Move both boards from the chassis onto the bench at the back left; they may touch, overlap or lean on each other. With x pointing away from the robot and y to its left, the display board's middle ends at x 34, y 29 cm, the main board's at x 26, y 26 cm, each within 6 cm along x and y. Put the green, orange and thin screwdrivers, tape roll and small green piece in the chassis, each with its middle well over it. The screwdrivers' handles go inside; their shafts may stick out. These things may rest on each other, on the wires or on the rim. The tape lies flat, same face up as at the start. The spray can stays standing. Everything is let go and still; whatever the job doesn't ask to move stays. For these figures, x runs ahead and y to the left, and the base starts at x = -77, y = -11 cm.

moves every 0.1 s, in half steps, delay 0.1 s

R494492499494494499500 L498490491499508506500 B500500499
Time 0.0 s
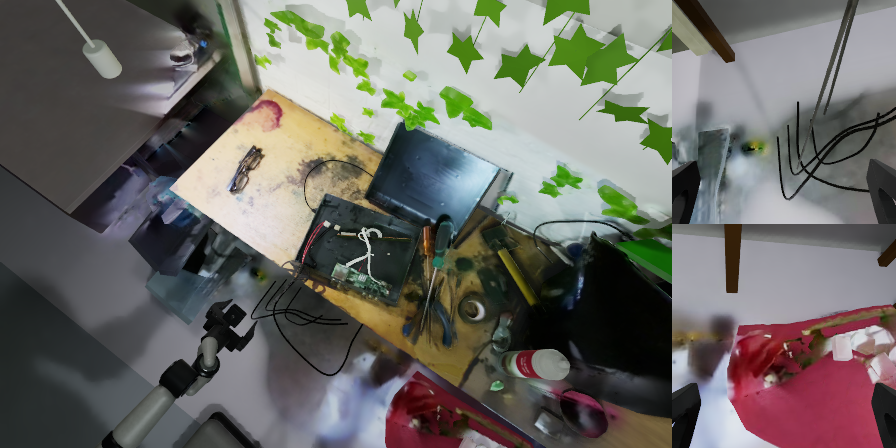C568 R548752196559564548575477438089e465700113 L437755288536566566577520439089e371700190

R483486501488488502500 L493484482499516511500
R478472502481482502500 L488476473498526517500
R477464503478478502500 L482476466498530523500
R478460502477476501500 L481474464498532525500
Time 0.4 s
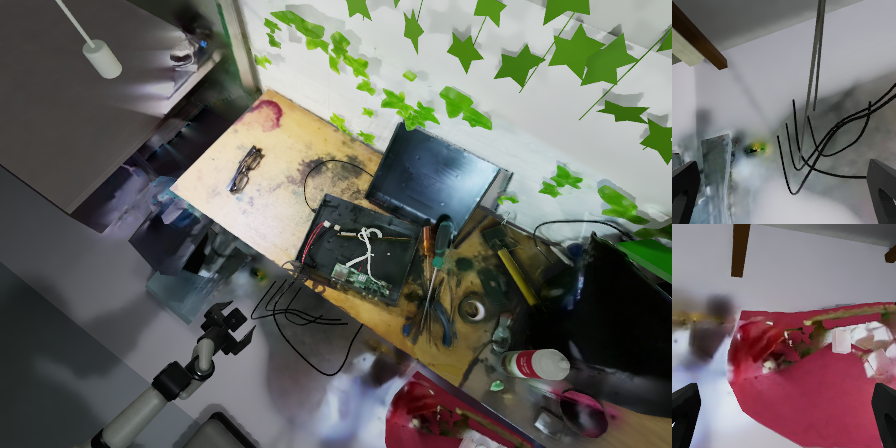C568 R545748196553571546582472449089e469698110 L437748283540570559563525427089e364698193

R477464501477478501500 L481472467499532524500
R477466501478478502500 L479472471499532524500
R476466502478476502500 L481468474500532526500
R477464501478476502500 L483466476502532524500
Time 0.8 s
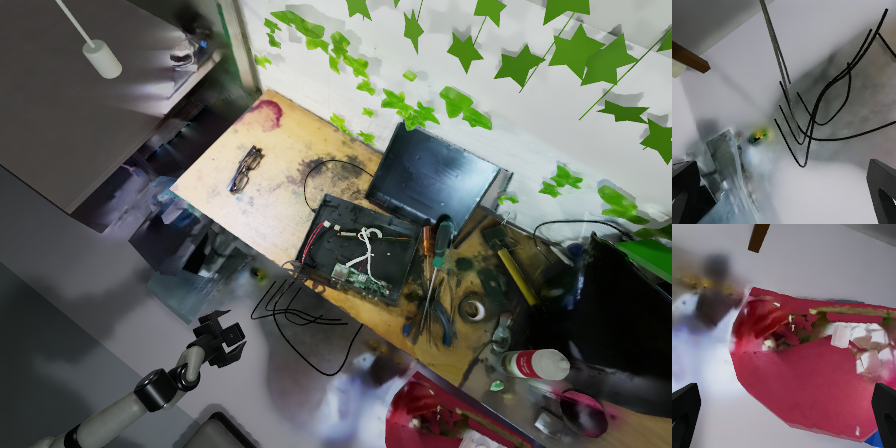C568 R540741196545579542589467468089e477691107 L435743275542578548540532414089e353691199

R477464501478476502500 L484466474502534524500
R477466501480476501500 L483468476502534524500
R477466501480476501500 L484466477503532523500
R474468500478476502500 L484466477503532523500
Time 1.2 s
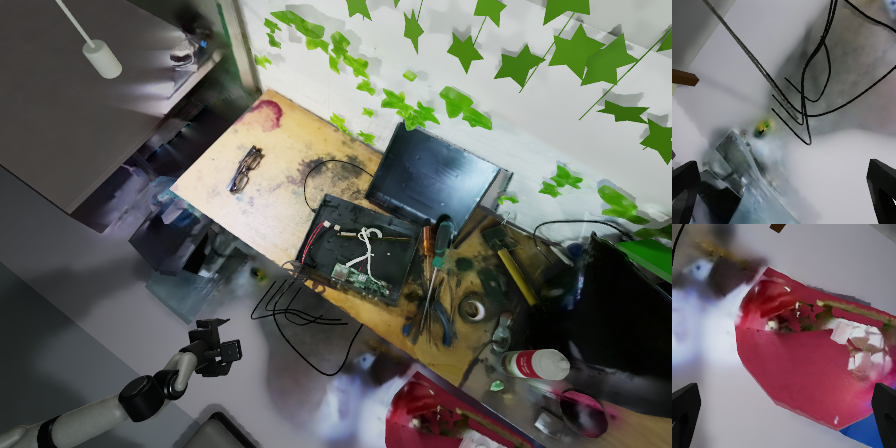C568 R534734196536586537593465488089e486681105 L434736268540584537512535407089e345679207

R476464502480476501500 L484466474502532522500
R477462503483476501500 L484466474503532523500
R478464502483478501500 L487464475505534522500
R476466502483476501500 L491464474504534520500
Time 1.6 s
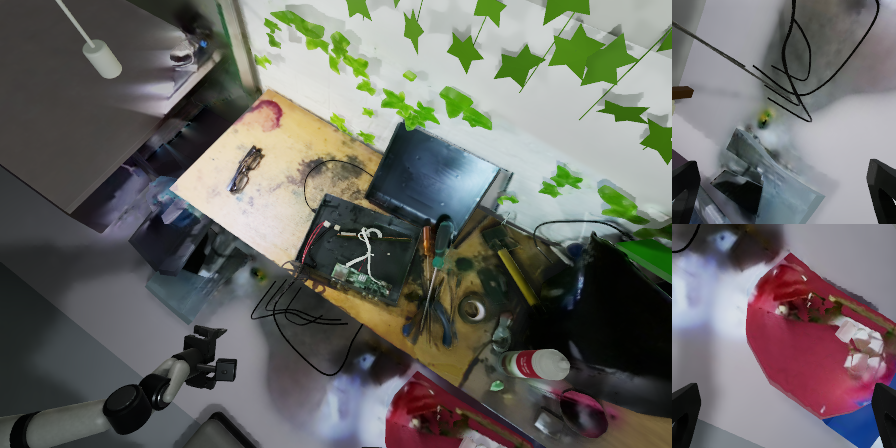C568 R529728197529591530594467509089e494669107 L432731260535590527484535408089e340665213

R474466503483476501500 L491464476505534519500
R476466502483476501500 L493464472505534519500
R475466505486476501500 L490466469505536519500
R478470502486476501500 L493464469506536516500
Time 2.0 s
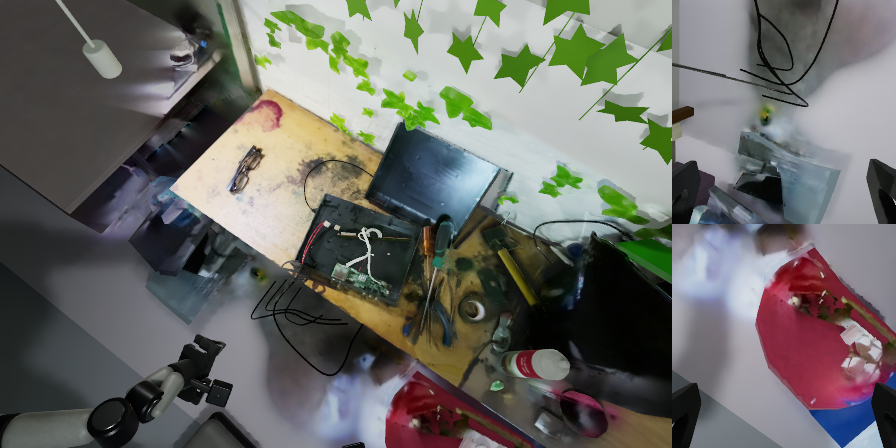C568 R521722198522595524591472529089e498657109 L430725252529594521457532416089e338653217

R477472501486476501500 L491466471506534516500
R473470502486476501500 L493468467505534519500e501436507
R473468504486474501500 L494468464505536519500e504436505
R471470506487474503500 L499460470507536515500
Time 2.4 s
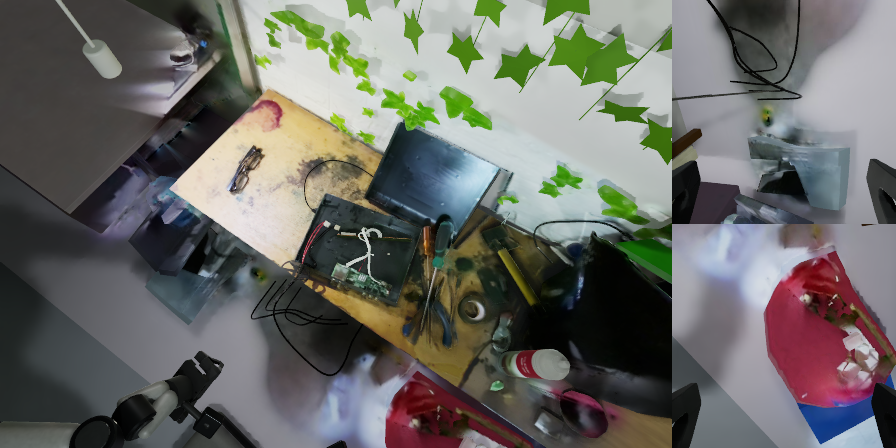C568 R515716199516597517585478548089e500646111 L429720242521597514433525430089e337642218

R471472506488474502500 L495460475510534512500
R467474507490474503491 L496470454506536513493
R461476506488474505491 L493474454506536516493
R461474509490474503489 L496470457507536515491e505454496
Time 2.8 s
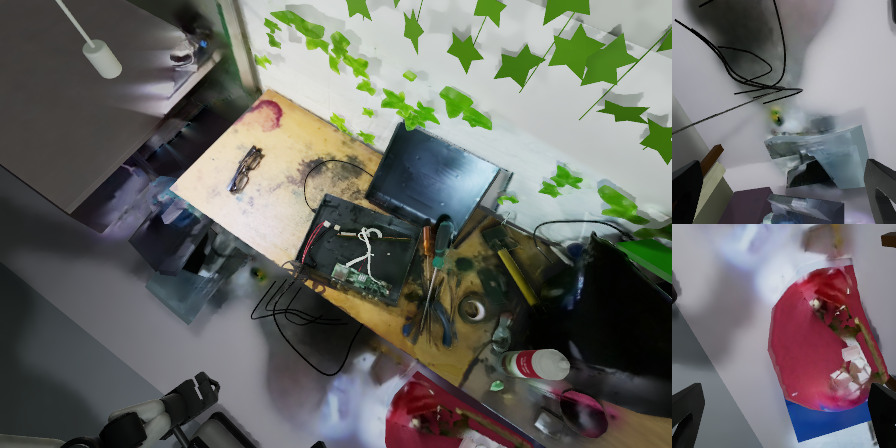C568 R508711199510599512575485564080e500637113 L428713234515598513415520451082e337634217

R459474510491472505494 L499470454506538513495e508450494
R455476511492472506491 L503466459509538511493
R452478511492472506494 L505466465510536510500
R448478512494470508490 L501474445506538511493
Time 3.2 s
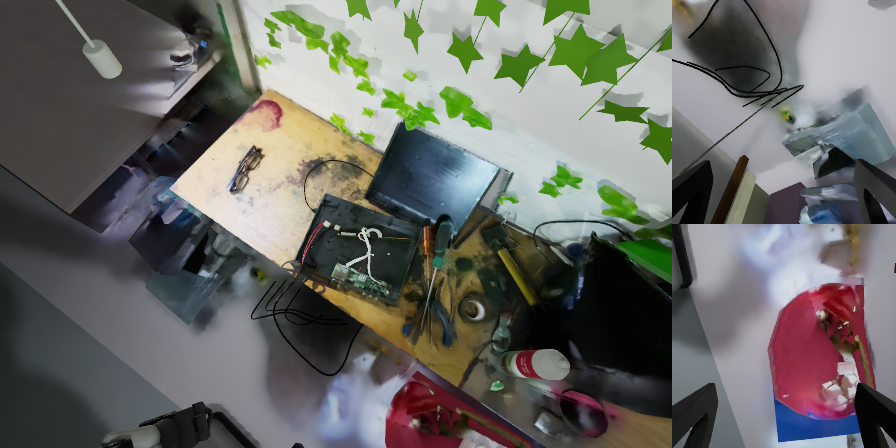C568 R500706201505600507562491578068e499632115 L428708223510599513404513476073e338626216

R445478512495470509494 L500476446506538511495e508466494
R445480512496470508490 L501476445508538509492e512462493
R442484511498470510493 L509470448509538505495
R438484512499470511490 L511472447509540505492
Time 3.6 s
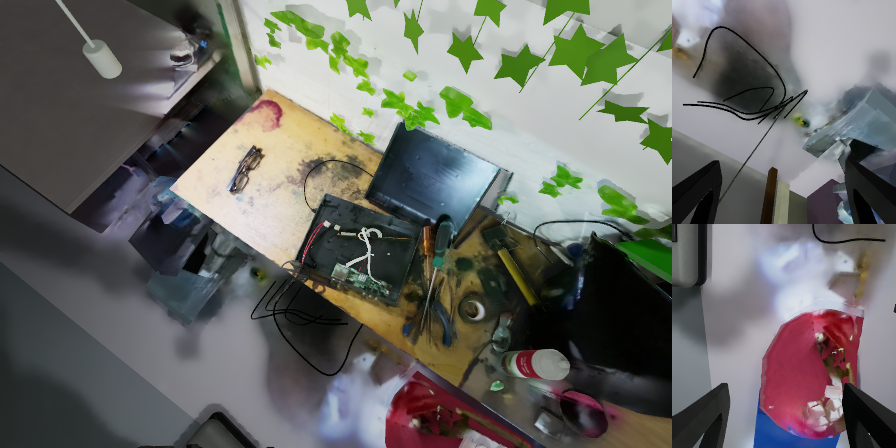C568 R490701204497600505545496589054e499629117 L427704211506599515400506502063e339621214

R438484512499470511494 L508478434507542505495
R461490509498482507500 L510484466506524501500
R464490509501486507493 L514482473507520499495
R461492509500484510493 L510486466506524501495e523474499
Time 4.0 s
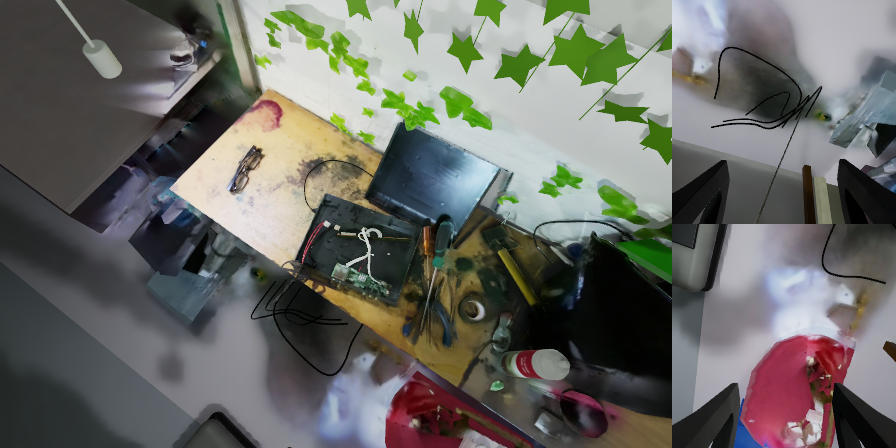C568 R482699206492600505532498595045e499628118 L427701201506599515402502522056e342616214

R455492508500482510500 L509488461504526502500
R470498504499488508500 L513490481504516499500
R473498502498490507494 L507496484503512500495
R474498503499490506494 L505498481503514500495e519474495
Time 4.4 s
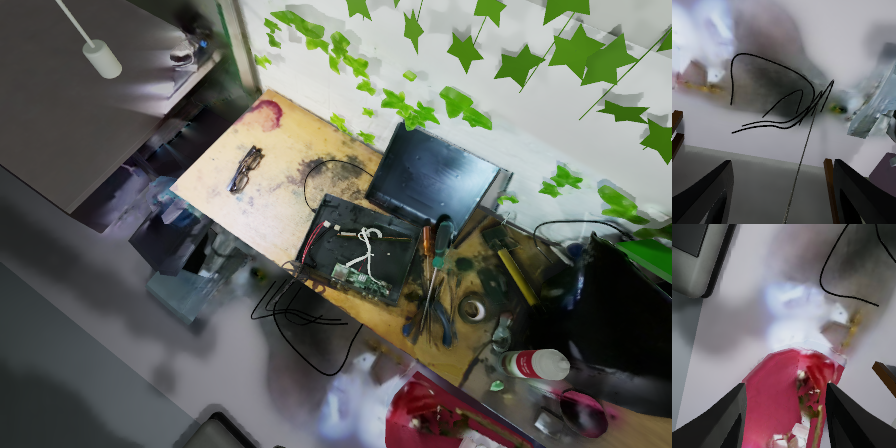C568 R477697208488599505523498597038e499629119 L428699195507598516406501534051e345612214

R473502502501490507500 L505496481502512499500e521470493
R476500502499492506500 L508494488502510499500
R477502501498494507500 L508494491502510499500
R477502501498492507500 L505498488500510500500
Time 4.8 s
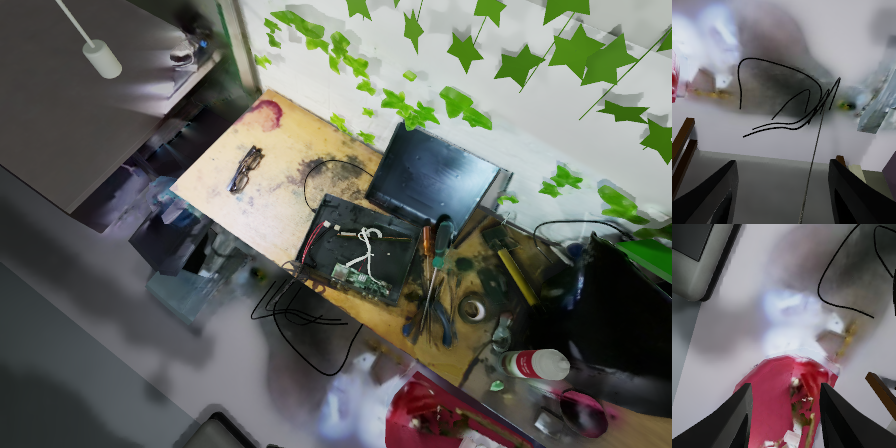C568 R473696209485599504518498598035e499629120 L428698191508598517409500541048e347608213

R480502501499492506500 L504498486503508500500e522474495
R482504500499494506500 L504498486503508500500e525468492
R486504499 L510496497
R489506499e498494504 L511498507
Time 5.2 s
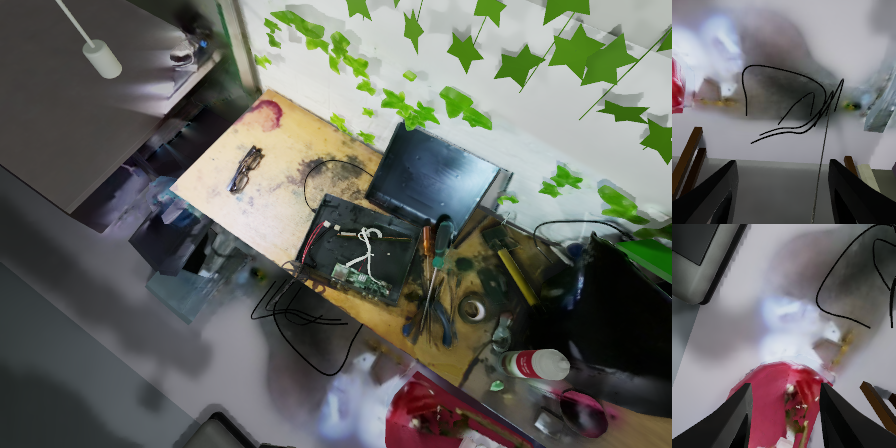C568 R472695210484599505515498599035e499629120 L428698188508598517411499546048e349606212

R490506498e498494504 L505502503
R496504498 L504502505
L505500503
L505500503
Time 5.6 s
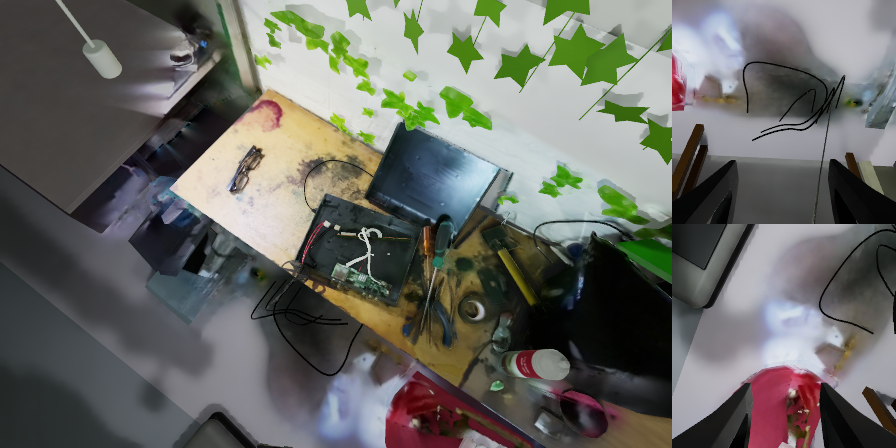C568 R470696209482598503514499599035e498629121 L428698188508598517411499546048e350605212

R497504500
hold
hold
hold
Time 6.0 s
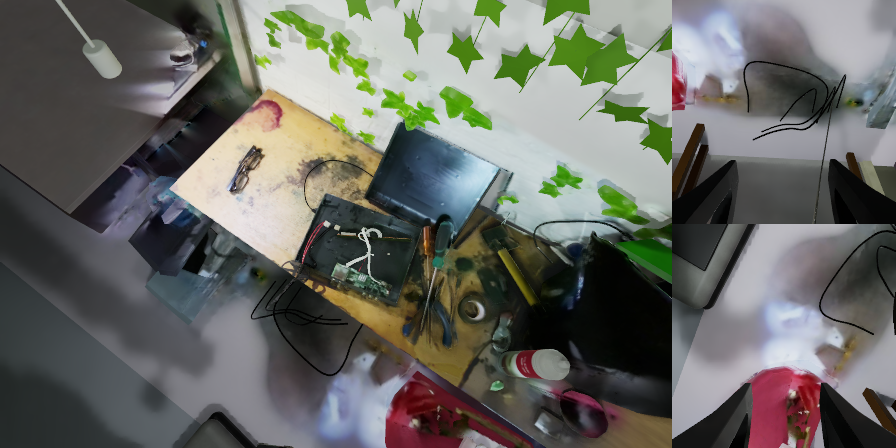C568 R470696209482598503514499599035e499629121 L428698188508598517411499546048e350605212

hold
B505500500
B510501501
B515501501
B518501501
B519501501
B519501501
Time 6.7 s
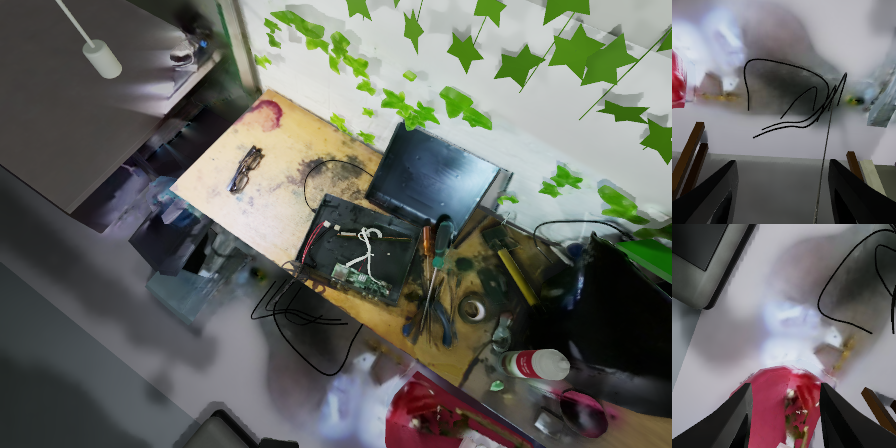C568 R472696212482598503514500599035e501629124 L431698191508598517411499546048e353605215

B519501501
B519501501
B519502501
B519502501
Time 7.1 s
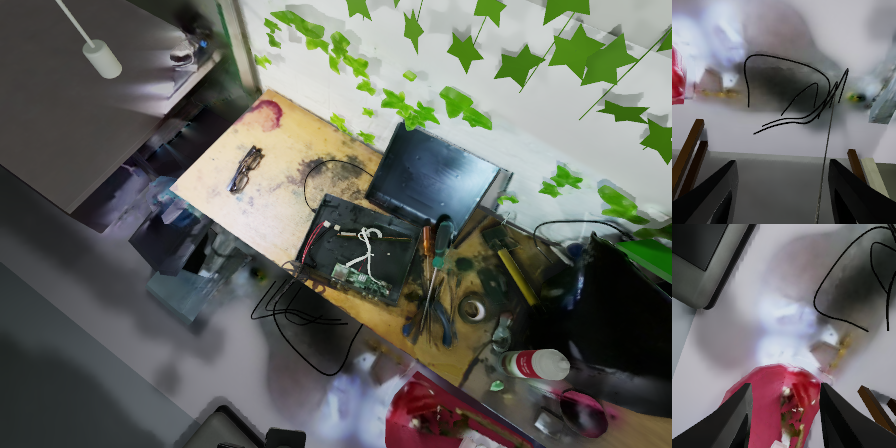C568 R475696216482598503514500599035e504629128 L434698195508598517411499546048e355605219

B519502501
B519502502
B519501502
B519501502
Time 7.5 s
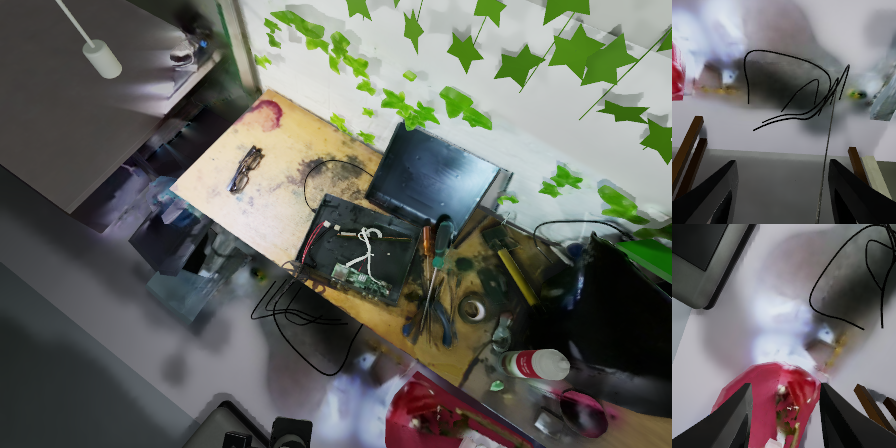C568 R478696220482598503513500599035e507629132 L436698199508598517411499545048e358605222

B519501501
B519502501
B519502501
B519502502
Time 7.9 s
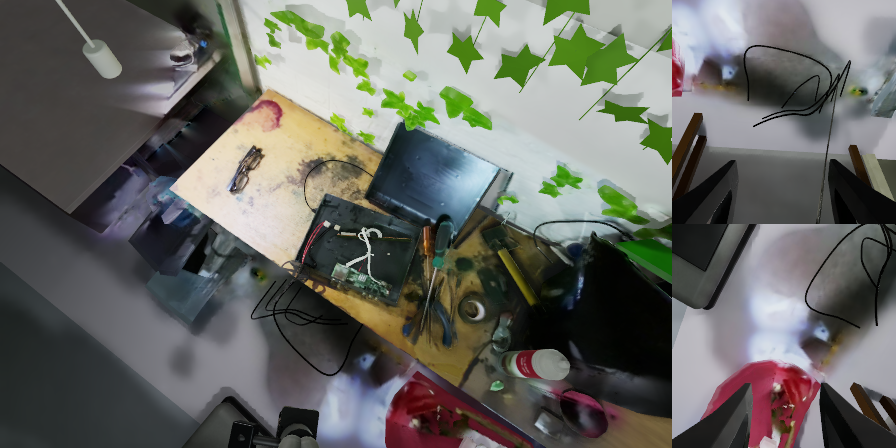C568 R481696224482598503513500599035e510629136 L439698203508598517411499545048e361605226

B519501502
B519501502
B519501501
B519502501
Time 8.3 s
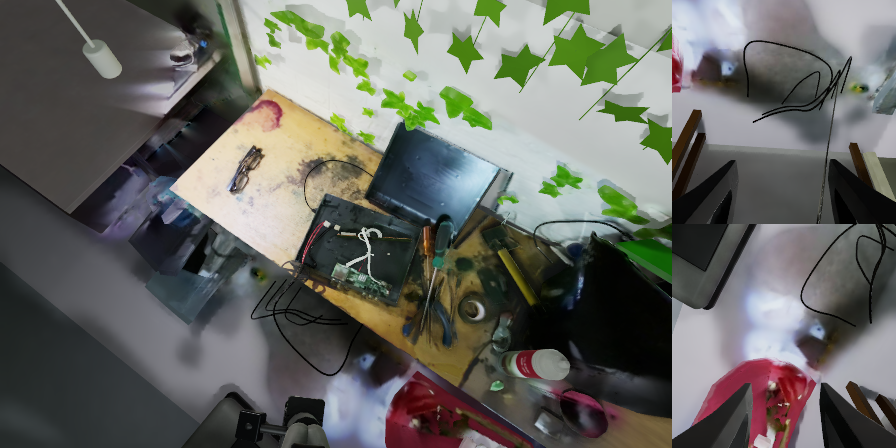C568 R483696228482598503513500599035e512629140 L441698207508598517411499545048e363605229

B519502501
B519502501
B520502502
B520501502
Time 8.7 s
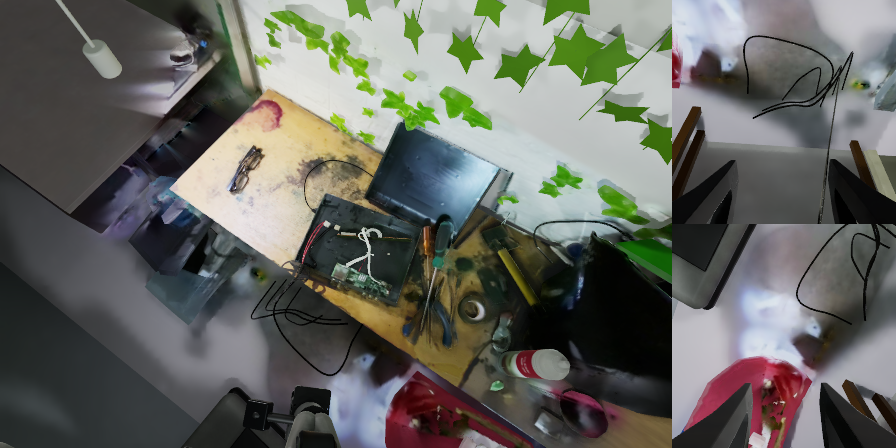C568 R486696232482598503513500599035e515629144 L444698211508598517411499545048e366605234

B520501501
B519501501
B519502501
B519502502
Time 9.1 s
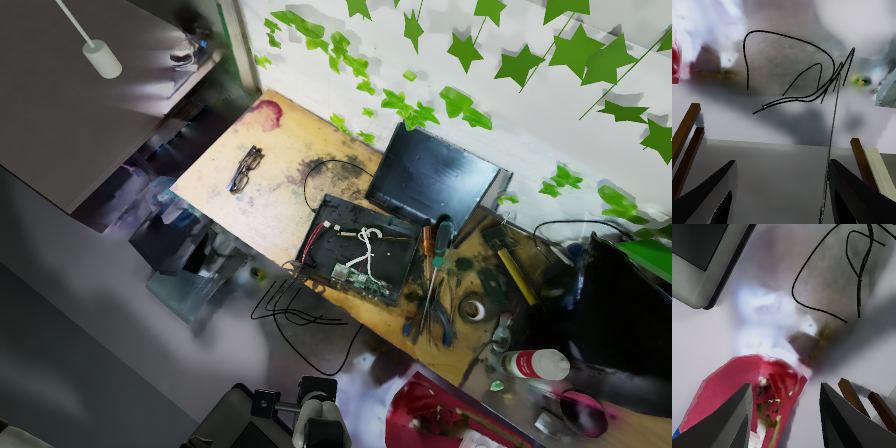C568 R489696236482598503512500599035e518629149 L447698215508598517410499545048e369605237

B519502502
B519502502
B519501501
B519501501
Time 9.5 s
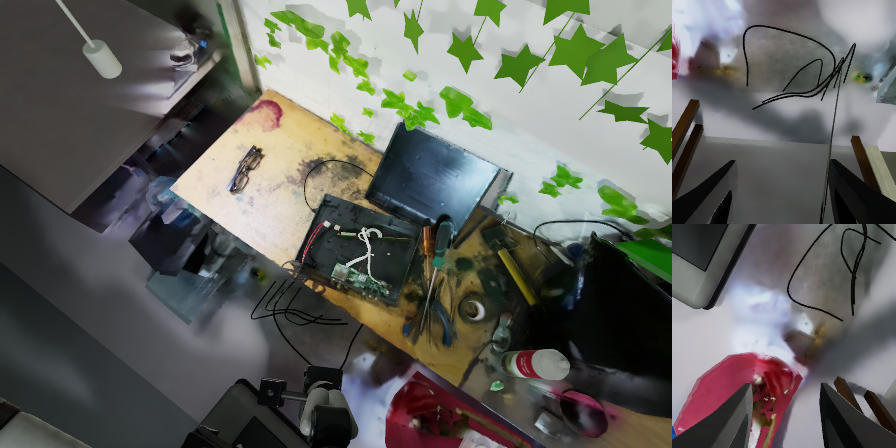C568 R491696241482598503512500599035e521629153 L450698219508598517410499544048e371605241

B519501501
B519501501
B519502501
B519502502
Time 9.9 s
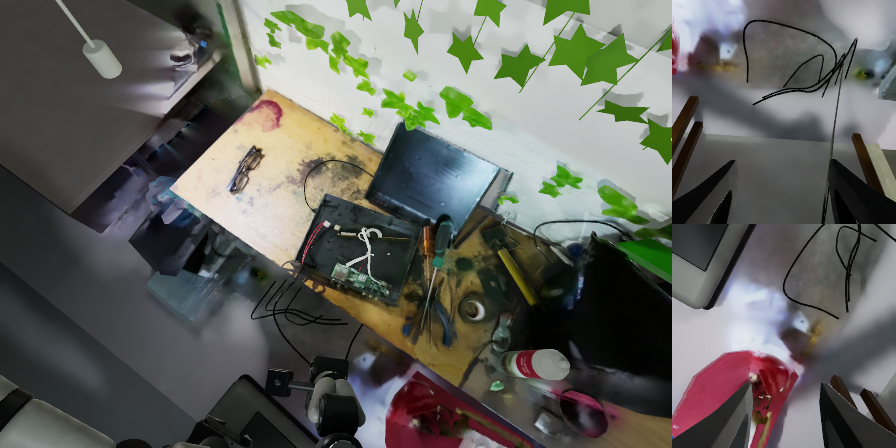C568 R494696245482598503512500599035e524629157 L453698223508598517410499544048e374605245

B519502502
B519502502
B519501501
B519501501
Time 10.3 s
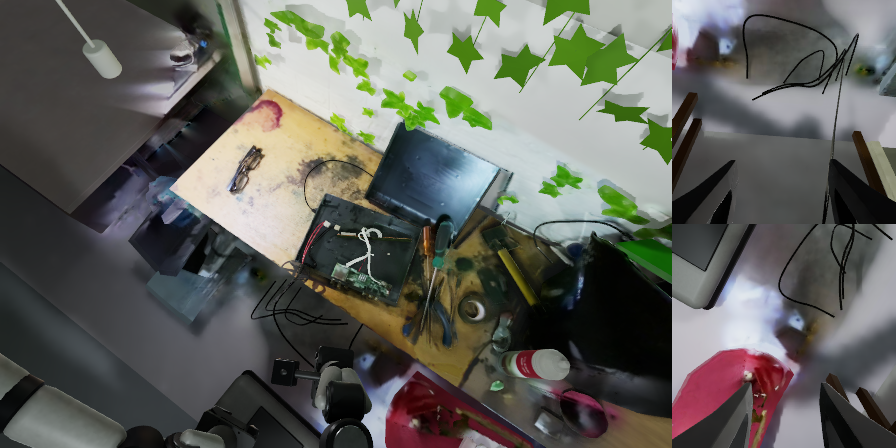C568 R496696249482598503512500599035e527629161 L455698227508598517410499544048e377605249

B519501501
B519502502
B519502502
B519502502
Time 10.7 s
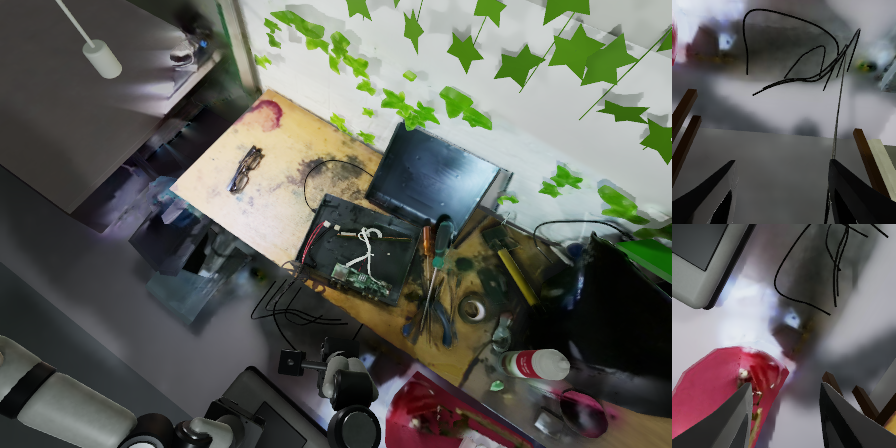C568 R499696253482598503511500599035e530629165 L458698231508598517410499544048e379605253

B519502501
B519501501
B519501501
B519501501
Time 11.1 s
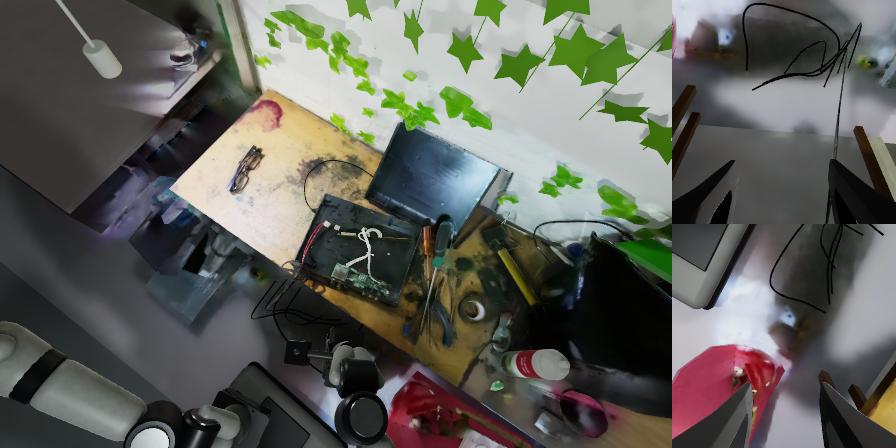C568 R502696257482598503511500599035e532629170 L461698235508598517410499543048e382605256

B519502502
B519502502
B519502501
B520501501
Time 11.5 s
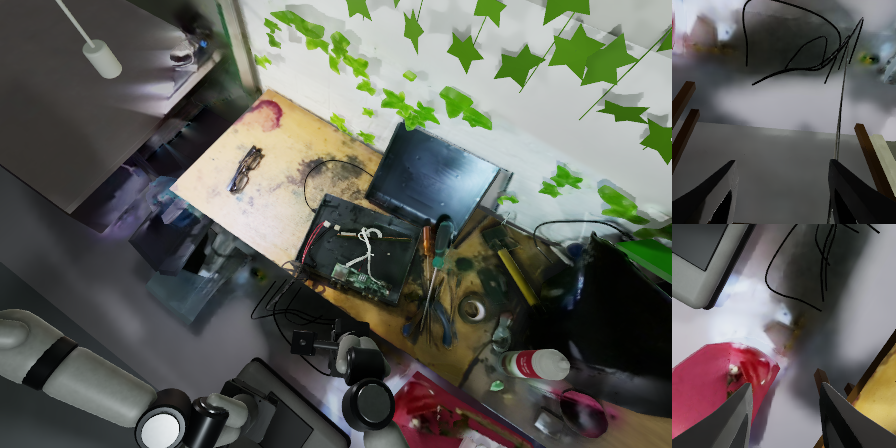C568 R504696261482598502511500599035e535629174 L463698239508598517410499543048e384605260

B520501501
B520501502
B519502502
B519502501
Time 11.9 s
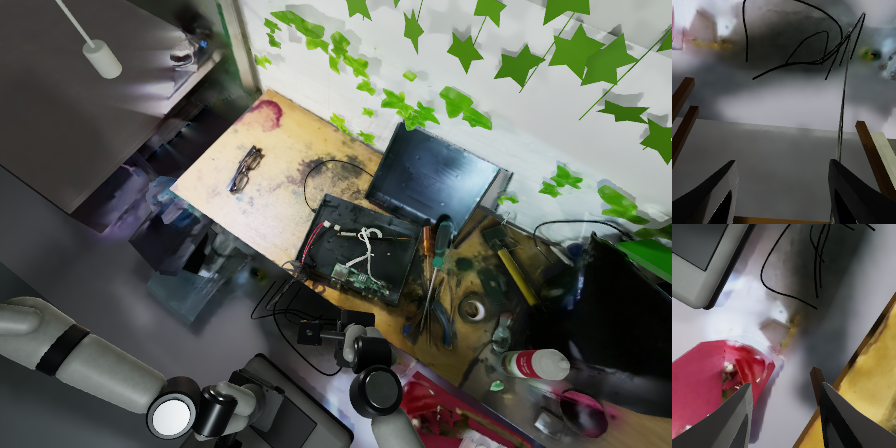C568 R507696265482598502511500599035e538629178 L466698243507598517410499543048e387605264

B519502501
B519501502
B519501502
B519501501
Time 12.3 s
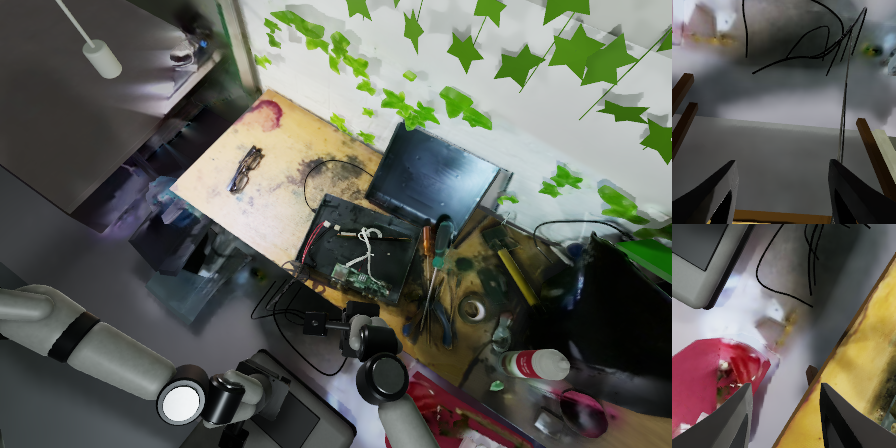C568 R510696270482598502510500599035e541629182 L469698247507598517410499543048e390605268

B519502501
B519502501
B519502502
B519502502
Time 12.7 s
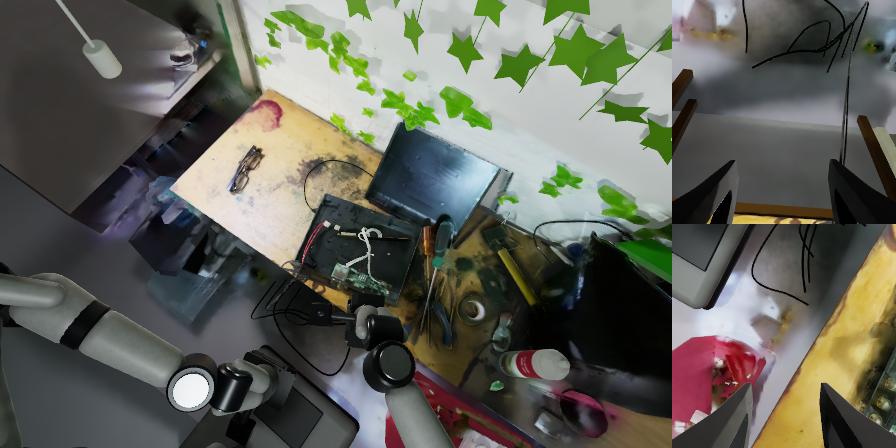C568 R512696274482598502510500599035e544629186 L471698251507598517409499542048e392605272

B519501501
B519501501
B519501501
B519502502
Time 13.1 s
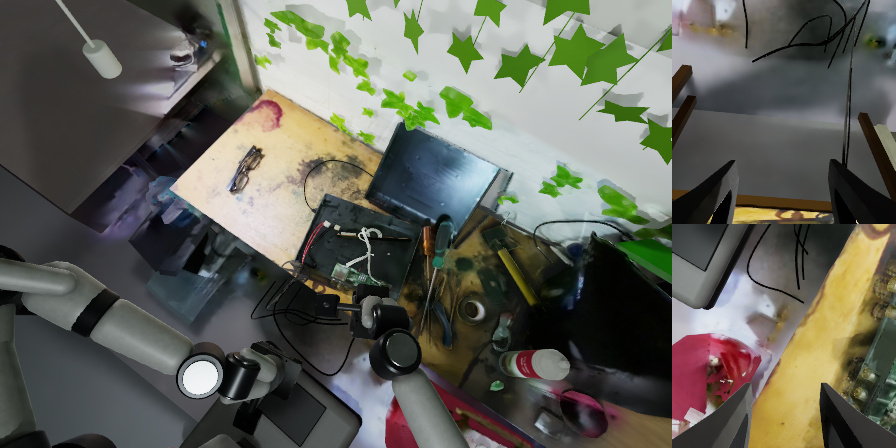C568 R515696278482598502510500600035e546629191 L474698255507598517409499542048e395605276

B519502502
B519502502
B519501501
B519501501
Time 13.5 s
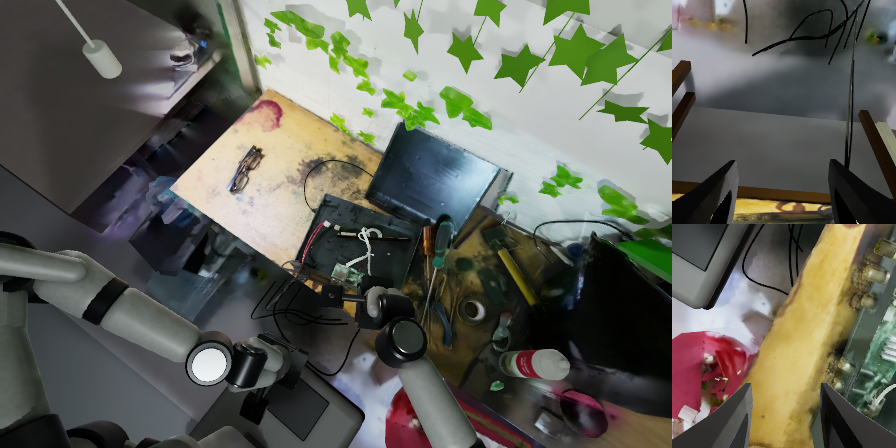C568 R517696282482598502510500600035e549629195 L476698259507598517409499542048e397605279

B519501501
B519502501
B520502502
B520502502
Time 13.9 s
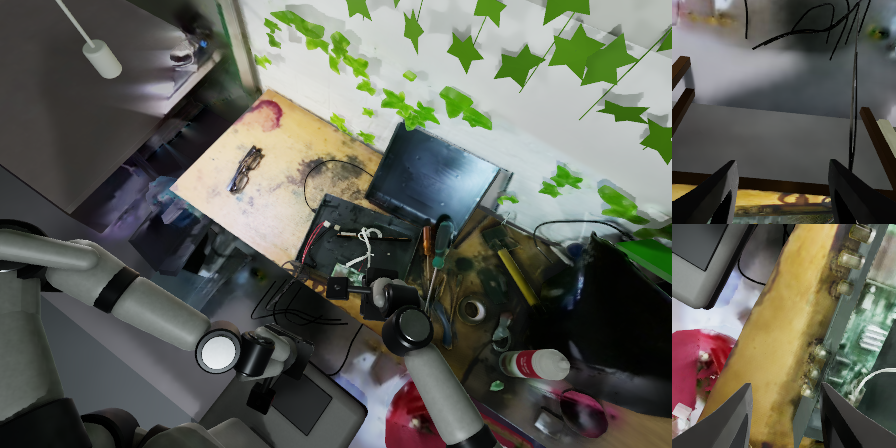C568 R520696286482598502509500600035e552629199 L479698264507598517409499542048e400605283

B520502501
B519501501
B519501501
B519501502
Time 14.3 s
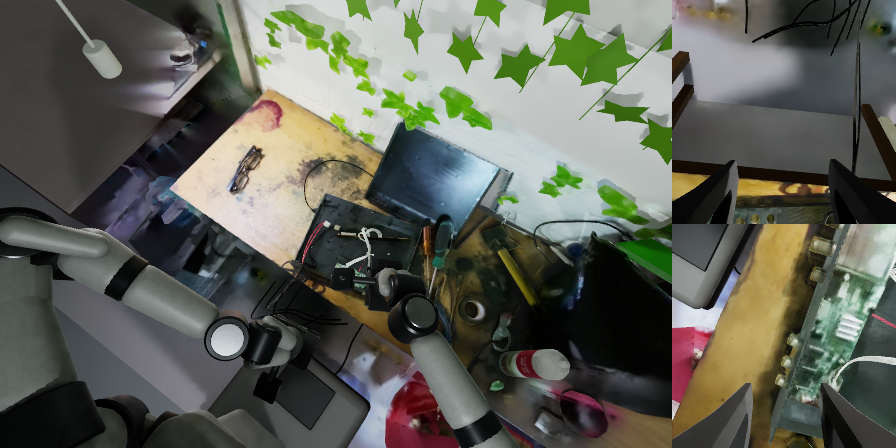C568 R522696290482598502509500600035e555629204 L482698268507598518409499541048e402605287

B519502502
B519502501
B519502501
B519501501
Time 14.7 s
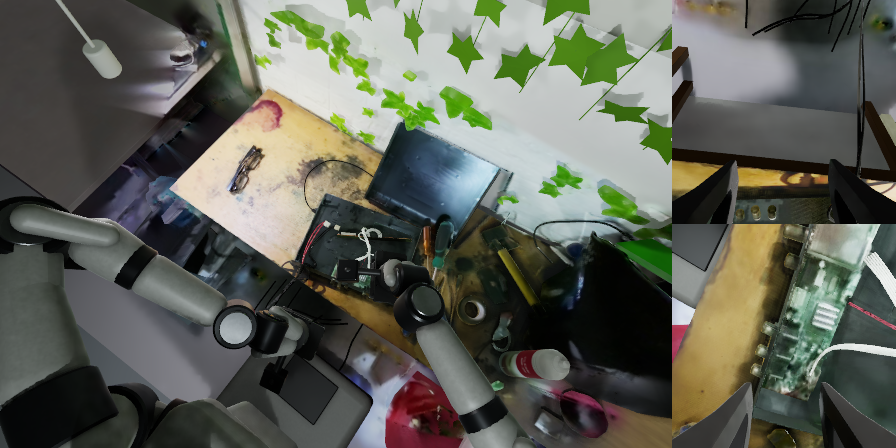C568 R524696294482598502509500600035e557629207 L484698271507598518409499541048e405605291

B519501502
B519501502
B519502502
B519502501
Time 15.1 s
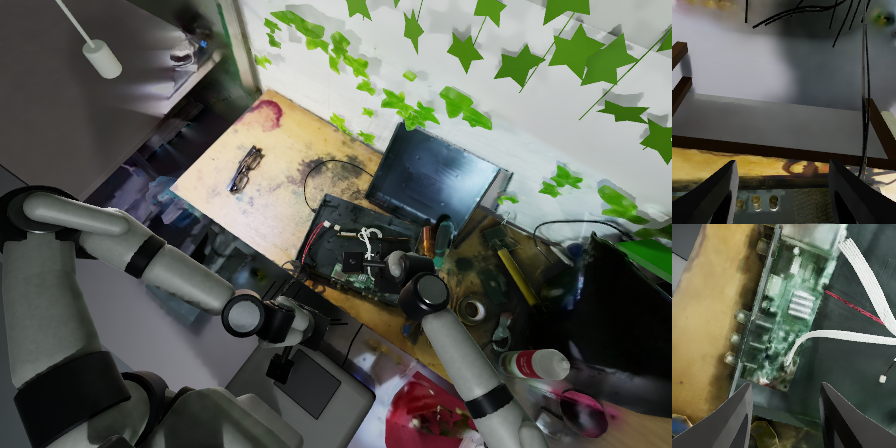C568 R527696299482598502508500600035e560629212 L487698276507598518409499541048e407605295

B519502501
B519501501
B519501501
B519501501
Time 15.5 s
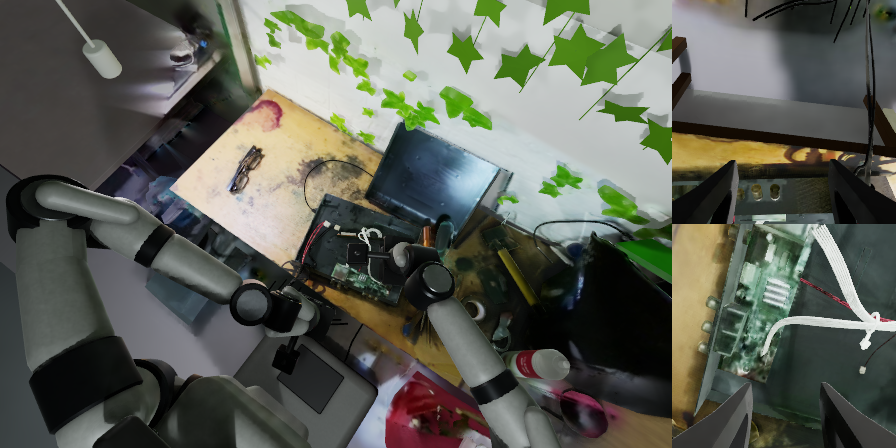C568 R530696303482598502508500600035e563629216 L489698280507598518409499541048e410605299

B519502502
B519502502
B520502502
B520501501
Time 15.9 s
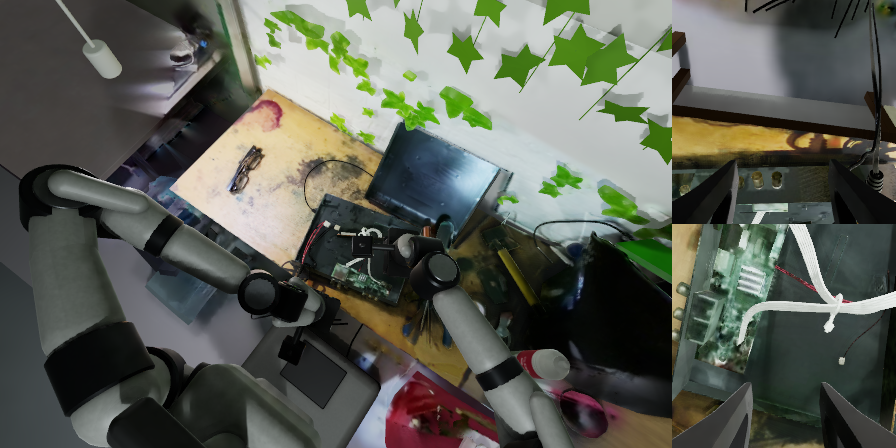C568 R532696307482598502508500600035e566629221 L492698284507598518409499540048e412605303

B520501501
B519501501
B519502501
B519502502
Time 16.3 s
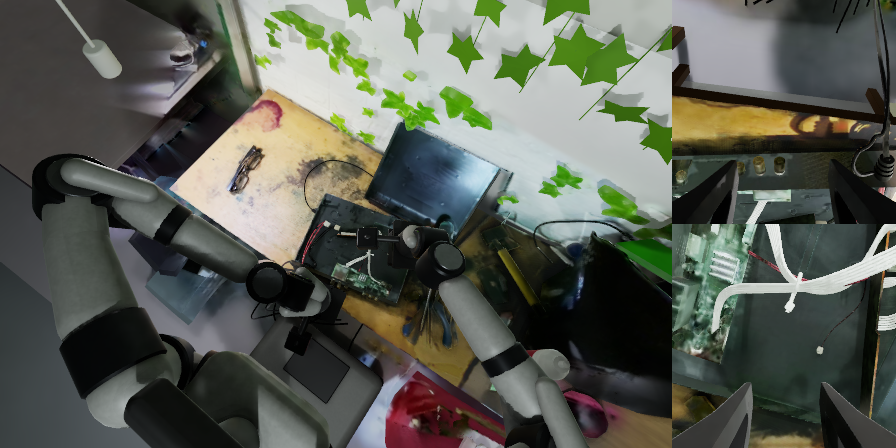C568 R535696311482598502508500600035e568629225 L494698288507598518408499540048e415605307

B519502502
B519502502
B519501501
B519501501
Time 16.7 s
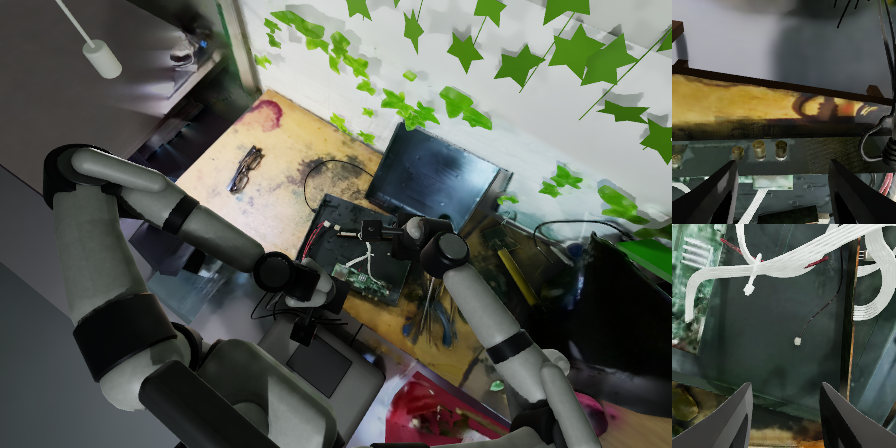C568 R537696316482598502507500600035e571629229 L497698292507598518408499540048e417605311

B519501501
B519501501
B519502501
B519502502
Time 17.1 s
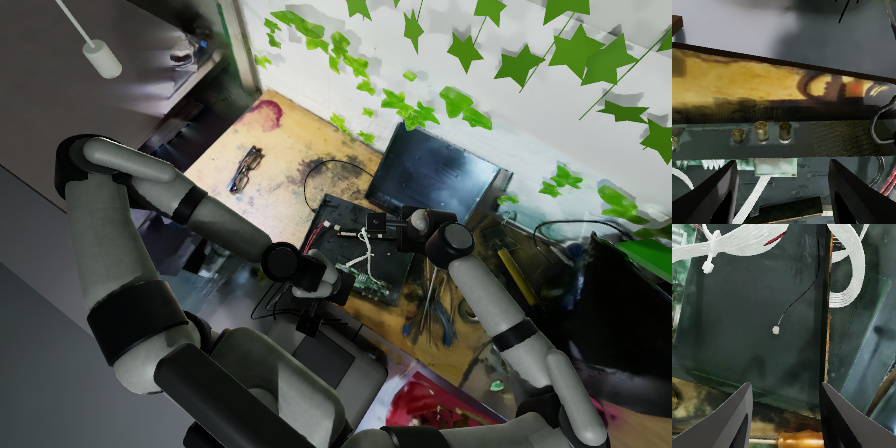C568 R540696320482598502507500600035e574629233 L499698296507598518408499540048e420605315

B514502501
B509501501
hold
hold
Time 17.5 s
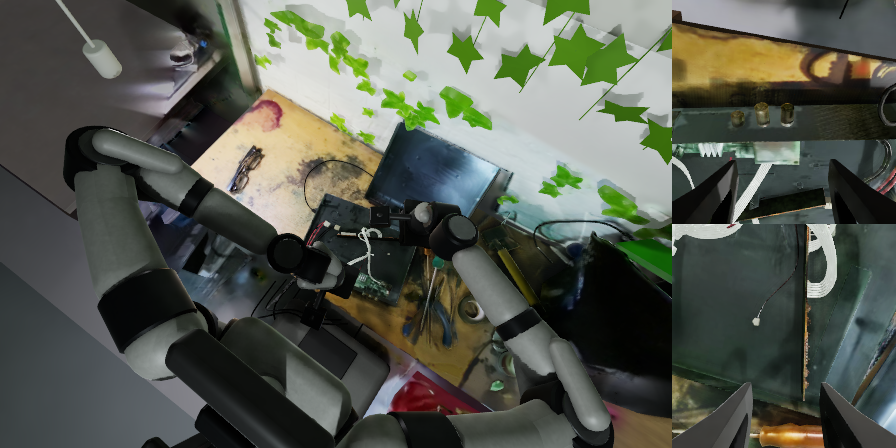C568 R541696323482598502507500600035e575629236 L501698299507598518408499540048e421605317

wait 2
R502508503500500507500 L503506505
R505516507500500514500 L507512510
R510528510501502522500 L514518517499498498500
R508536511500502527500 L517522517e530496508
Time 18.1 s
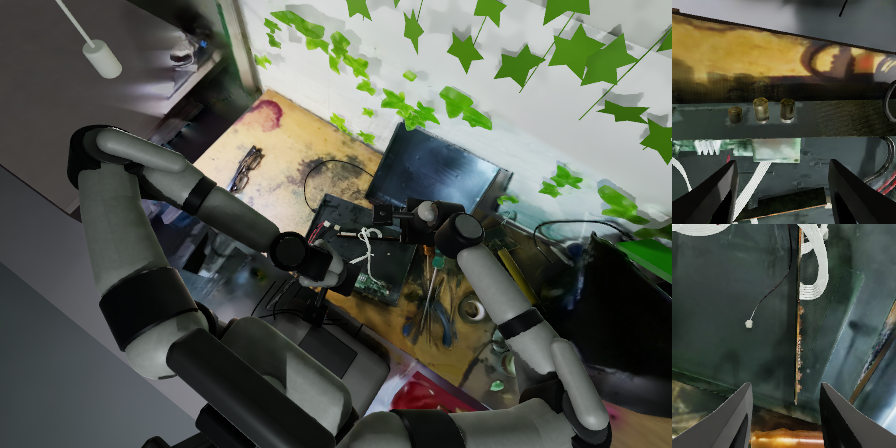C568 R541698324474596502506499600035e576632236 L502700301507598518408499539048e423606318

R505540511500502527500 L516526518e536494509
R501542509500500524500 L512528513501498502500
R488540504500498514500 L509534509
R482538503500500507500 L502540503
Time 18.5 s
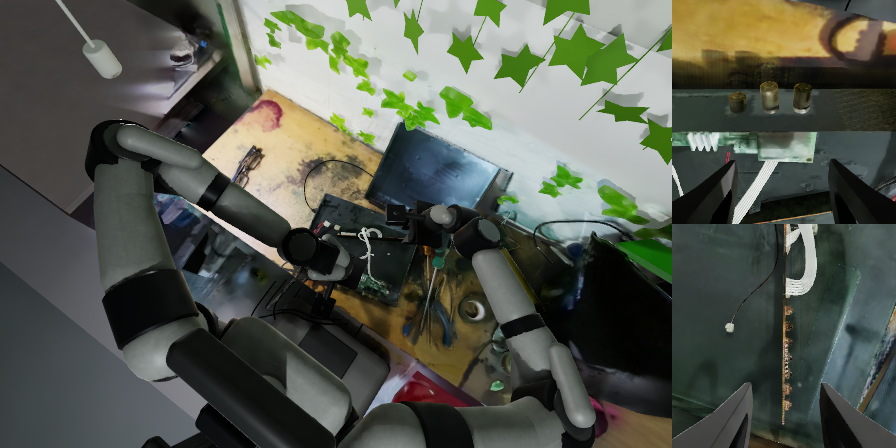C568 R543706326460591503507500600035e576639236 L505705305507598518407500537048e428606320

R484526502 L500532503
R489522498 L502520503
R496516498 L501510502e513492498
R497510500 L499508498e514486495
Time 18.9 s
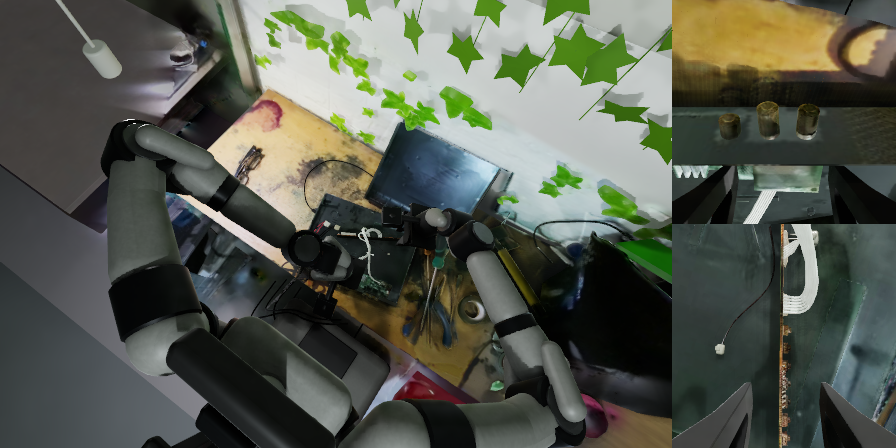C568 R541708327458591503507500600035e576642237 L505709305507598517407500537048e431609322

R500508500499500498466 L501500502500500500460
R499508498500500500466 L501500502500500500460
R499506498500500500481 L498502501500500500466
R500506497 L498502501500500500467
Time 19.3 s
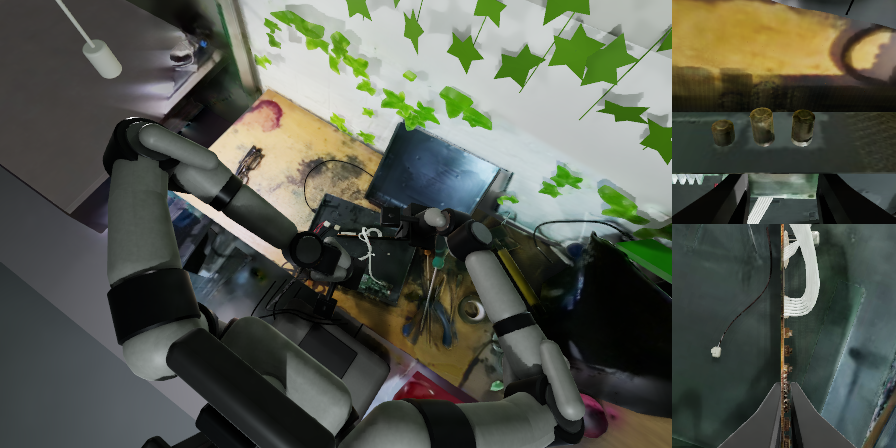C568 R540709327458591503507499600004e576642237 L506709305507598518407500538034e433607322

R500506497 L498502501500500500467
R500504497
R499498498 L505498514
R499492498 L510494527
R499480498 L509480530
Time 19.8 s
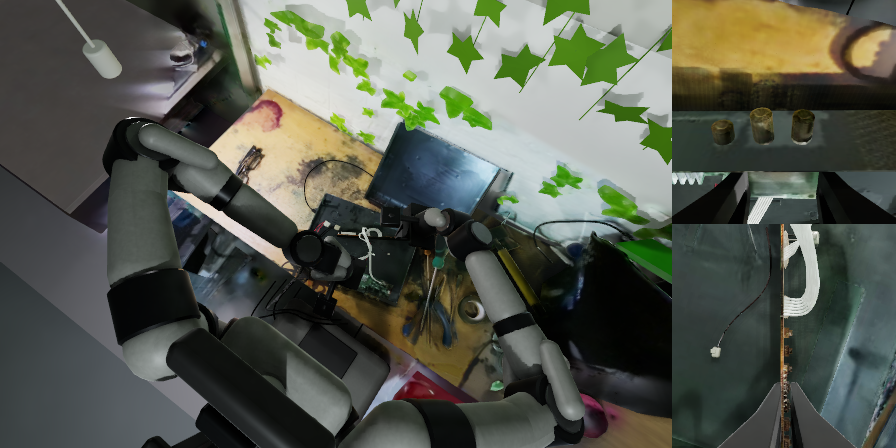C568 R540709327458591503507499600004e576642237 L506709308507598518407500538033e432606321

R499468498 L507466517
R498436501 L503436510
R500408503 L499416506
R504428509 L500442503
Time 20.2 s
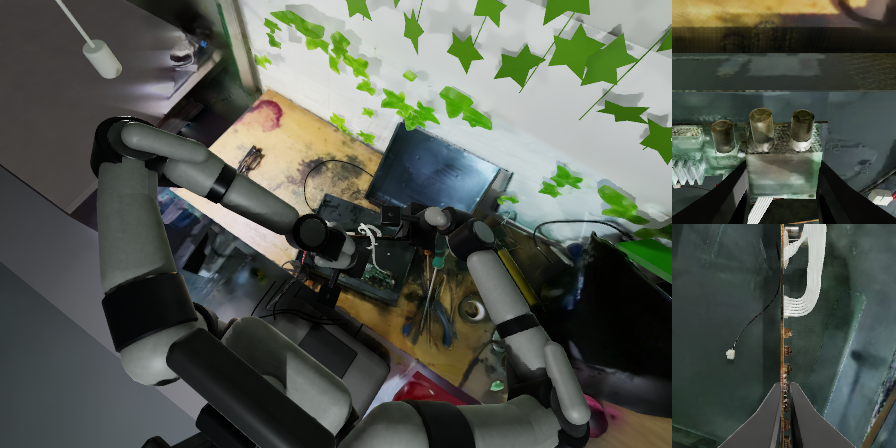C568 R539701326458591503507500600004e576639236 L508699310507598517407500538033e429603319

R503468505 L497480502e494482487
R499494496 L492500496e501492494
R497496495 L498498497
R498496497 L503496498
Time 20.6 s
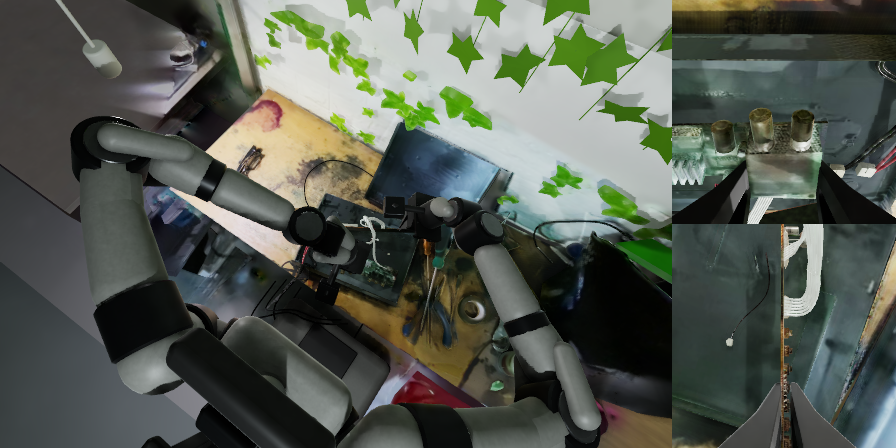C568 R541696328459591505507498600004e576636236 L507697311506598518407499537033e427600317

R496494498 L503496498
R496496498 L503498498
R499496498
hold
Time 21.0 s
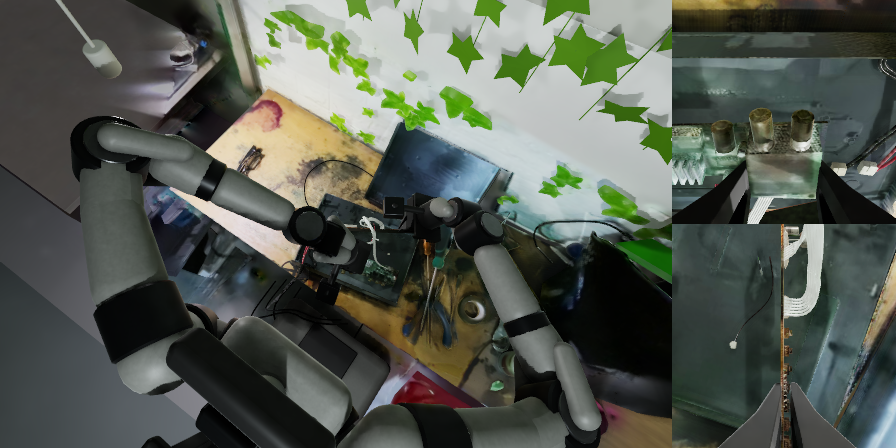C568 R540696327459591504506499600004e576636236 L507696311507598518407500537033e427600316

hold
R484498516500504500497 L484498516
R470496531502508499497 L470496536500504500490
R454494545506510498497 L457496560
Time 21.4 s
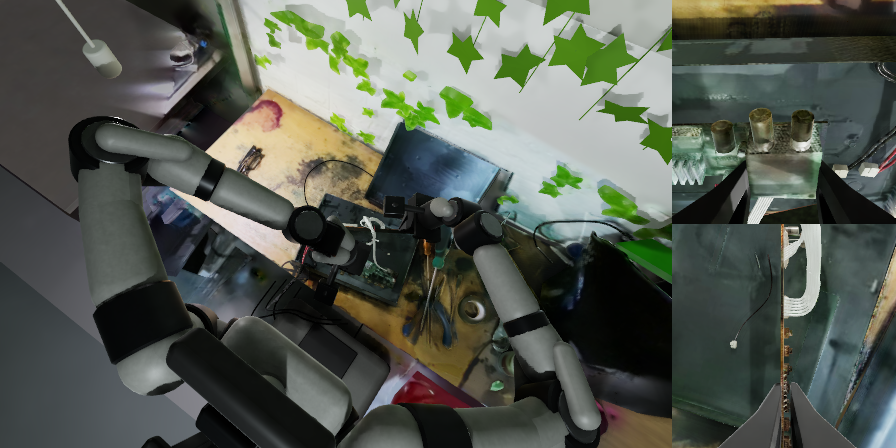C568 R538696329459591504510500599004e576637238 L505696312507599516409500540033e425599315

R451494552508512497497 L451498572503498500490
R454494550506510498497 L452498564502500499490
R454492550506510498497 L452498564
R461496552507512495497 L449500563503500500490
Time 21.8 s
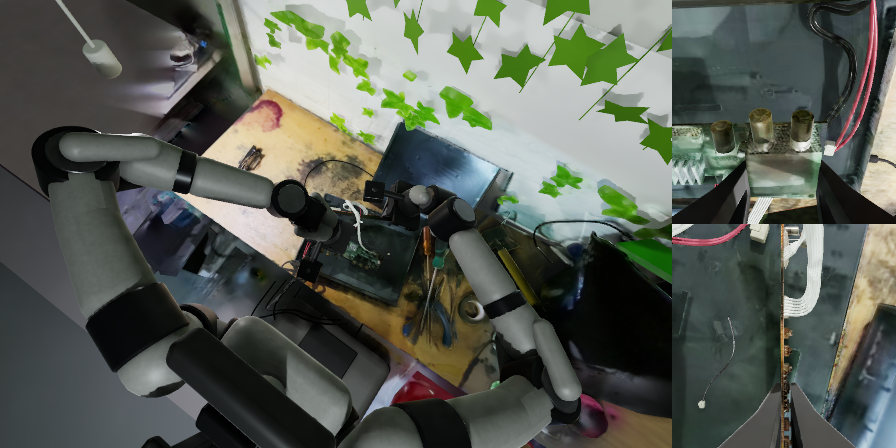C568 R528695337459591510518497598004e573639246 L497695323508598516409501542033e417598311

R458496552507512495497 L450500565503500500490
R456494551507512495497 L449498563502502499490
R457494553507512495497 L448498564
R457494550507512495497 L449498566503500500490
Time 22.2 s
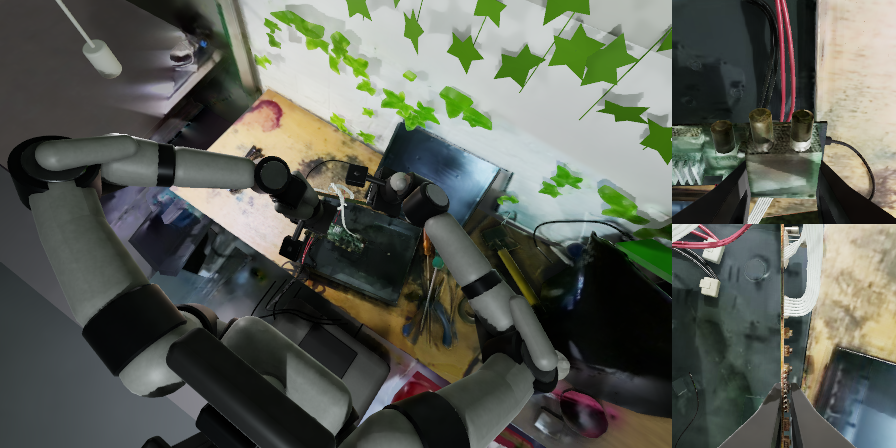C568 R520694347462591516527494596004e568641255 L487695335508598515410501544033e413598308

R458496552507512495497 L453498565
R458498555507512495497 L454498563501502502490
R458496555508512497497 L451502562
R459498556508514497497 L455504564500502500490
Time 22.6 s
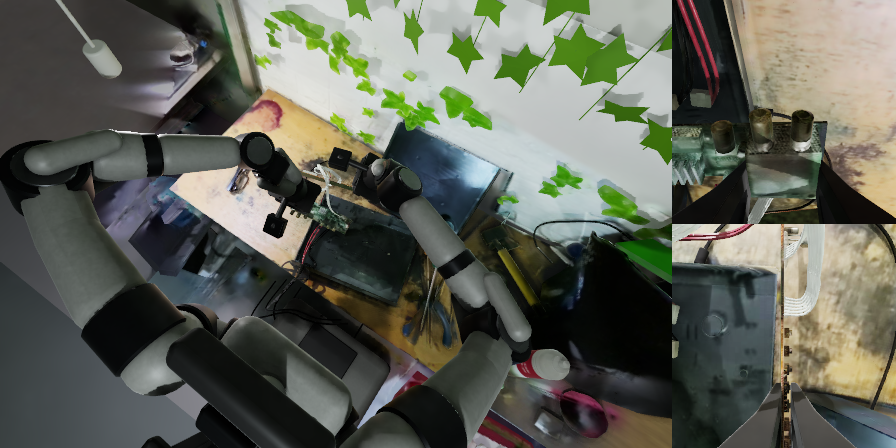C568 R511694357465591523536490593004e561643265 L479694347508598516411500545033e411599307

R463500561508516497497 L456506566
R463504558508516497497 L459506566501502502490
R468504562508516497497 L469508566
R474504567508516497497 L477512568501504502490
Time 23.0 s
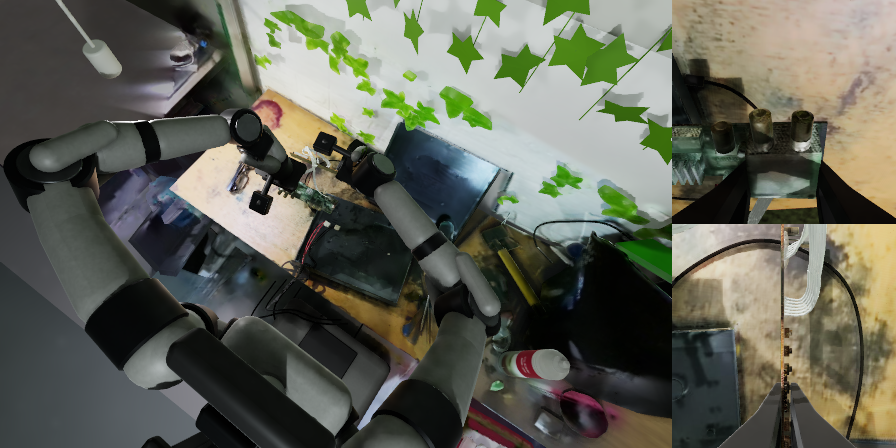C568 R505695368470591530545486588004e551645274 L472694361509598516411501546033e412601309

R478504565506516498497 L480514566
R482508564506516498497 L486518566500506500490
R490510569508518497497 L493520569
R495512565508518497497 L499520567500504503490
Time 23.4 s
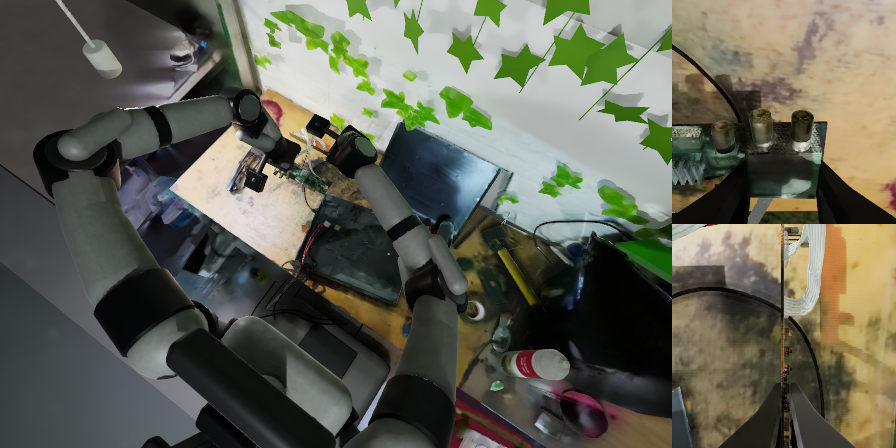C568 R503697381476590536556482581004e539645281 L469695375511598517413501549033e418604316

R492524557506514498497 L501534556498506504490
R492532550506510498497 L503542545
R492534540504508499497 L498544531e520538528
R493526532504508499497 L497536527e513534522
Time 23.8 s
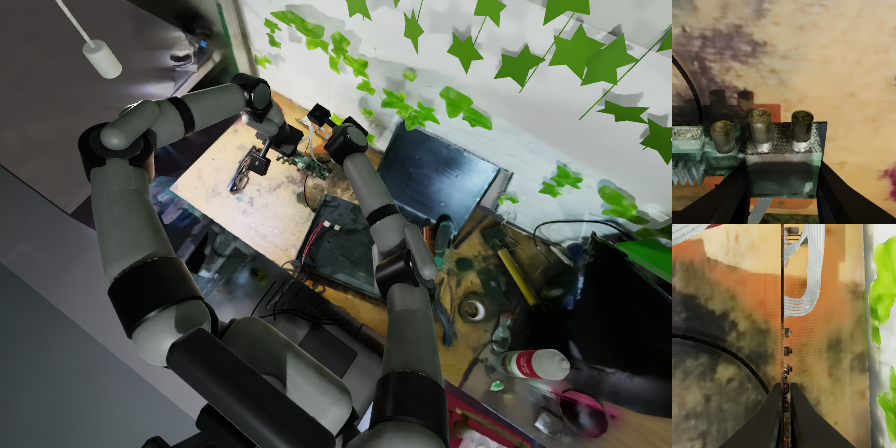C568 R503703391481589541563479575004e528644286 L471701386510598516414501551033e424610322

R492512520503504498497 L494526516500502500490
R490514510 L492526506
R495516506 L495524503
R501522502 L496524505
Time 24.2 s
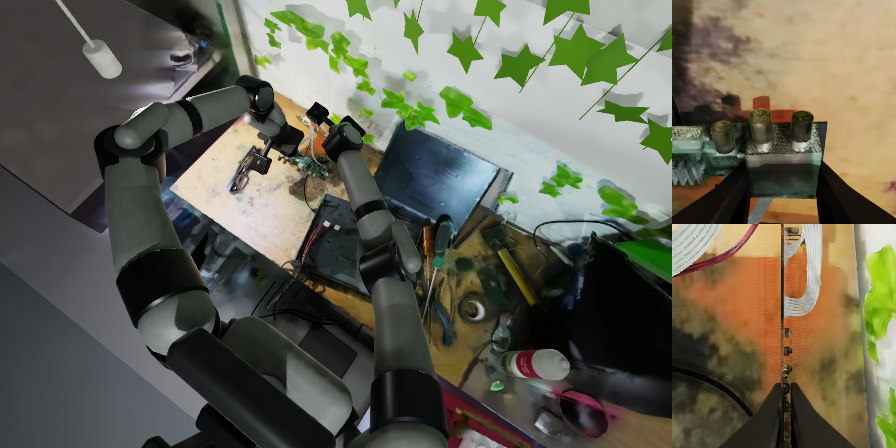C568 R502706393482589542564478574004e522643288 L470705387510598515415501552033e425614324

R504520502 L497520507
R502516503 L497518507
R500516503 L497518507
R498516504 L497518507
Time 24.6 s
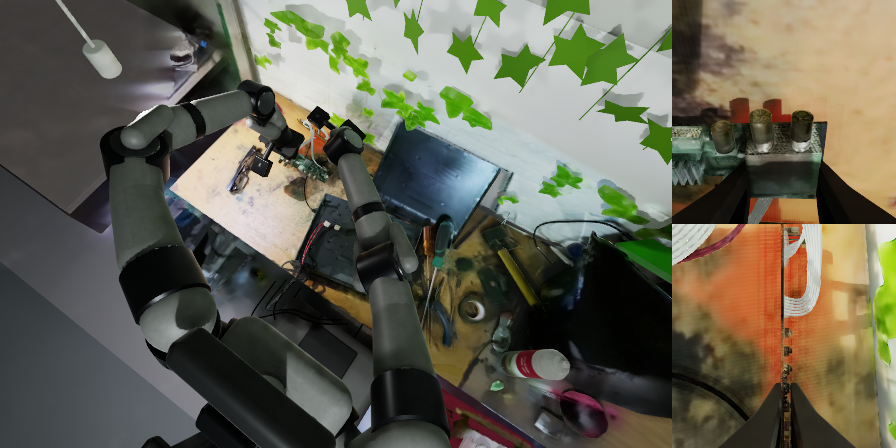C568 R502709393482589542564478573004e521644289 L470709388511598515415501552033e426615325

R500512503 L496514505
R498506501502502499526e499512498 L496508505501500502515
R498504501502502499526e502514499 L496504505501500502515
R500504500502500499520 L496504505501500502513
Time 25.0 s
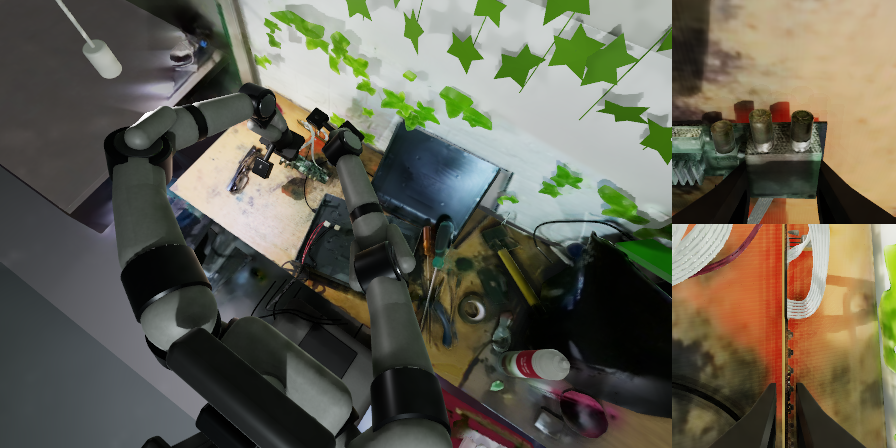C568 R501710394482588543564478573026e520645289 L470710388511598515415501552044e426616326

L495504503
L495504503
L497504502
L498504501
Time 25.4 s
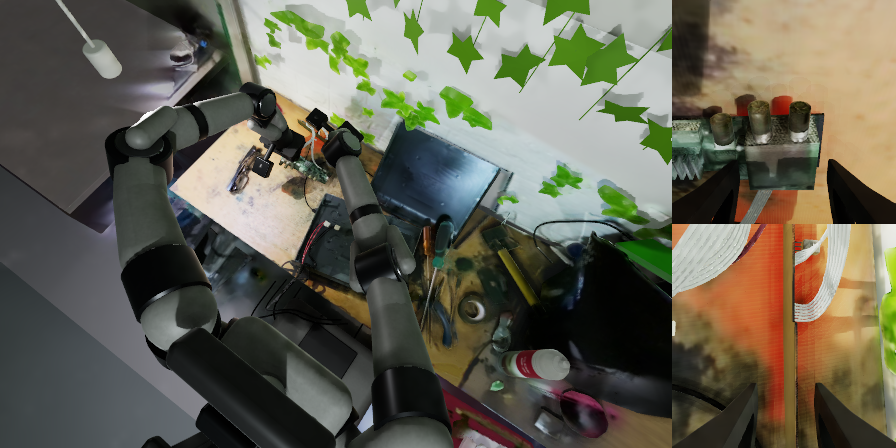C568 R501710394482588543564477573029e521646289 L470710388510598516415500552046e427616326

hold
hold
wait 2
R505478489 L498478497
R509454479 L497454495
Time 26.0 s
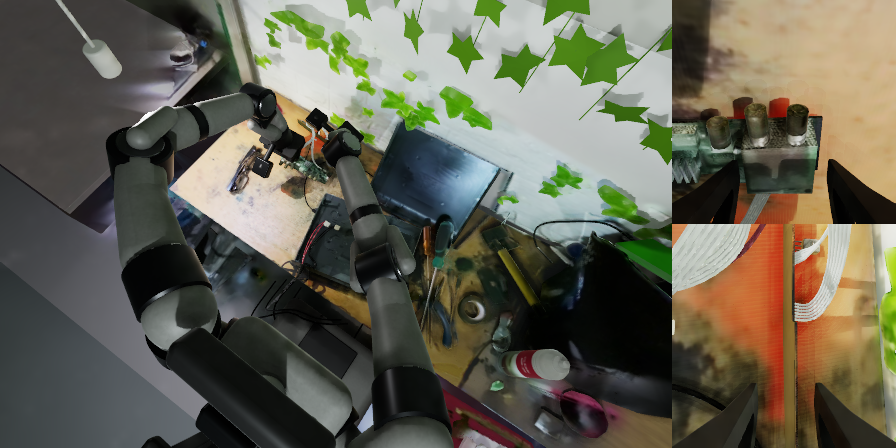C568 R501710393482588543564478573029e524646287 L470710388510598515415500552046e426615325

R525428463 L495428493
R538414451499500498500 L494418492
R541442441493494497500 L498436484
R545468439492490496500 L504458475501496502500
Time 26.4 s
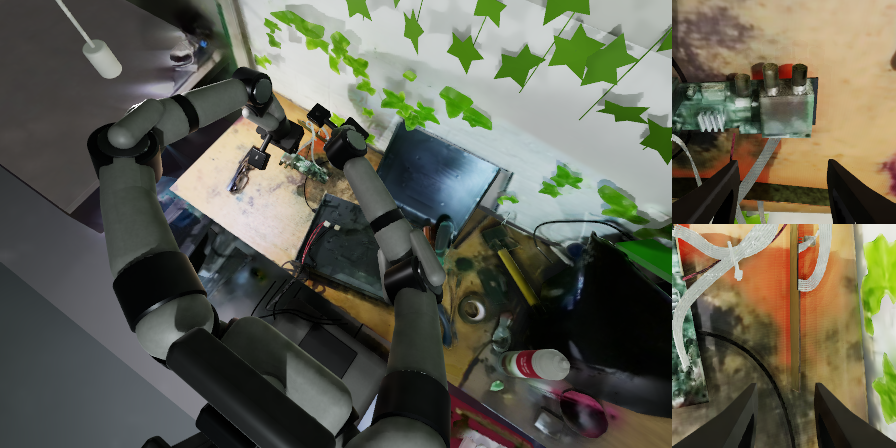C568 R505694384481588543563477574029e537647282 L471696387511598516415501553046e424610322

R542482435490490497500 L507472468
R542488435490490497500 L506482474
R542490435489488495500 L505486479498496501500
R540496432489486495500 L505492479
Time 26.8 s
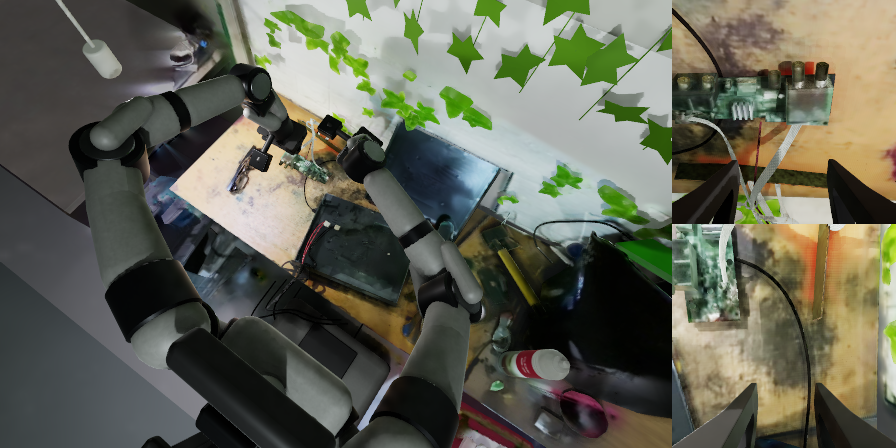C568 R512693371480591535556481581029e550645275 L473692382510598516414500551046e422606320

R528496460493492497500 L502496486
R529496462493492497500 L504496485
R526494447492488499500 L507496478500496500500
R534492434490486497500 L511494475
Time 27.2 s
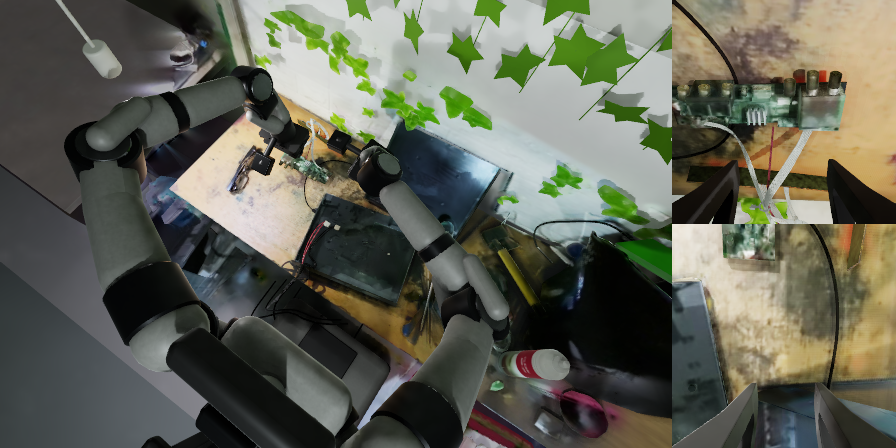C568 R517692360479594529549485586029e558642268 L474692378509599515414501550046e422605319

R528496460493492497500 L505494487
R525496460493492497505 L507494485501496502500
R525494445492488496505 L511496475
R534492434491486494500 L520494469498496501500
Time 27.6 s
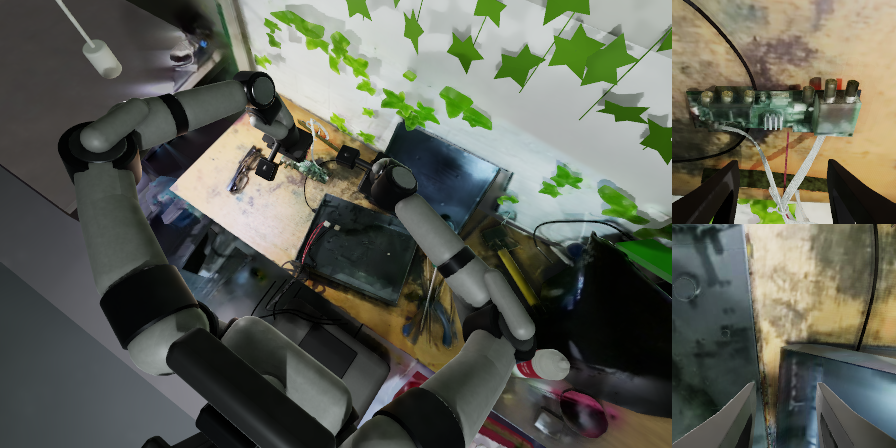C568 R522692350479595522543488590033e564638261 L477692374508599515413500549046e421604318

R528494460493492497500 L510494483
R525494460495492496500 L510496483
R525494445495486496500 L519498472500496500500
R533496432491484494500 L526496464
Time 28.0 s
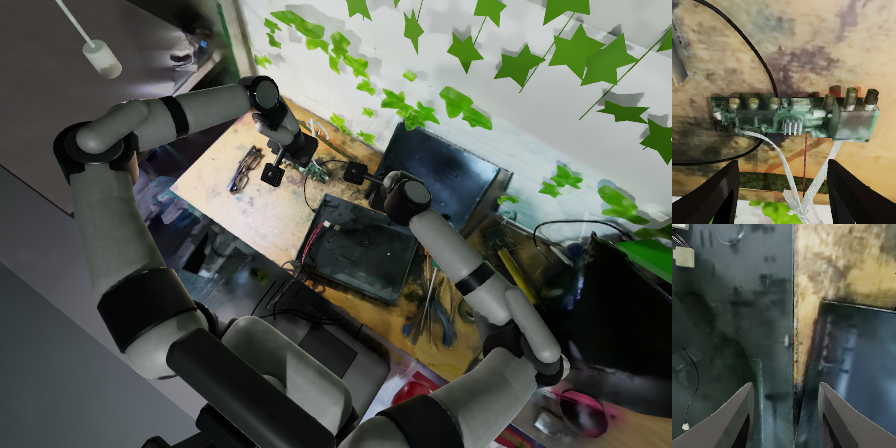C568 R527692340480597517535491593033e569634253 L480691370508599514412500547046e421603317

R530498459495494496500 L513494481
R525496460497492495500 L516496481498498501500
R525494445495486493500 L525498473498496501500
R536496433494486492500 L535498463498496501500
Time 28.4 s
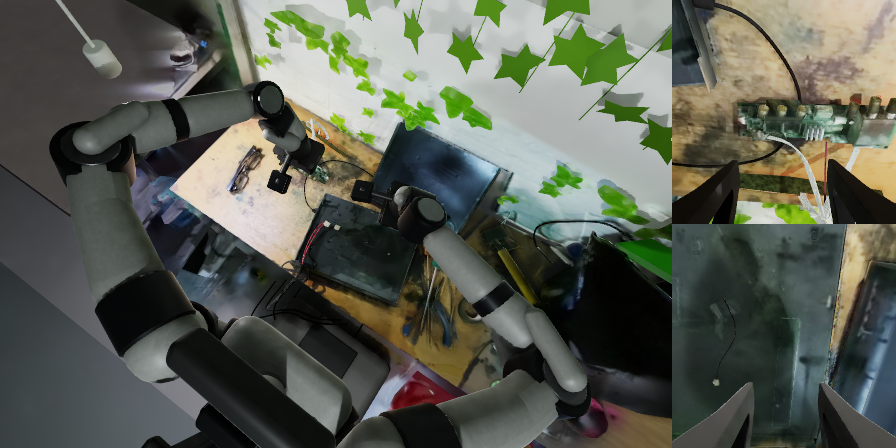C568 R532692329483598511527494596033e573629244 L484690366508599514411501545046e421602316

R529494462498494494500 L523496474
R527496461498492494500 L523498477
R526496447499486491500 L530498469500496503500
R538498433496484488500 L541500458
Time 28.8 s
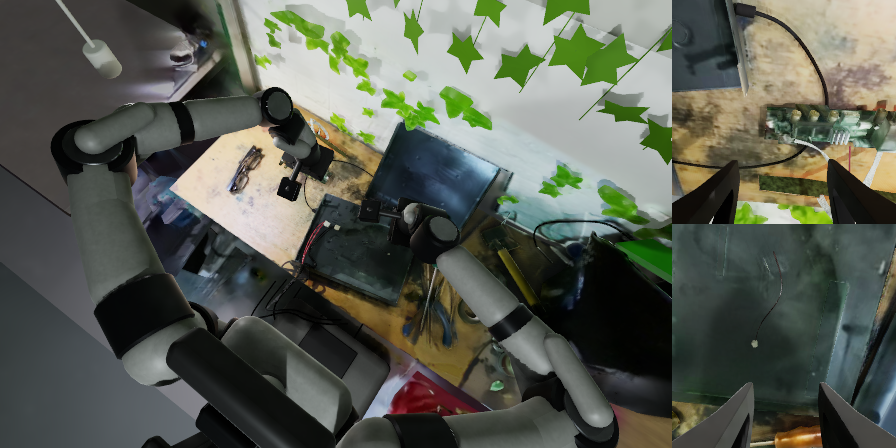C568 R537693319486599508519495598033e575625235 L489690361507599514410500543046e422601316

R532496462499492491500 L528498473e501504504
R528494463500492490500 L526500474498498501500e501504504
R529496448502486489500 L533502467
R537498435501486487500 L540502457497496502500
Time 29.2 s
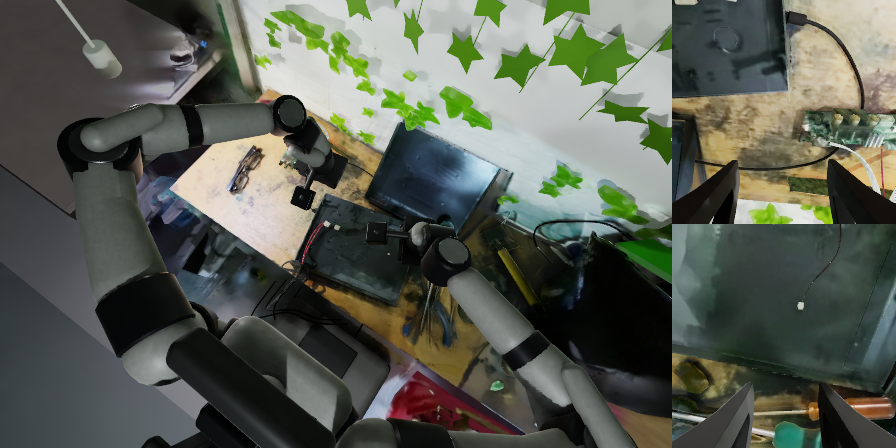C568 R542693308491599505510495599033e575620225 L496689356507599514409500542046e424601317

R533496464500494490500 L529502465
R527494466501492492500 L533498467
R530498452504484488500 L544500461498496501500
R540500435502484486500e473452431 L556500448498496501500
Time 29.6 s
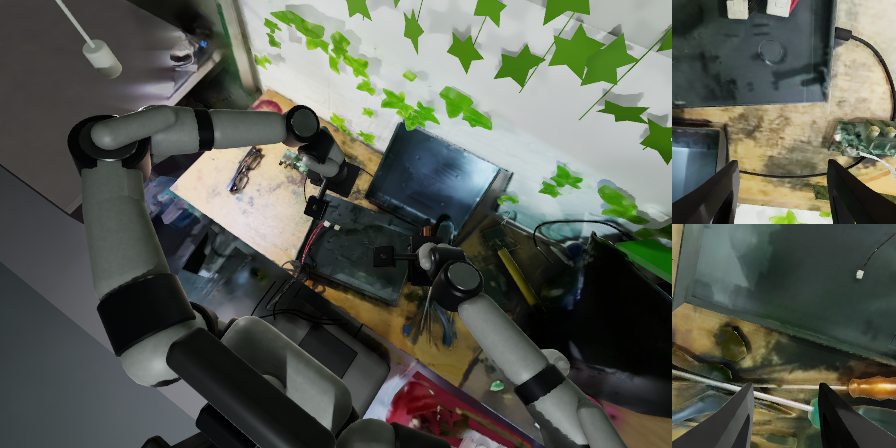C568 R546694300496600505504495600033e574615216 L503690351507599513409501541046e427601318

R529496462503492490500e477460460 L535500463
R532490470504492488500 L530500466500498503495
R535492456504488485500 L538500463498496504495
R538502433502486486500 L553500447497498502500
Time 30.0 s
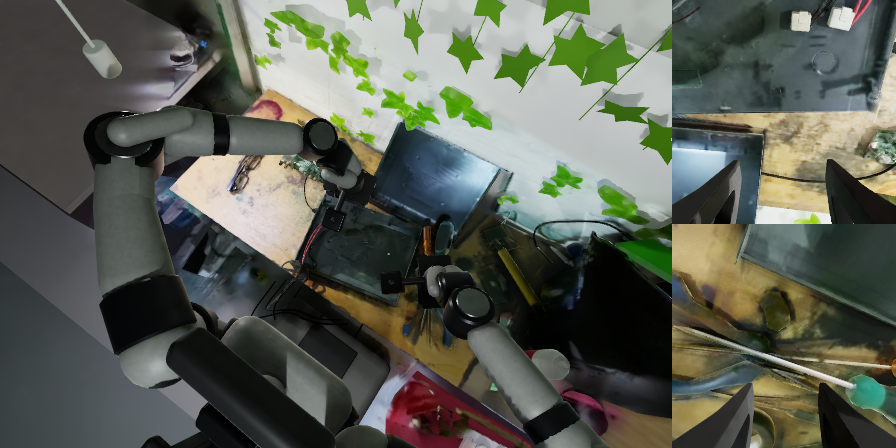C568 R553695288504600506494495600033e569608205 L512690344506599513408500538042e432601320

R528496463503492490500 L535500463
R530494466503492490500 L535500466
R531498454504486488500e460474455 L544502462497496502500
R538502436502486486500e450472440 L559502445e543516516
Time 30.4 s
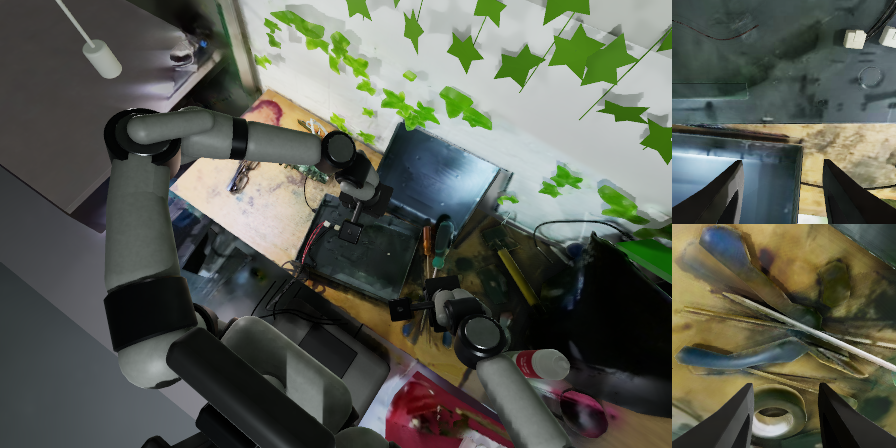C568 R556696278508599507484494599033e563605195 L522689337506599513407501537042e438602321

R537492469504492488500 L537504462
R542490473505492487500 L531508464498498504500
R541502454502486486500 L541508461498494504500
R546504438501488484500 L558508447495496503500
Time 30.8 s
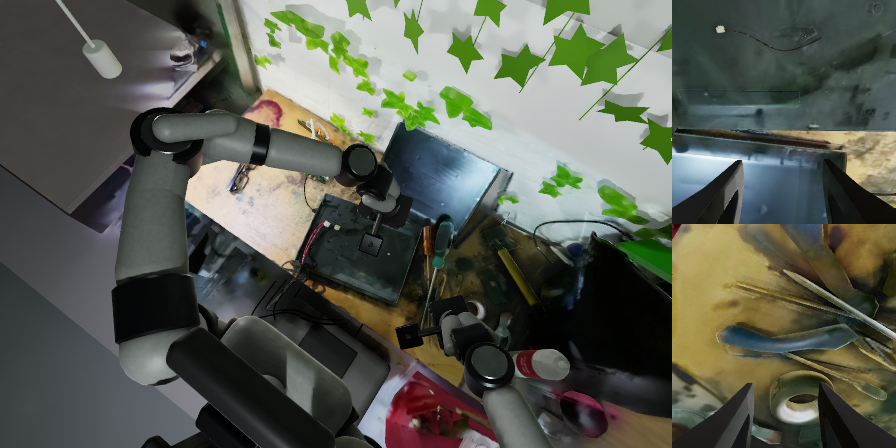C568 R562697269516598510475494597033e556602186 L531690330505599513407500536042e445604323

R536498467502494489500 L535504466
R537500466503494490500 L532506472
R544504454502486486500 L543510467498496504500
R554508437501488484500 L560510453498496504500
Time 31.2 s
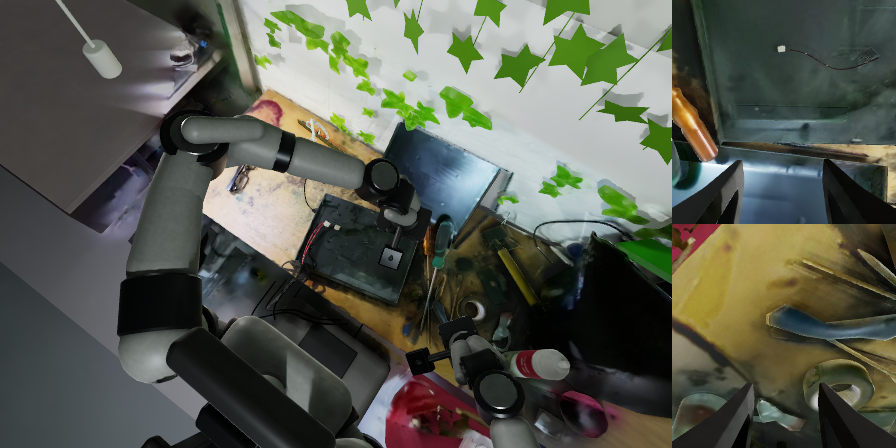C568 R568698260522597513467495594033e550602178 L540691324505599512406501534042e454607324

R538502463502494489500 L535508463
R537502466500492490500 L532508470e534522503
R544506459501486487500 L542510473497494502500e541528503
R551510447501488487500 L550514464
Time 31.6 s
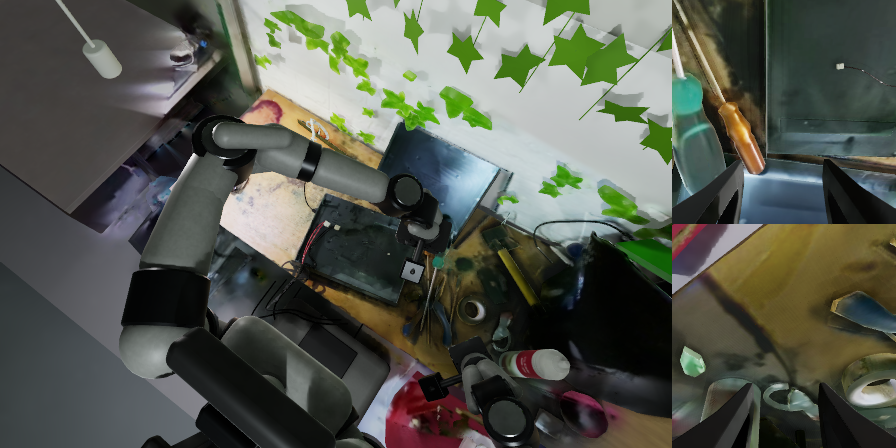C568 R576700252528595516459497591033e544602173 L550692318505599511405501532042e463610324

R537504462500492490500 L532512470
R531502471501494492500 L525508480
R529502475501494492500 L524506488
R527504473500496493500 L522506487501496504500
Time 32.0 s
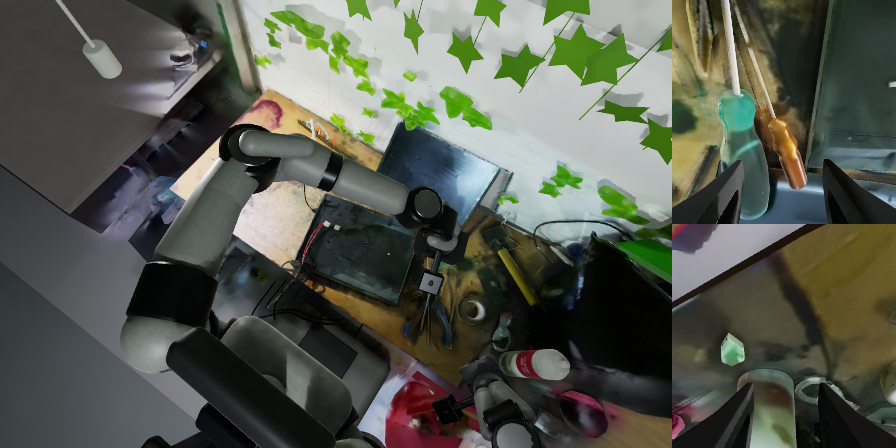C568 R581701245532593519454498589033e540603170 L557694313504599510405501532042e470614324

R523500481500496493500 L517506486
R520500483499496496500 L514504488
R518500484499496496500 L509504491
R520500486499496496500 L508504494
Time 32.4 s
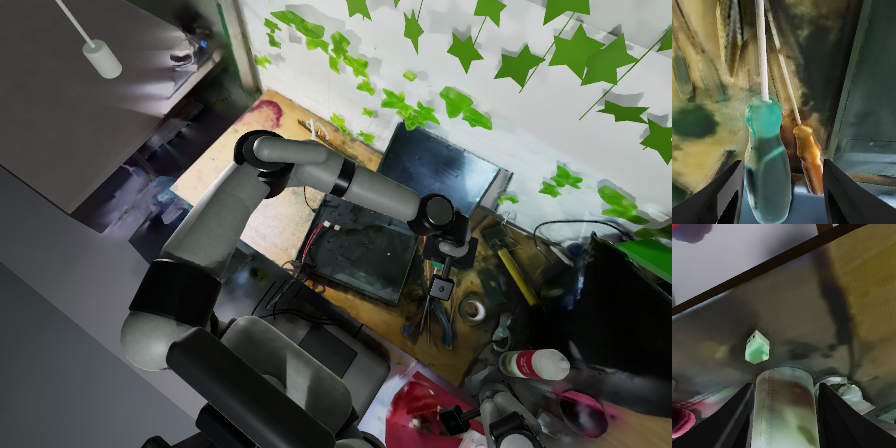C568 R584702243534592520451499587033e538603169 L561694310503599510405500531042e474615323

R517502486499498496500 L508504494
R517502486499498496500 L508504494
R514500488 L507502495
R513496494
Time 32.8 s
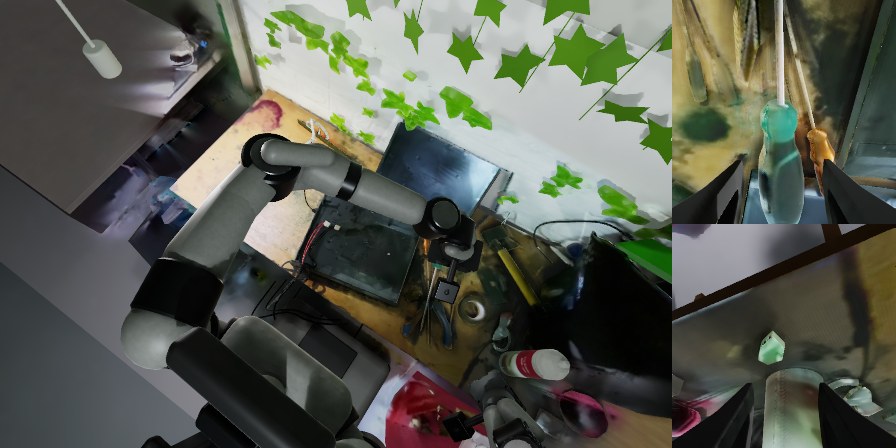C568 R585703241534592521449499586033e538604168 L563695309503599510405500531042e476616322

R509496496
R509496496 L495502503
R509496496 L495502503
R510496497
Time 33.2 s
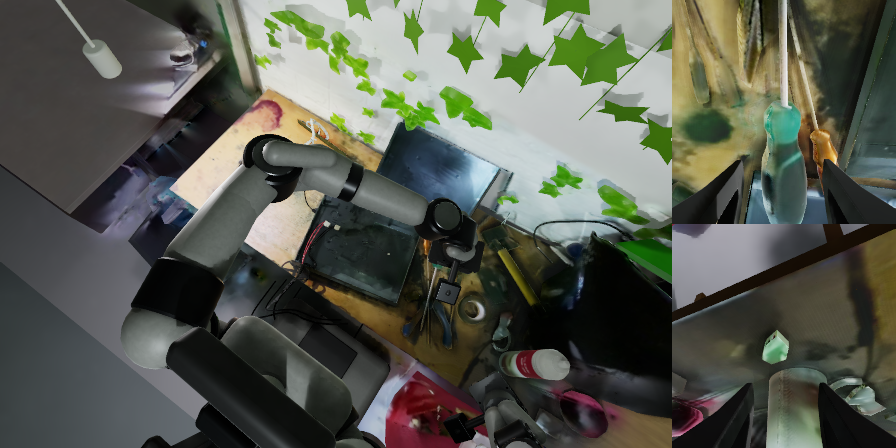C568 R585702240534592521449500586033e538604168 L563695309503599510405500531042e477616322

R507498500
hold
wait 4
L502524499
L502548499
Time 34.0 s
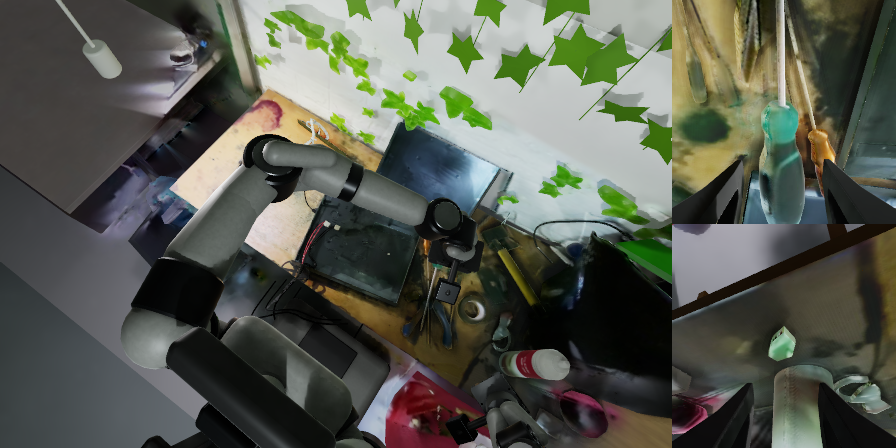C568 R586702240535591520450500586033e537604168 L563696310502599511405499530042e477618322

L502562496
L507556495
L507536495
L505524494
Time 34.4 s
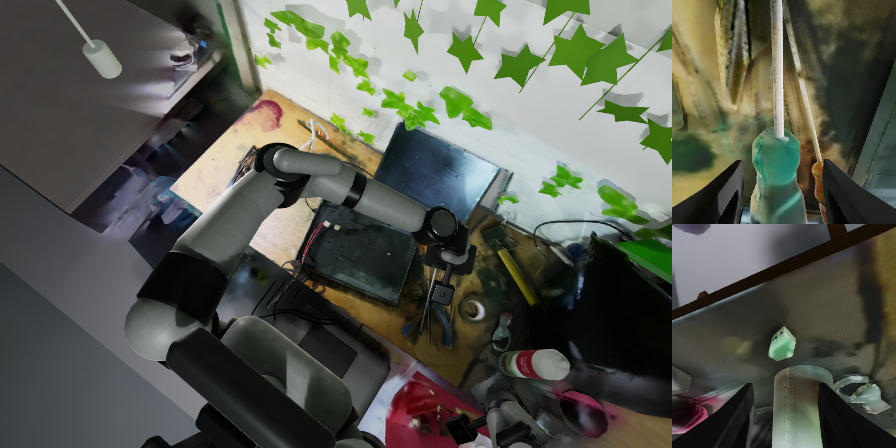C568 R586702240535591520450500586033e537604168 L563707310501599510405498530042e479622322

L507510495
L505506497
L502502496498502497460
L504502495498502497460
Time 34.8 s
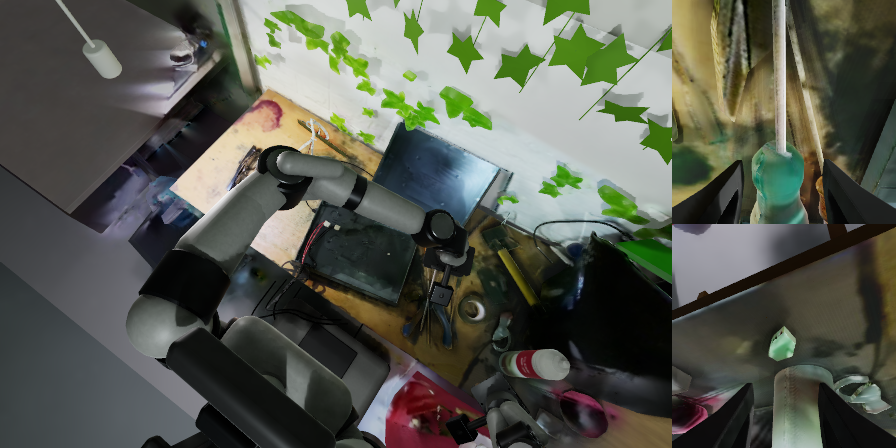C568 R586702240535591520450500586033e537604168 L564708310502599510405499530027e479624322

L502502496499502498473
L502500496499502498474
L500502497499502498474
L498478494
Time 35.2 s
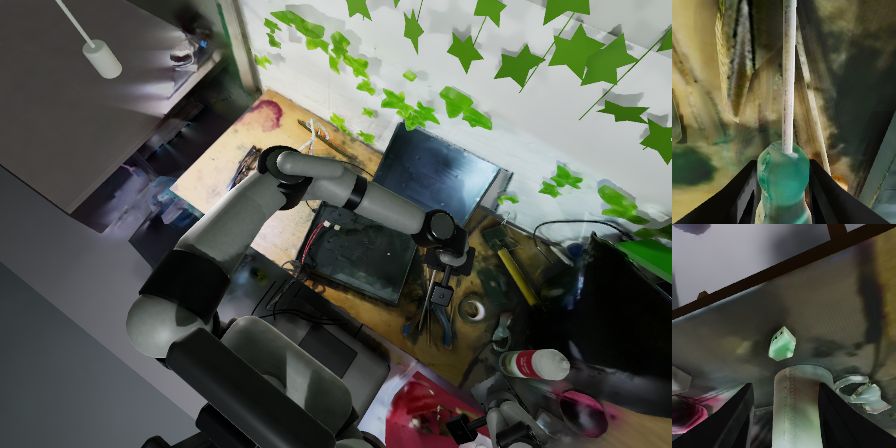C568 R586702240535591520450500586033e537604168 L564708310503599510405500531027e479623322

L499454491
L496424491
L497404492
L496438498
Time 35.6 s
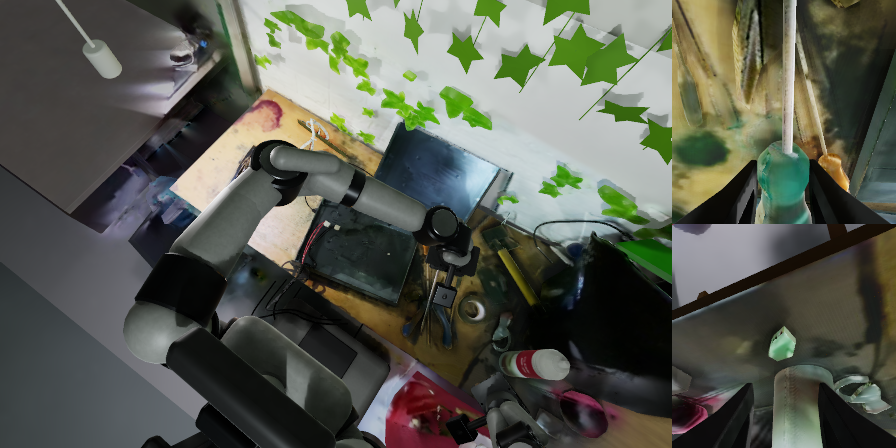C568 R586702240535591520450500586033e537604168 L564697308503600509405500532027e478619322

L497478502
L494500502
L494498502
L496498501
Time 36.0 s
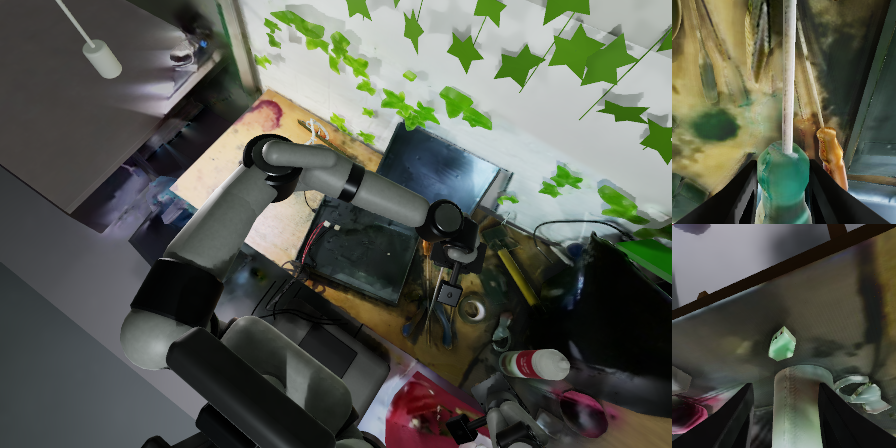C568 R586702240535591520450500586033e537604168 L564694308504599510405500532027e477616322

hold
hold
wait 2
L482500506500492500490
L465500513500482500490
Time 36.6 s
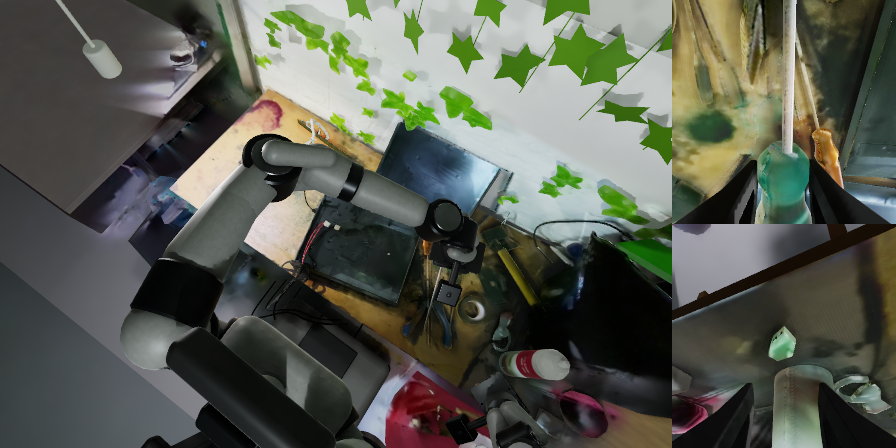C568 R586702240535591520450500586033e537604168 L562694307503600509405500530027e474615322

L447500525499472498490
L438496534498466497490
L460496526499478498490
L460496526499476498490
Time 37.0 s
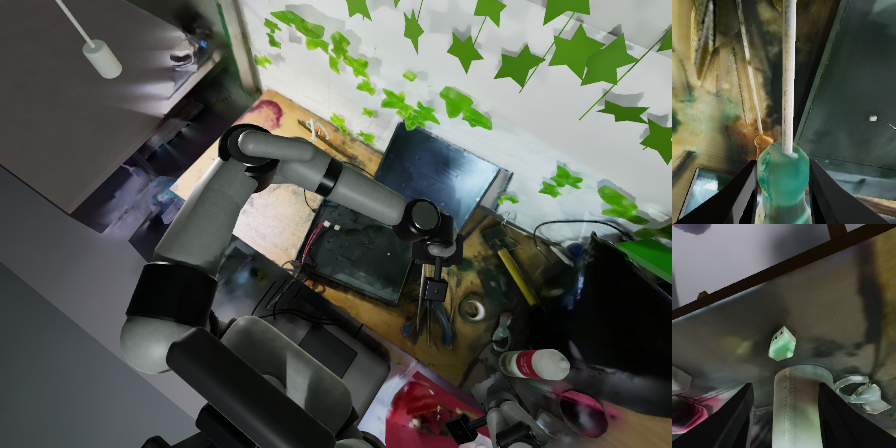C568 R586702240535591520449500586033e537604168 L550695312500600508401499512027e466613324

L450496523498470497490
L459498522500478497490
L459498529500476497490
L449496524499468496490
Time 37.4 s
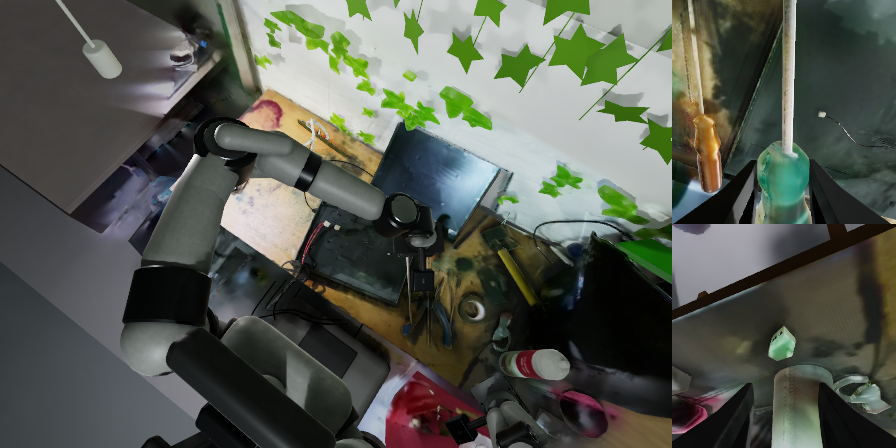C568 R586702240535591520449500586033e537604168 L542694315499600506400499494027e459610325

L461496521500476497490
L456498528500476500490
L450496526498470497490
L460496523500476497490
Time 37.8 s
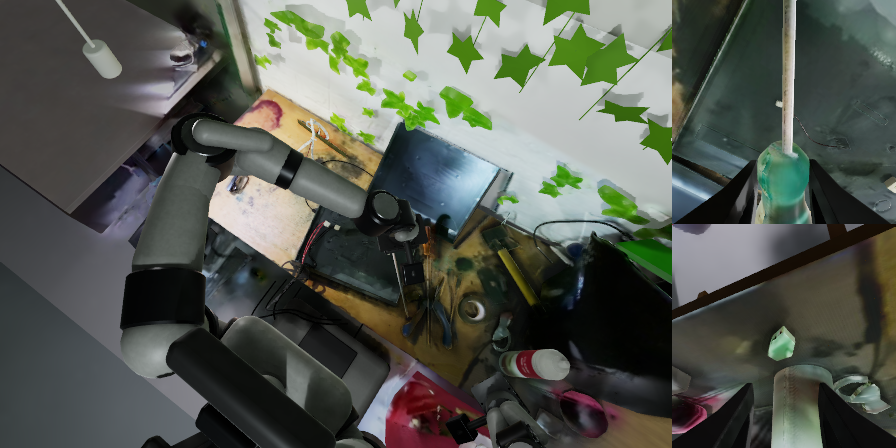C568 R586702240535591520449500586033e537604168 L531694318498600504403499475027e451608325

L456502528502476499490
L449502524500472497490
L457502523500476497490
L467522526500482497490e471516504
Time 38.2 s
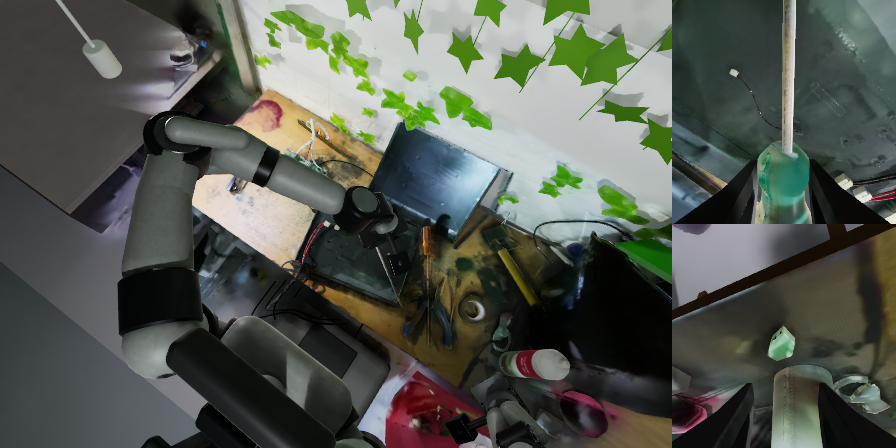C568 R586702240535591520449500586033e538604168 L521695323496600503409498458027e443608325

L476536517500486497490e479524508
L473542517500488497490
L478532518503490498490
L490518514503494498490
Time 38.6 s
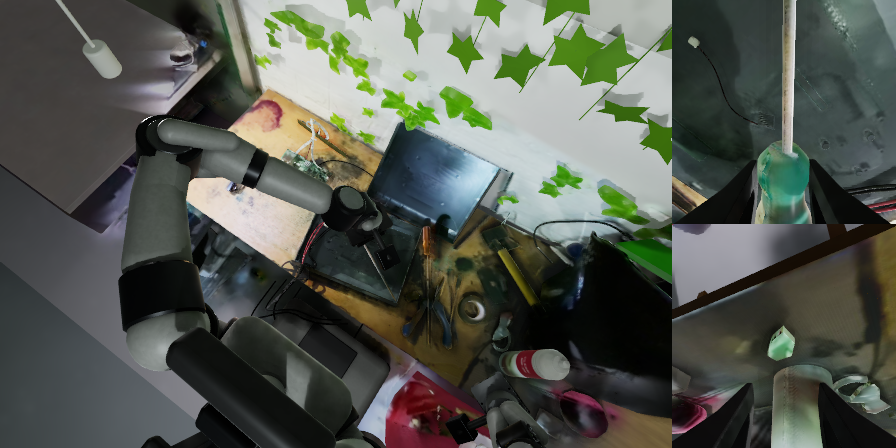C568 R586702240535591520449500586033e538604168 L516702324497600501413498451027e440611326

L498516511
L503518510
L503520510
L501520512
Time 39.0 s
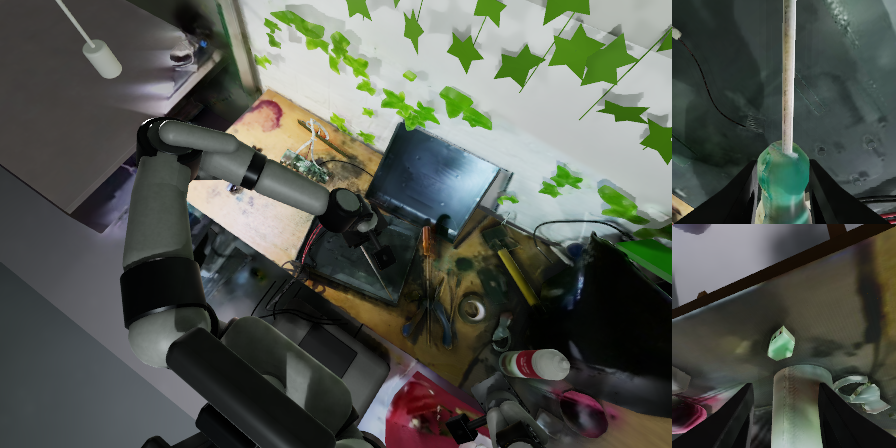C568 R586702240535591520449500586033e538604168 L515705325497600500413498450027e439613327

L504516512
L505514511
L506516508
L506514508
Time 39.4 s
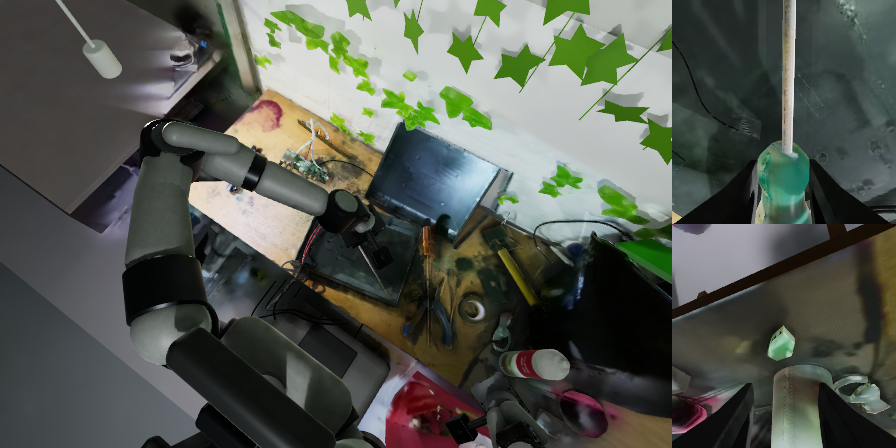C568 R586702240535591520449500586033e538604168 L514708326497600501414498450027e439614327

L506508508503502498515
L507502507503502498515
L507500507503502498514
L507500507
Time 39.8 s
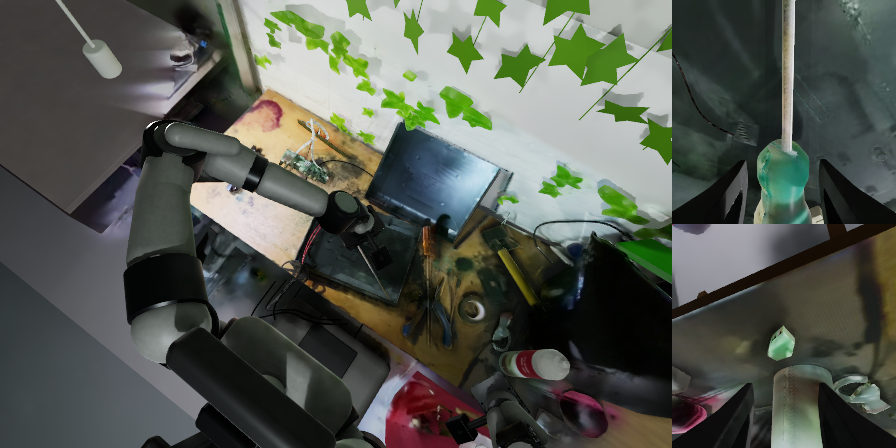C568 R586702240535591520449500586033e538604168 L514709326497600501414498450040e439615327

L507502507
L505502504
hold
hold
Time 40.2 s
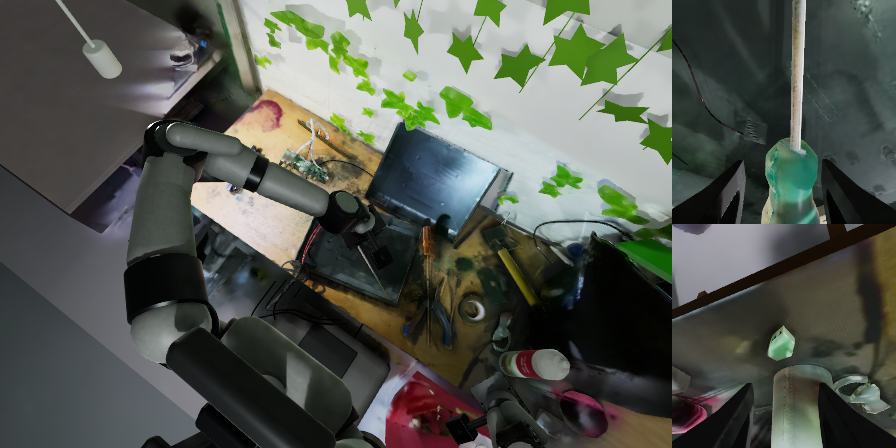C568 R586702240535591520449500586033e538604168 L515709326498600502413499450040e440615327

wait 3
L503476500
L506452498
L533432494502508499500
L556426485503518500500
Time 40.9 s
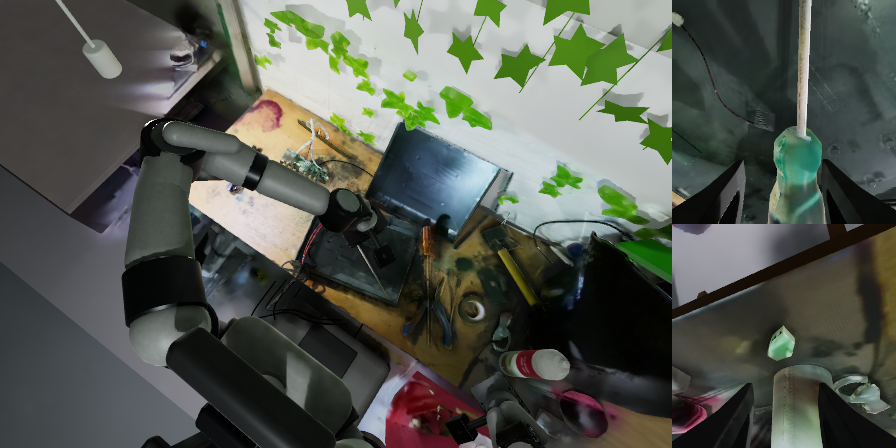C568 R586702240535591520449500586033e538604168 L517703327499600504412501452040e441613327

L568454479504526502496
L571482479504528502500
L556498485502522503500
L556500482502522503500
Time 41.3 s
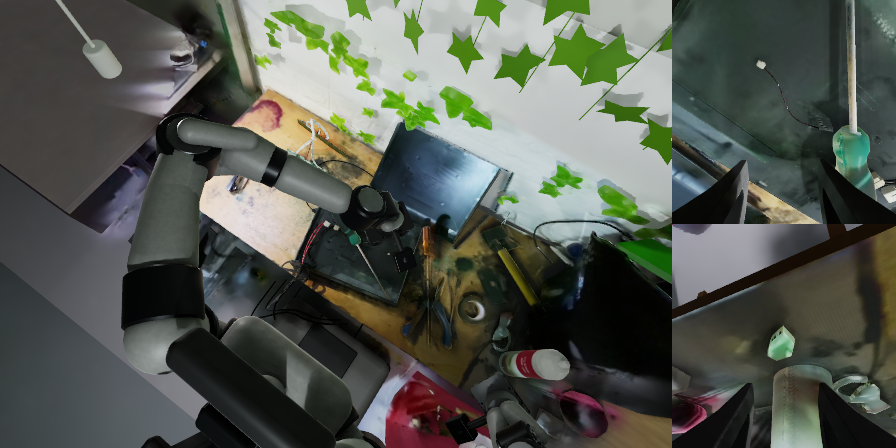C568 R586702240535591520449500586033e538604168 L530697323499600507405501468037e450610326

L566498483504526502500
L559498483504524502500
L558498481504522502494
L556498485504522502494
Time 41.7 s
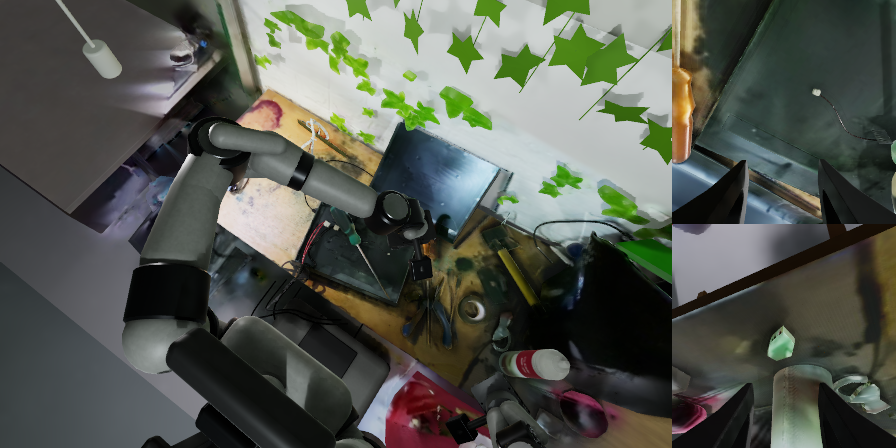C568 R586702240535591520449500586033e538604168 L543697321499599510401501484034e460612326

L553498485502522503500
L532498487501514502500
L526498491501508502500
L524498493501510502500
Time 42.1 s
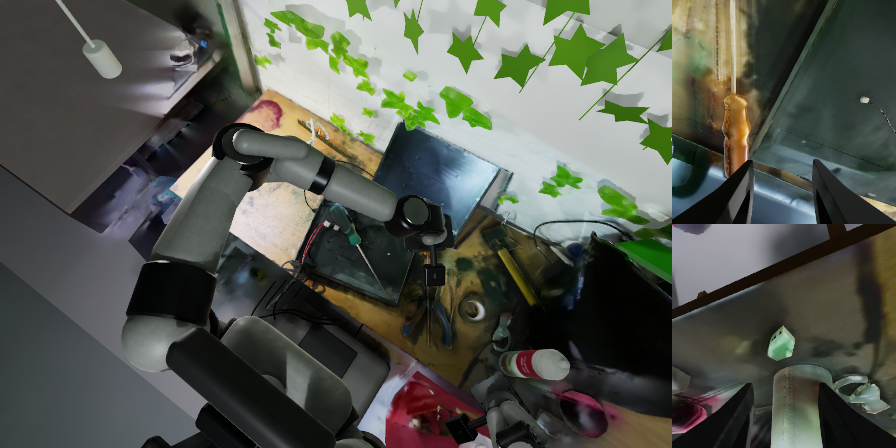C568 R586702240535591520449500586033e538604168 L551697319500599512400501496031e467614325

L526498491501510502500
L519498492501508502500
L514498495501506502500
L514496495
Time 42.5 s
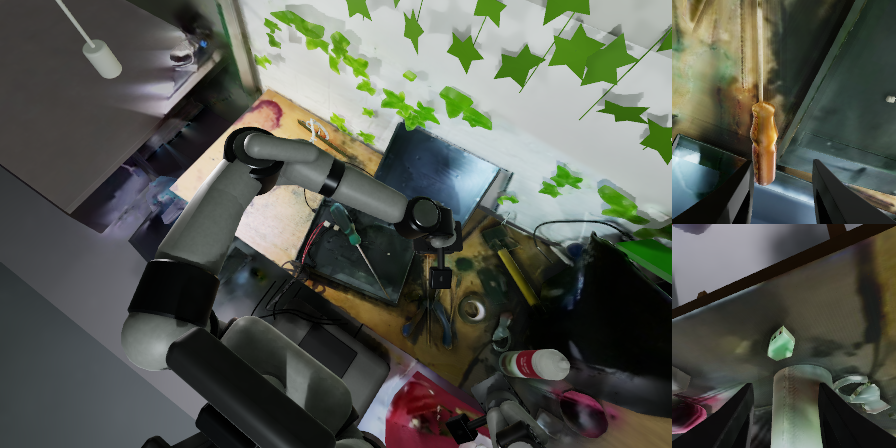C568 R586702240535591520449500586033e538604168 L555697318501599513400501502031e470615324

L515498497500504503500
L515498497501506502500
L509498496
L504498495
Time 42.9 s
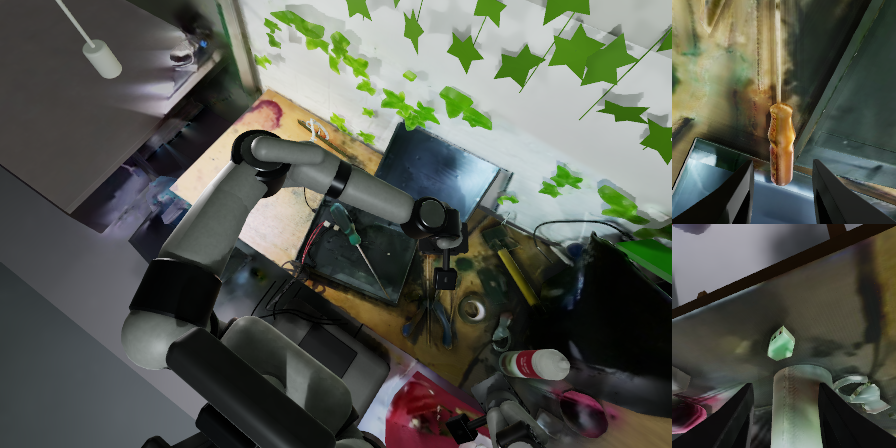C568 R586702240535591520449500586033e538604168 L558697318501599514400501505031e472616323

L500498500
hold
hold
L498496501
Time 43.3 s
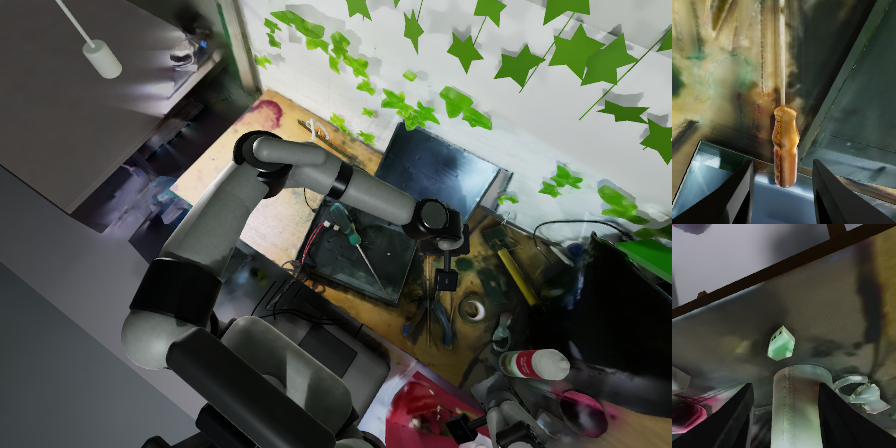C568 R586702240535591520449500586033e538604168 L558697317501599514400500506031e473616323

hold
hold
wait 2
L500524500
L502548499501498502500
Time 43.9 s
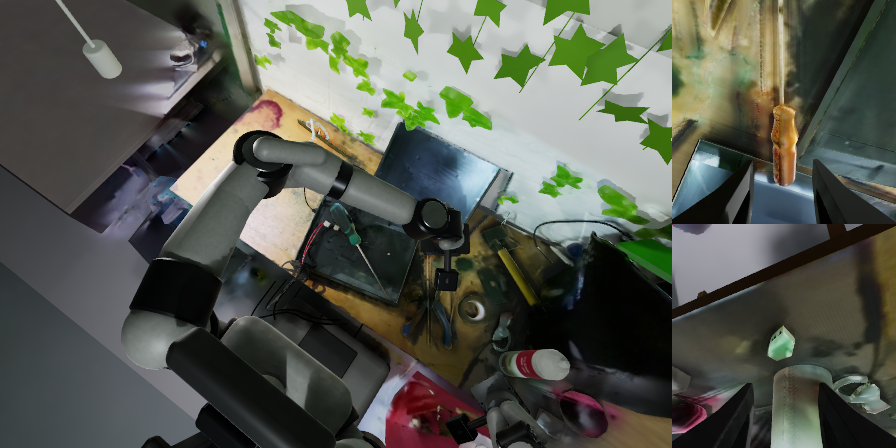C568 R586702240535591520449500586033e538604168 L558697318501599514400500505031e473617323

L502560499
L504556495
L506536501
L503526500
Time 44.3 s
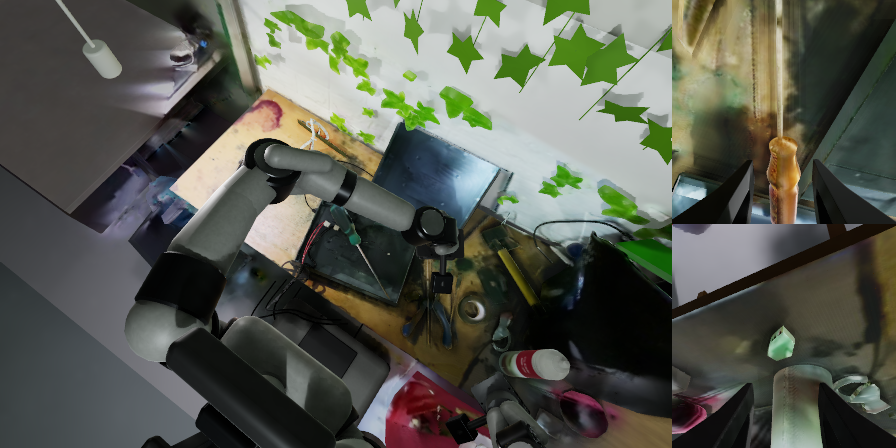C568 R586702240535591520449500586033e538604168 L558708318499599514400498505031e475622323

L504512499
L503508498
L503504498499500498469
L503504500499500498469
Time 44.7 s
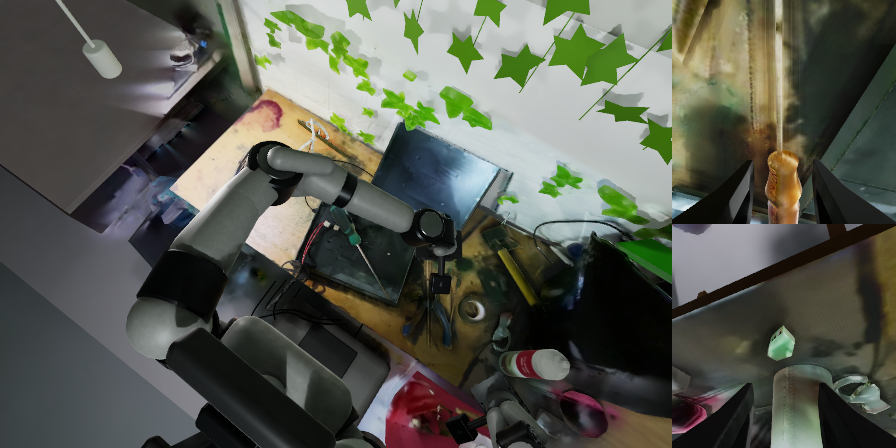C568 R586702240535591520449500586033e538604168 L558709318499599514400498504017e476623324

L503504498500500497483
L502504499500500497483
L502504499499500498483
L499482496
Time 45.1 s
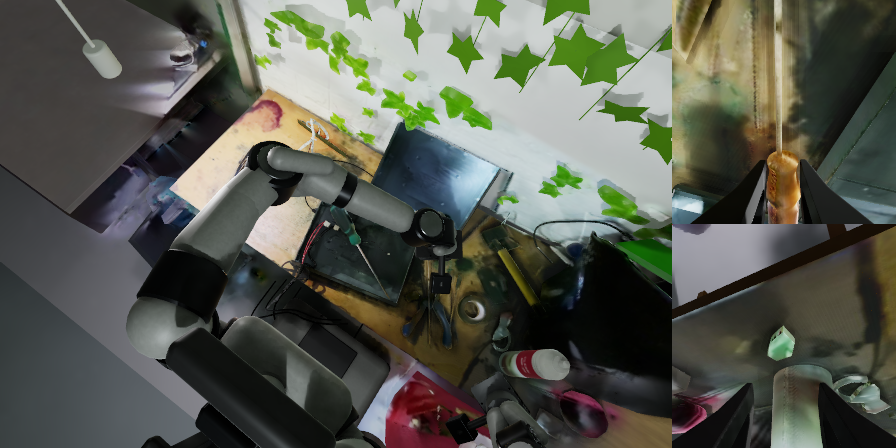C568 R586702240535591520449500586033e538604168 L559709318500599514400499504017e475622323

L500460493
L499432488
L499412491
L496442498
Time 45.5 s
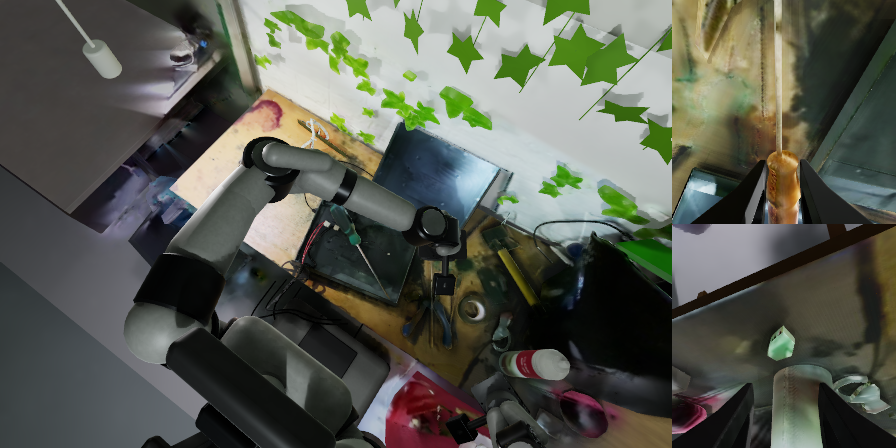C568 R586702240535591520449500586033e538604168 L559701316501599513400500506017e475619323

L495478503
L492498503
L493498500
L493498500
L493498500
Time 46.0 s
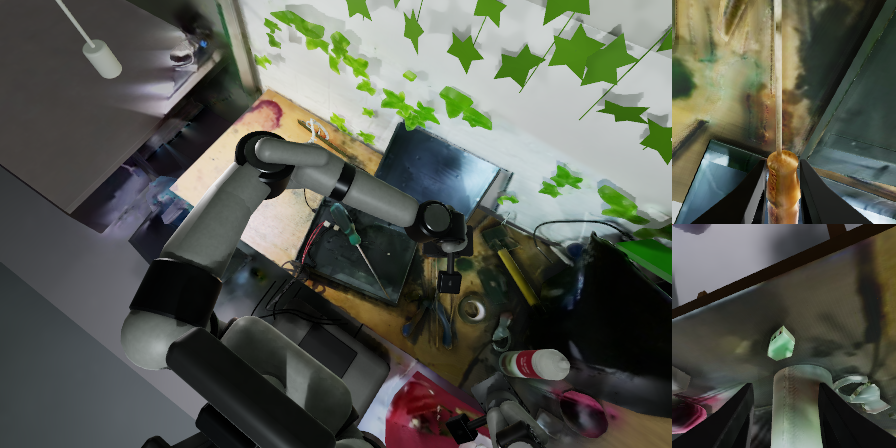C568 R586702240535591520449500586033e538604168 L559696316501599514400501505017e473616323

L496498501
hold
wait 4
L486500500500492500490
L471500501500482500490
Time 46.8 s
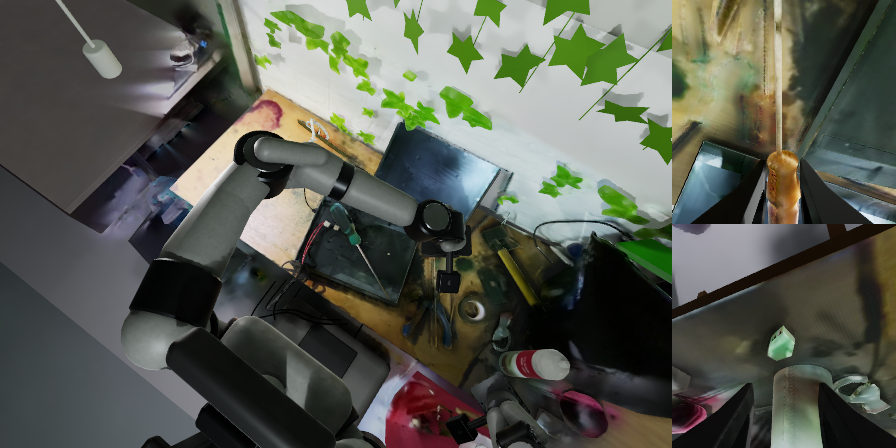C568 R586702240535591520449500586033e538604168 L558696316500599513400500502017e472615323

L455500502497474500490
L447500505496468498490
L444500508497466495490
L444498508498464494490
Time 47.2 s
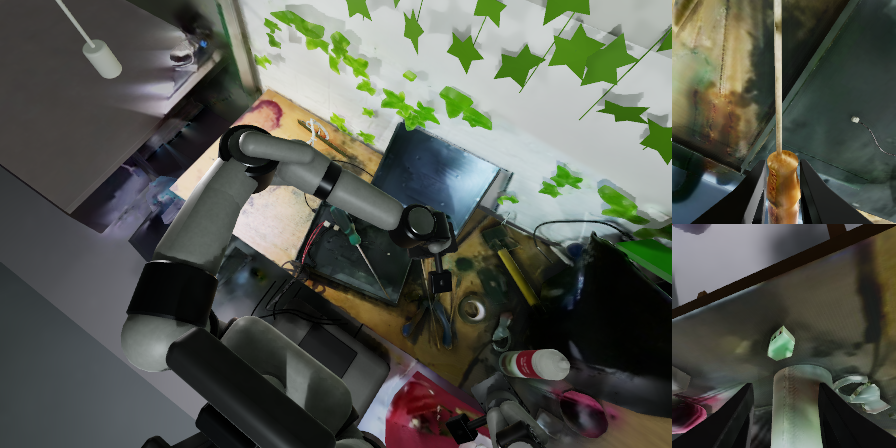C568 R586702240535591520449500586033e538604168 L547696316497599510402499480017e466614325

L445498505498464494490
L446498507498466497490
L445500505498466497490
L446502507497464495490
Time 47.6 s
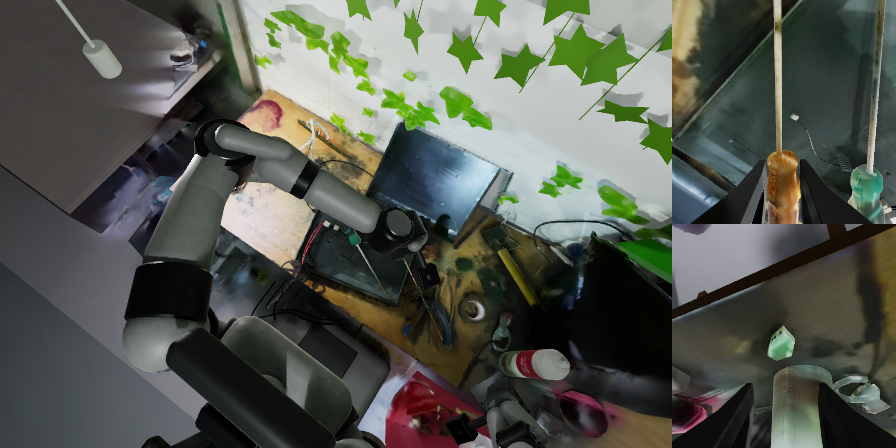C568 R586702240535591520449500586033e538604168 L535696316497600508410501456017e457613327

L445502505497464495490
L445502505497464495490
L447500505497464495490
L445502505496464498490
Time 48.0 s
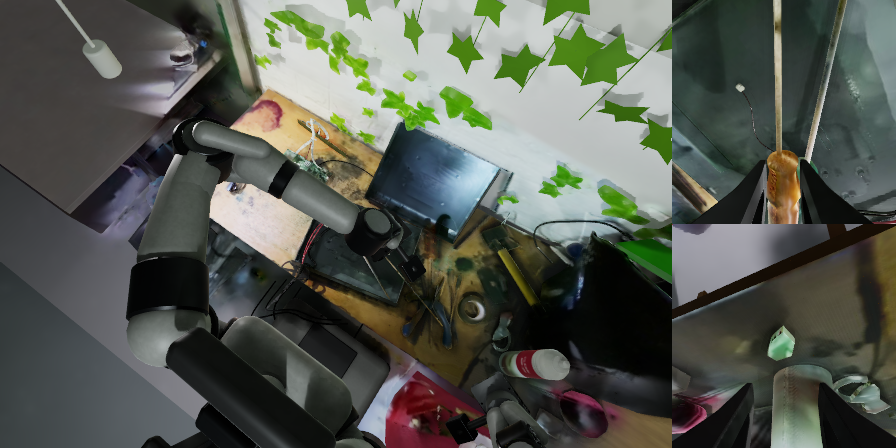C568 R586702240535591520449500586033e538604168 L523696316497600503425500434017e449616328

L444510508498466497490
L446520507497468495490
L451540507498474497490
L460556509499480498490
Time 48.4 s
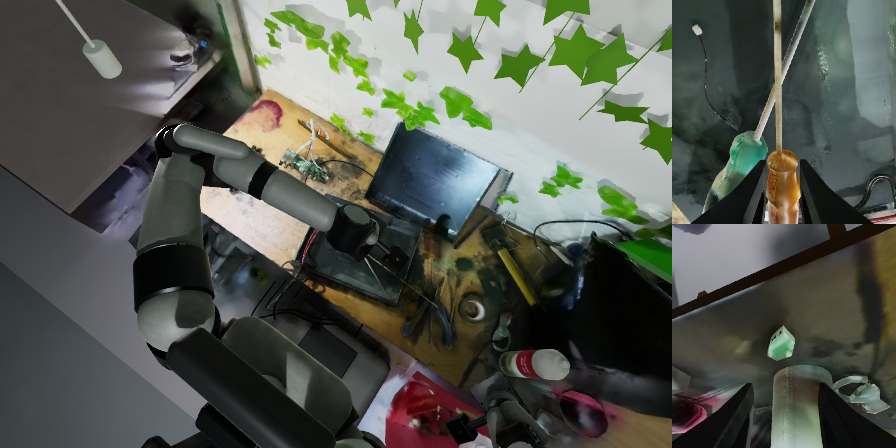C568 R586702240535591520449500586033e538604168 L512700317499600501441500419017e441622330

L476556505497490500490e487528502
L489548505e497510500
L502530513
L505520511
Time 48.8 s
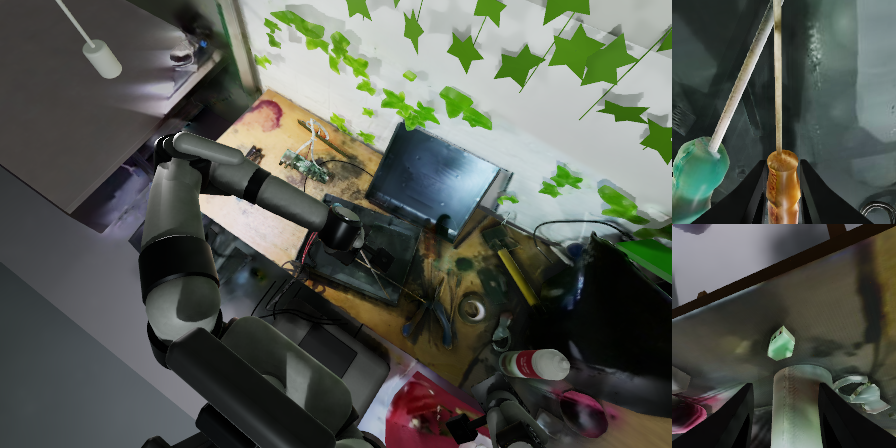C568 R586702240535591520449500586033e538604168 L508709317498600499445498416017e437627331

L506512505
L505508507
L506506508503500498515e509488499
L506506505503500498515e509488499
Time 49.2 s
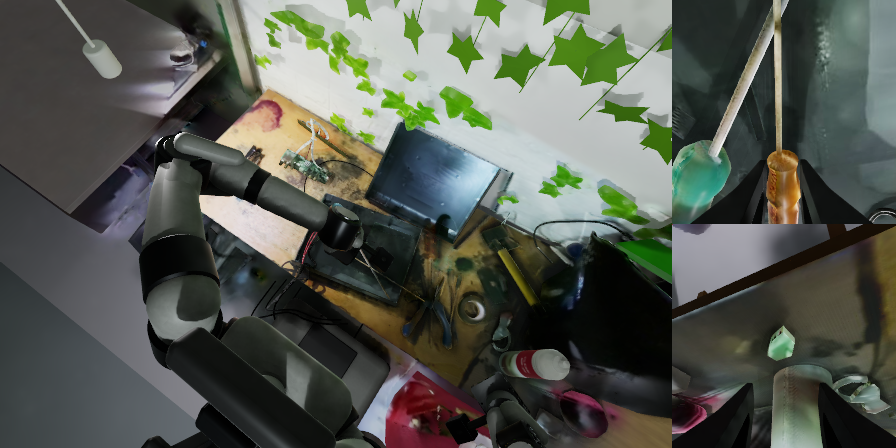C568 R586702240535591520449500586033e538604168 L508710317498600499445498416018e437627331

L505504507503500498513
L510500503
L507502503
L506500501
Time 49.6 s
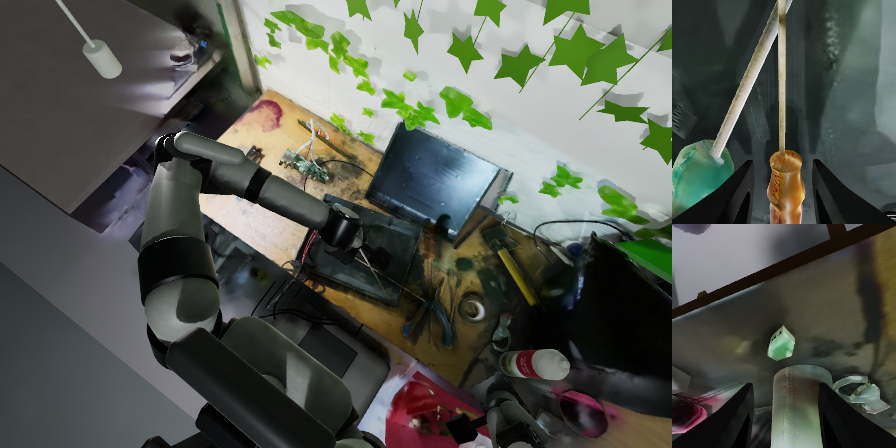C568 R586702240535591520449500586033e538604168 L508711318498600499446499416031e438626330

hold
L501484504
L497468502
L492444503
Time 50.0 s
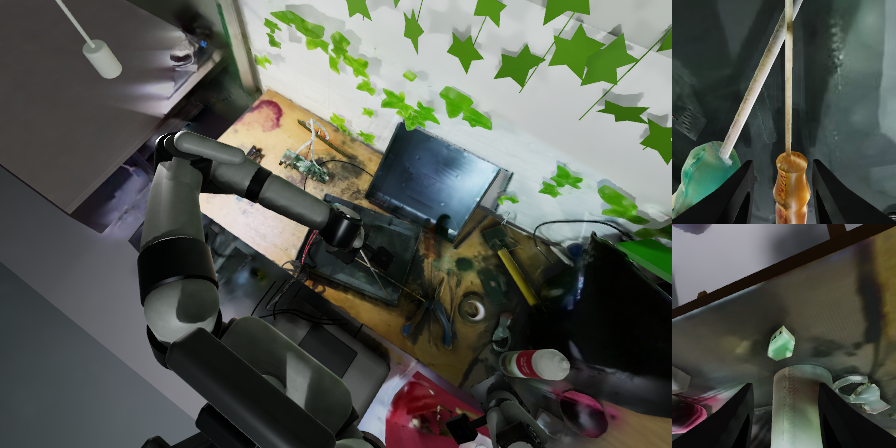C568 R586702240535591520449500586033e538604168 L509709319500600501445501416031e437623330

L488428504
L489422508e481418474
L489426508e482416468
L493454507
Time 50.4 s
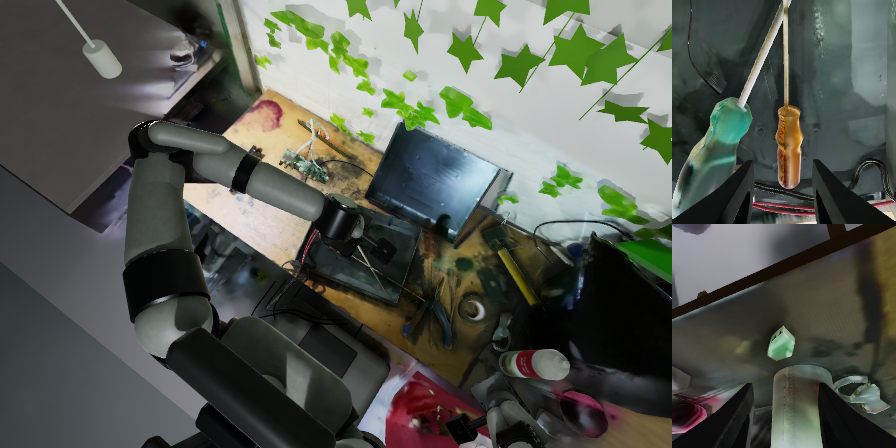C568 R586702240535591520449500586033e538604168 L508694319500600500444500417031e435613327

L493484507
L492502499
L492502499
L492502499
L493502497
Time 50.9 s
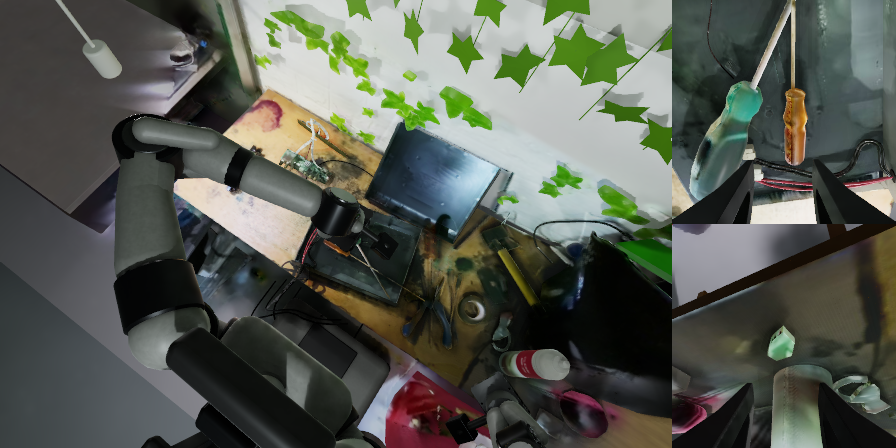C568 R586702240535591520449500586033e538604168 L507692320500600501445501417031e434609325

L496502498
hold
hold
R502506499
R503512498502498499500
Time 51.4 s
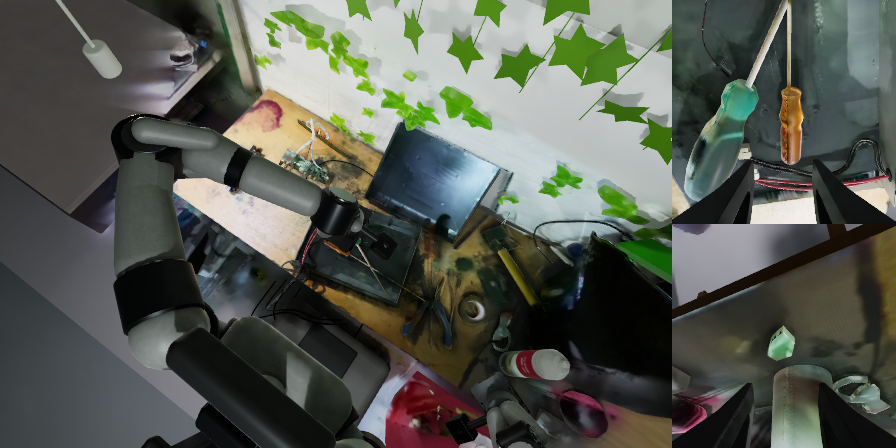C568 R586702240535591520449500586033e538604168 L507692320500600501445500416031e434609325

R503512498
R499514496
R500516497
R500516497
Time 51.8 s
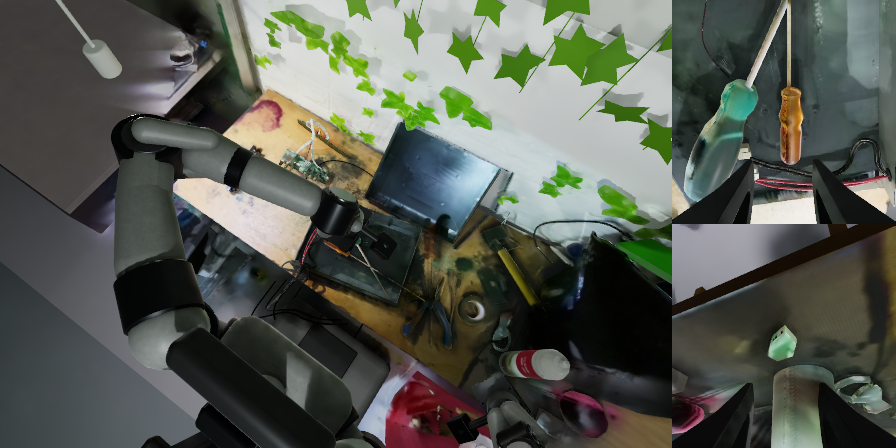C568 R588704240536591522449500586033e539604169 L507692320500600500445500416031e434609325

R500516497
R502516499
R500516497
R500516497
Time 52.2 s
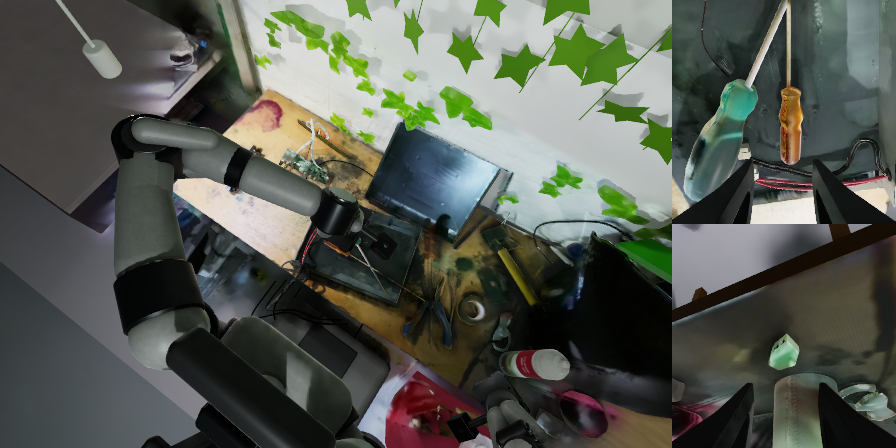C568 R588706240536591522449500586033e541603171 L507692320500600500445500416031e434609325

R502516499
R499516498
R500516500
R503518500
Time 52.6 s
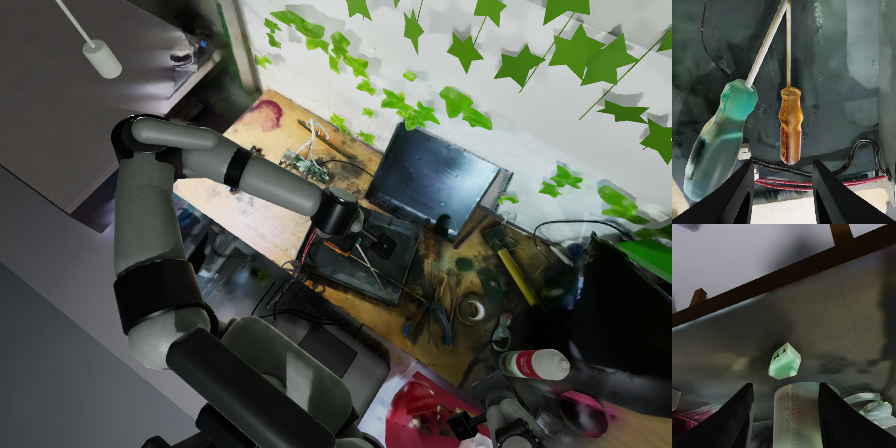C568 R589708241536591522448500586033e543603172 L507692320500600500445500416031e434609325

R502514499
R499514498
R500516500
R499516498
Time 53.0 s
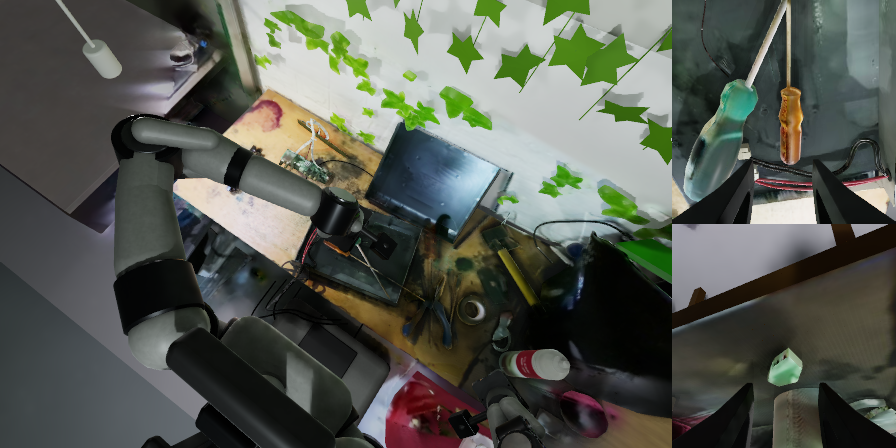C568 R590710241536591522448500586033e545603174 L507692320500600500445500416031e434609325

R496512498
R495510496
R497510495
R495510496
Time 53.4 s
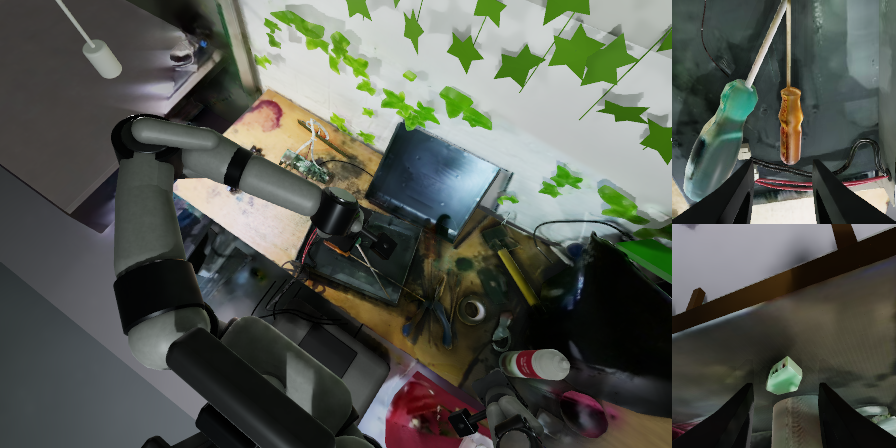C568 R590711242536591522448500585033e547603175 L507692320500600500445500416031e434609325

R498508497
R496508498
R498508497
R497508495
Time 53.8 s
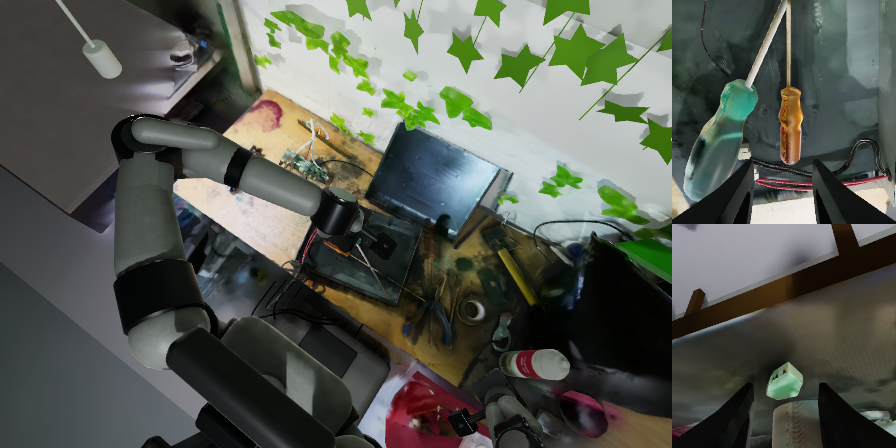C568 R590712242536591522448500585033e547603176 L507692320500600500445500416031e434609325

R497508495
R495508496
R496508498
R495510496
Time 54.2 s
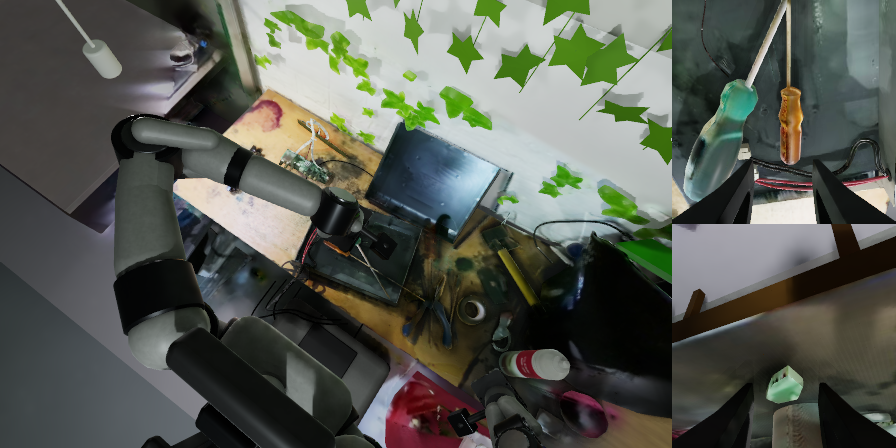C568 R590713242536591522448500586033e548604176 L507692320500600500445500416031e434609325

R495510496
R497508495
R498508497
R498508497
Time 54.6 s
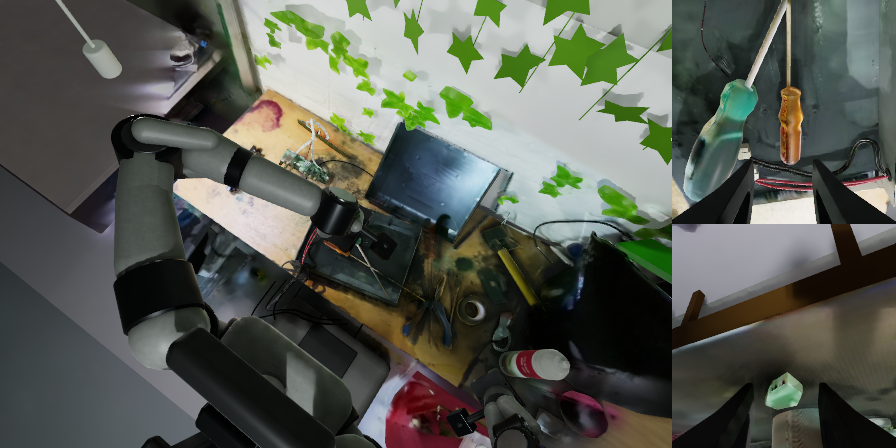C568 R590713242536591522448500586033e548604176 L507692320500600500445500416031e434609325

R496508498
R495508496
R495508496
R497508495
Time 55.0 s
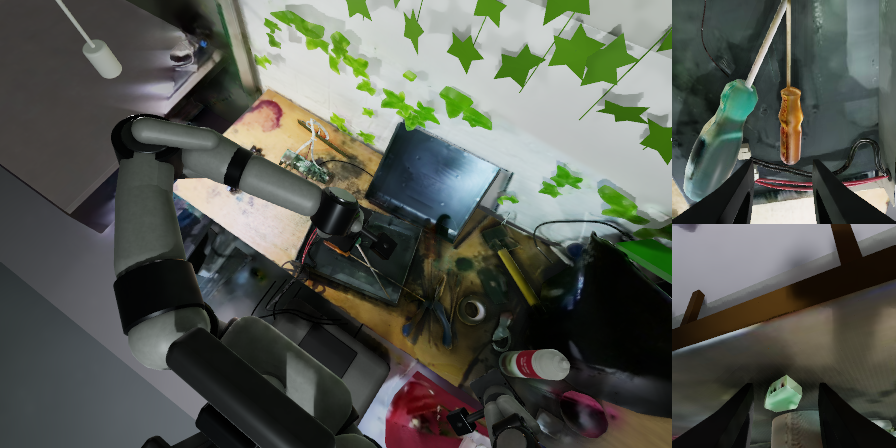C568 R590714242536591522448500586033e549604177 L507692320500600500445500416031e434609325

R500500500
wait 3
R498500497
R497498492
R495498493
R498500497
R497498500500500500467
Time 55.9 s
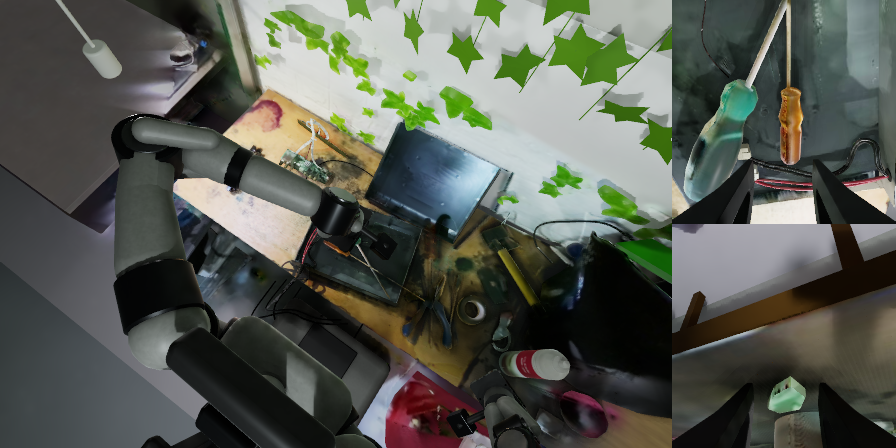C568 R590714241536591521448500586033e548604177 L507692320500600500445500416031e434609325

R497500500500500500467
R497500500500500500481
R497500500500500500485
R500500500500500500485
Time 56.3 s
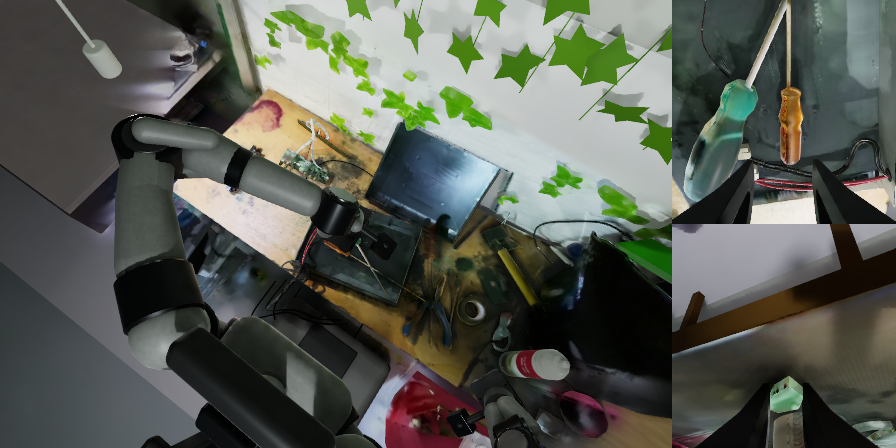C568 R590714241535591522448500586016e546604175 L507692320500600500445500416031e434609325

R498500501500500500485
R491480494
R484462492
R482438488
R478424486
R493446493
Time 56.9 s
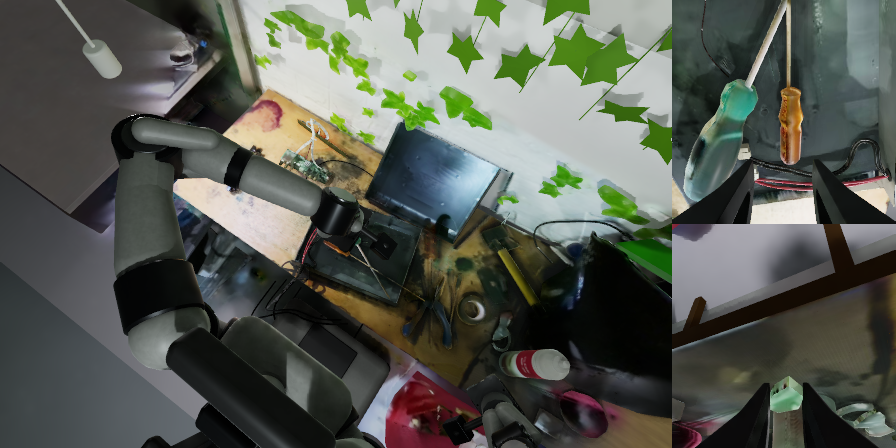C568 R584704238533592521448499585016e539603170 L507692320500600500445500416031e434609325

R504480499e484494494
Re503490505
hold
R497504495
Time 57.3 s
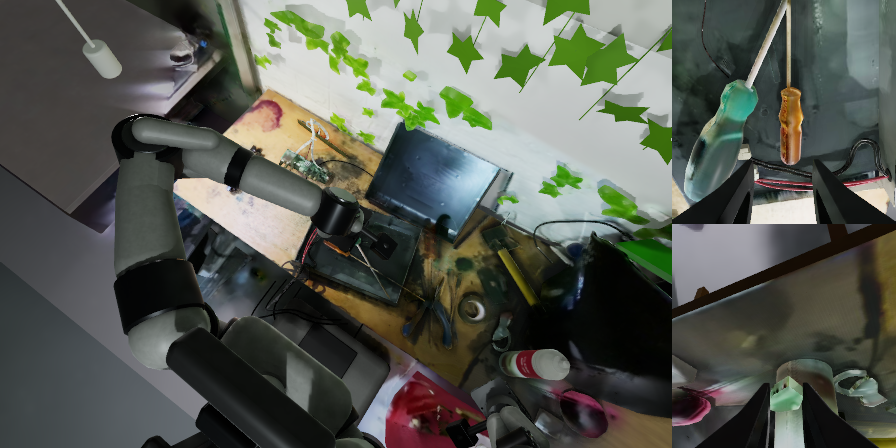C568 R585701238536591522448500586016e534603166 L507692320500600500445500417031e434609325

R496502498
hold
hold
hold
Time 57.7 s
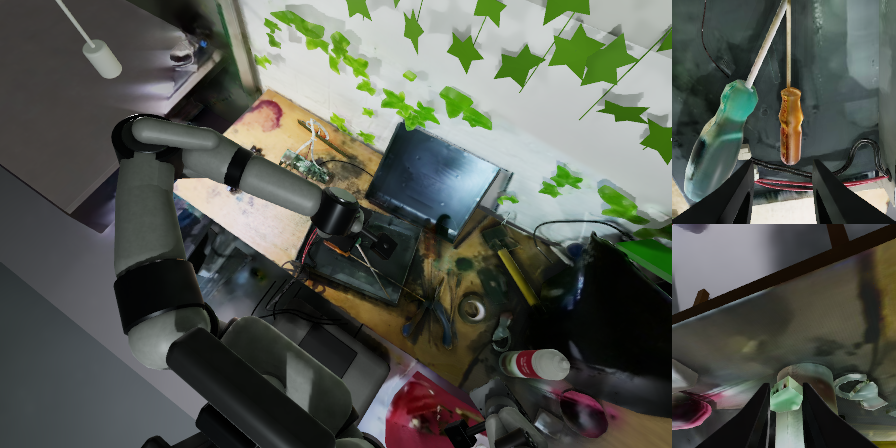C568 R585701238535591521448500586016e534603166 L507692320500600500445500417031e433608324

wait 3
R489494520500508503490 L482496516501508502500
R479488539500518507490 L466494532501518502500
R469486559501522509490 L458486552506520501500
R462488564500522510490 L457482557507520500500
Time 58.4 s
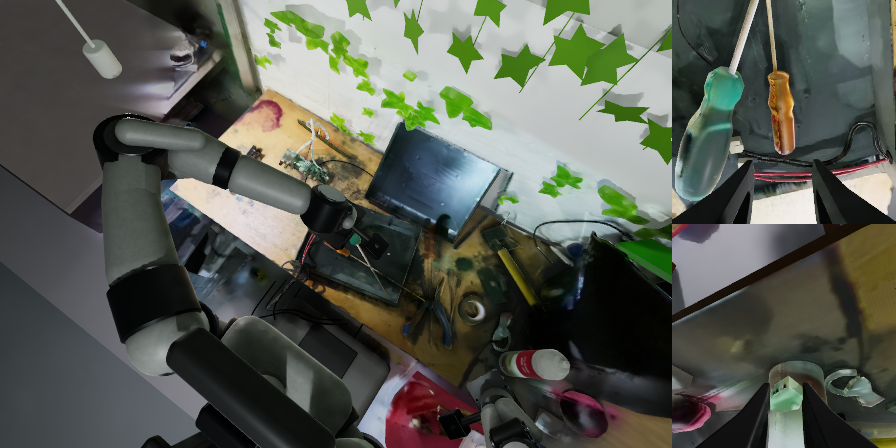C568 R582699244535592518458498591016e537603168 L501692323498600499437498423031e428604320

R458490565498520511490 L454484553507522500500
R475494540499512506490 L471488535504514499500
R475496540499510506490 L471488535504514499500
R469496549499518508490 L466490539504522499500
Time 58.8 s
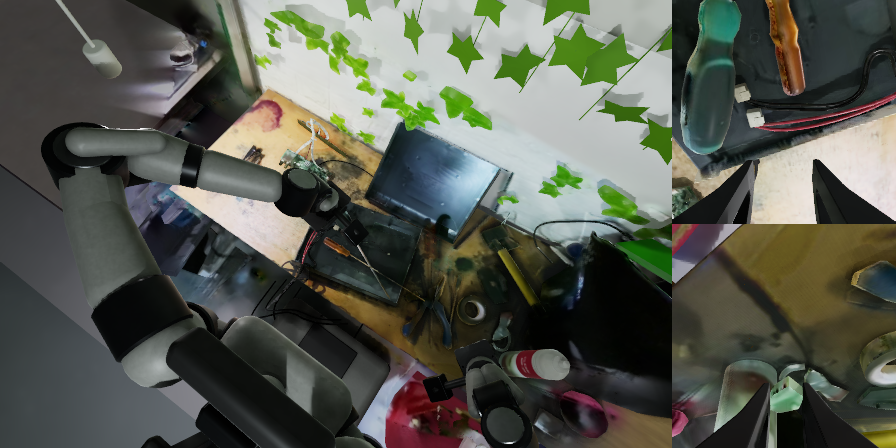C568 R576697253532594513470497595016e545602174 L494691330498600501427499432031e418600313

R455494568500516510490 L453488551506520501500
R467498543499508508490 L468488538504512502500
R467500540497508507490 L469490532504514502500
R464500550497514507490 L462490537503522500500
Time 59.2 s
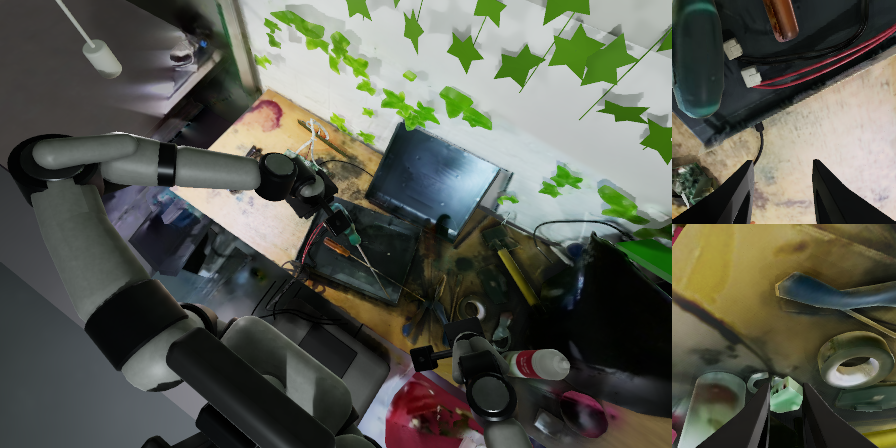C568 R570696263529595510480496598016e553602182 L487689337498600502419499442031e412599308

R453500568500512507490 L450490550506522501500
R464504543499508506490e529492558 L465492537506512501500
R465504540497508507490e525488563 L468492530504514502500
R473494559500510503490 L464490535504522502500
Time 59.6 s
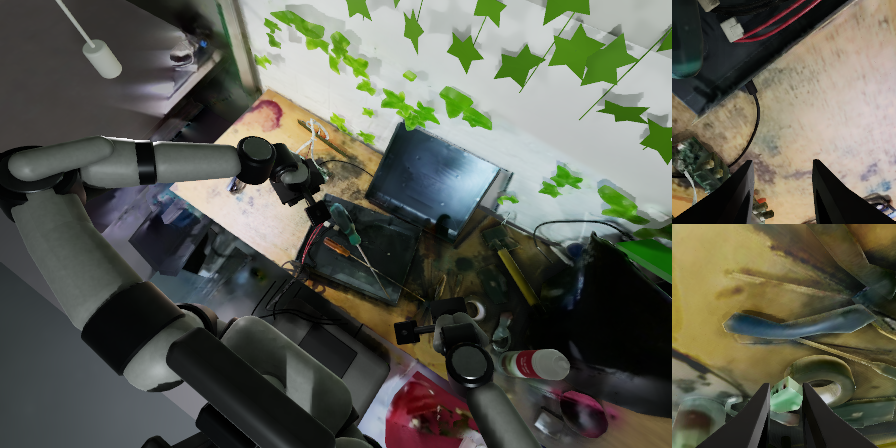C568 R561698272524597505489497599016e561603193 L480688344498600504412500453031e407599304

R470490575501510502490 L451488549504522502500
R472504540498508504490 L467492533503514500500
R471510535497510507490 L475492527503512500500
R469504549497514507490 L476494525503516500500
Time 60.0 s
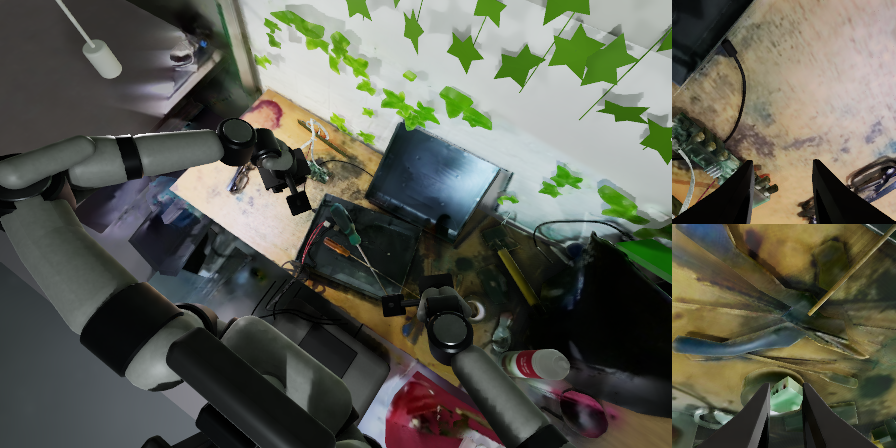C568 R557696284523597506496495600016e566604207 L472687350498600505407500464031e405599302

R459502563497512507490e518508595 L469492536504514502500
R469506539496508505490e506498567 L479496525504508502500
R474502543500508503490 L489498515503506500500
R471498555501512504490 L491496511502508499500
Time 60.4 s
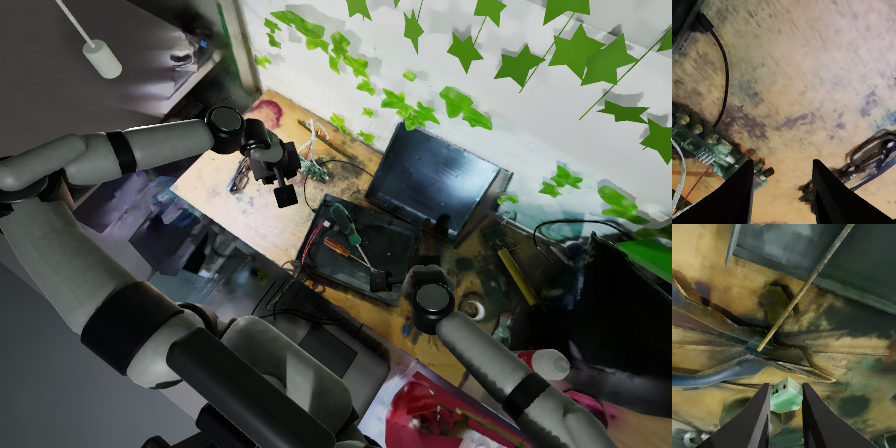C568 R550696293520598503505496600016e569606220 L468686355497600506405499470031e404599301

R460500568499512506490 L488496518504508499500
R466506539496508505490 L493496515504506499500
R469506536496508505490 L500498507
R469504549497514507490 L503496505
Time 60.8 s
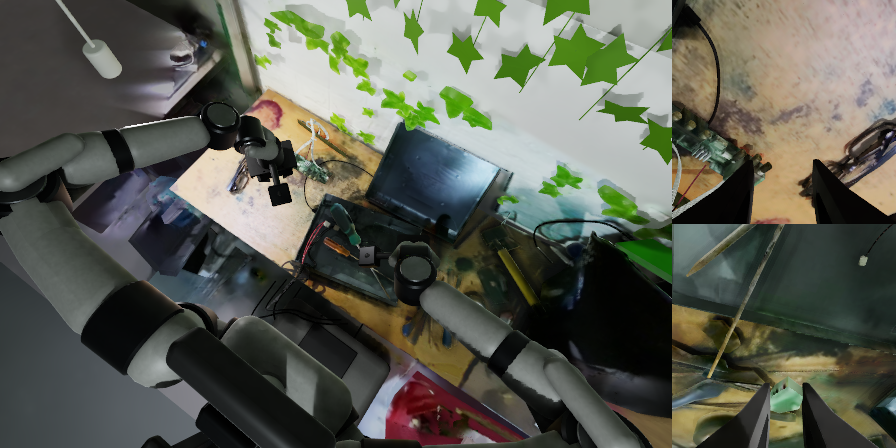C568 R544696304517598502512496599016e569610233 L466685356497600507404499473031e404599301

R458502565499514506490 L503498505
R465506537496508505490 L505498504
R466506539497508507490 L503498505
R467504550497514507490 L504498502
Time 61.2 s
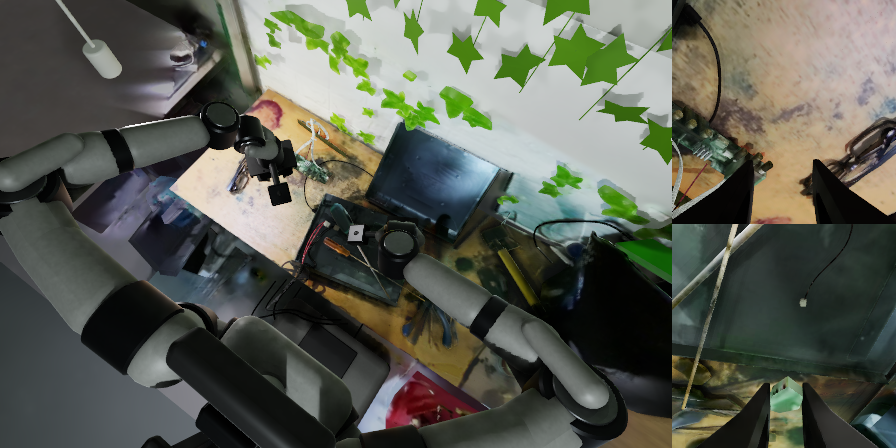C568 R538696314514599501519496598016e568614245 L466685357497600508404499473031e404599301

R456504563497514507490
R463504538496508505490
R469522532498506504490
R474538533498508504490
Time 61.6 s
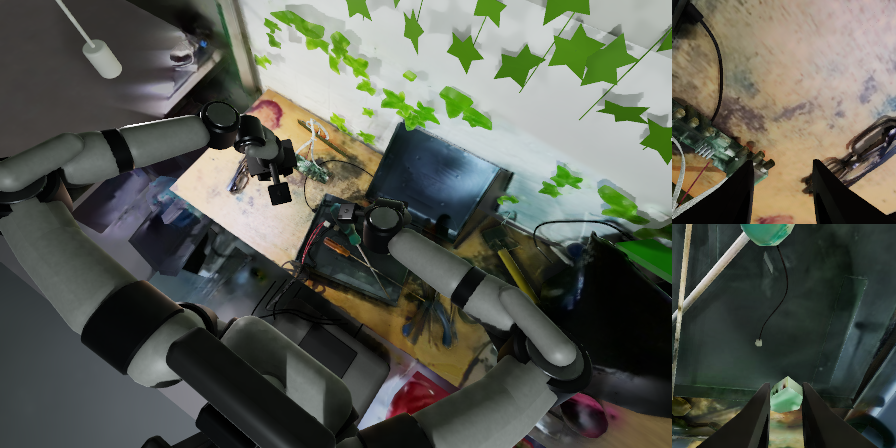C568 R532697324512599500527497596016e564619255 L466685357497600508404499473031e404599301

R472542532498508504490
R472530527498506504490
R486514522
R495516513
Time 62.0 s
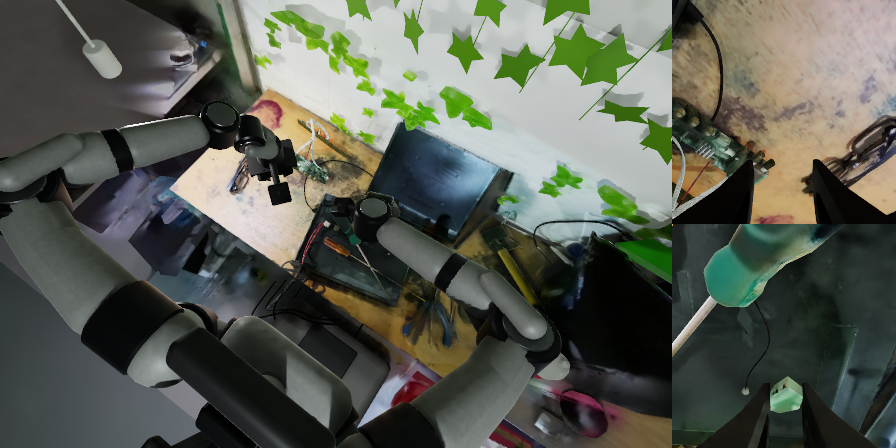C568 R527704328509600497530501595016e562625261 L466685357497600508404499473031e404599301

R499520508
R497524507
R498520504
R500518503
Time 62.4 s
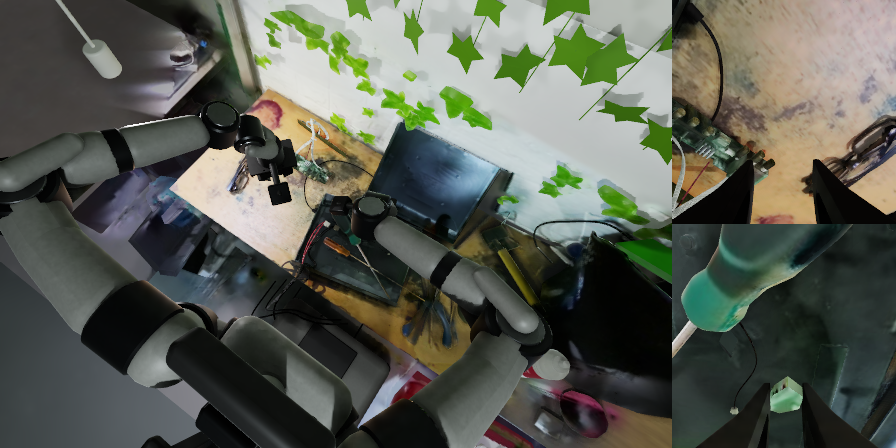C568 R527707330508600497531500595016e561628262 L466685357497600508404499473031e404599301

R500518503
R500518503
R500518503
R501512502502500499515
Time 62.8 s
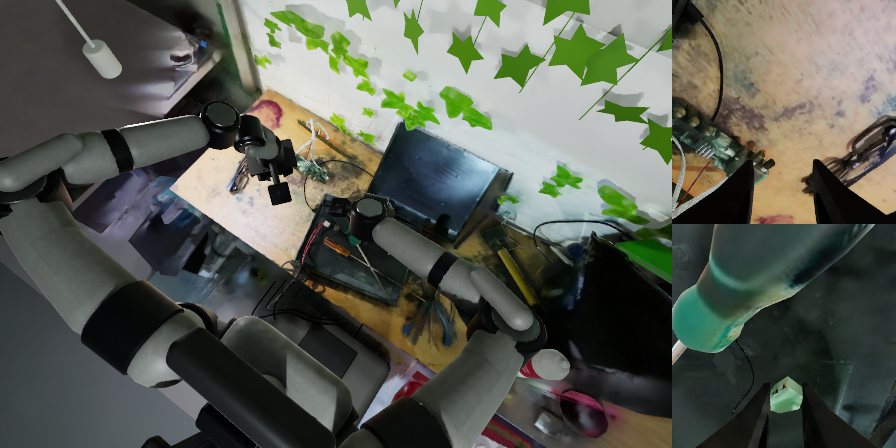C568 R526710330508600497531500595016e561630263 L466685357497600508404499473031e404599301

R501506502502500499515
R501504502500500500513
hold
hold
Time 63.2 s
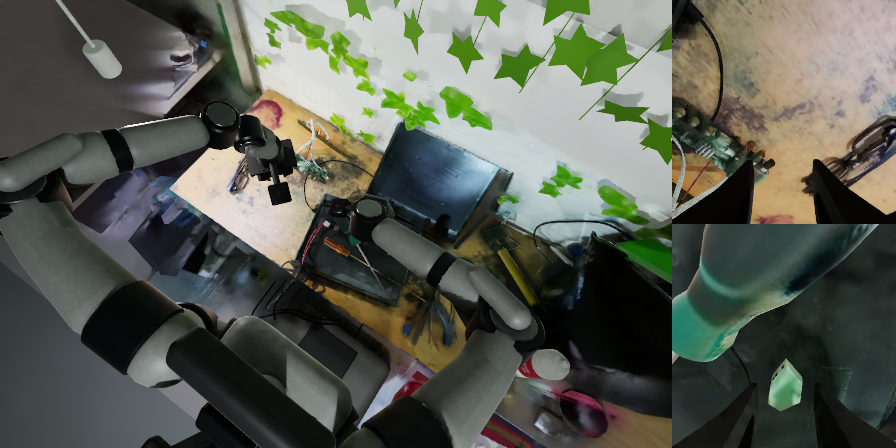C568 R526710330508600498531499595029e561630263 L466685357497600508404499473031e404599301

hold
hold
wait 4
R503474498
R505446497
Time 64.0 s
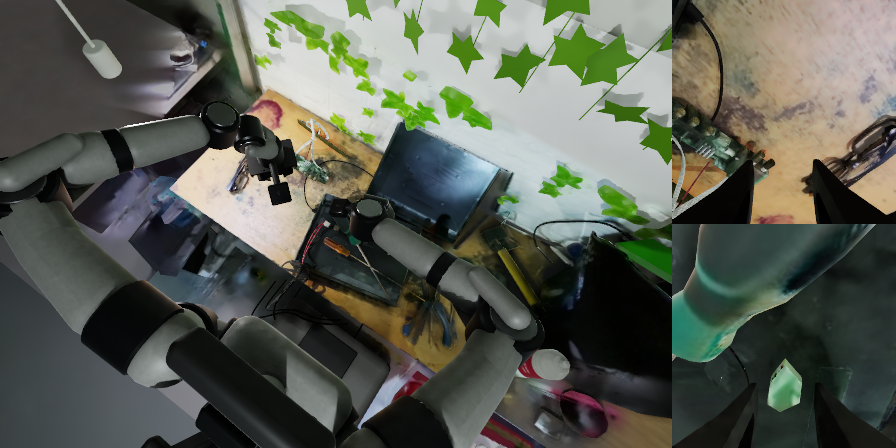C568 R527710330509600498531499595029e561629262 L466685357497600508404499473031e404599301

R519426489503512500500
R534418483506528501500
R542450473504536502500
R542476473504538502500
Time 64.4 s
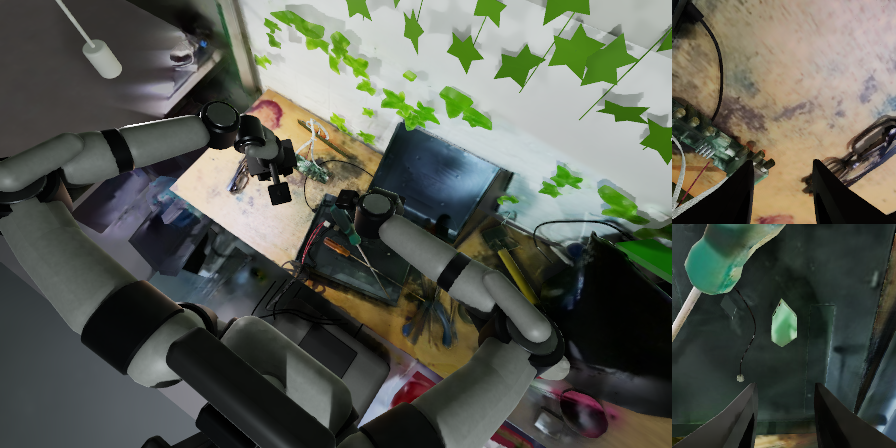C568 R532697327508600500545496589029e564625259 L466685357497600508404499473031e404599301

R535494473503538505500
R532502472505538507500
R532502472505538507500
R532504472503538505500
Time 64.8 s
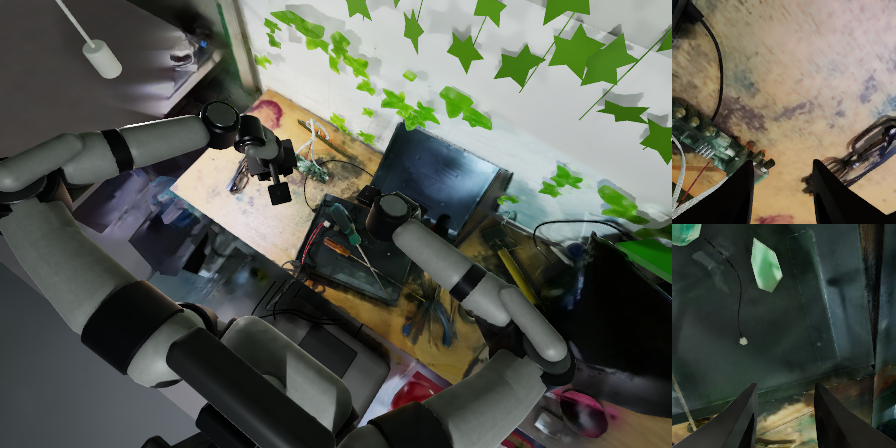C568 R540696323506600502568494573029e568628254 L466685357497600508404499473031e404599301

R530502474505538504500
R537496476507542503500
R545490480507544503500
R544498476505544504500
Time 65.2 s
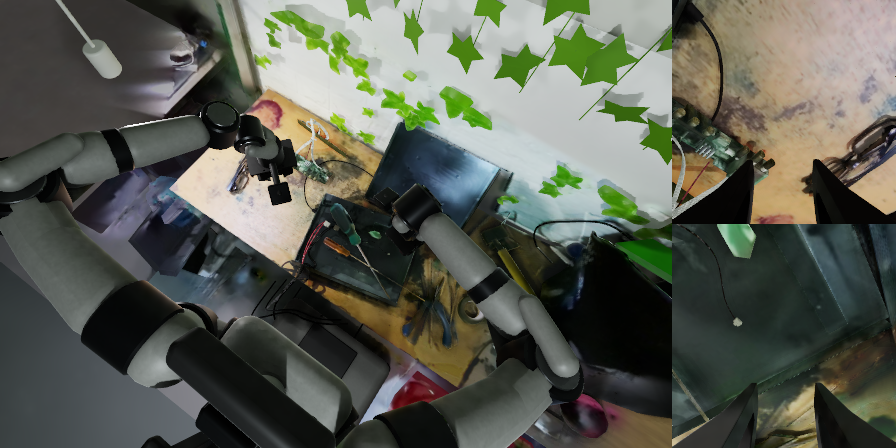C568 R545696319505600505585493553029e570628250 L466685357497600508404499473031e404599301

R542506473503542505500
R539504475505542504500e488398466
R547488479507540500500e473372472
R553468495512540496500
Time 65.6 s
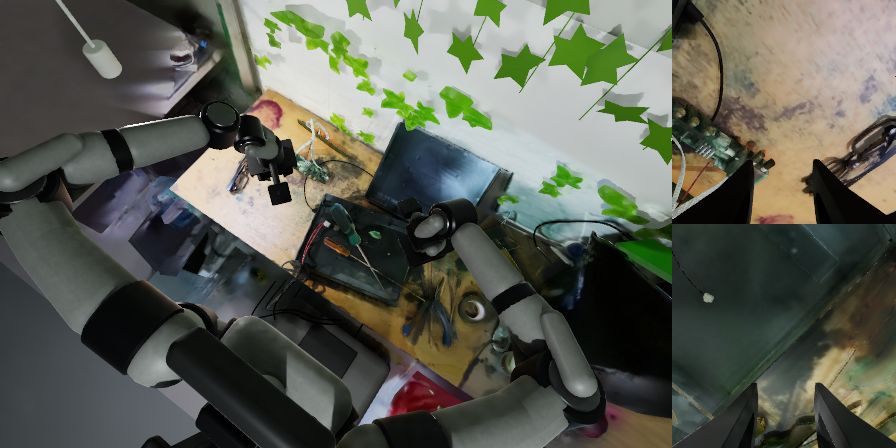C568 R552700311503600505596496527029e570620244 L466685357497600508404499473031e404599301

R545474495512540499500
R540488484508538501500
R543488482507538500500
R544484486507540500500e468444486
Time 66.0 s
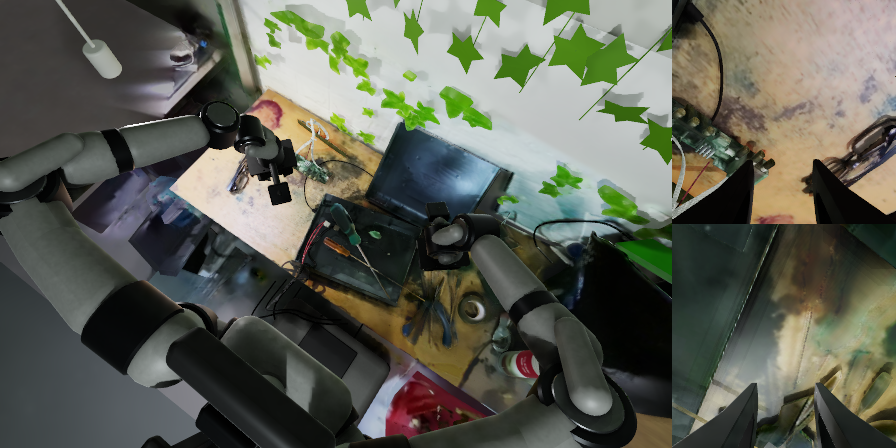C568 R560699308503600509600498498029e565605240 L466685357497600508404499473031e404599301

R549488482508540501500
R544494483508534501500
R530496486506522501500e486478490
R531502485503514500500
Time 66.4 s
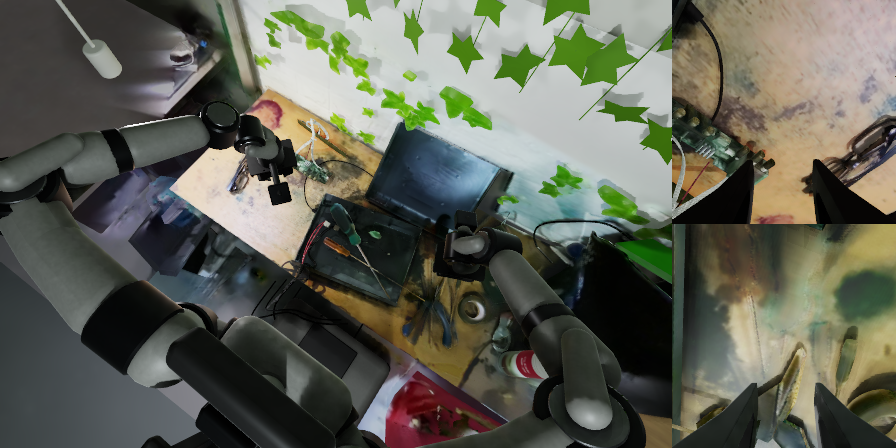C568 R569700302505599510597497475029e562600237 L466685357497600508404499473031e404599301

R524498495506508501500
R518504494506506501500
R519506492503506500500e490488500
R515508490e488488504
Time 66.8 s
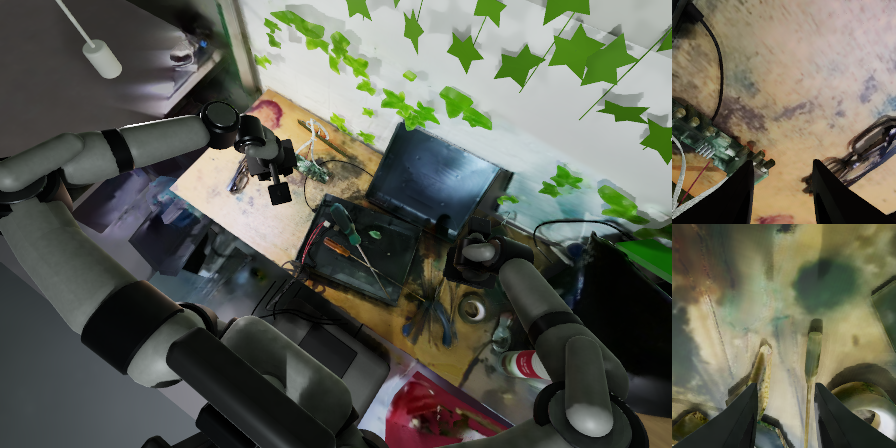C568 R574702300506599512596498470029e561599236 L466685357497600508404499474031e404599301

R510498497503504500500
R504492509506504501500
R508498501
R510500500502504503500
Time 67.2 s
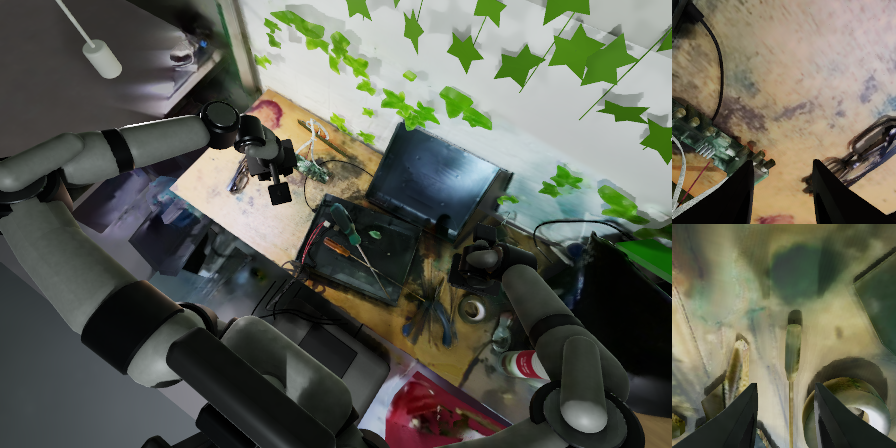C568 R576702299507599512595497469029e561598236 L466685357497600508404499474031e404599301

R509500499
R504500499
hold
hold
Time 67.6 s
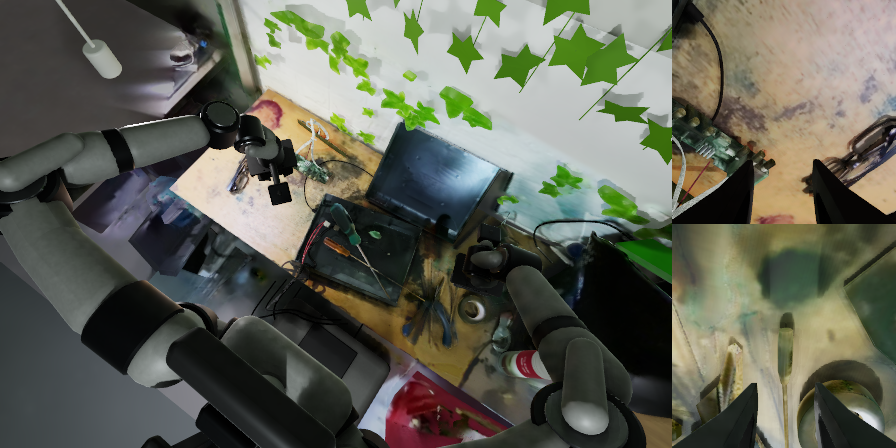C568 R577702299506599513595499468029e561599236 L466685357497600508404499474031e404599301

hold
R500520500501502502495
R500540500503504500495
R500552500
R500550500
R498532504
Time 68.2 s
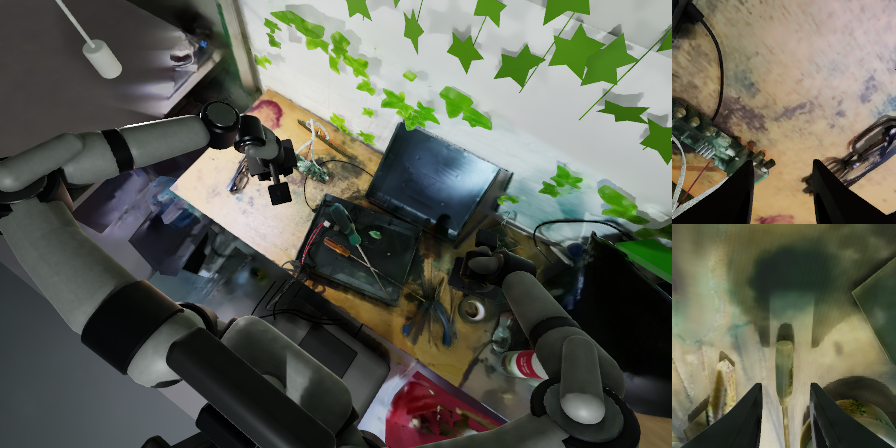C568 R577711299505599514594500465024e563602237 L466685357497600508404499474031e404599301

R498520501
R501510502
R501506502
hold
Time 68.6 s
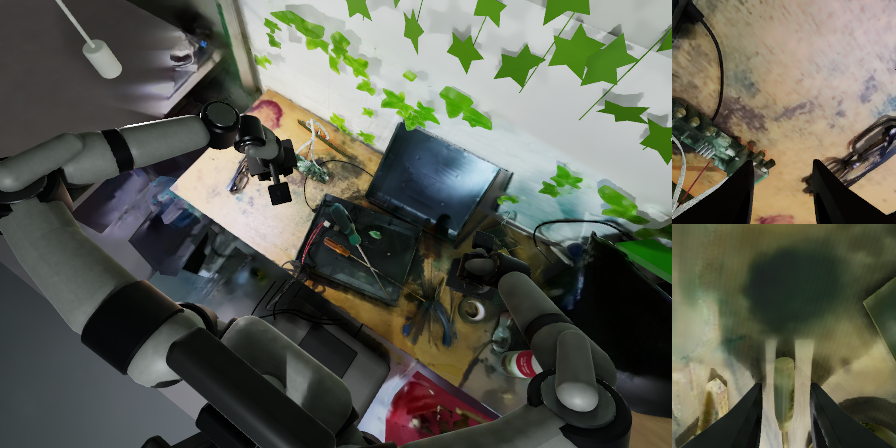C568 R577713299505599514594501465024e564604239 L466685357497600508404499474031e404599301

hold
R500500500500500500476
R500502500500500500476
R500502500500500500490
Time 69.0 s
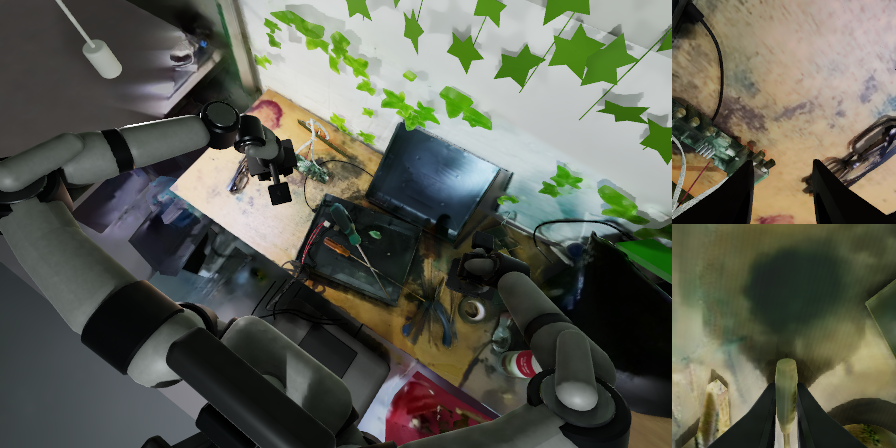C568 R577713299505599514594501465010e563605240 L466685357497600508404500474031e404599301

R500500500500500500491
R500500500500500500491
R500500500500500500491
R506496518
R512492534
R507476534
R499460530
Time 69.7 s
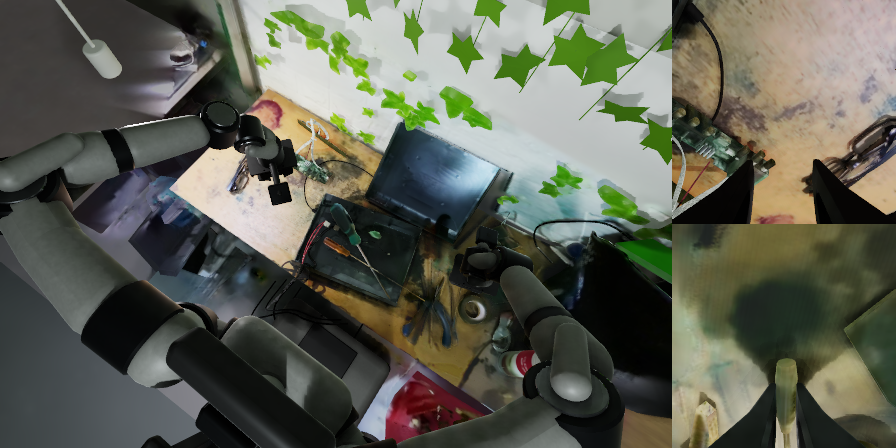C568 R580712303506599513594499465010e563604241 L466685357497600508404500474031e404599301

R502436520
R502414520
R499436516
R500472507
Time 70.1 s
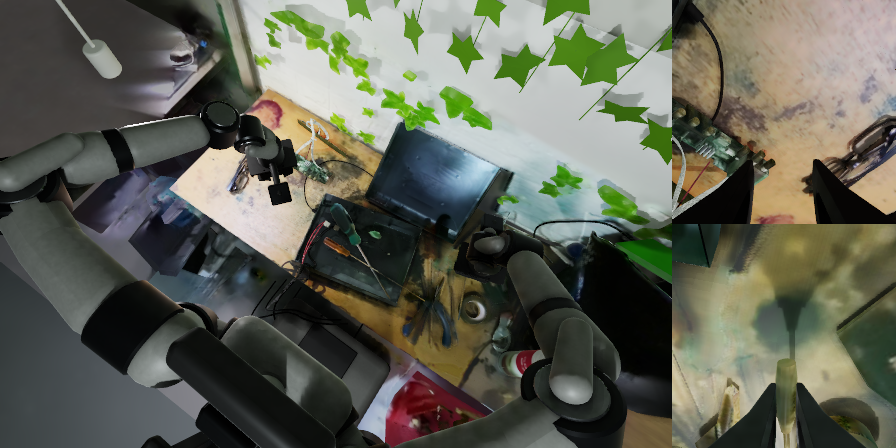C568 R581700307507599514594498466010e561601241 L466685357497600508404500474031e404599301

R494496499
R493498497
R494498499
R496498498
R496498501
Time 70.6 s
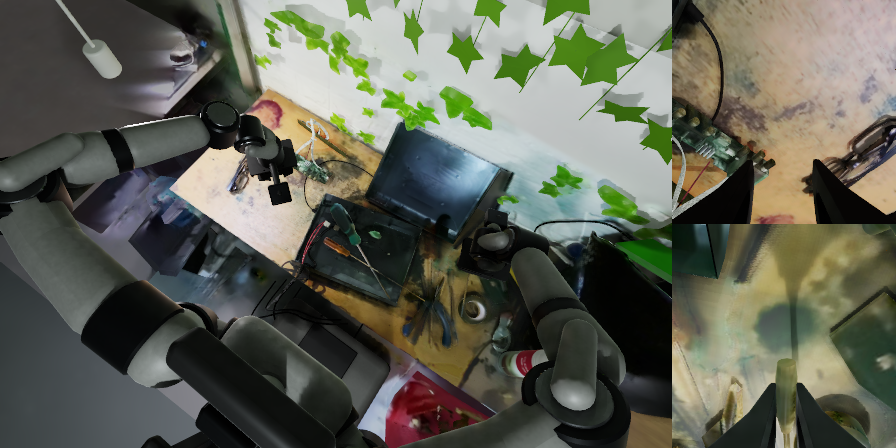C568 R580700307507599514594499466010e560600241 L466685357497600508404500474031e404599301

hold
hold
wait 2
R486498508500490500491
R472498515500482500491
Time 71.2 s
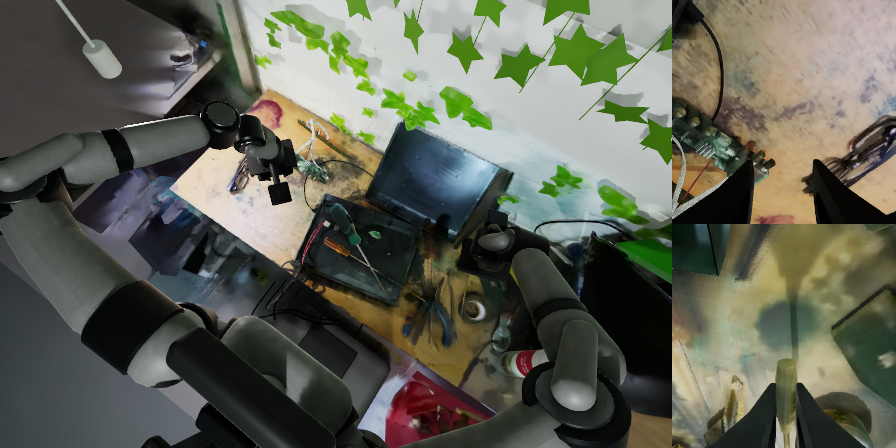C568 R580700306505599514594500467010e560600241 L466685357497600508404500474031e404599301

R454498525499470498491
R442494536500462497491
R437492540502458499491
R442492536502458499491
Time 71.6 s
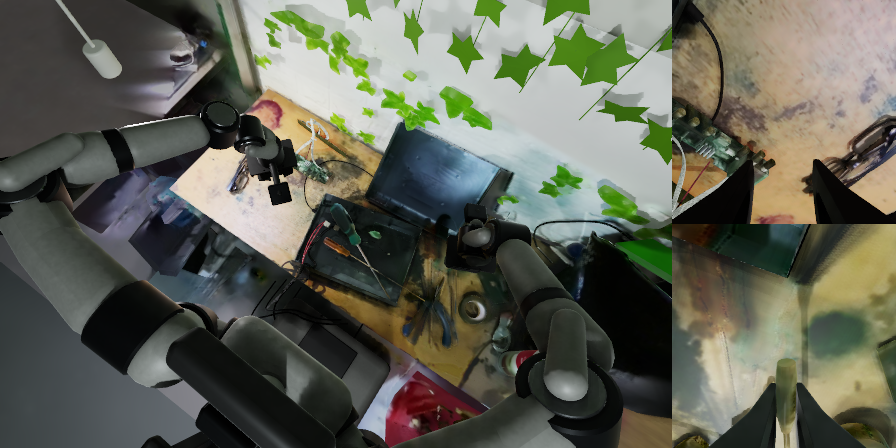C568 R570700311501599514599500489010e558599244 L466685357497600508404500474031e404599301

R446494534500460497491
R444494535500460497491
R441494535500458497491
R443494533502458499491
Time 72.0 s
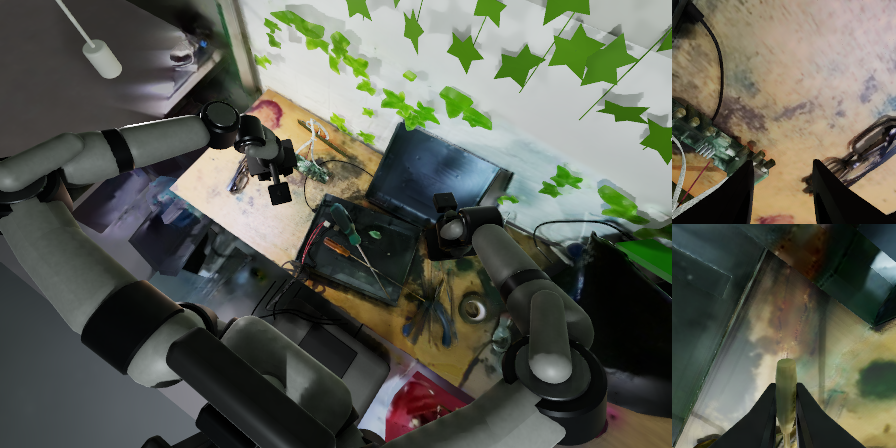C568 R559700318498599514599500516010e555598249 L466685357497600508404500474031e404599301

R443494533502460499491
R444494535502460499491
R442494536502458499491
R442492536502458499491
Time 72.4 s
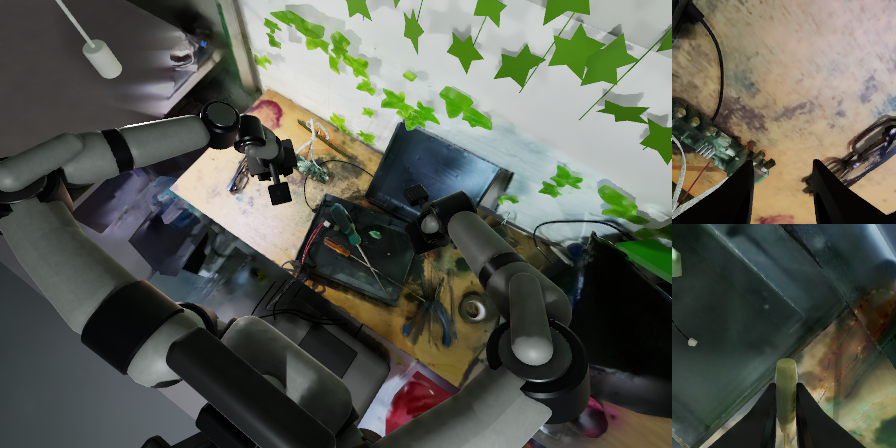C568 R549700323494599512591500542010e552598253 L466685357497600508404500474031e404599301

R441494535502460499491
R439494536503460498491e486504522
R439494536503458498491e486506522
R440498533500460500491
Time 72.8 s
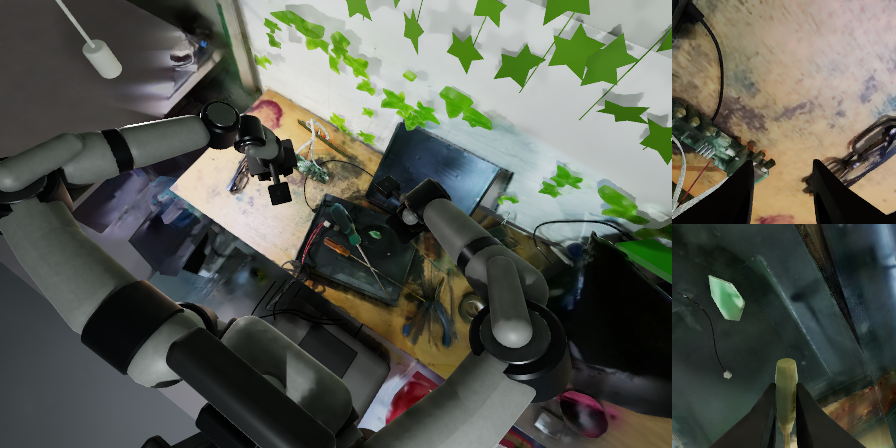C568 R538697330492599512576498565010e548597258 L466685357497600508404500474031e404599301

R439506528500460500491
R441504535502460499491
R448516534502466499491
R456526531502474499491
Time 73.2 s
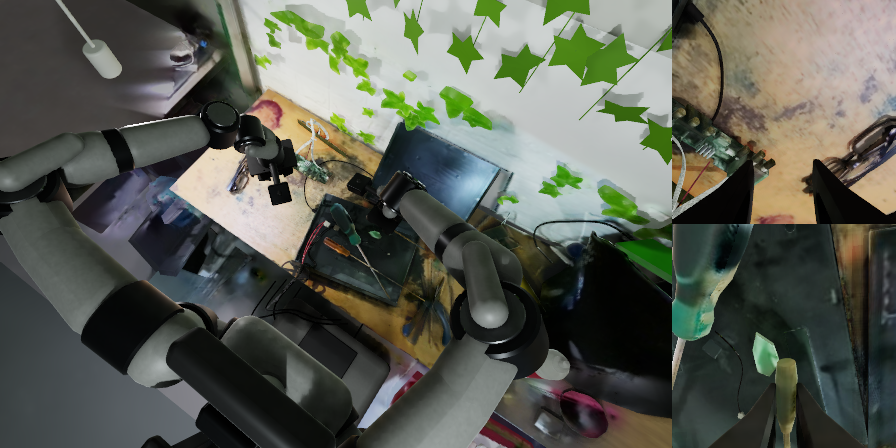C568 R527699335489599508556499583010e544599263 L466685357497600508404500474031e404599301

R462532522500478500491
R470526516500484500491
R484524512502492499491e503524515
R493524507e508524511
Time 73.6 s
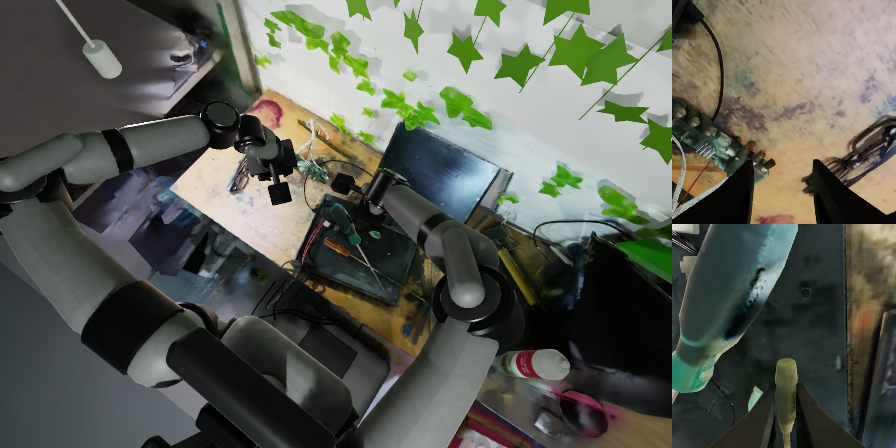C568 R521705339488599507547500588010e541603268 L466685357497600508404500474031e404599301

R492522506
R497516510
R497514510
R499516508502496499491
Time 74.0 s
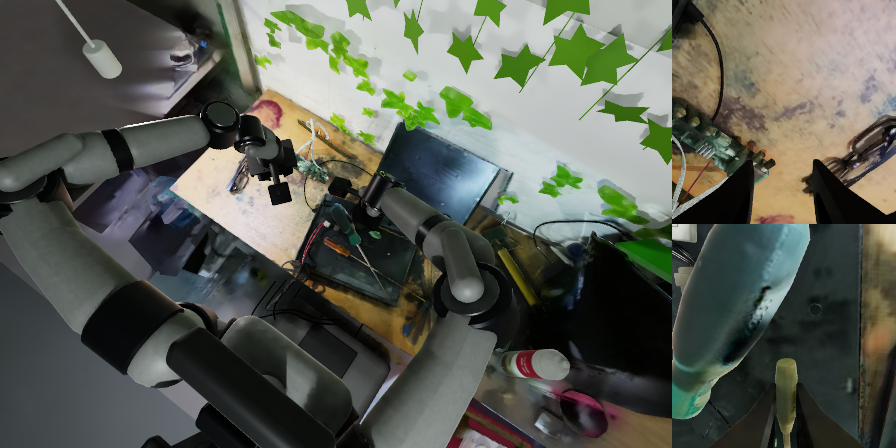C568 R519708339487599506547501588010e542606269 L466685357497600508404500474031e404599301

R499516508
R499514506
R500510503502498499515
R501506504503498498515
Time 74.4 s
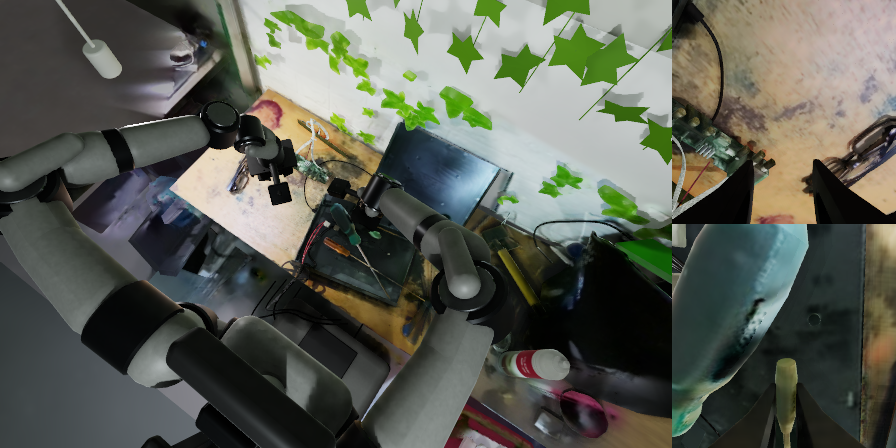C568 R519711339487599505546501589011e542608270 L466685357497600508404500474031e404599301

R502502506503498498513
R501502504
hold
R502502503
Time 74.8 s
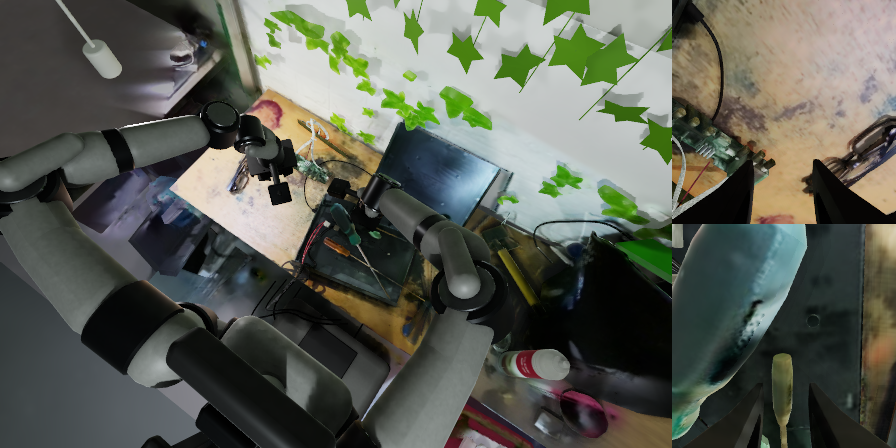C568 R519711339487599506546500589023e542608270 L466685357497600508404500474031e404599301

hold
hold
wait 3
R502474499
R503448498
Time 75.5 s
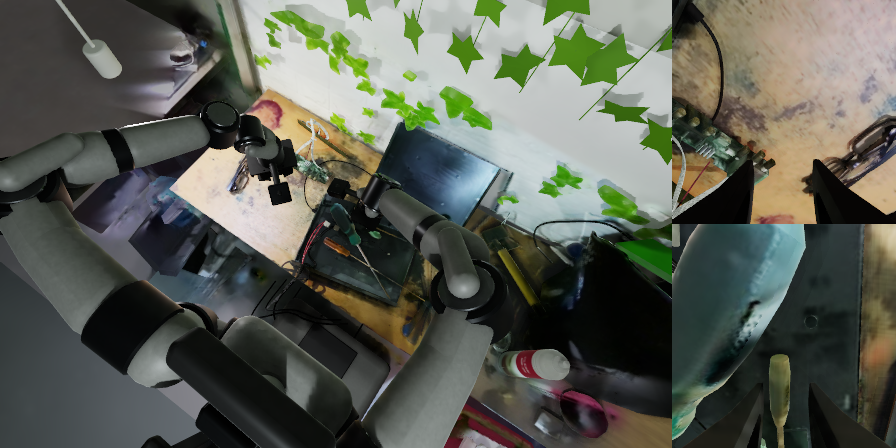C568 R519710340488599507546500589023e542606269 L466685357497600508404500474031e404599301

R522424479499506498500
R539412465500512500500
R555444453499516498512
R558476451499518498512
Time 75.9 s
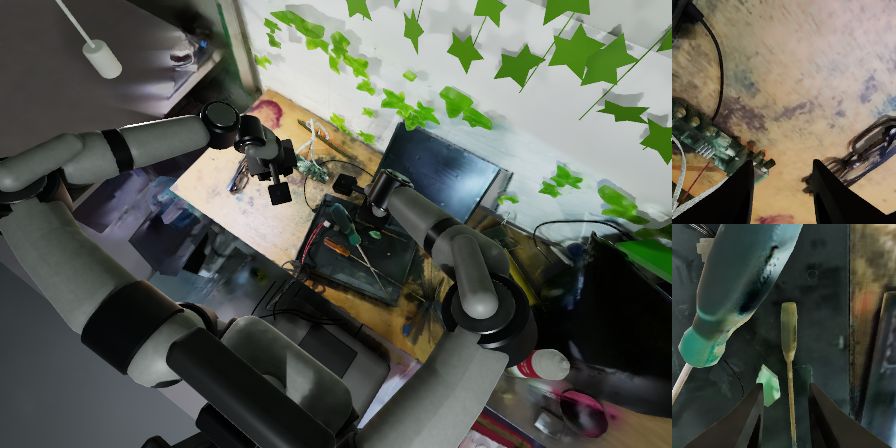C568 R526697335489599508550498587028e544599262 L466685357497600508404500474031e404599301

R554496445497516500507e536490455
R532498462497510500500e528498470
R536496467497512500509
R535498460498512501509
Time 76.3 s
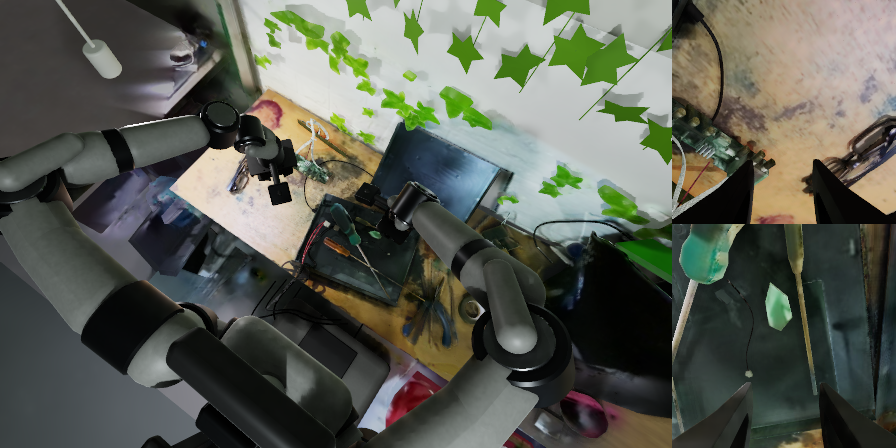C568 R535697326491599507557500582038e550596254 L466685357497600508404500474031e404599301

R549498448499516498505
R539498465499514498500
R531494468500512500509
R537494459500512500509
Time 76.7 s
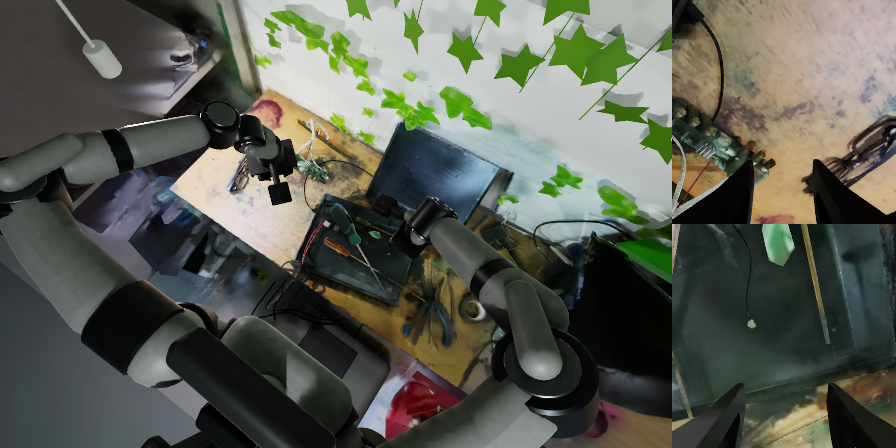C568 R542698319492599507564500577045e553595248 L466685357497600508404500474031e404599301

R554496445497518500505
R537496466497512500500e517500466
R528494470500510500508e517500466
R534496461500512500508
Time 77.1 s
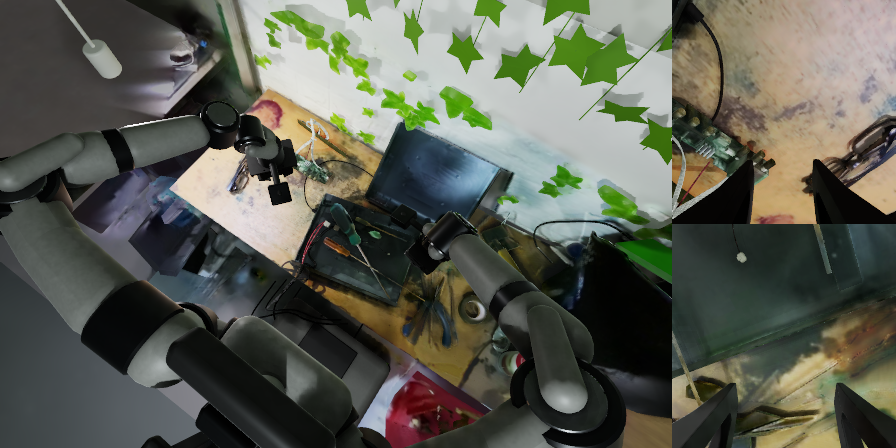C568 R551697311494600506570500571053e556594241 L466685357497600508404500474031e404599301

R549502445497518500505
R535500463497512500500
R530494469500510500509
R537494459500512500509
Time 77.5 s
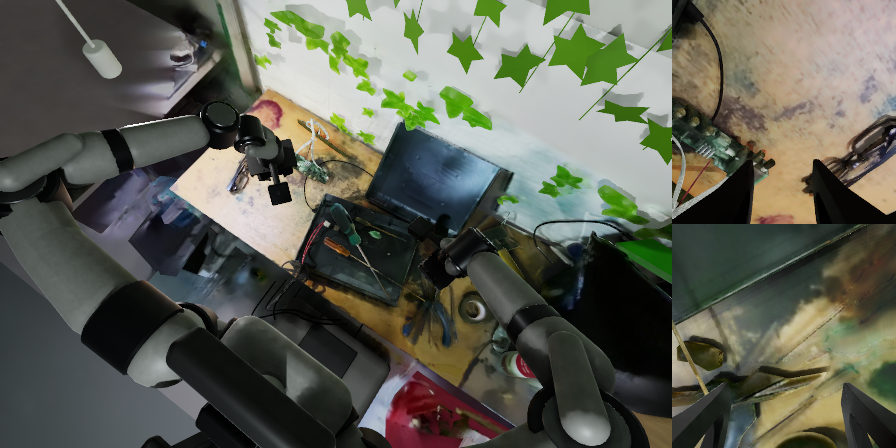C568 R559698303495600505576500565061e558594234 L466685357497600508404500474031e404599301

R552496446499518498505
R535496466499512498500
R528494470500510500509e508502467
R537496462499512498509e509504461
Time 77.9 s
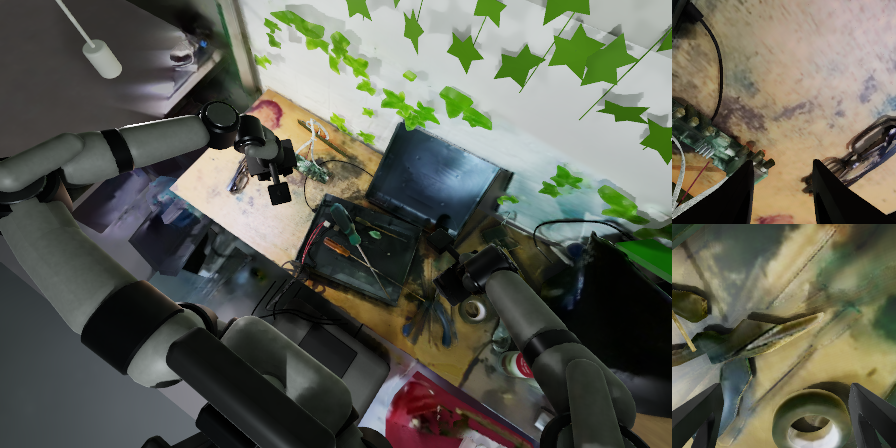C568 R568698295497600505582500558068e559593228 L466685357497600508404500473031e404599301

R548498454499516498505
R531502464498510501500
R524502471498508501508
R521498475498508501508
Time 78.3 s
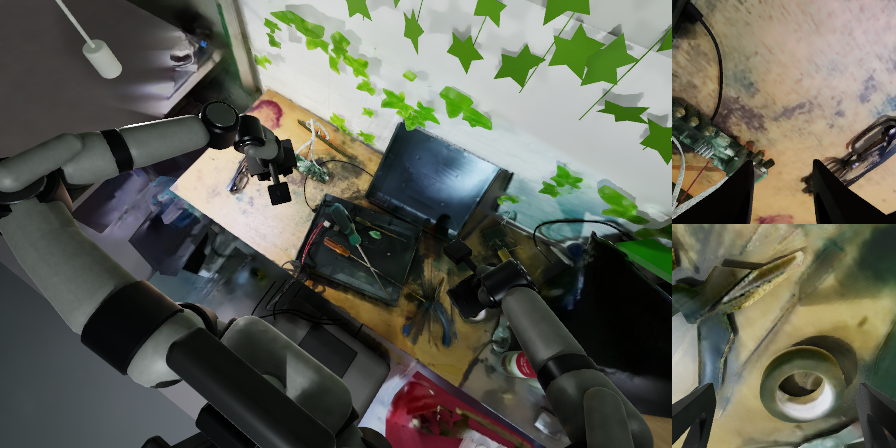C568 R575698288499600504586499551076e560594223 L466685357497600508404500473031e403599301

R523498477500508500505
R521498481
R515498487500504500500
R515496490
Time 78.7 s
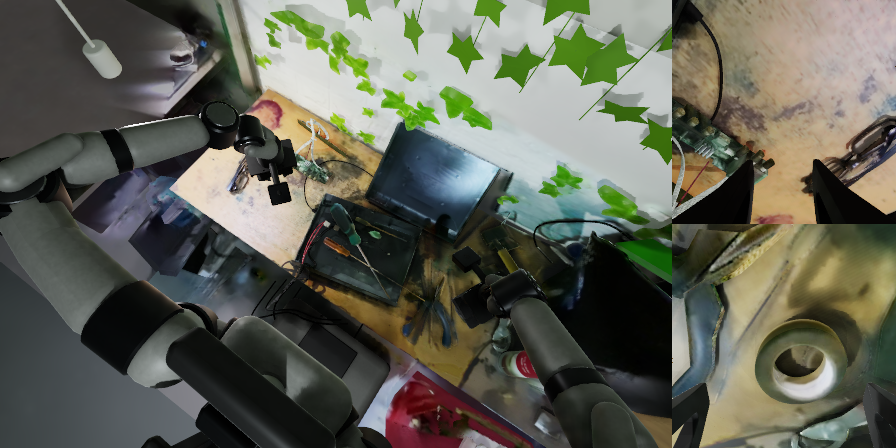C568 R579699284499600504588499548080e560594220 L466685357497600508404500473031e403599301

R512496489500504500500
R511496487500506500500
R512494489
R511494492
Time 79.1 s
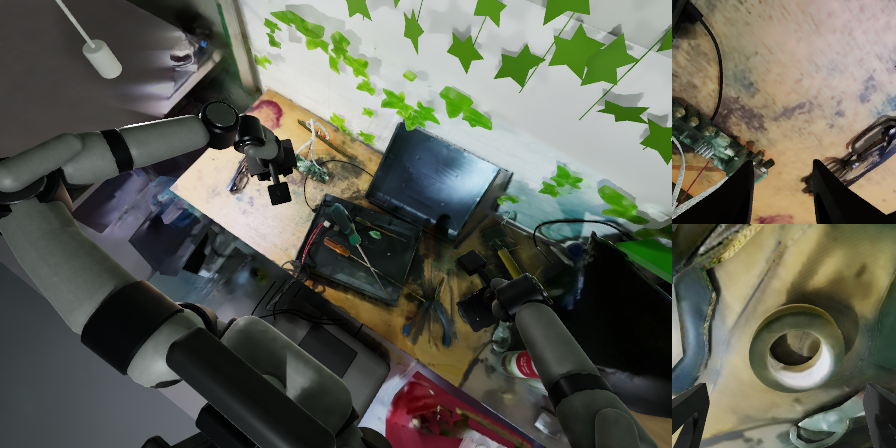C568 R581699282499600504589499546080e560594219 L466685357497600508404500473031e403599301

R508494494
R502494499e504504492
R500494500e504504492
R497496502
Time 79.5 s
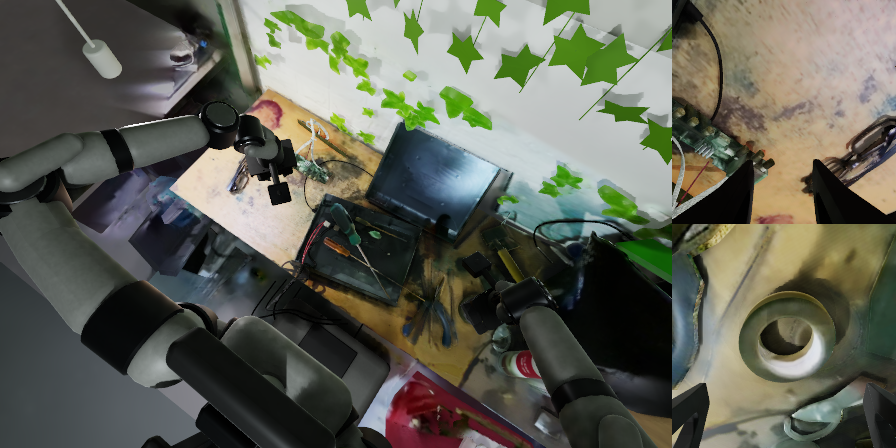C568 R583698282500600505589498545080e560594218 L466685357497600508404500473031e403599301

R493502497
R494502499
hold
hold
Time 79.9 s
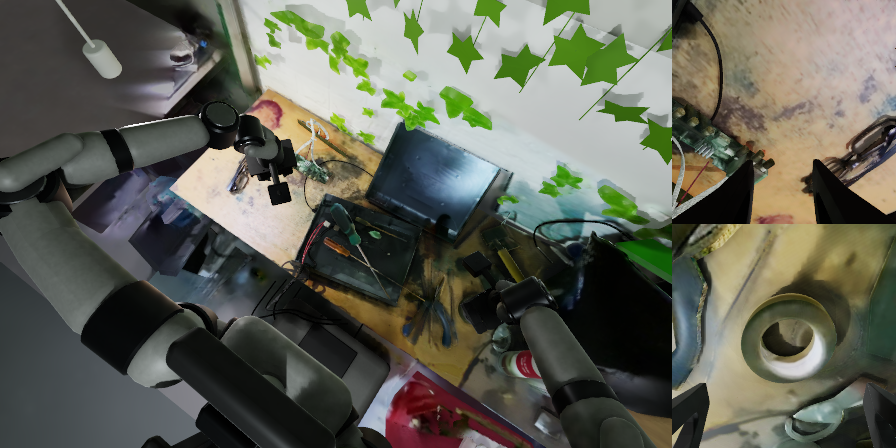C568 R582699281499600504589499545080e560594217 L466685357497600508404500473031e403599301

hold
hold
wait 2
R502524503
R502548506
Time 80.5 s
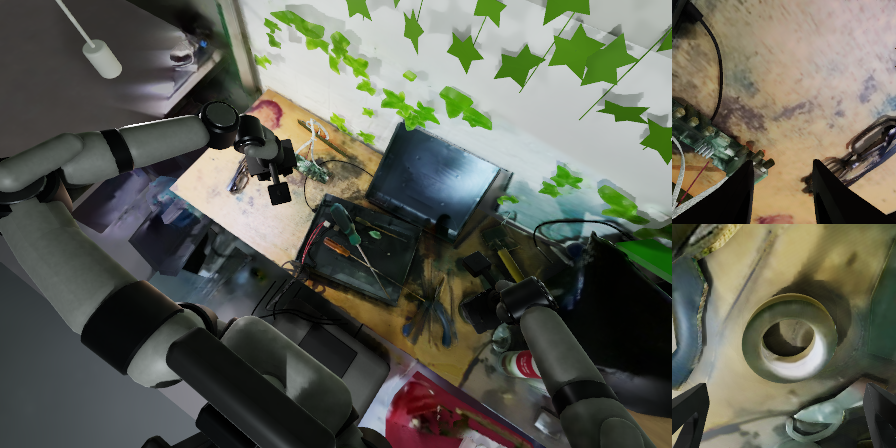C568 R582700281498600504589500545080e561596218 L466685357497600508404500473031e403599301

R504562502
R502558506
R502540506
R502526506
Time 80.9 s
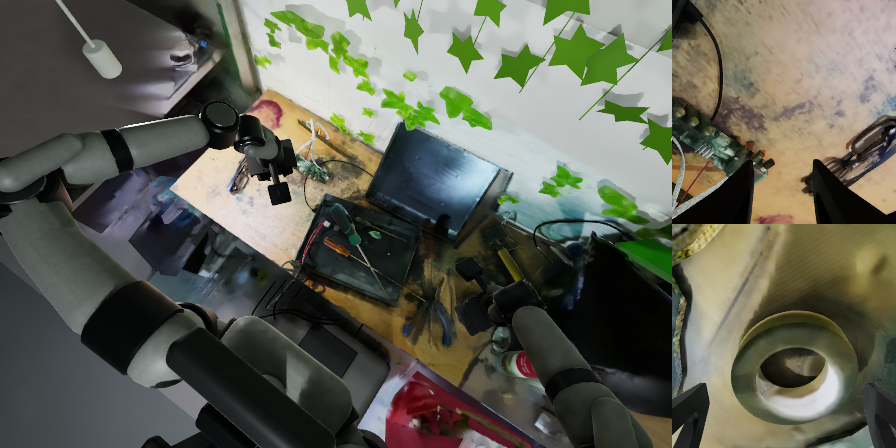C568 R582711281498600503589501545080e565600222 L466685357497600508404500473031e403599301

R505510507
R505504507
R505500507500502497460
R506500505500502497460
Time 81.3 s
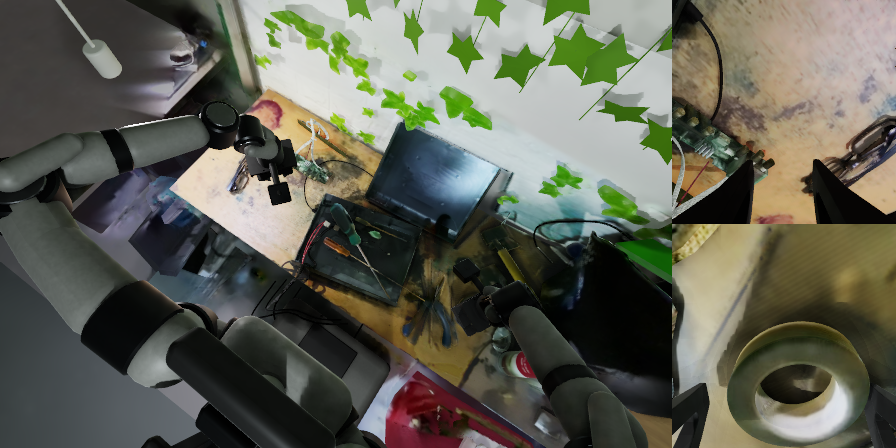C568 R582712281499600503589500545066e565601223 L466685357497600508404500473031e403599301

R505500507502502499460
R505500504502502499460
R502500503500500500460
R501500502500500500460
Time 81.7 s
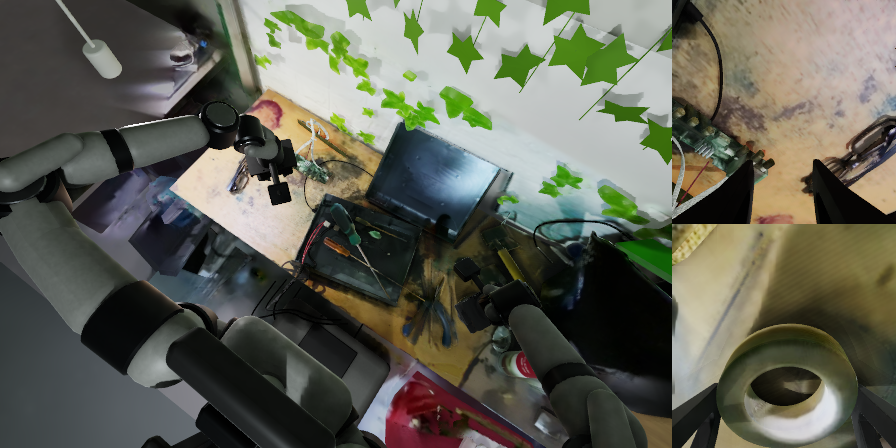C568 R582712282499600503589499545065e565601223 L466685357497600508404500473031e403599301

R498478504
R492458506
R489428513
R486414515
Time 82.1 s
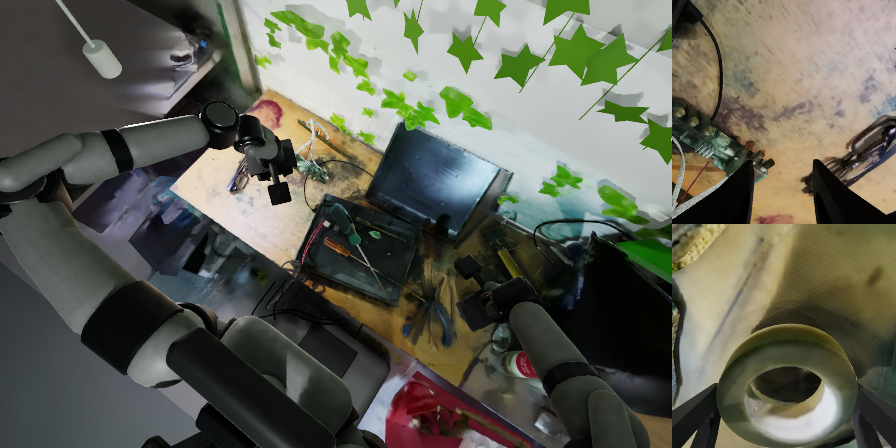C568 R581706283499600503589500545065e564599222 L466685357497600508404500473031e403599301

R493442510e488480476
R496476505e500496486
R497502492
R497508490
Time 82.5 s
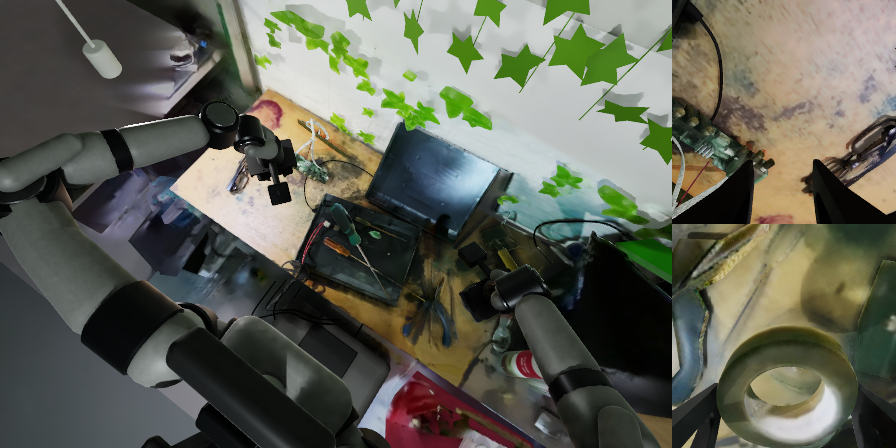C568 R580698286500600505589498545066e562595219 L466685357497600508404500473031e403599301

R498504494
R498502494
R498502494
hold
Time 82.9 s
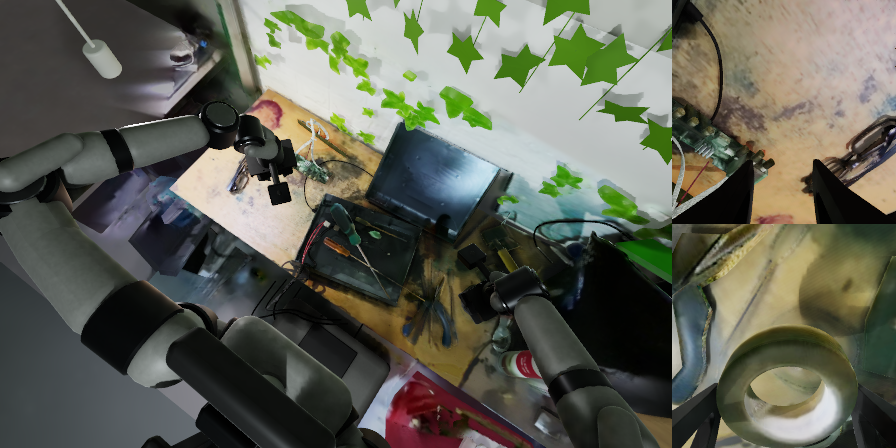C568 R580698285499600504589499545066e562595219 L466685357497600508404500473031e403599301

hold
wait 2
R482498513500496500490
R465498527500494500490
R447500543500490500490
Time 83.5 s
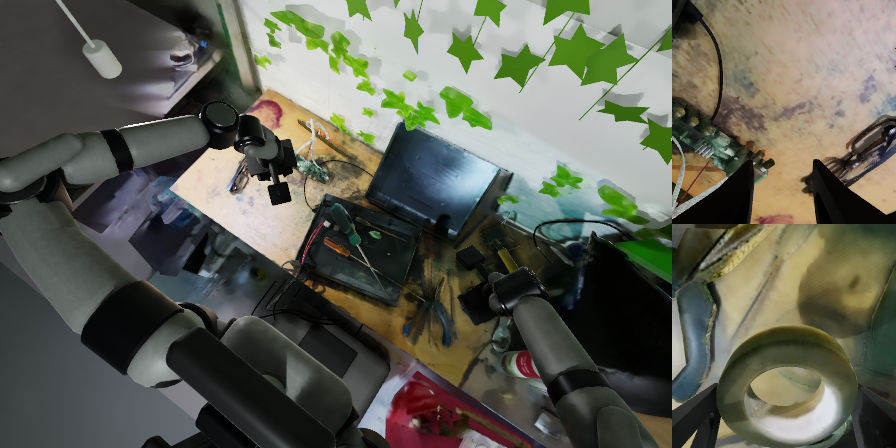C568 R578699285499600502589499546066e562596221 L466685357497600508404500473031e403599301

R436498555503488500490
R439500546501488502490
R444500542501490502490
R442500546501490502490
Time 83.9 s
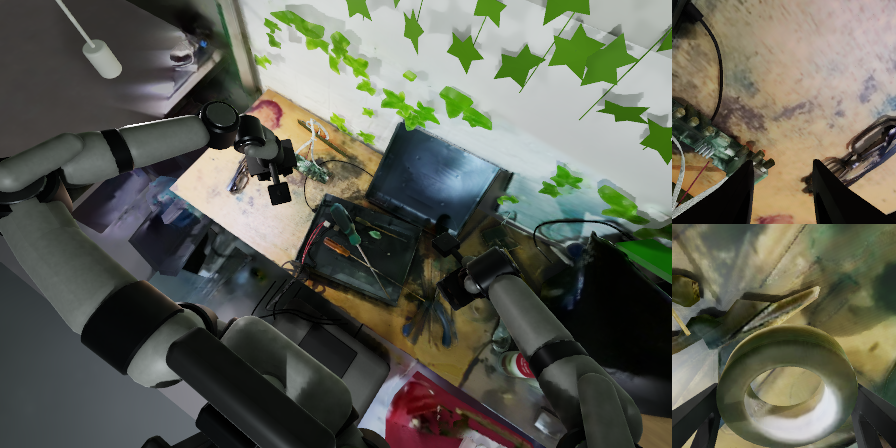C568 R568698293499600503585499552066e562596227 L466685357497600508404500473031e404599301

R439500546501488502490
R438500544500488500490e506518543
R438500547500490500490e504520544
R439504546500490503490
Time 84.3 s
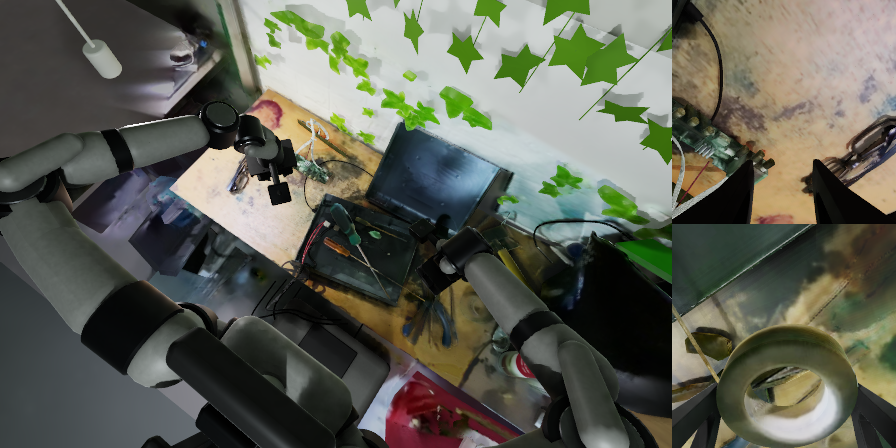C568 R556697303500600504581498559066e561598236 L466685357497600508404500473031e404599301

R441504542500490503490
R443500548503490500490
R445500547503490500490
R450518540501492502490
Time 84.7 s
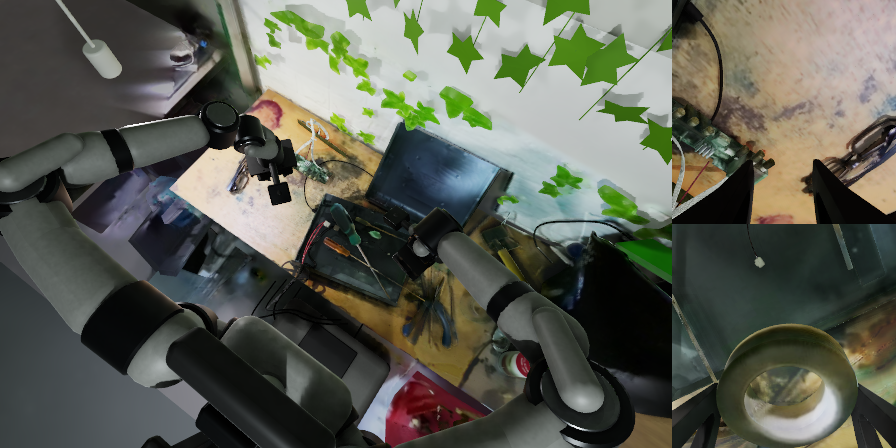C568 R544698311498600503576499566066e560601245 L466685357497600508404500473031e404599301

R462530532500496500490
R466532524498496501490
R470524524
R482514520e504524519
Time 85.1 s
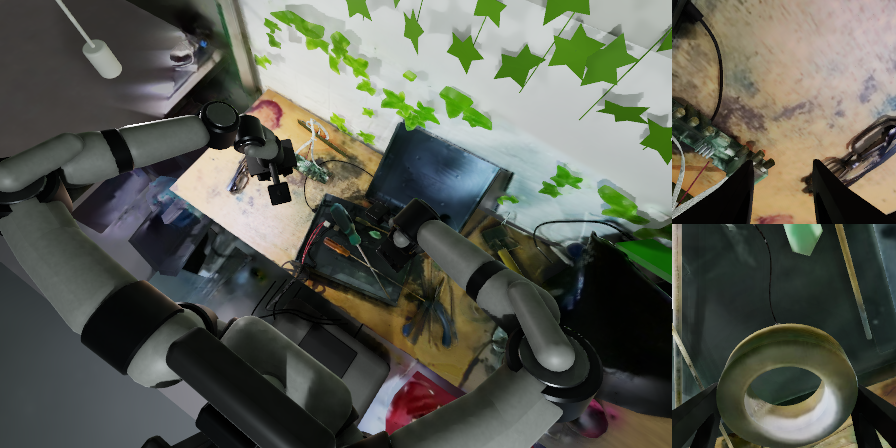C568 R538704315499600502573500568066e559605252 L466685357497600508404500473031e404599301

R489514513e506524513
R494518509
R495518511
R498516511
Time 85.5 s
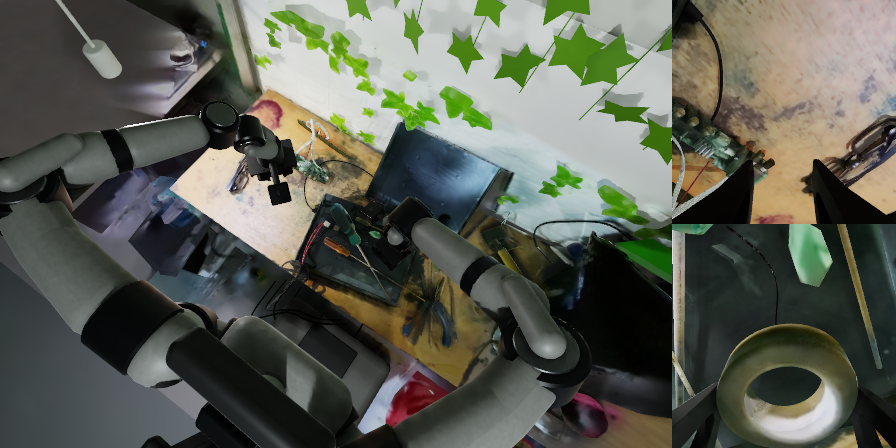C568 R536707317498600502574501568066e560609255 L466685357497600508404500473031e404599301

R497514510
R499514508
R499514508
R500510507
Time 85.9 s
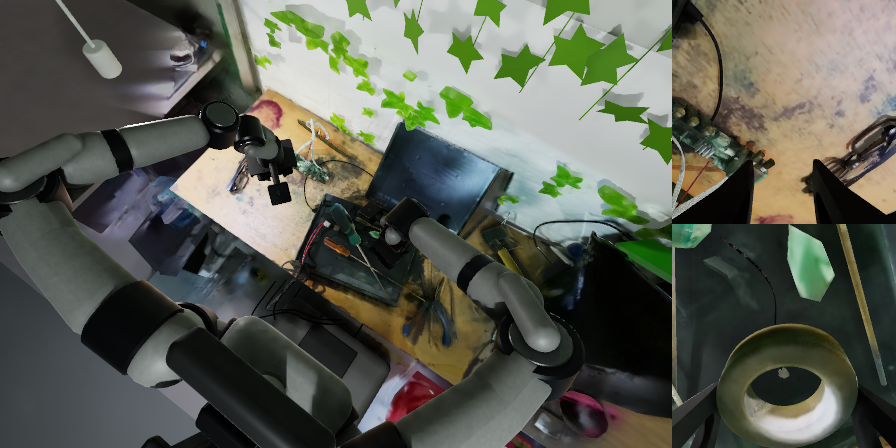C568 R535709317498600502574500568066e560611256 L466685357497600508404500473031e404599301

R502506506502498499515
R502502506502498499515
R502500506503500500514
R500500507
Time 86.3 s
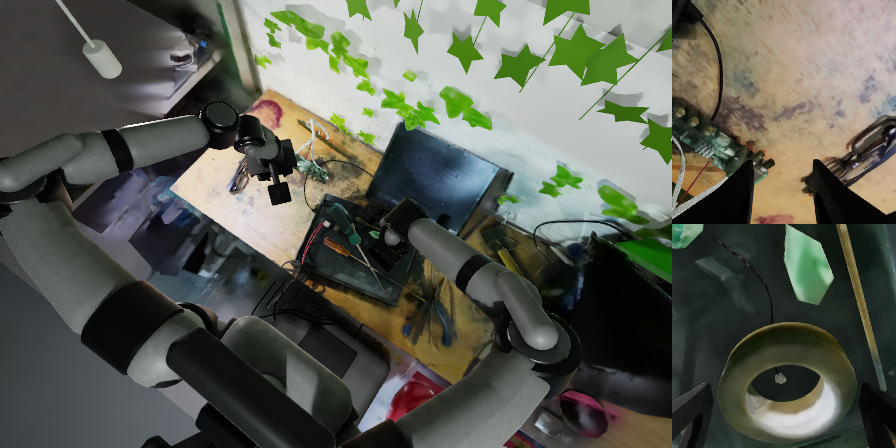C568 R536710317498600502573500568078e560611256 L466685357497600508404500473031e404599301

R499500506
hold
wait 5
R500474500
R500448500
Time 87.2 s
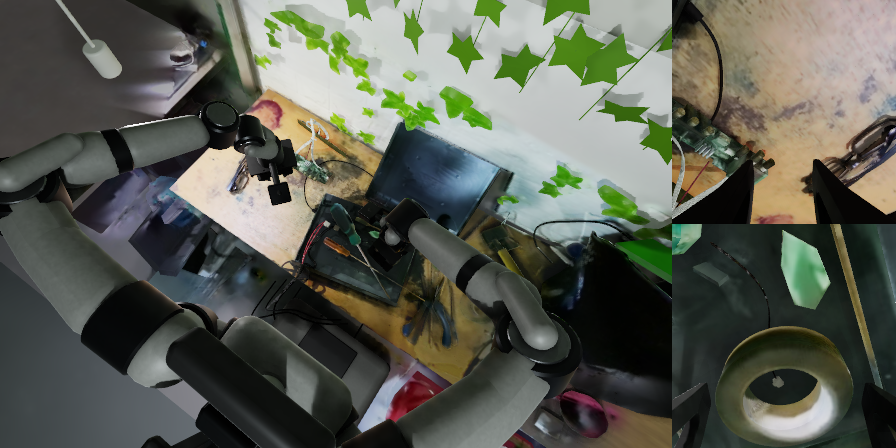C568 R536710318498600503573499568079e559609255 L466685357497600508404500473031e404599301

R506412491
R512392482
R529402458
R536420440
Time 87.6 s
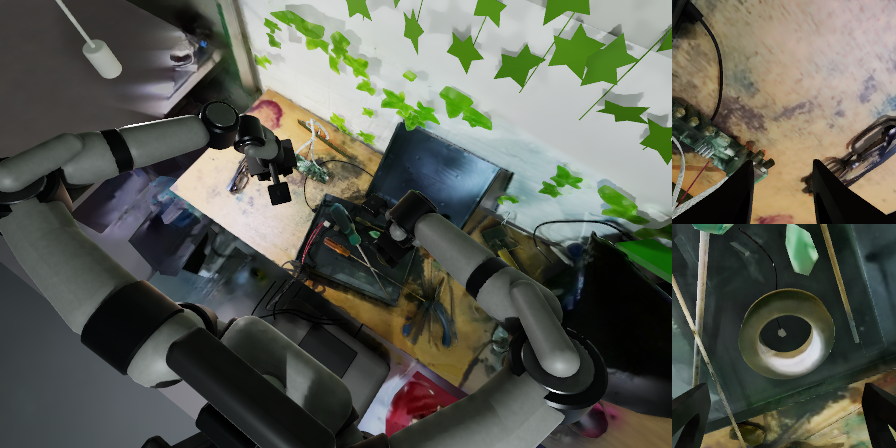C568 R537692315497600504573499569079e559601248 L466685357497600508404500473031e404599301

R526456457e508474443
R514484485e508496480
R495500496
R494502495
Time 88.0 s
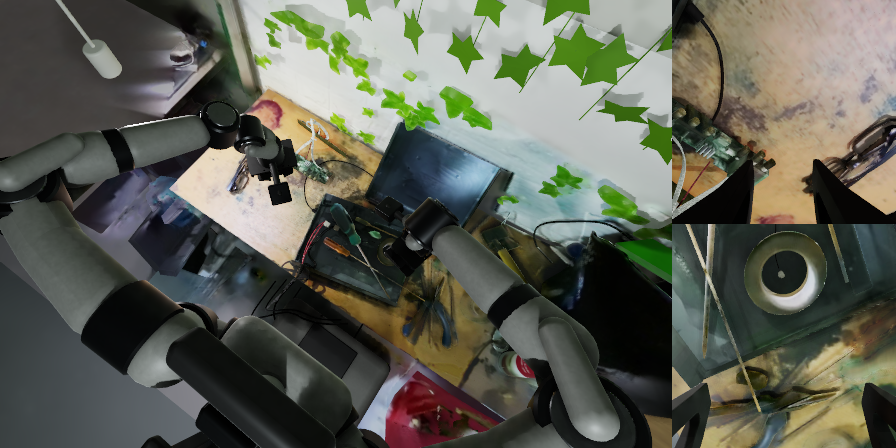C568 R542686310499600505574498567079e559595239 L466685357497600508404500474031e404599301

R494502495
R495500496
R498500497
hold
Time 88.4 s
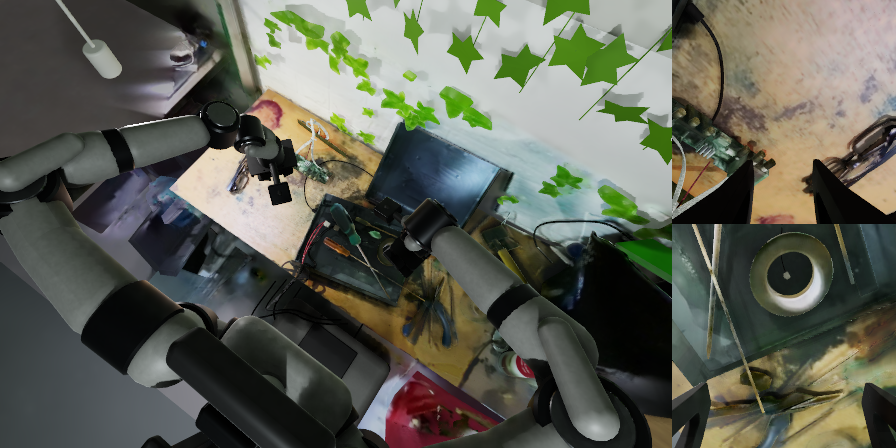C568 R541686309498600504574499568079e559595239 L466685357497600508404500474031e404599301

hold
hold
hold
hold
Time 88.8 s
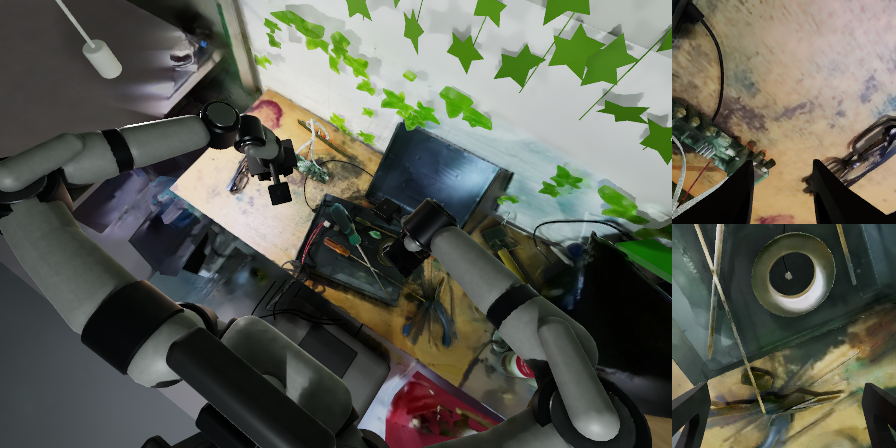C568 R541686309498600504573499568079e559595239 L466685357497600508404500474031e404599301

hold
hold
hold
hold
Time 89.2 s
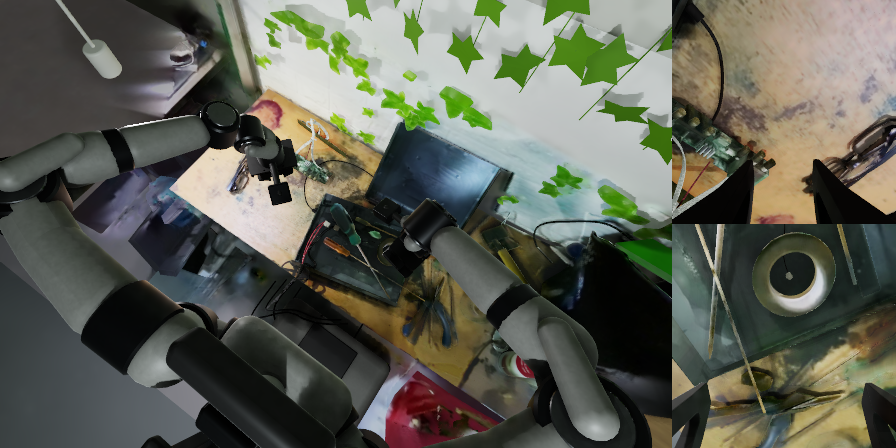C568 R541686309498600504573499568079e559595239 L466685357497600508404500474031e404599301

hold
hold
hold
hold
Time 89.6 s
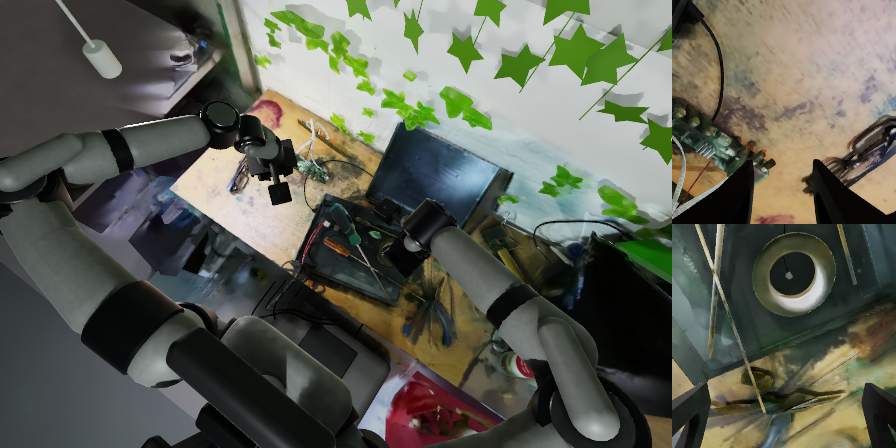C568 R541686309498600504573499568079e559595239 L466685357497600508404500474031e404599301

done
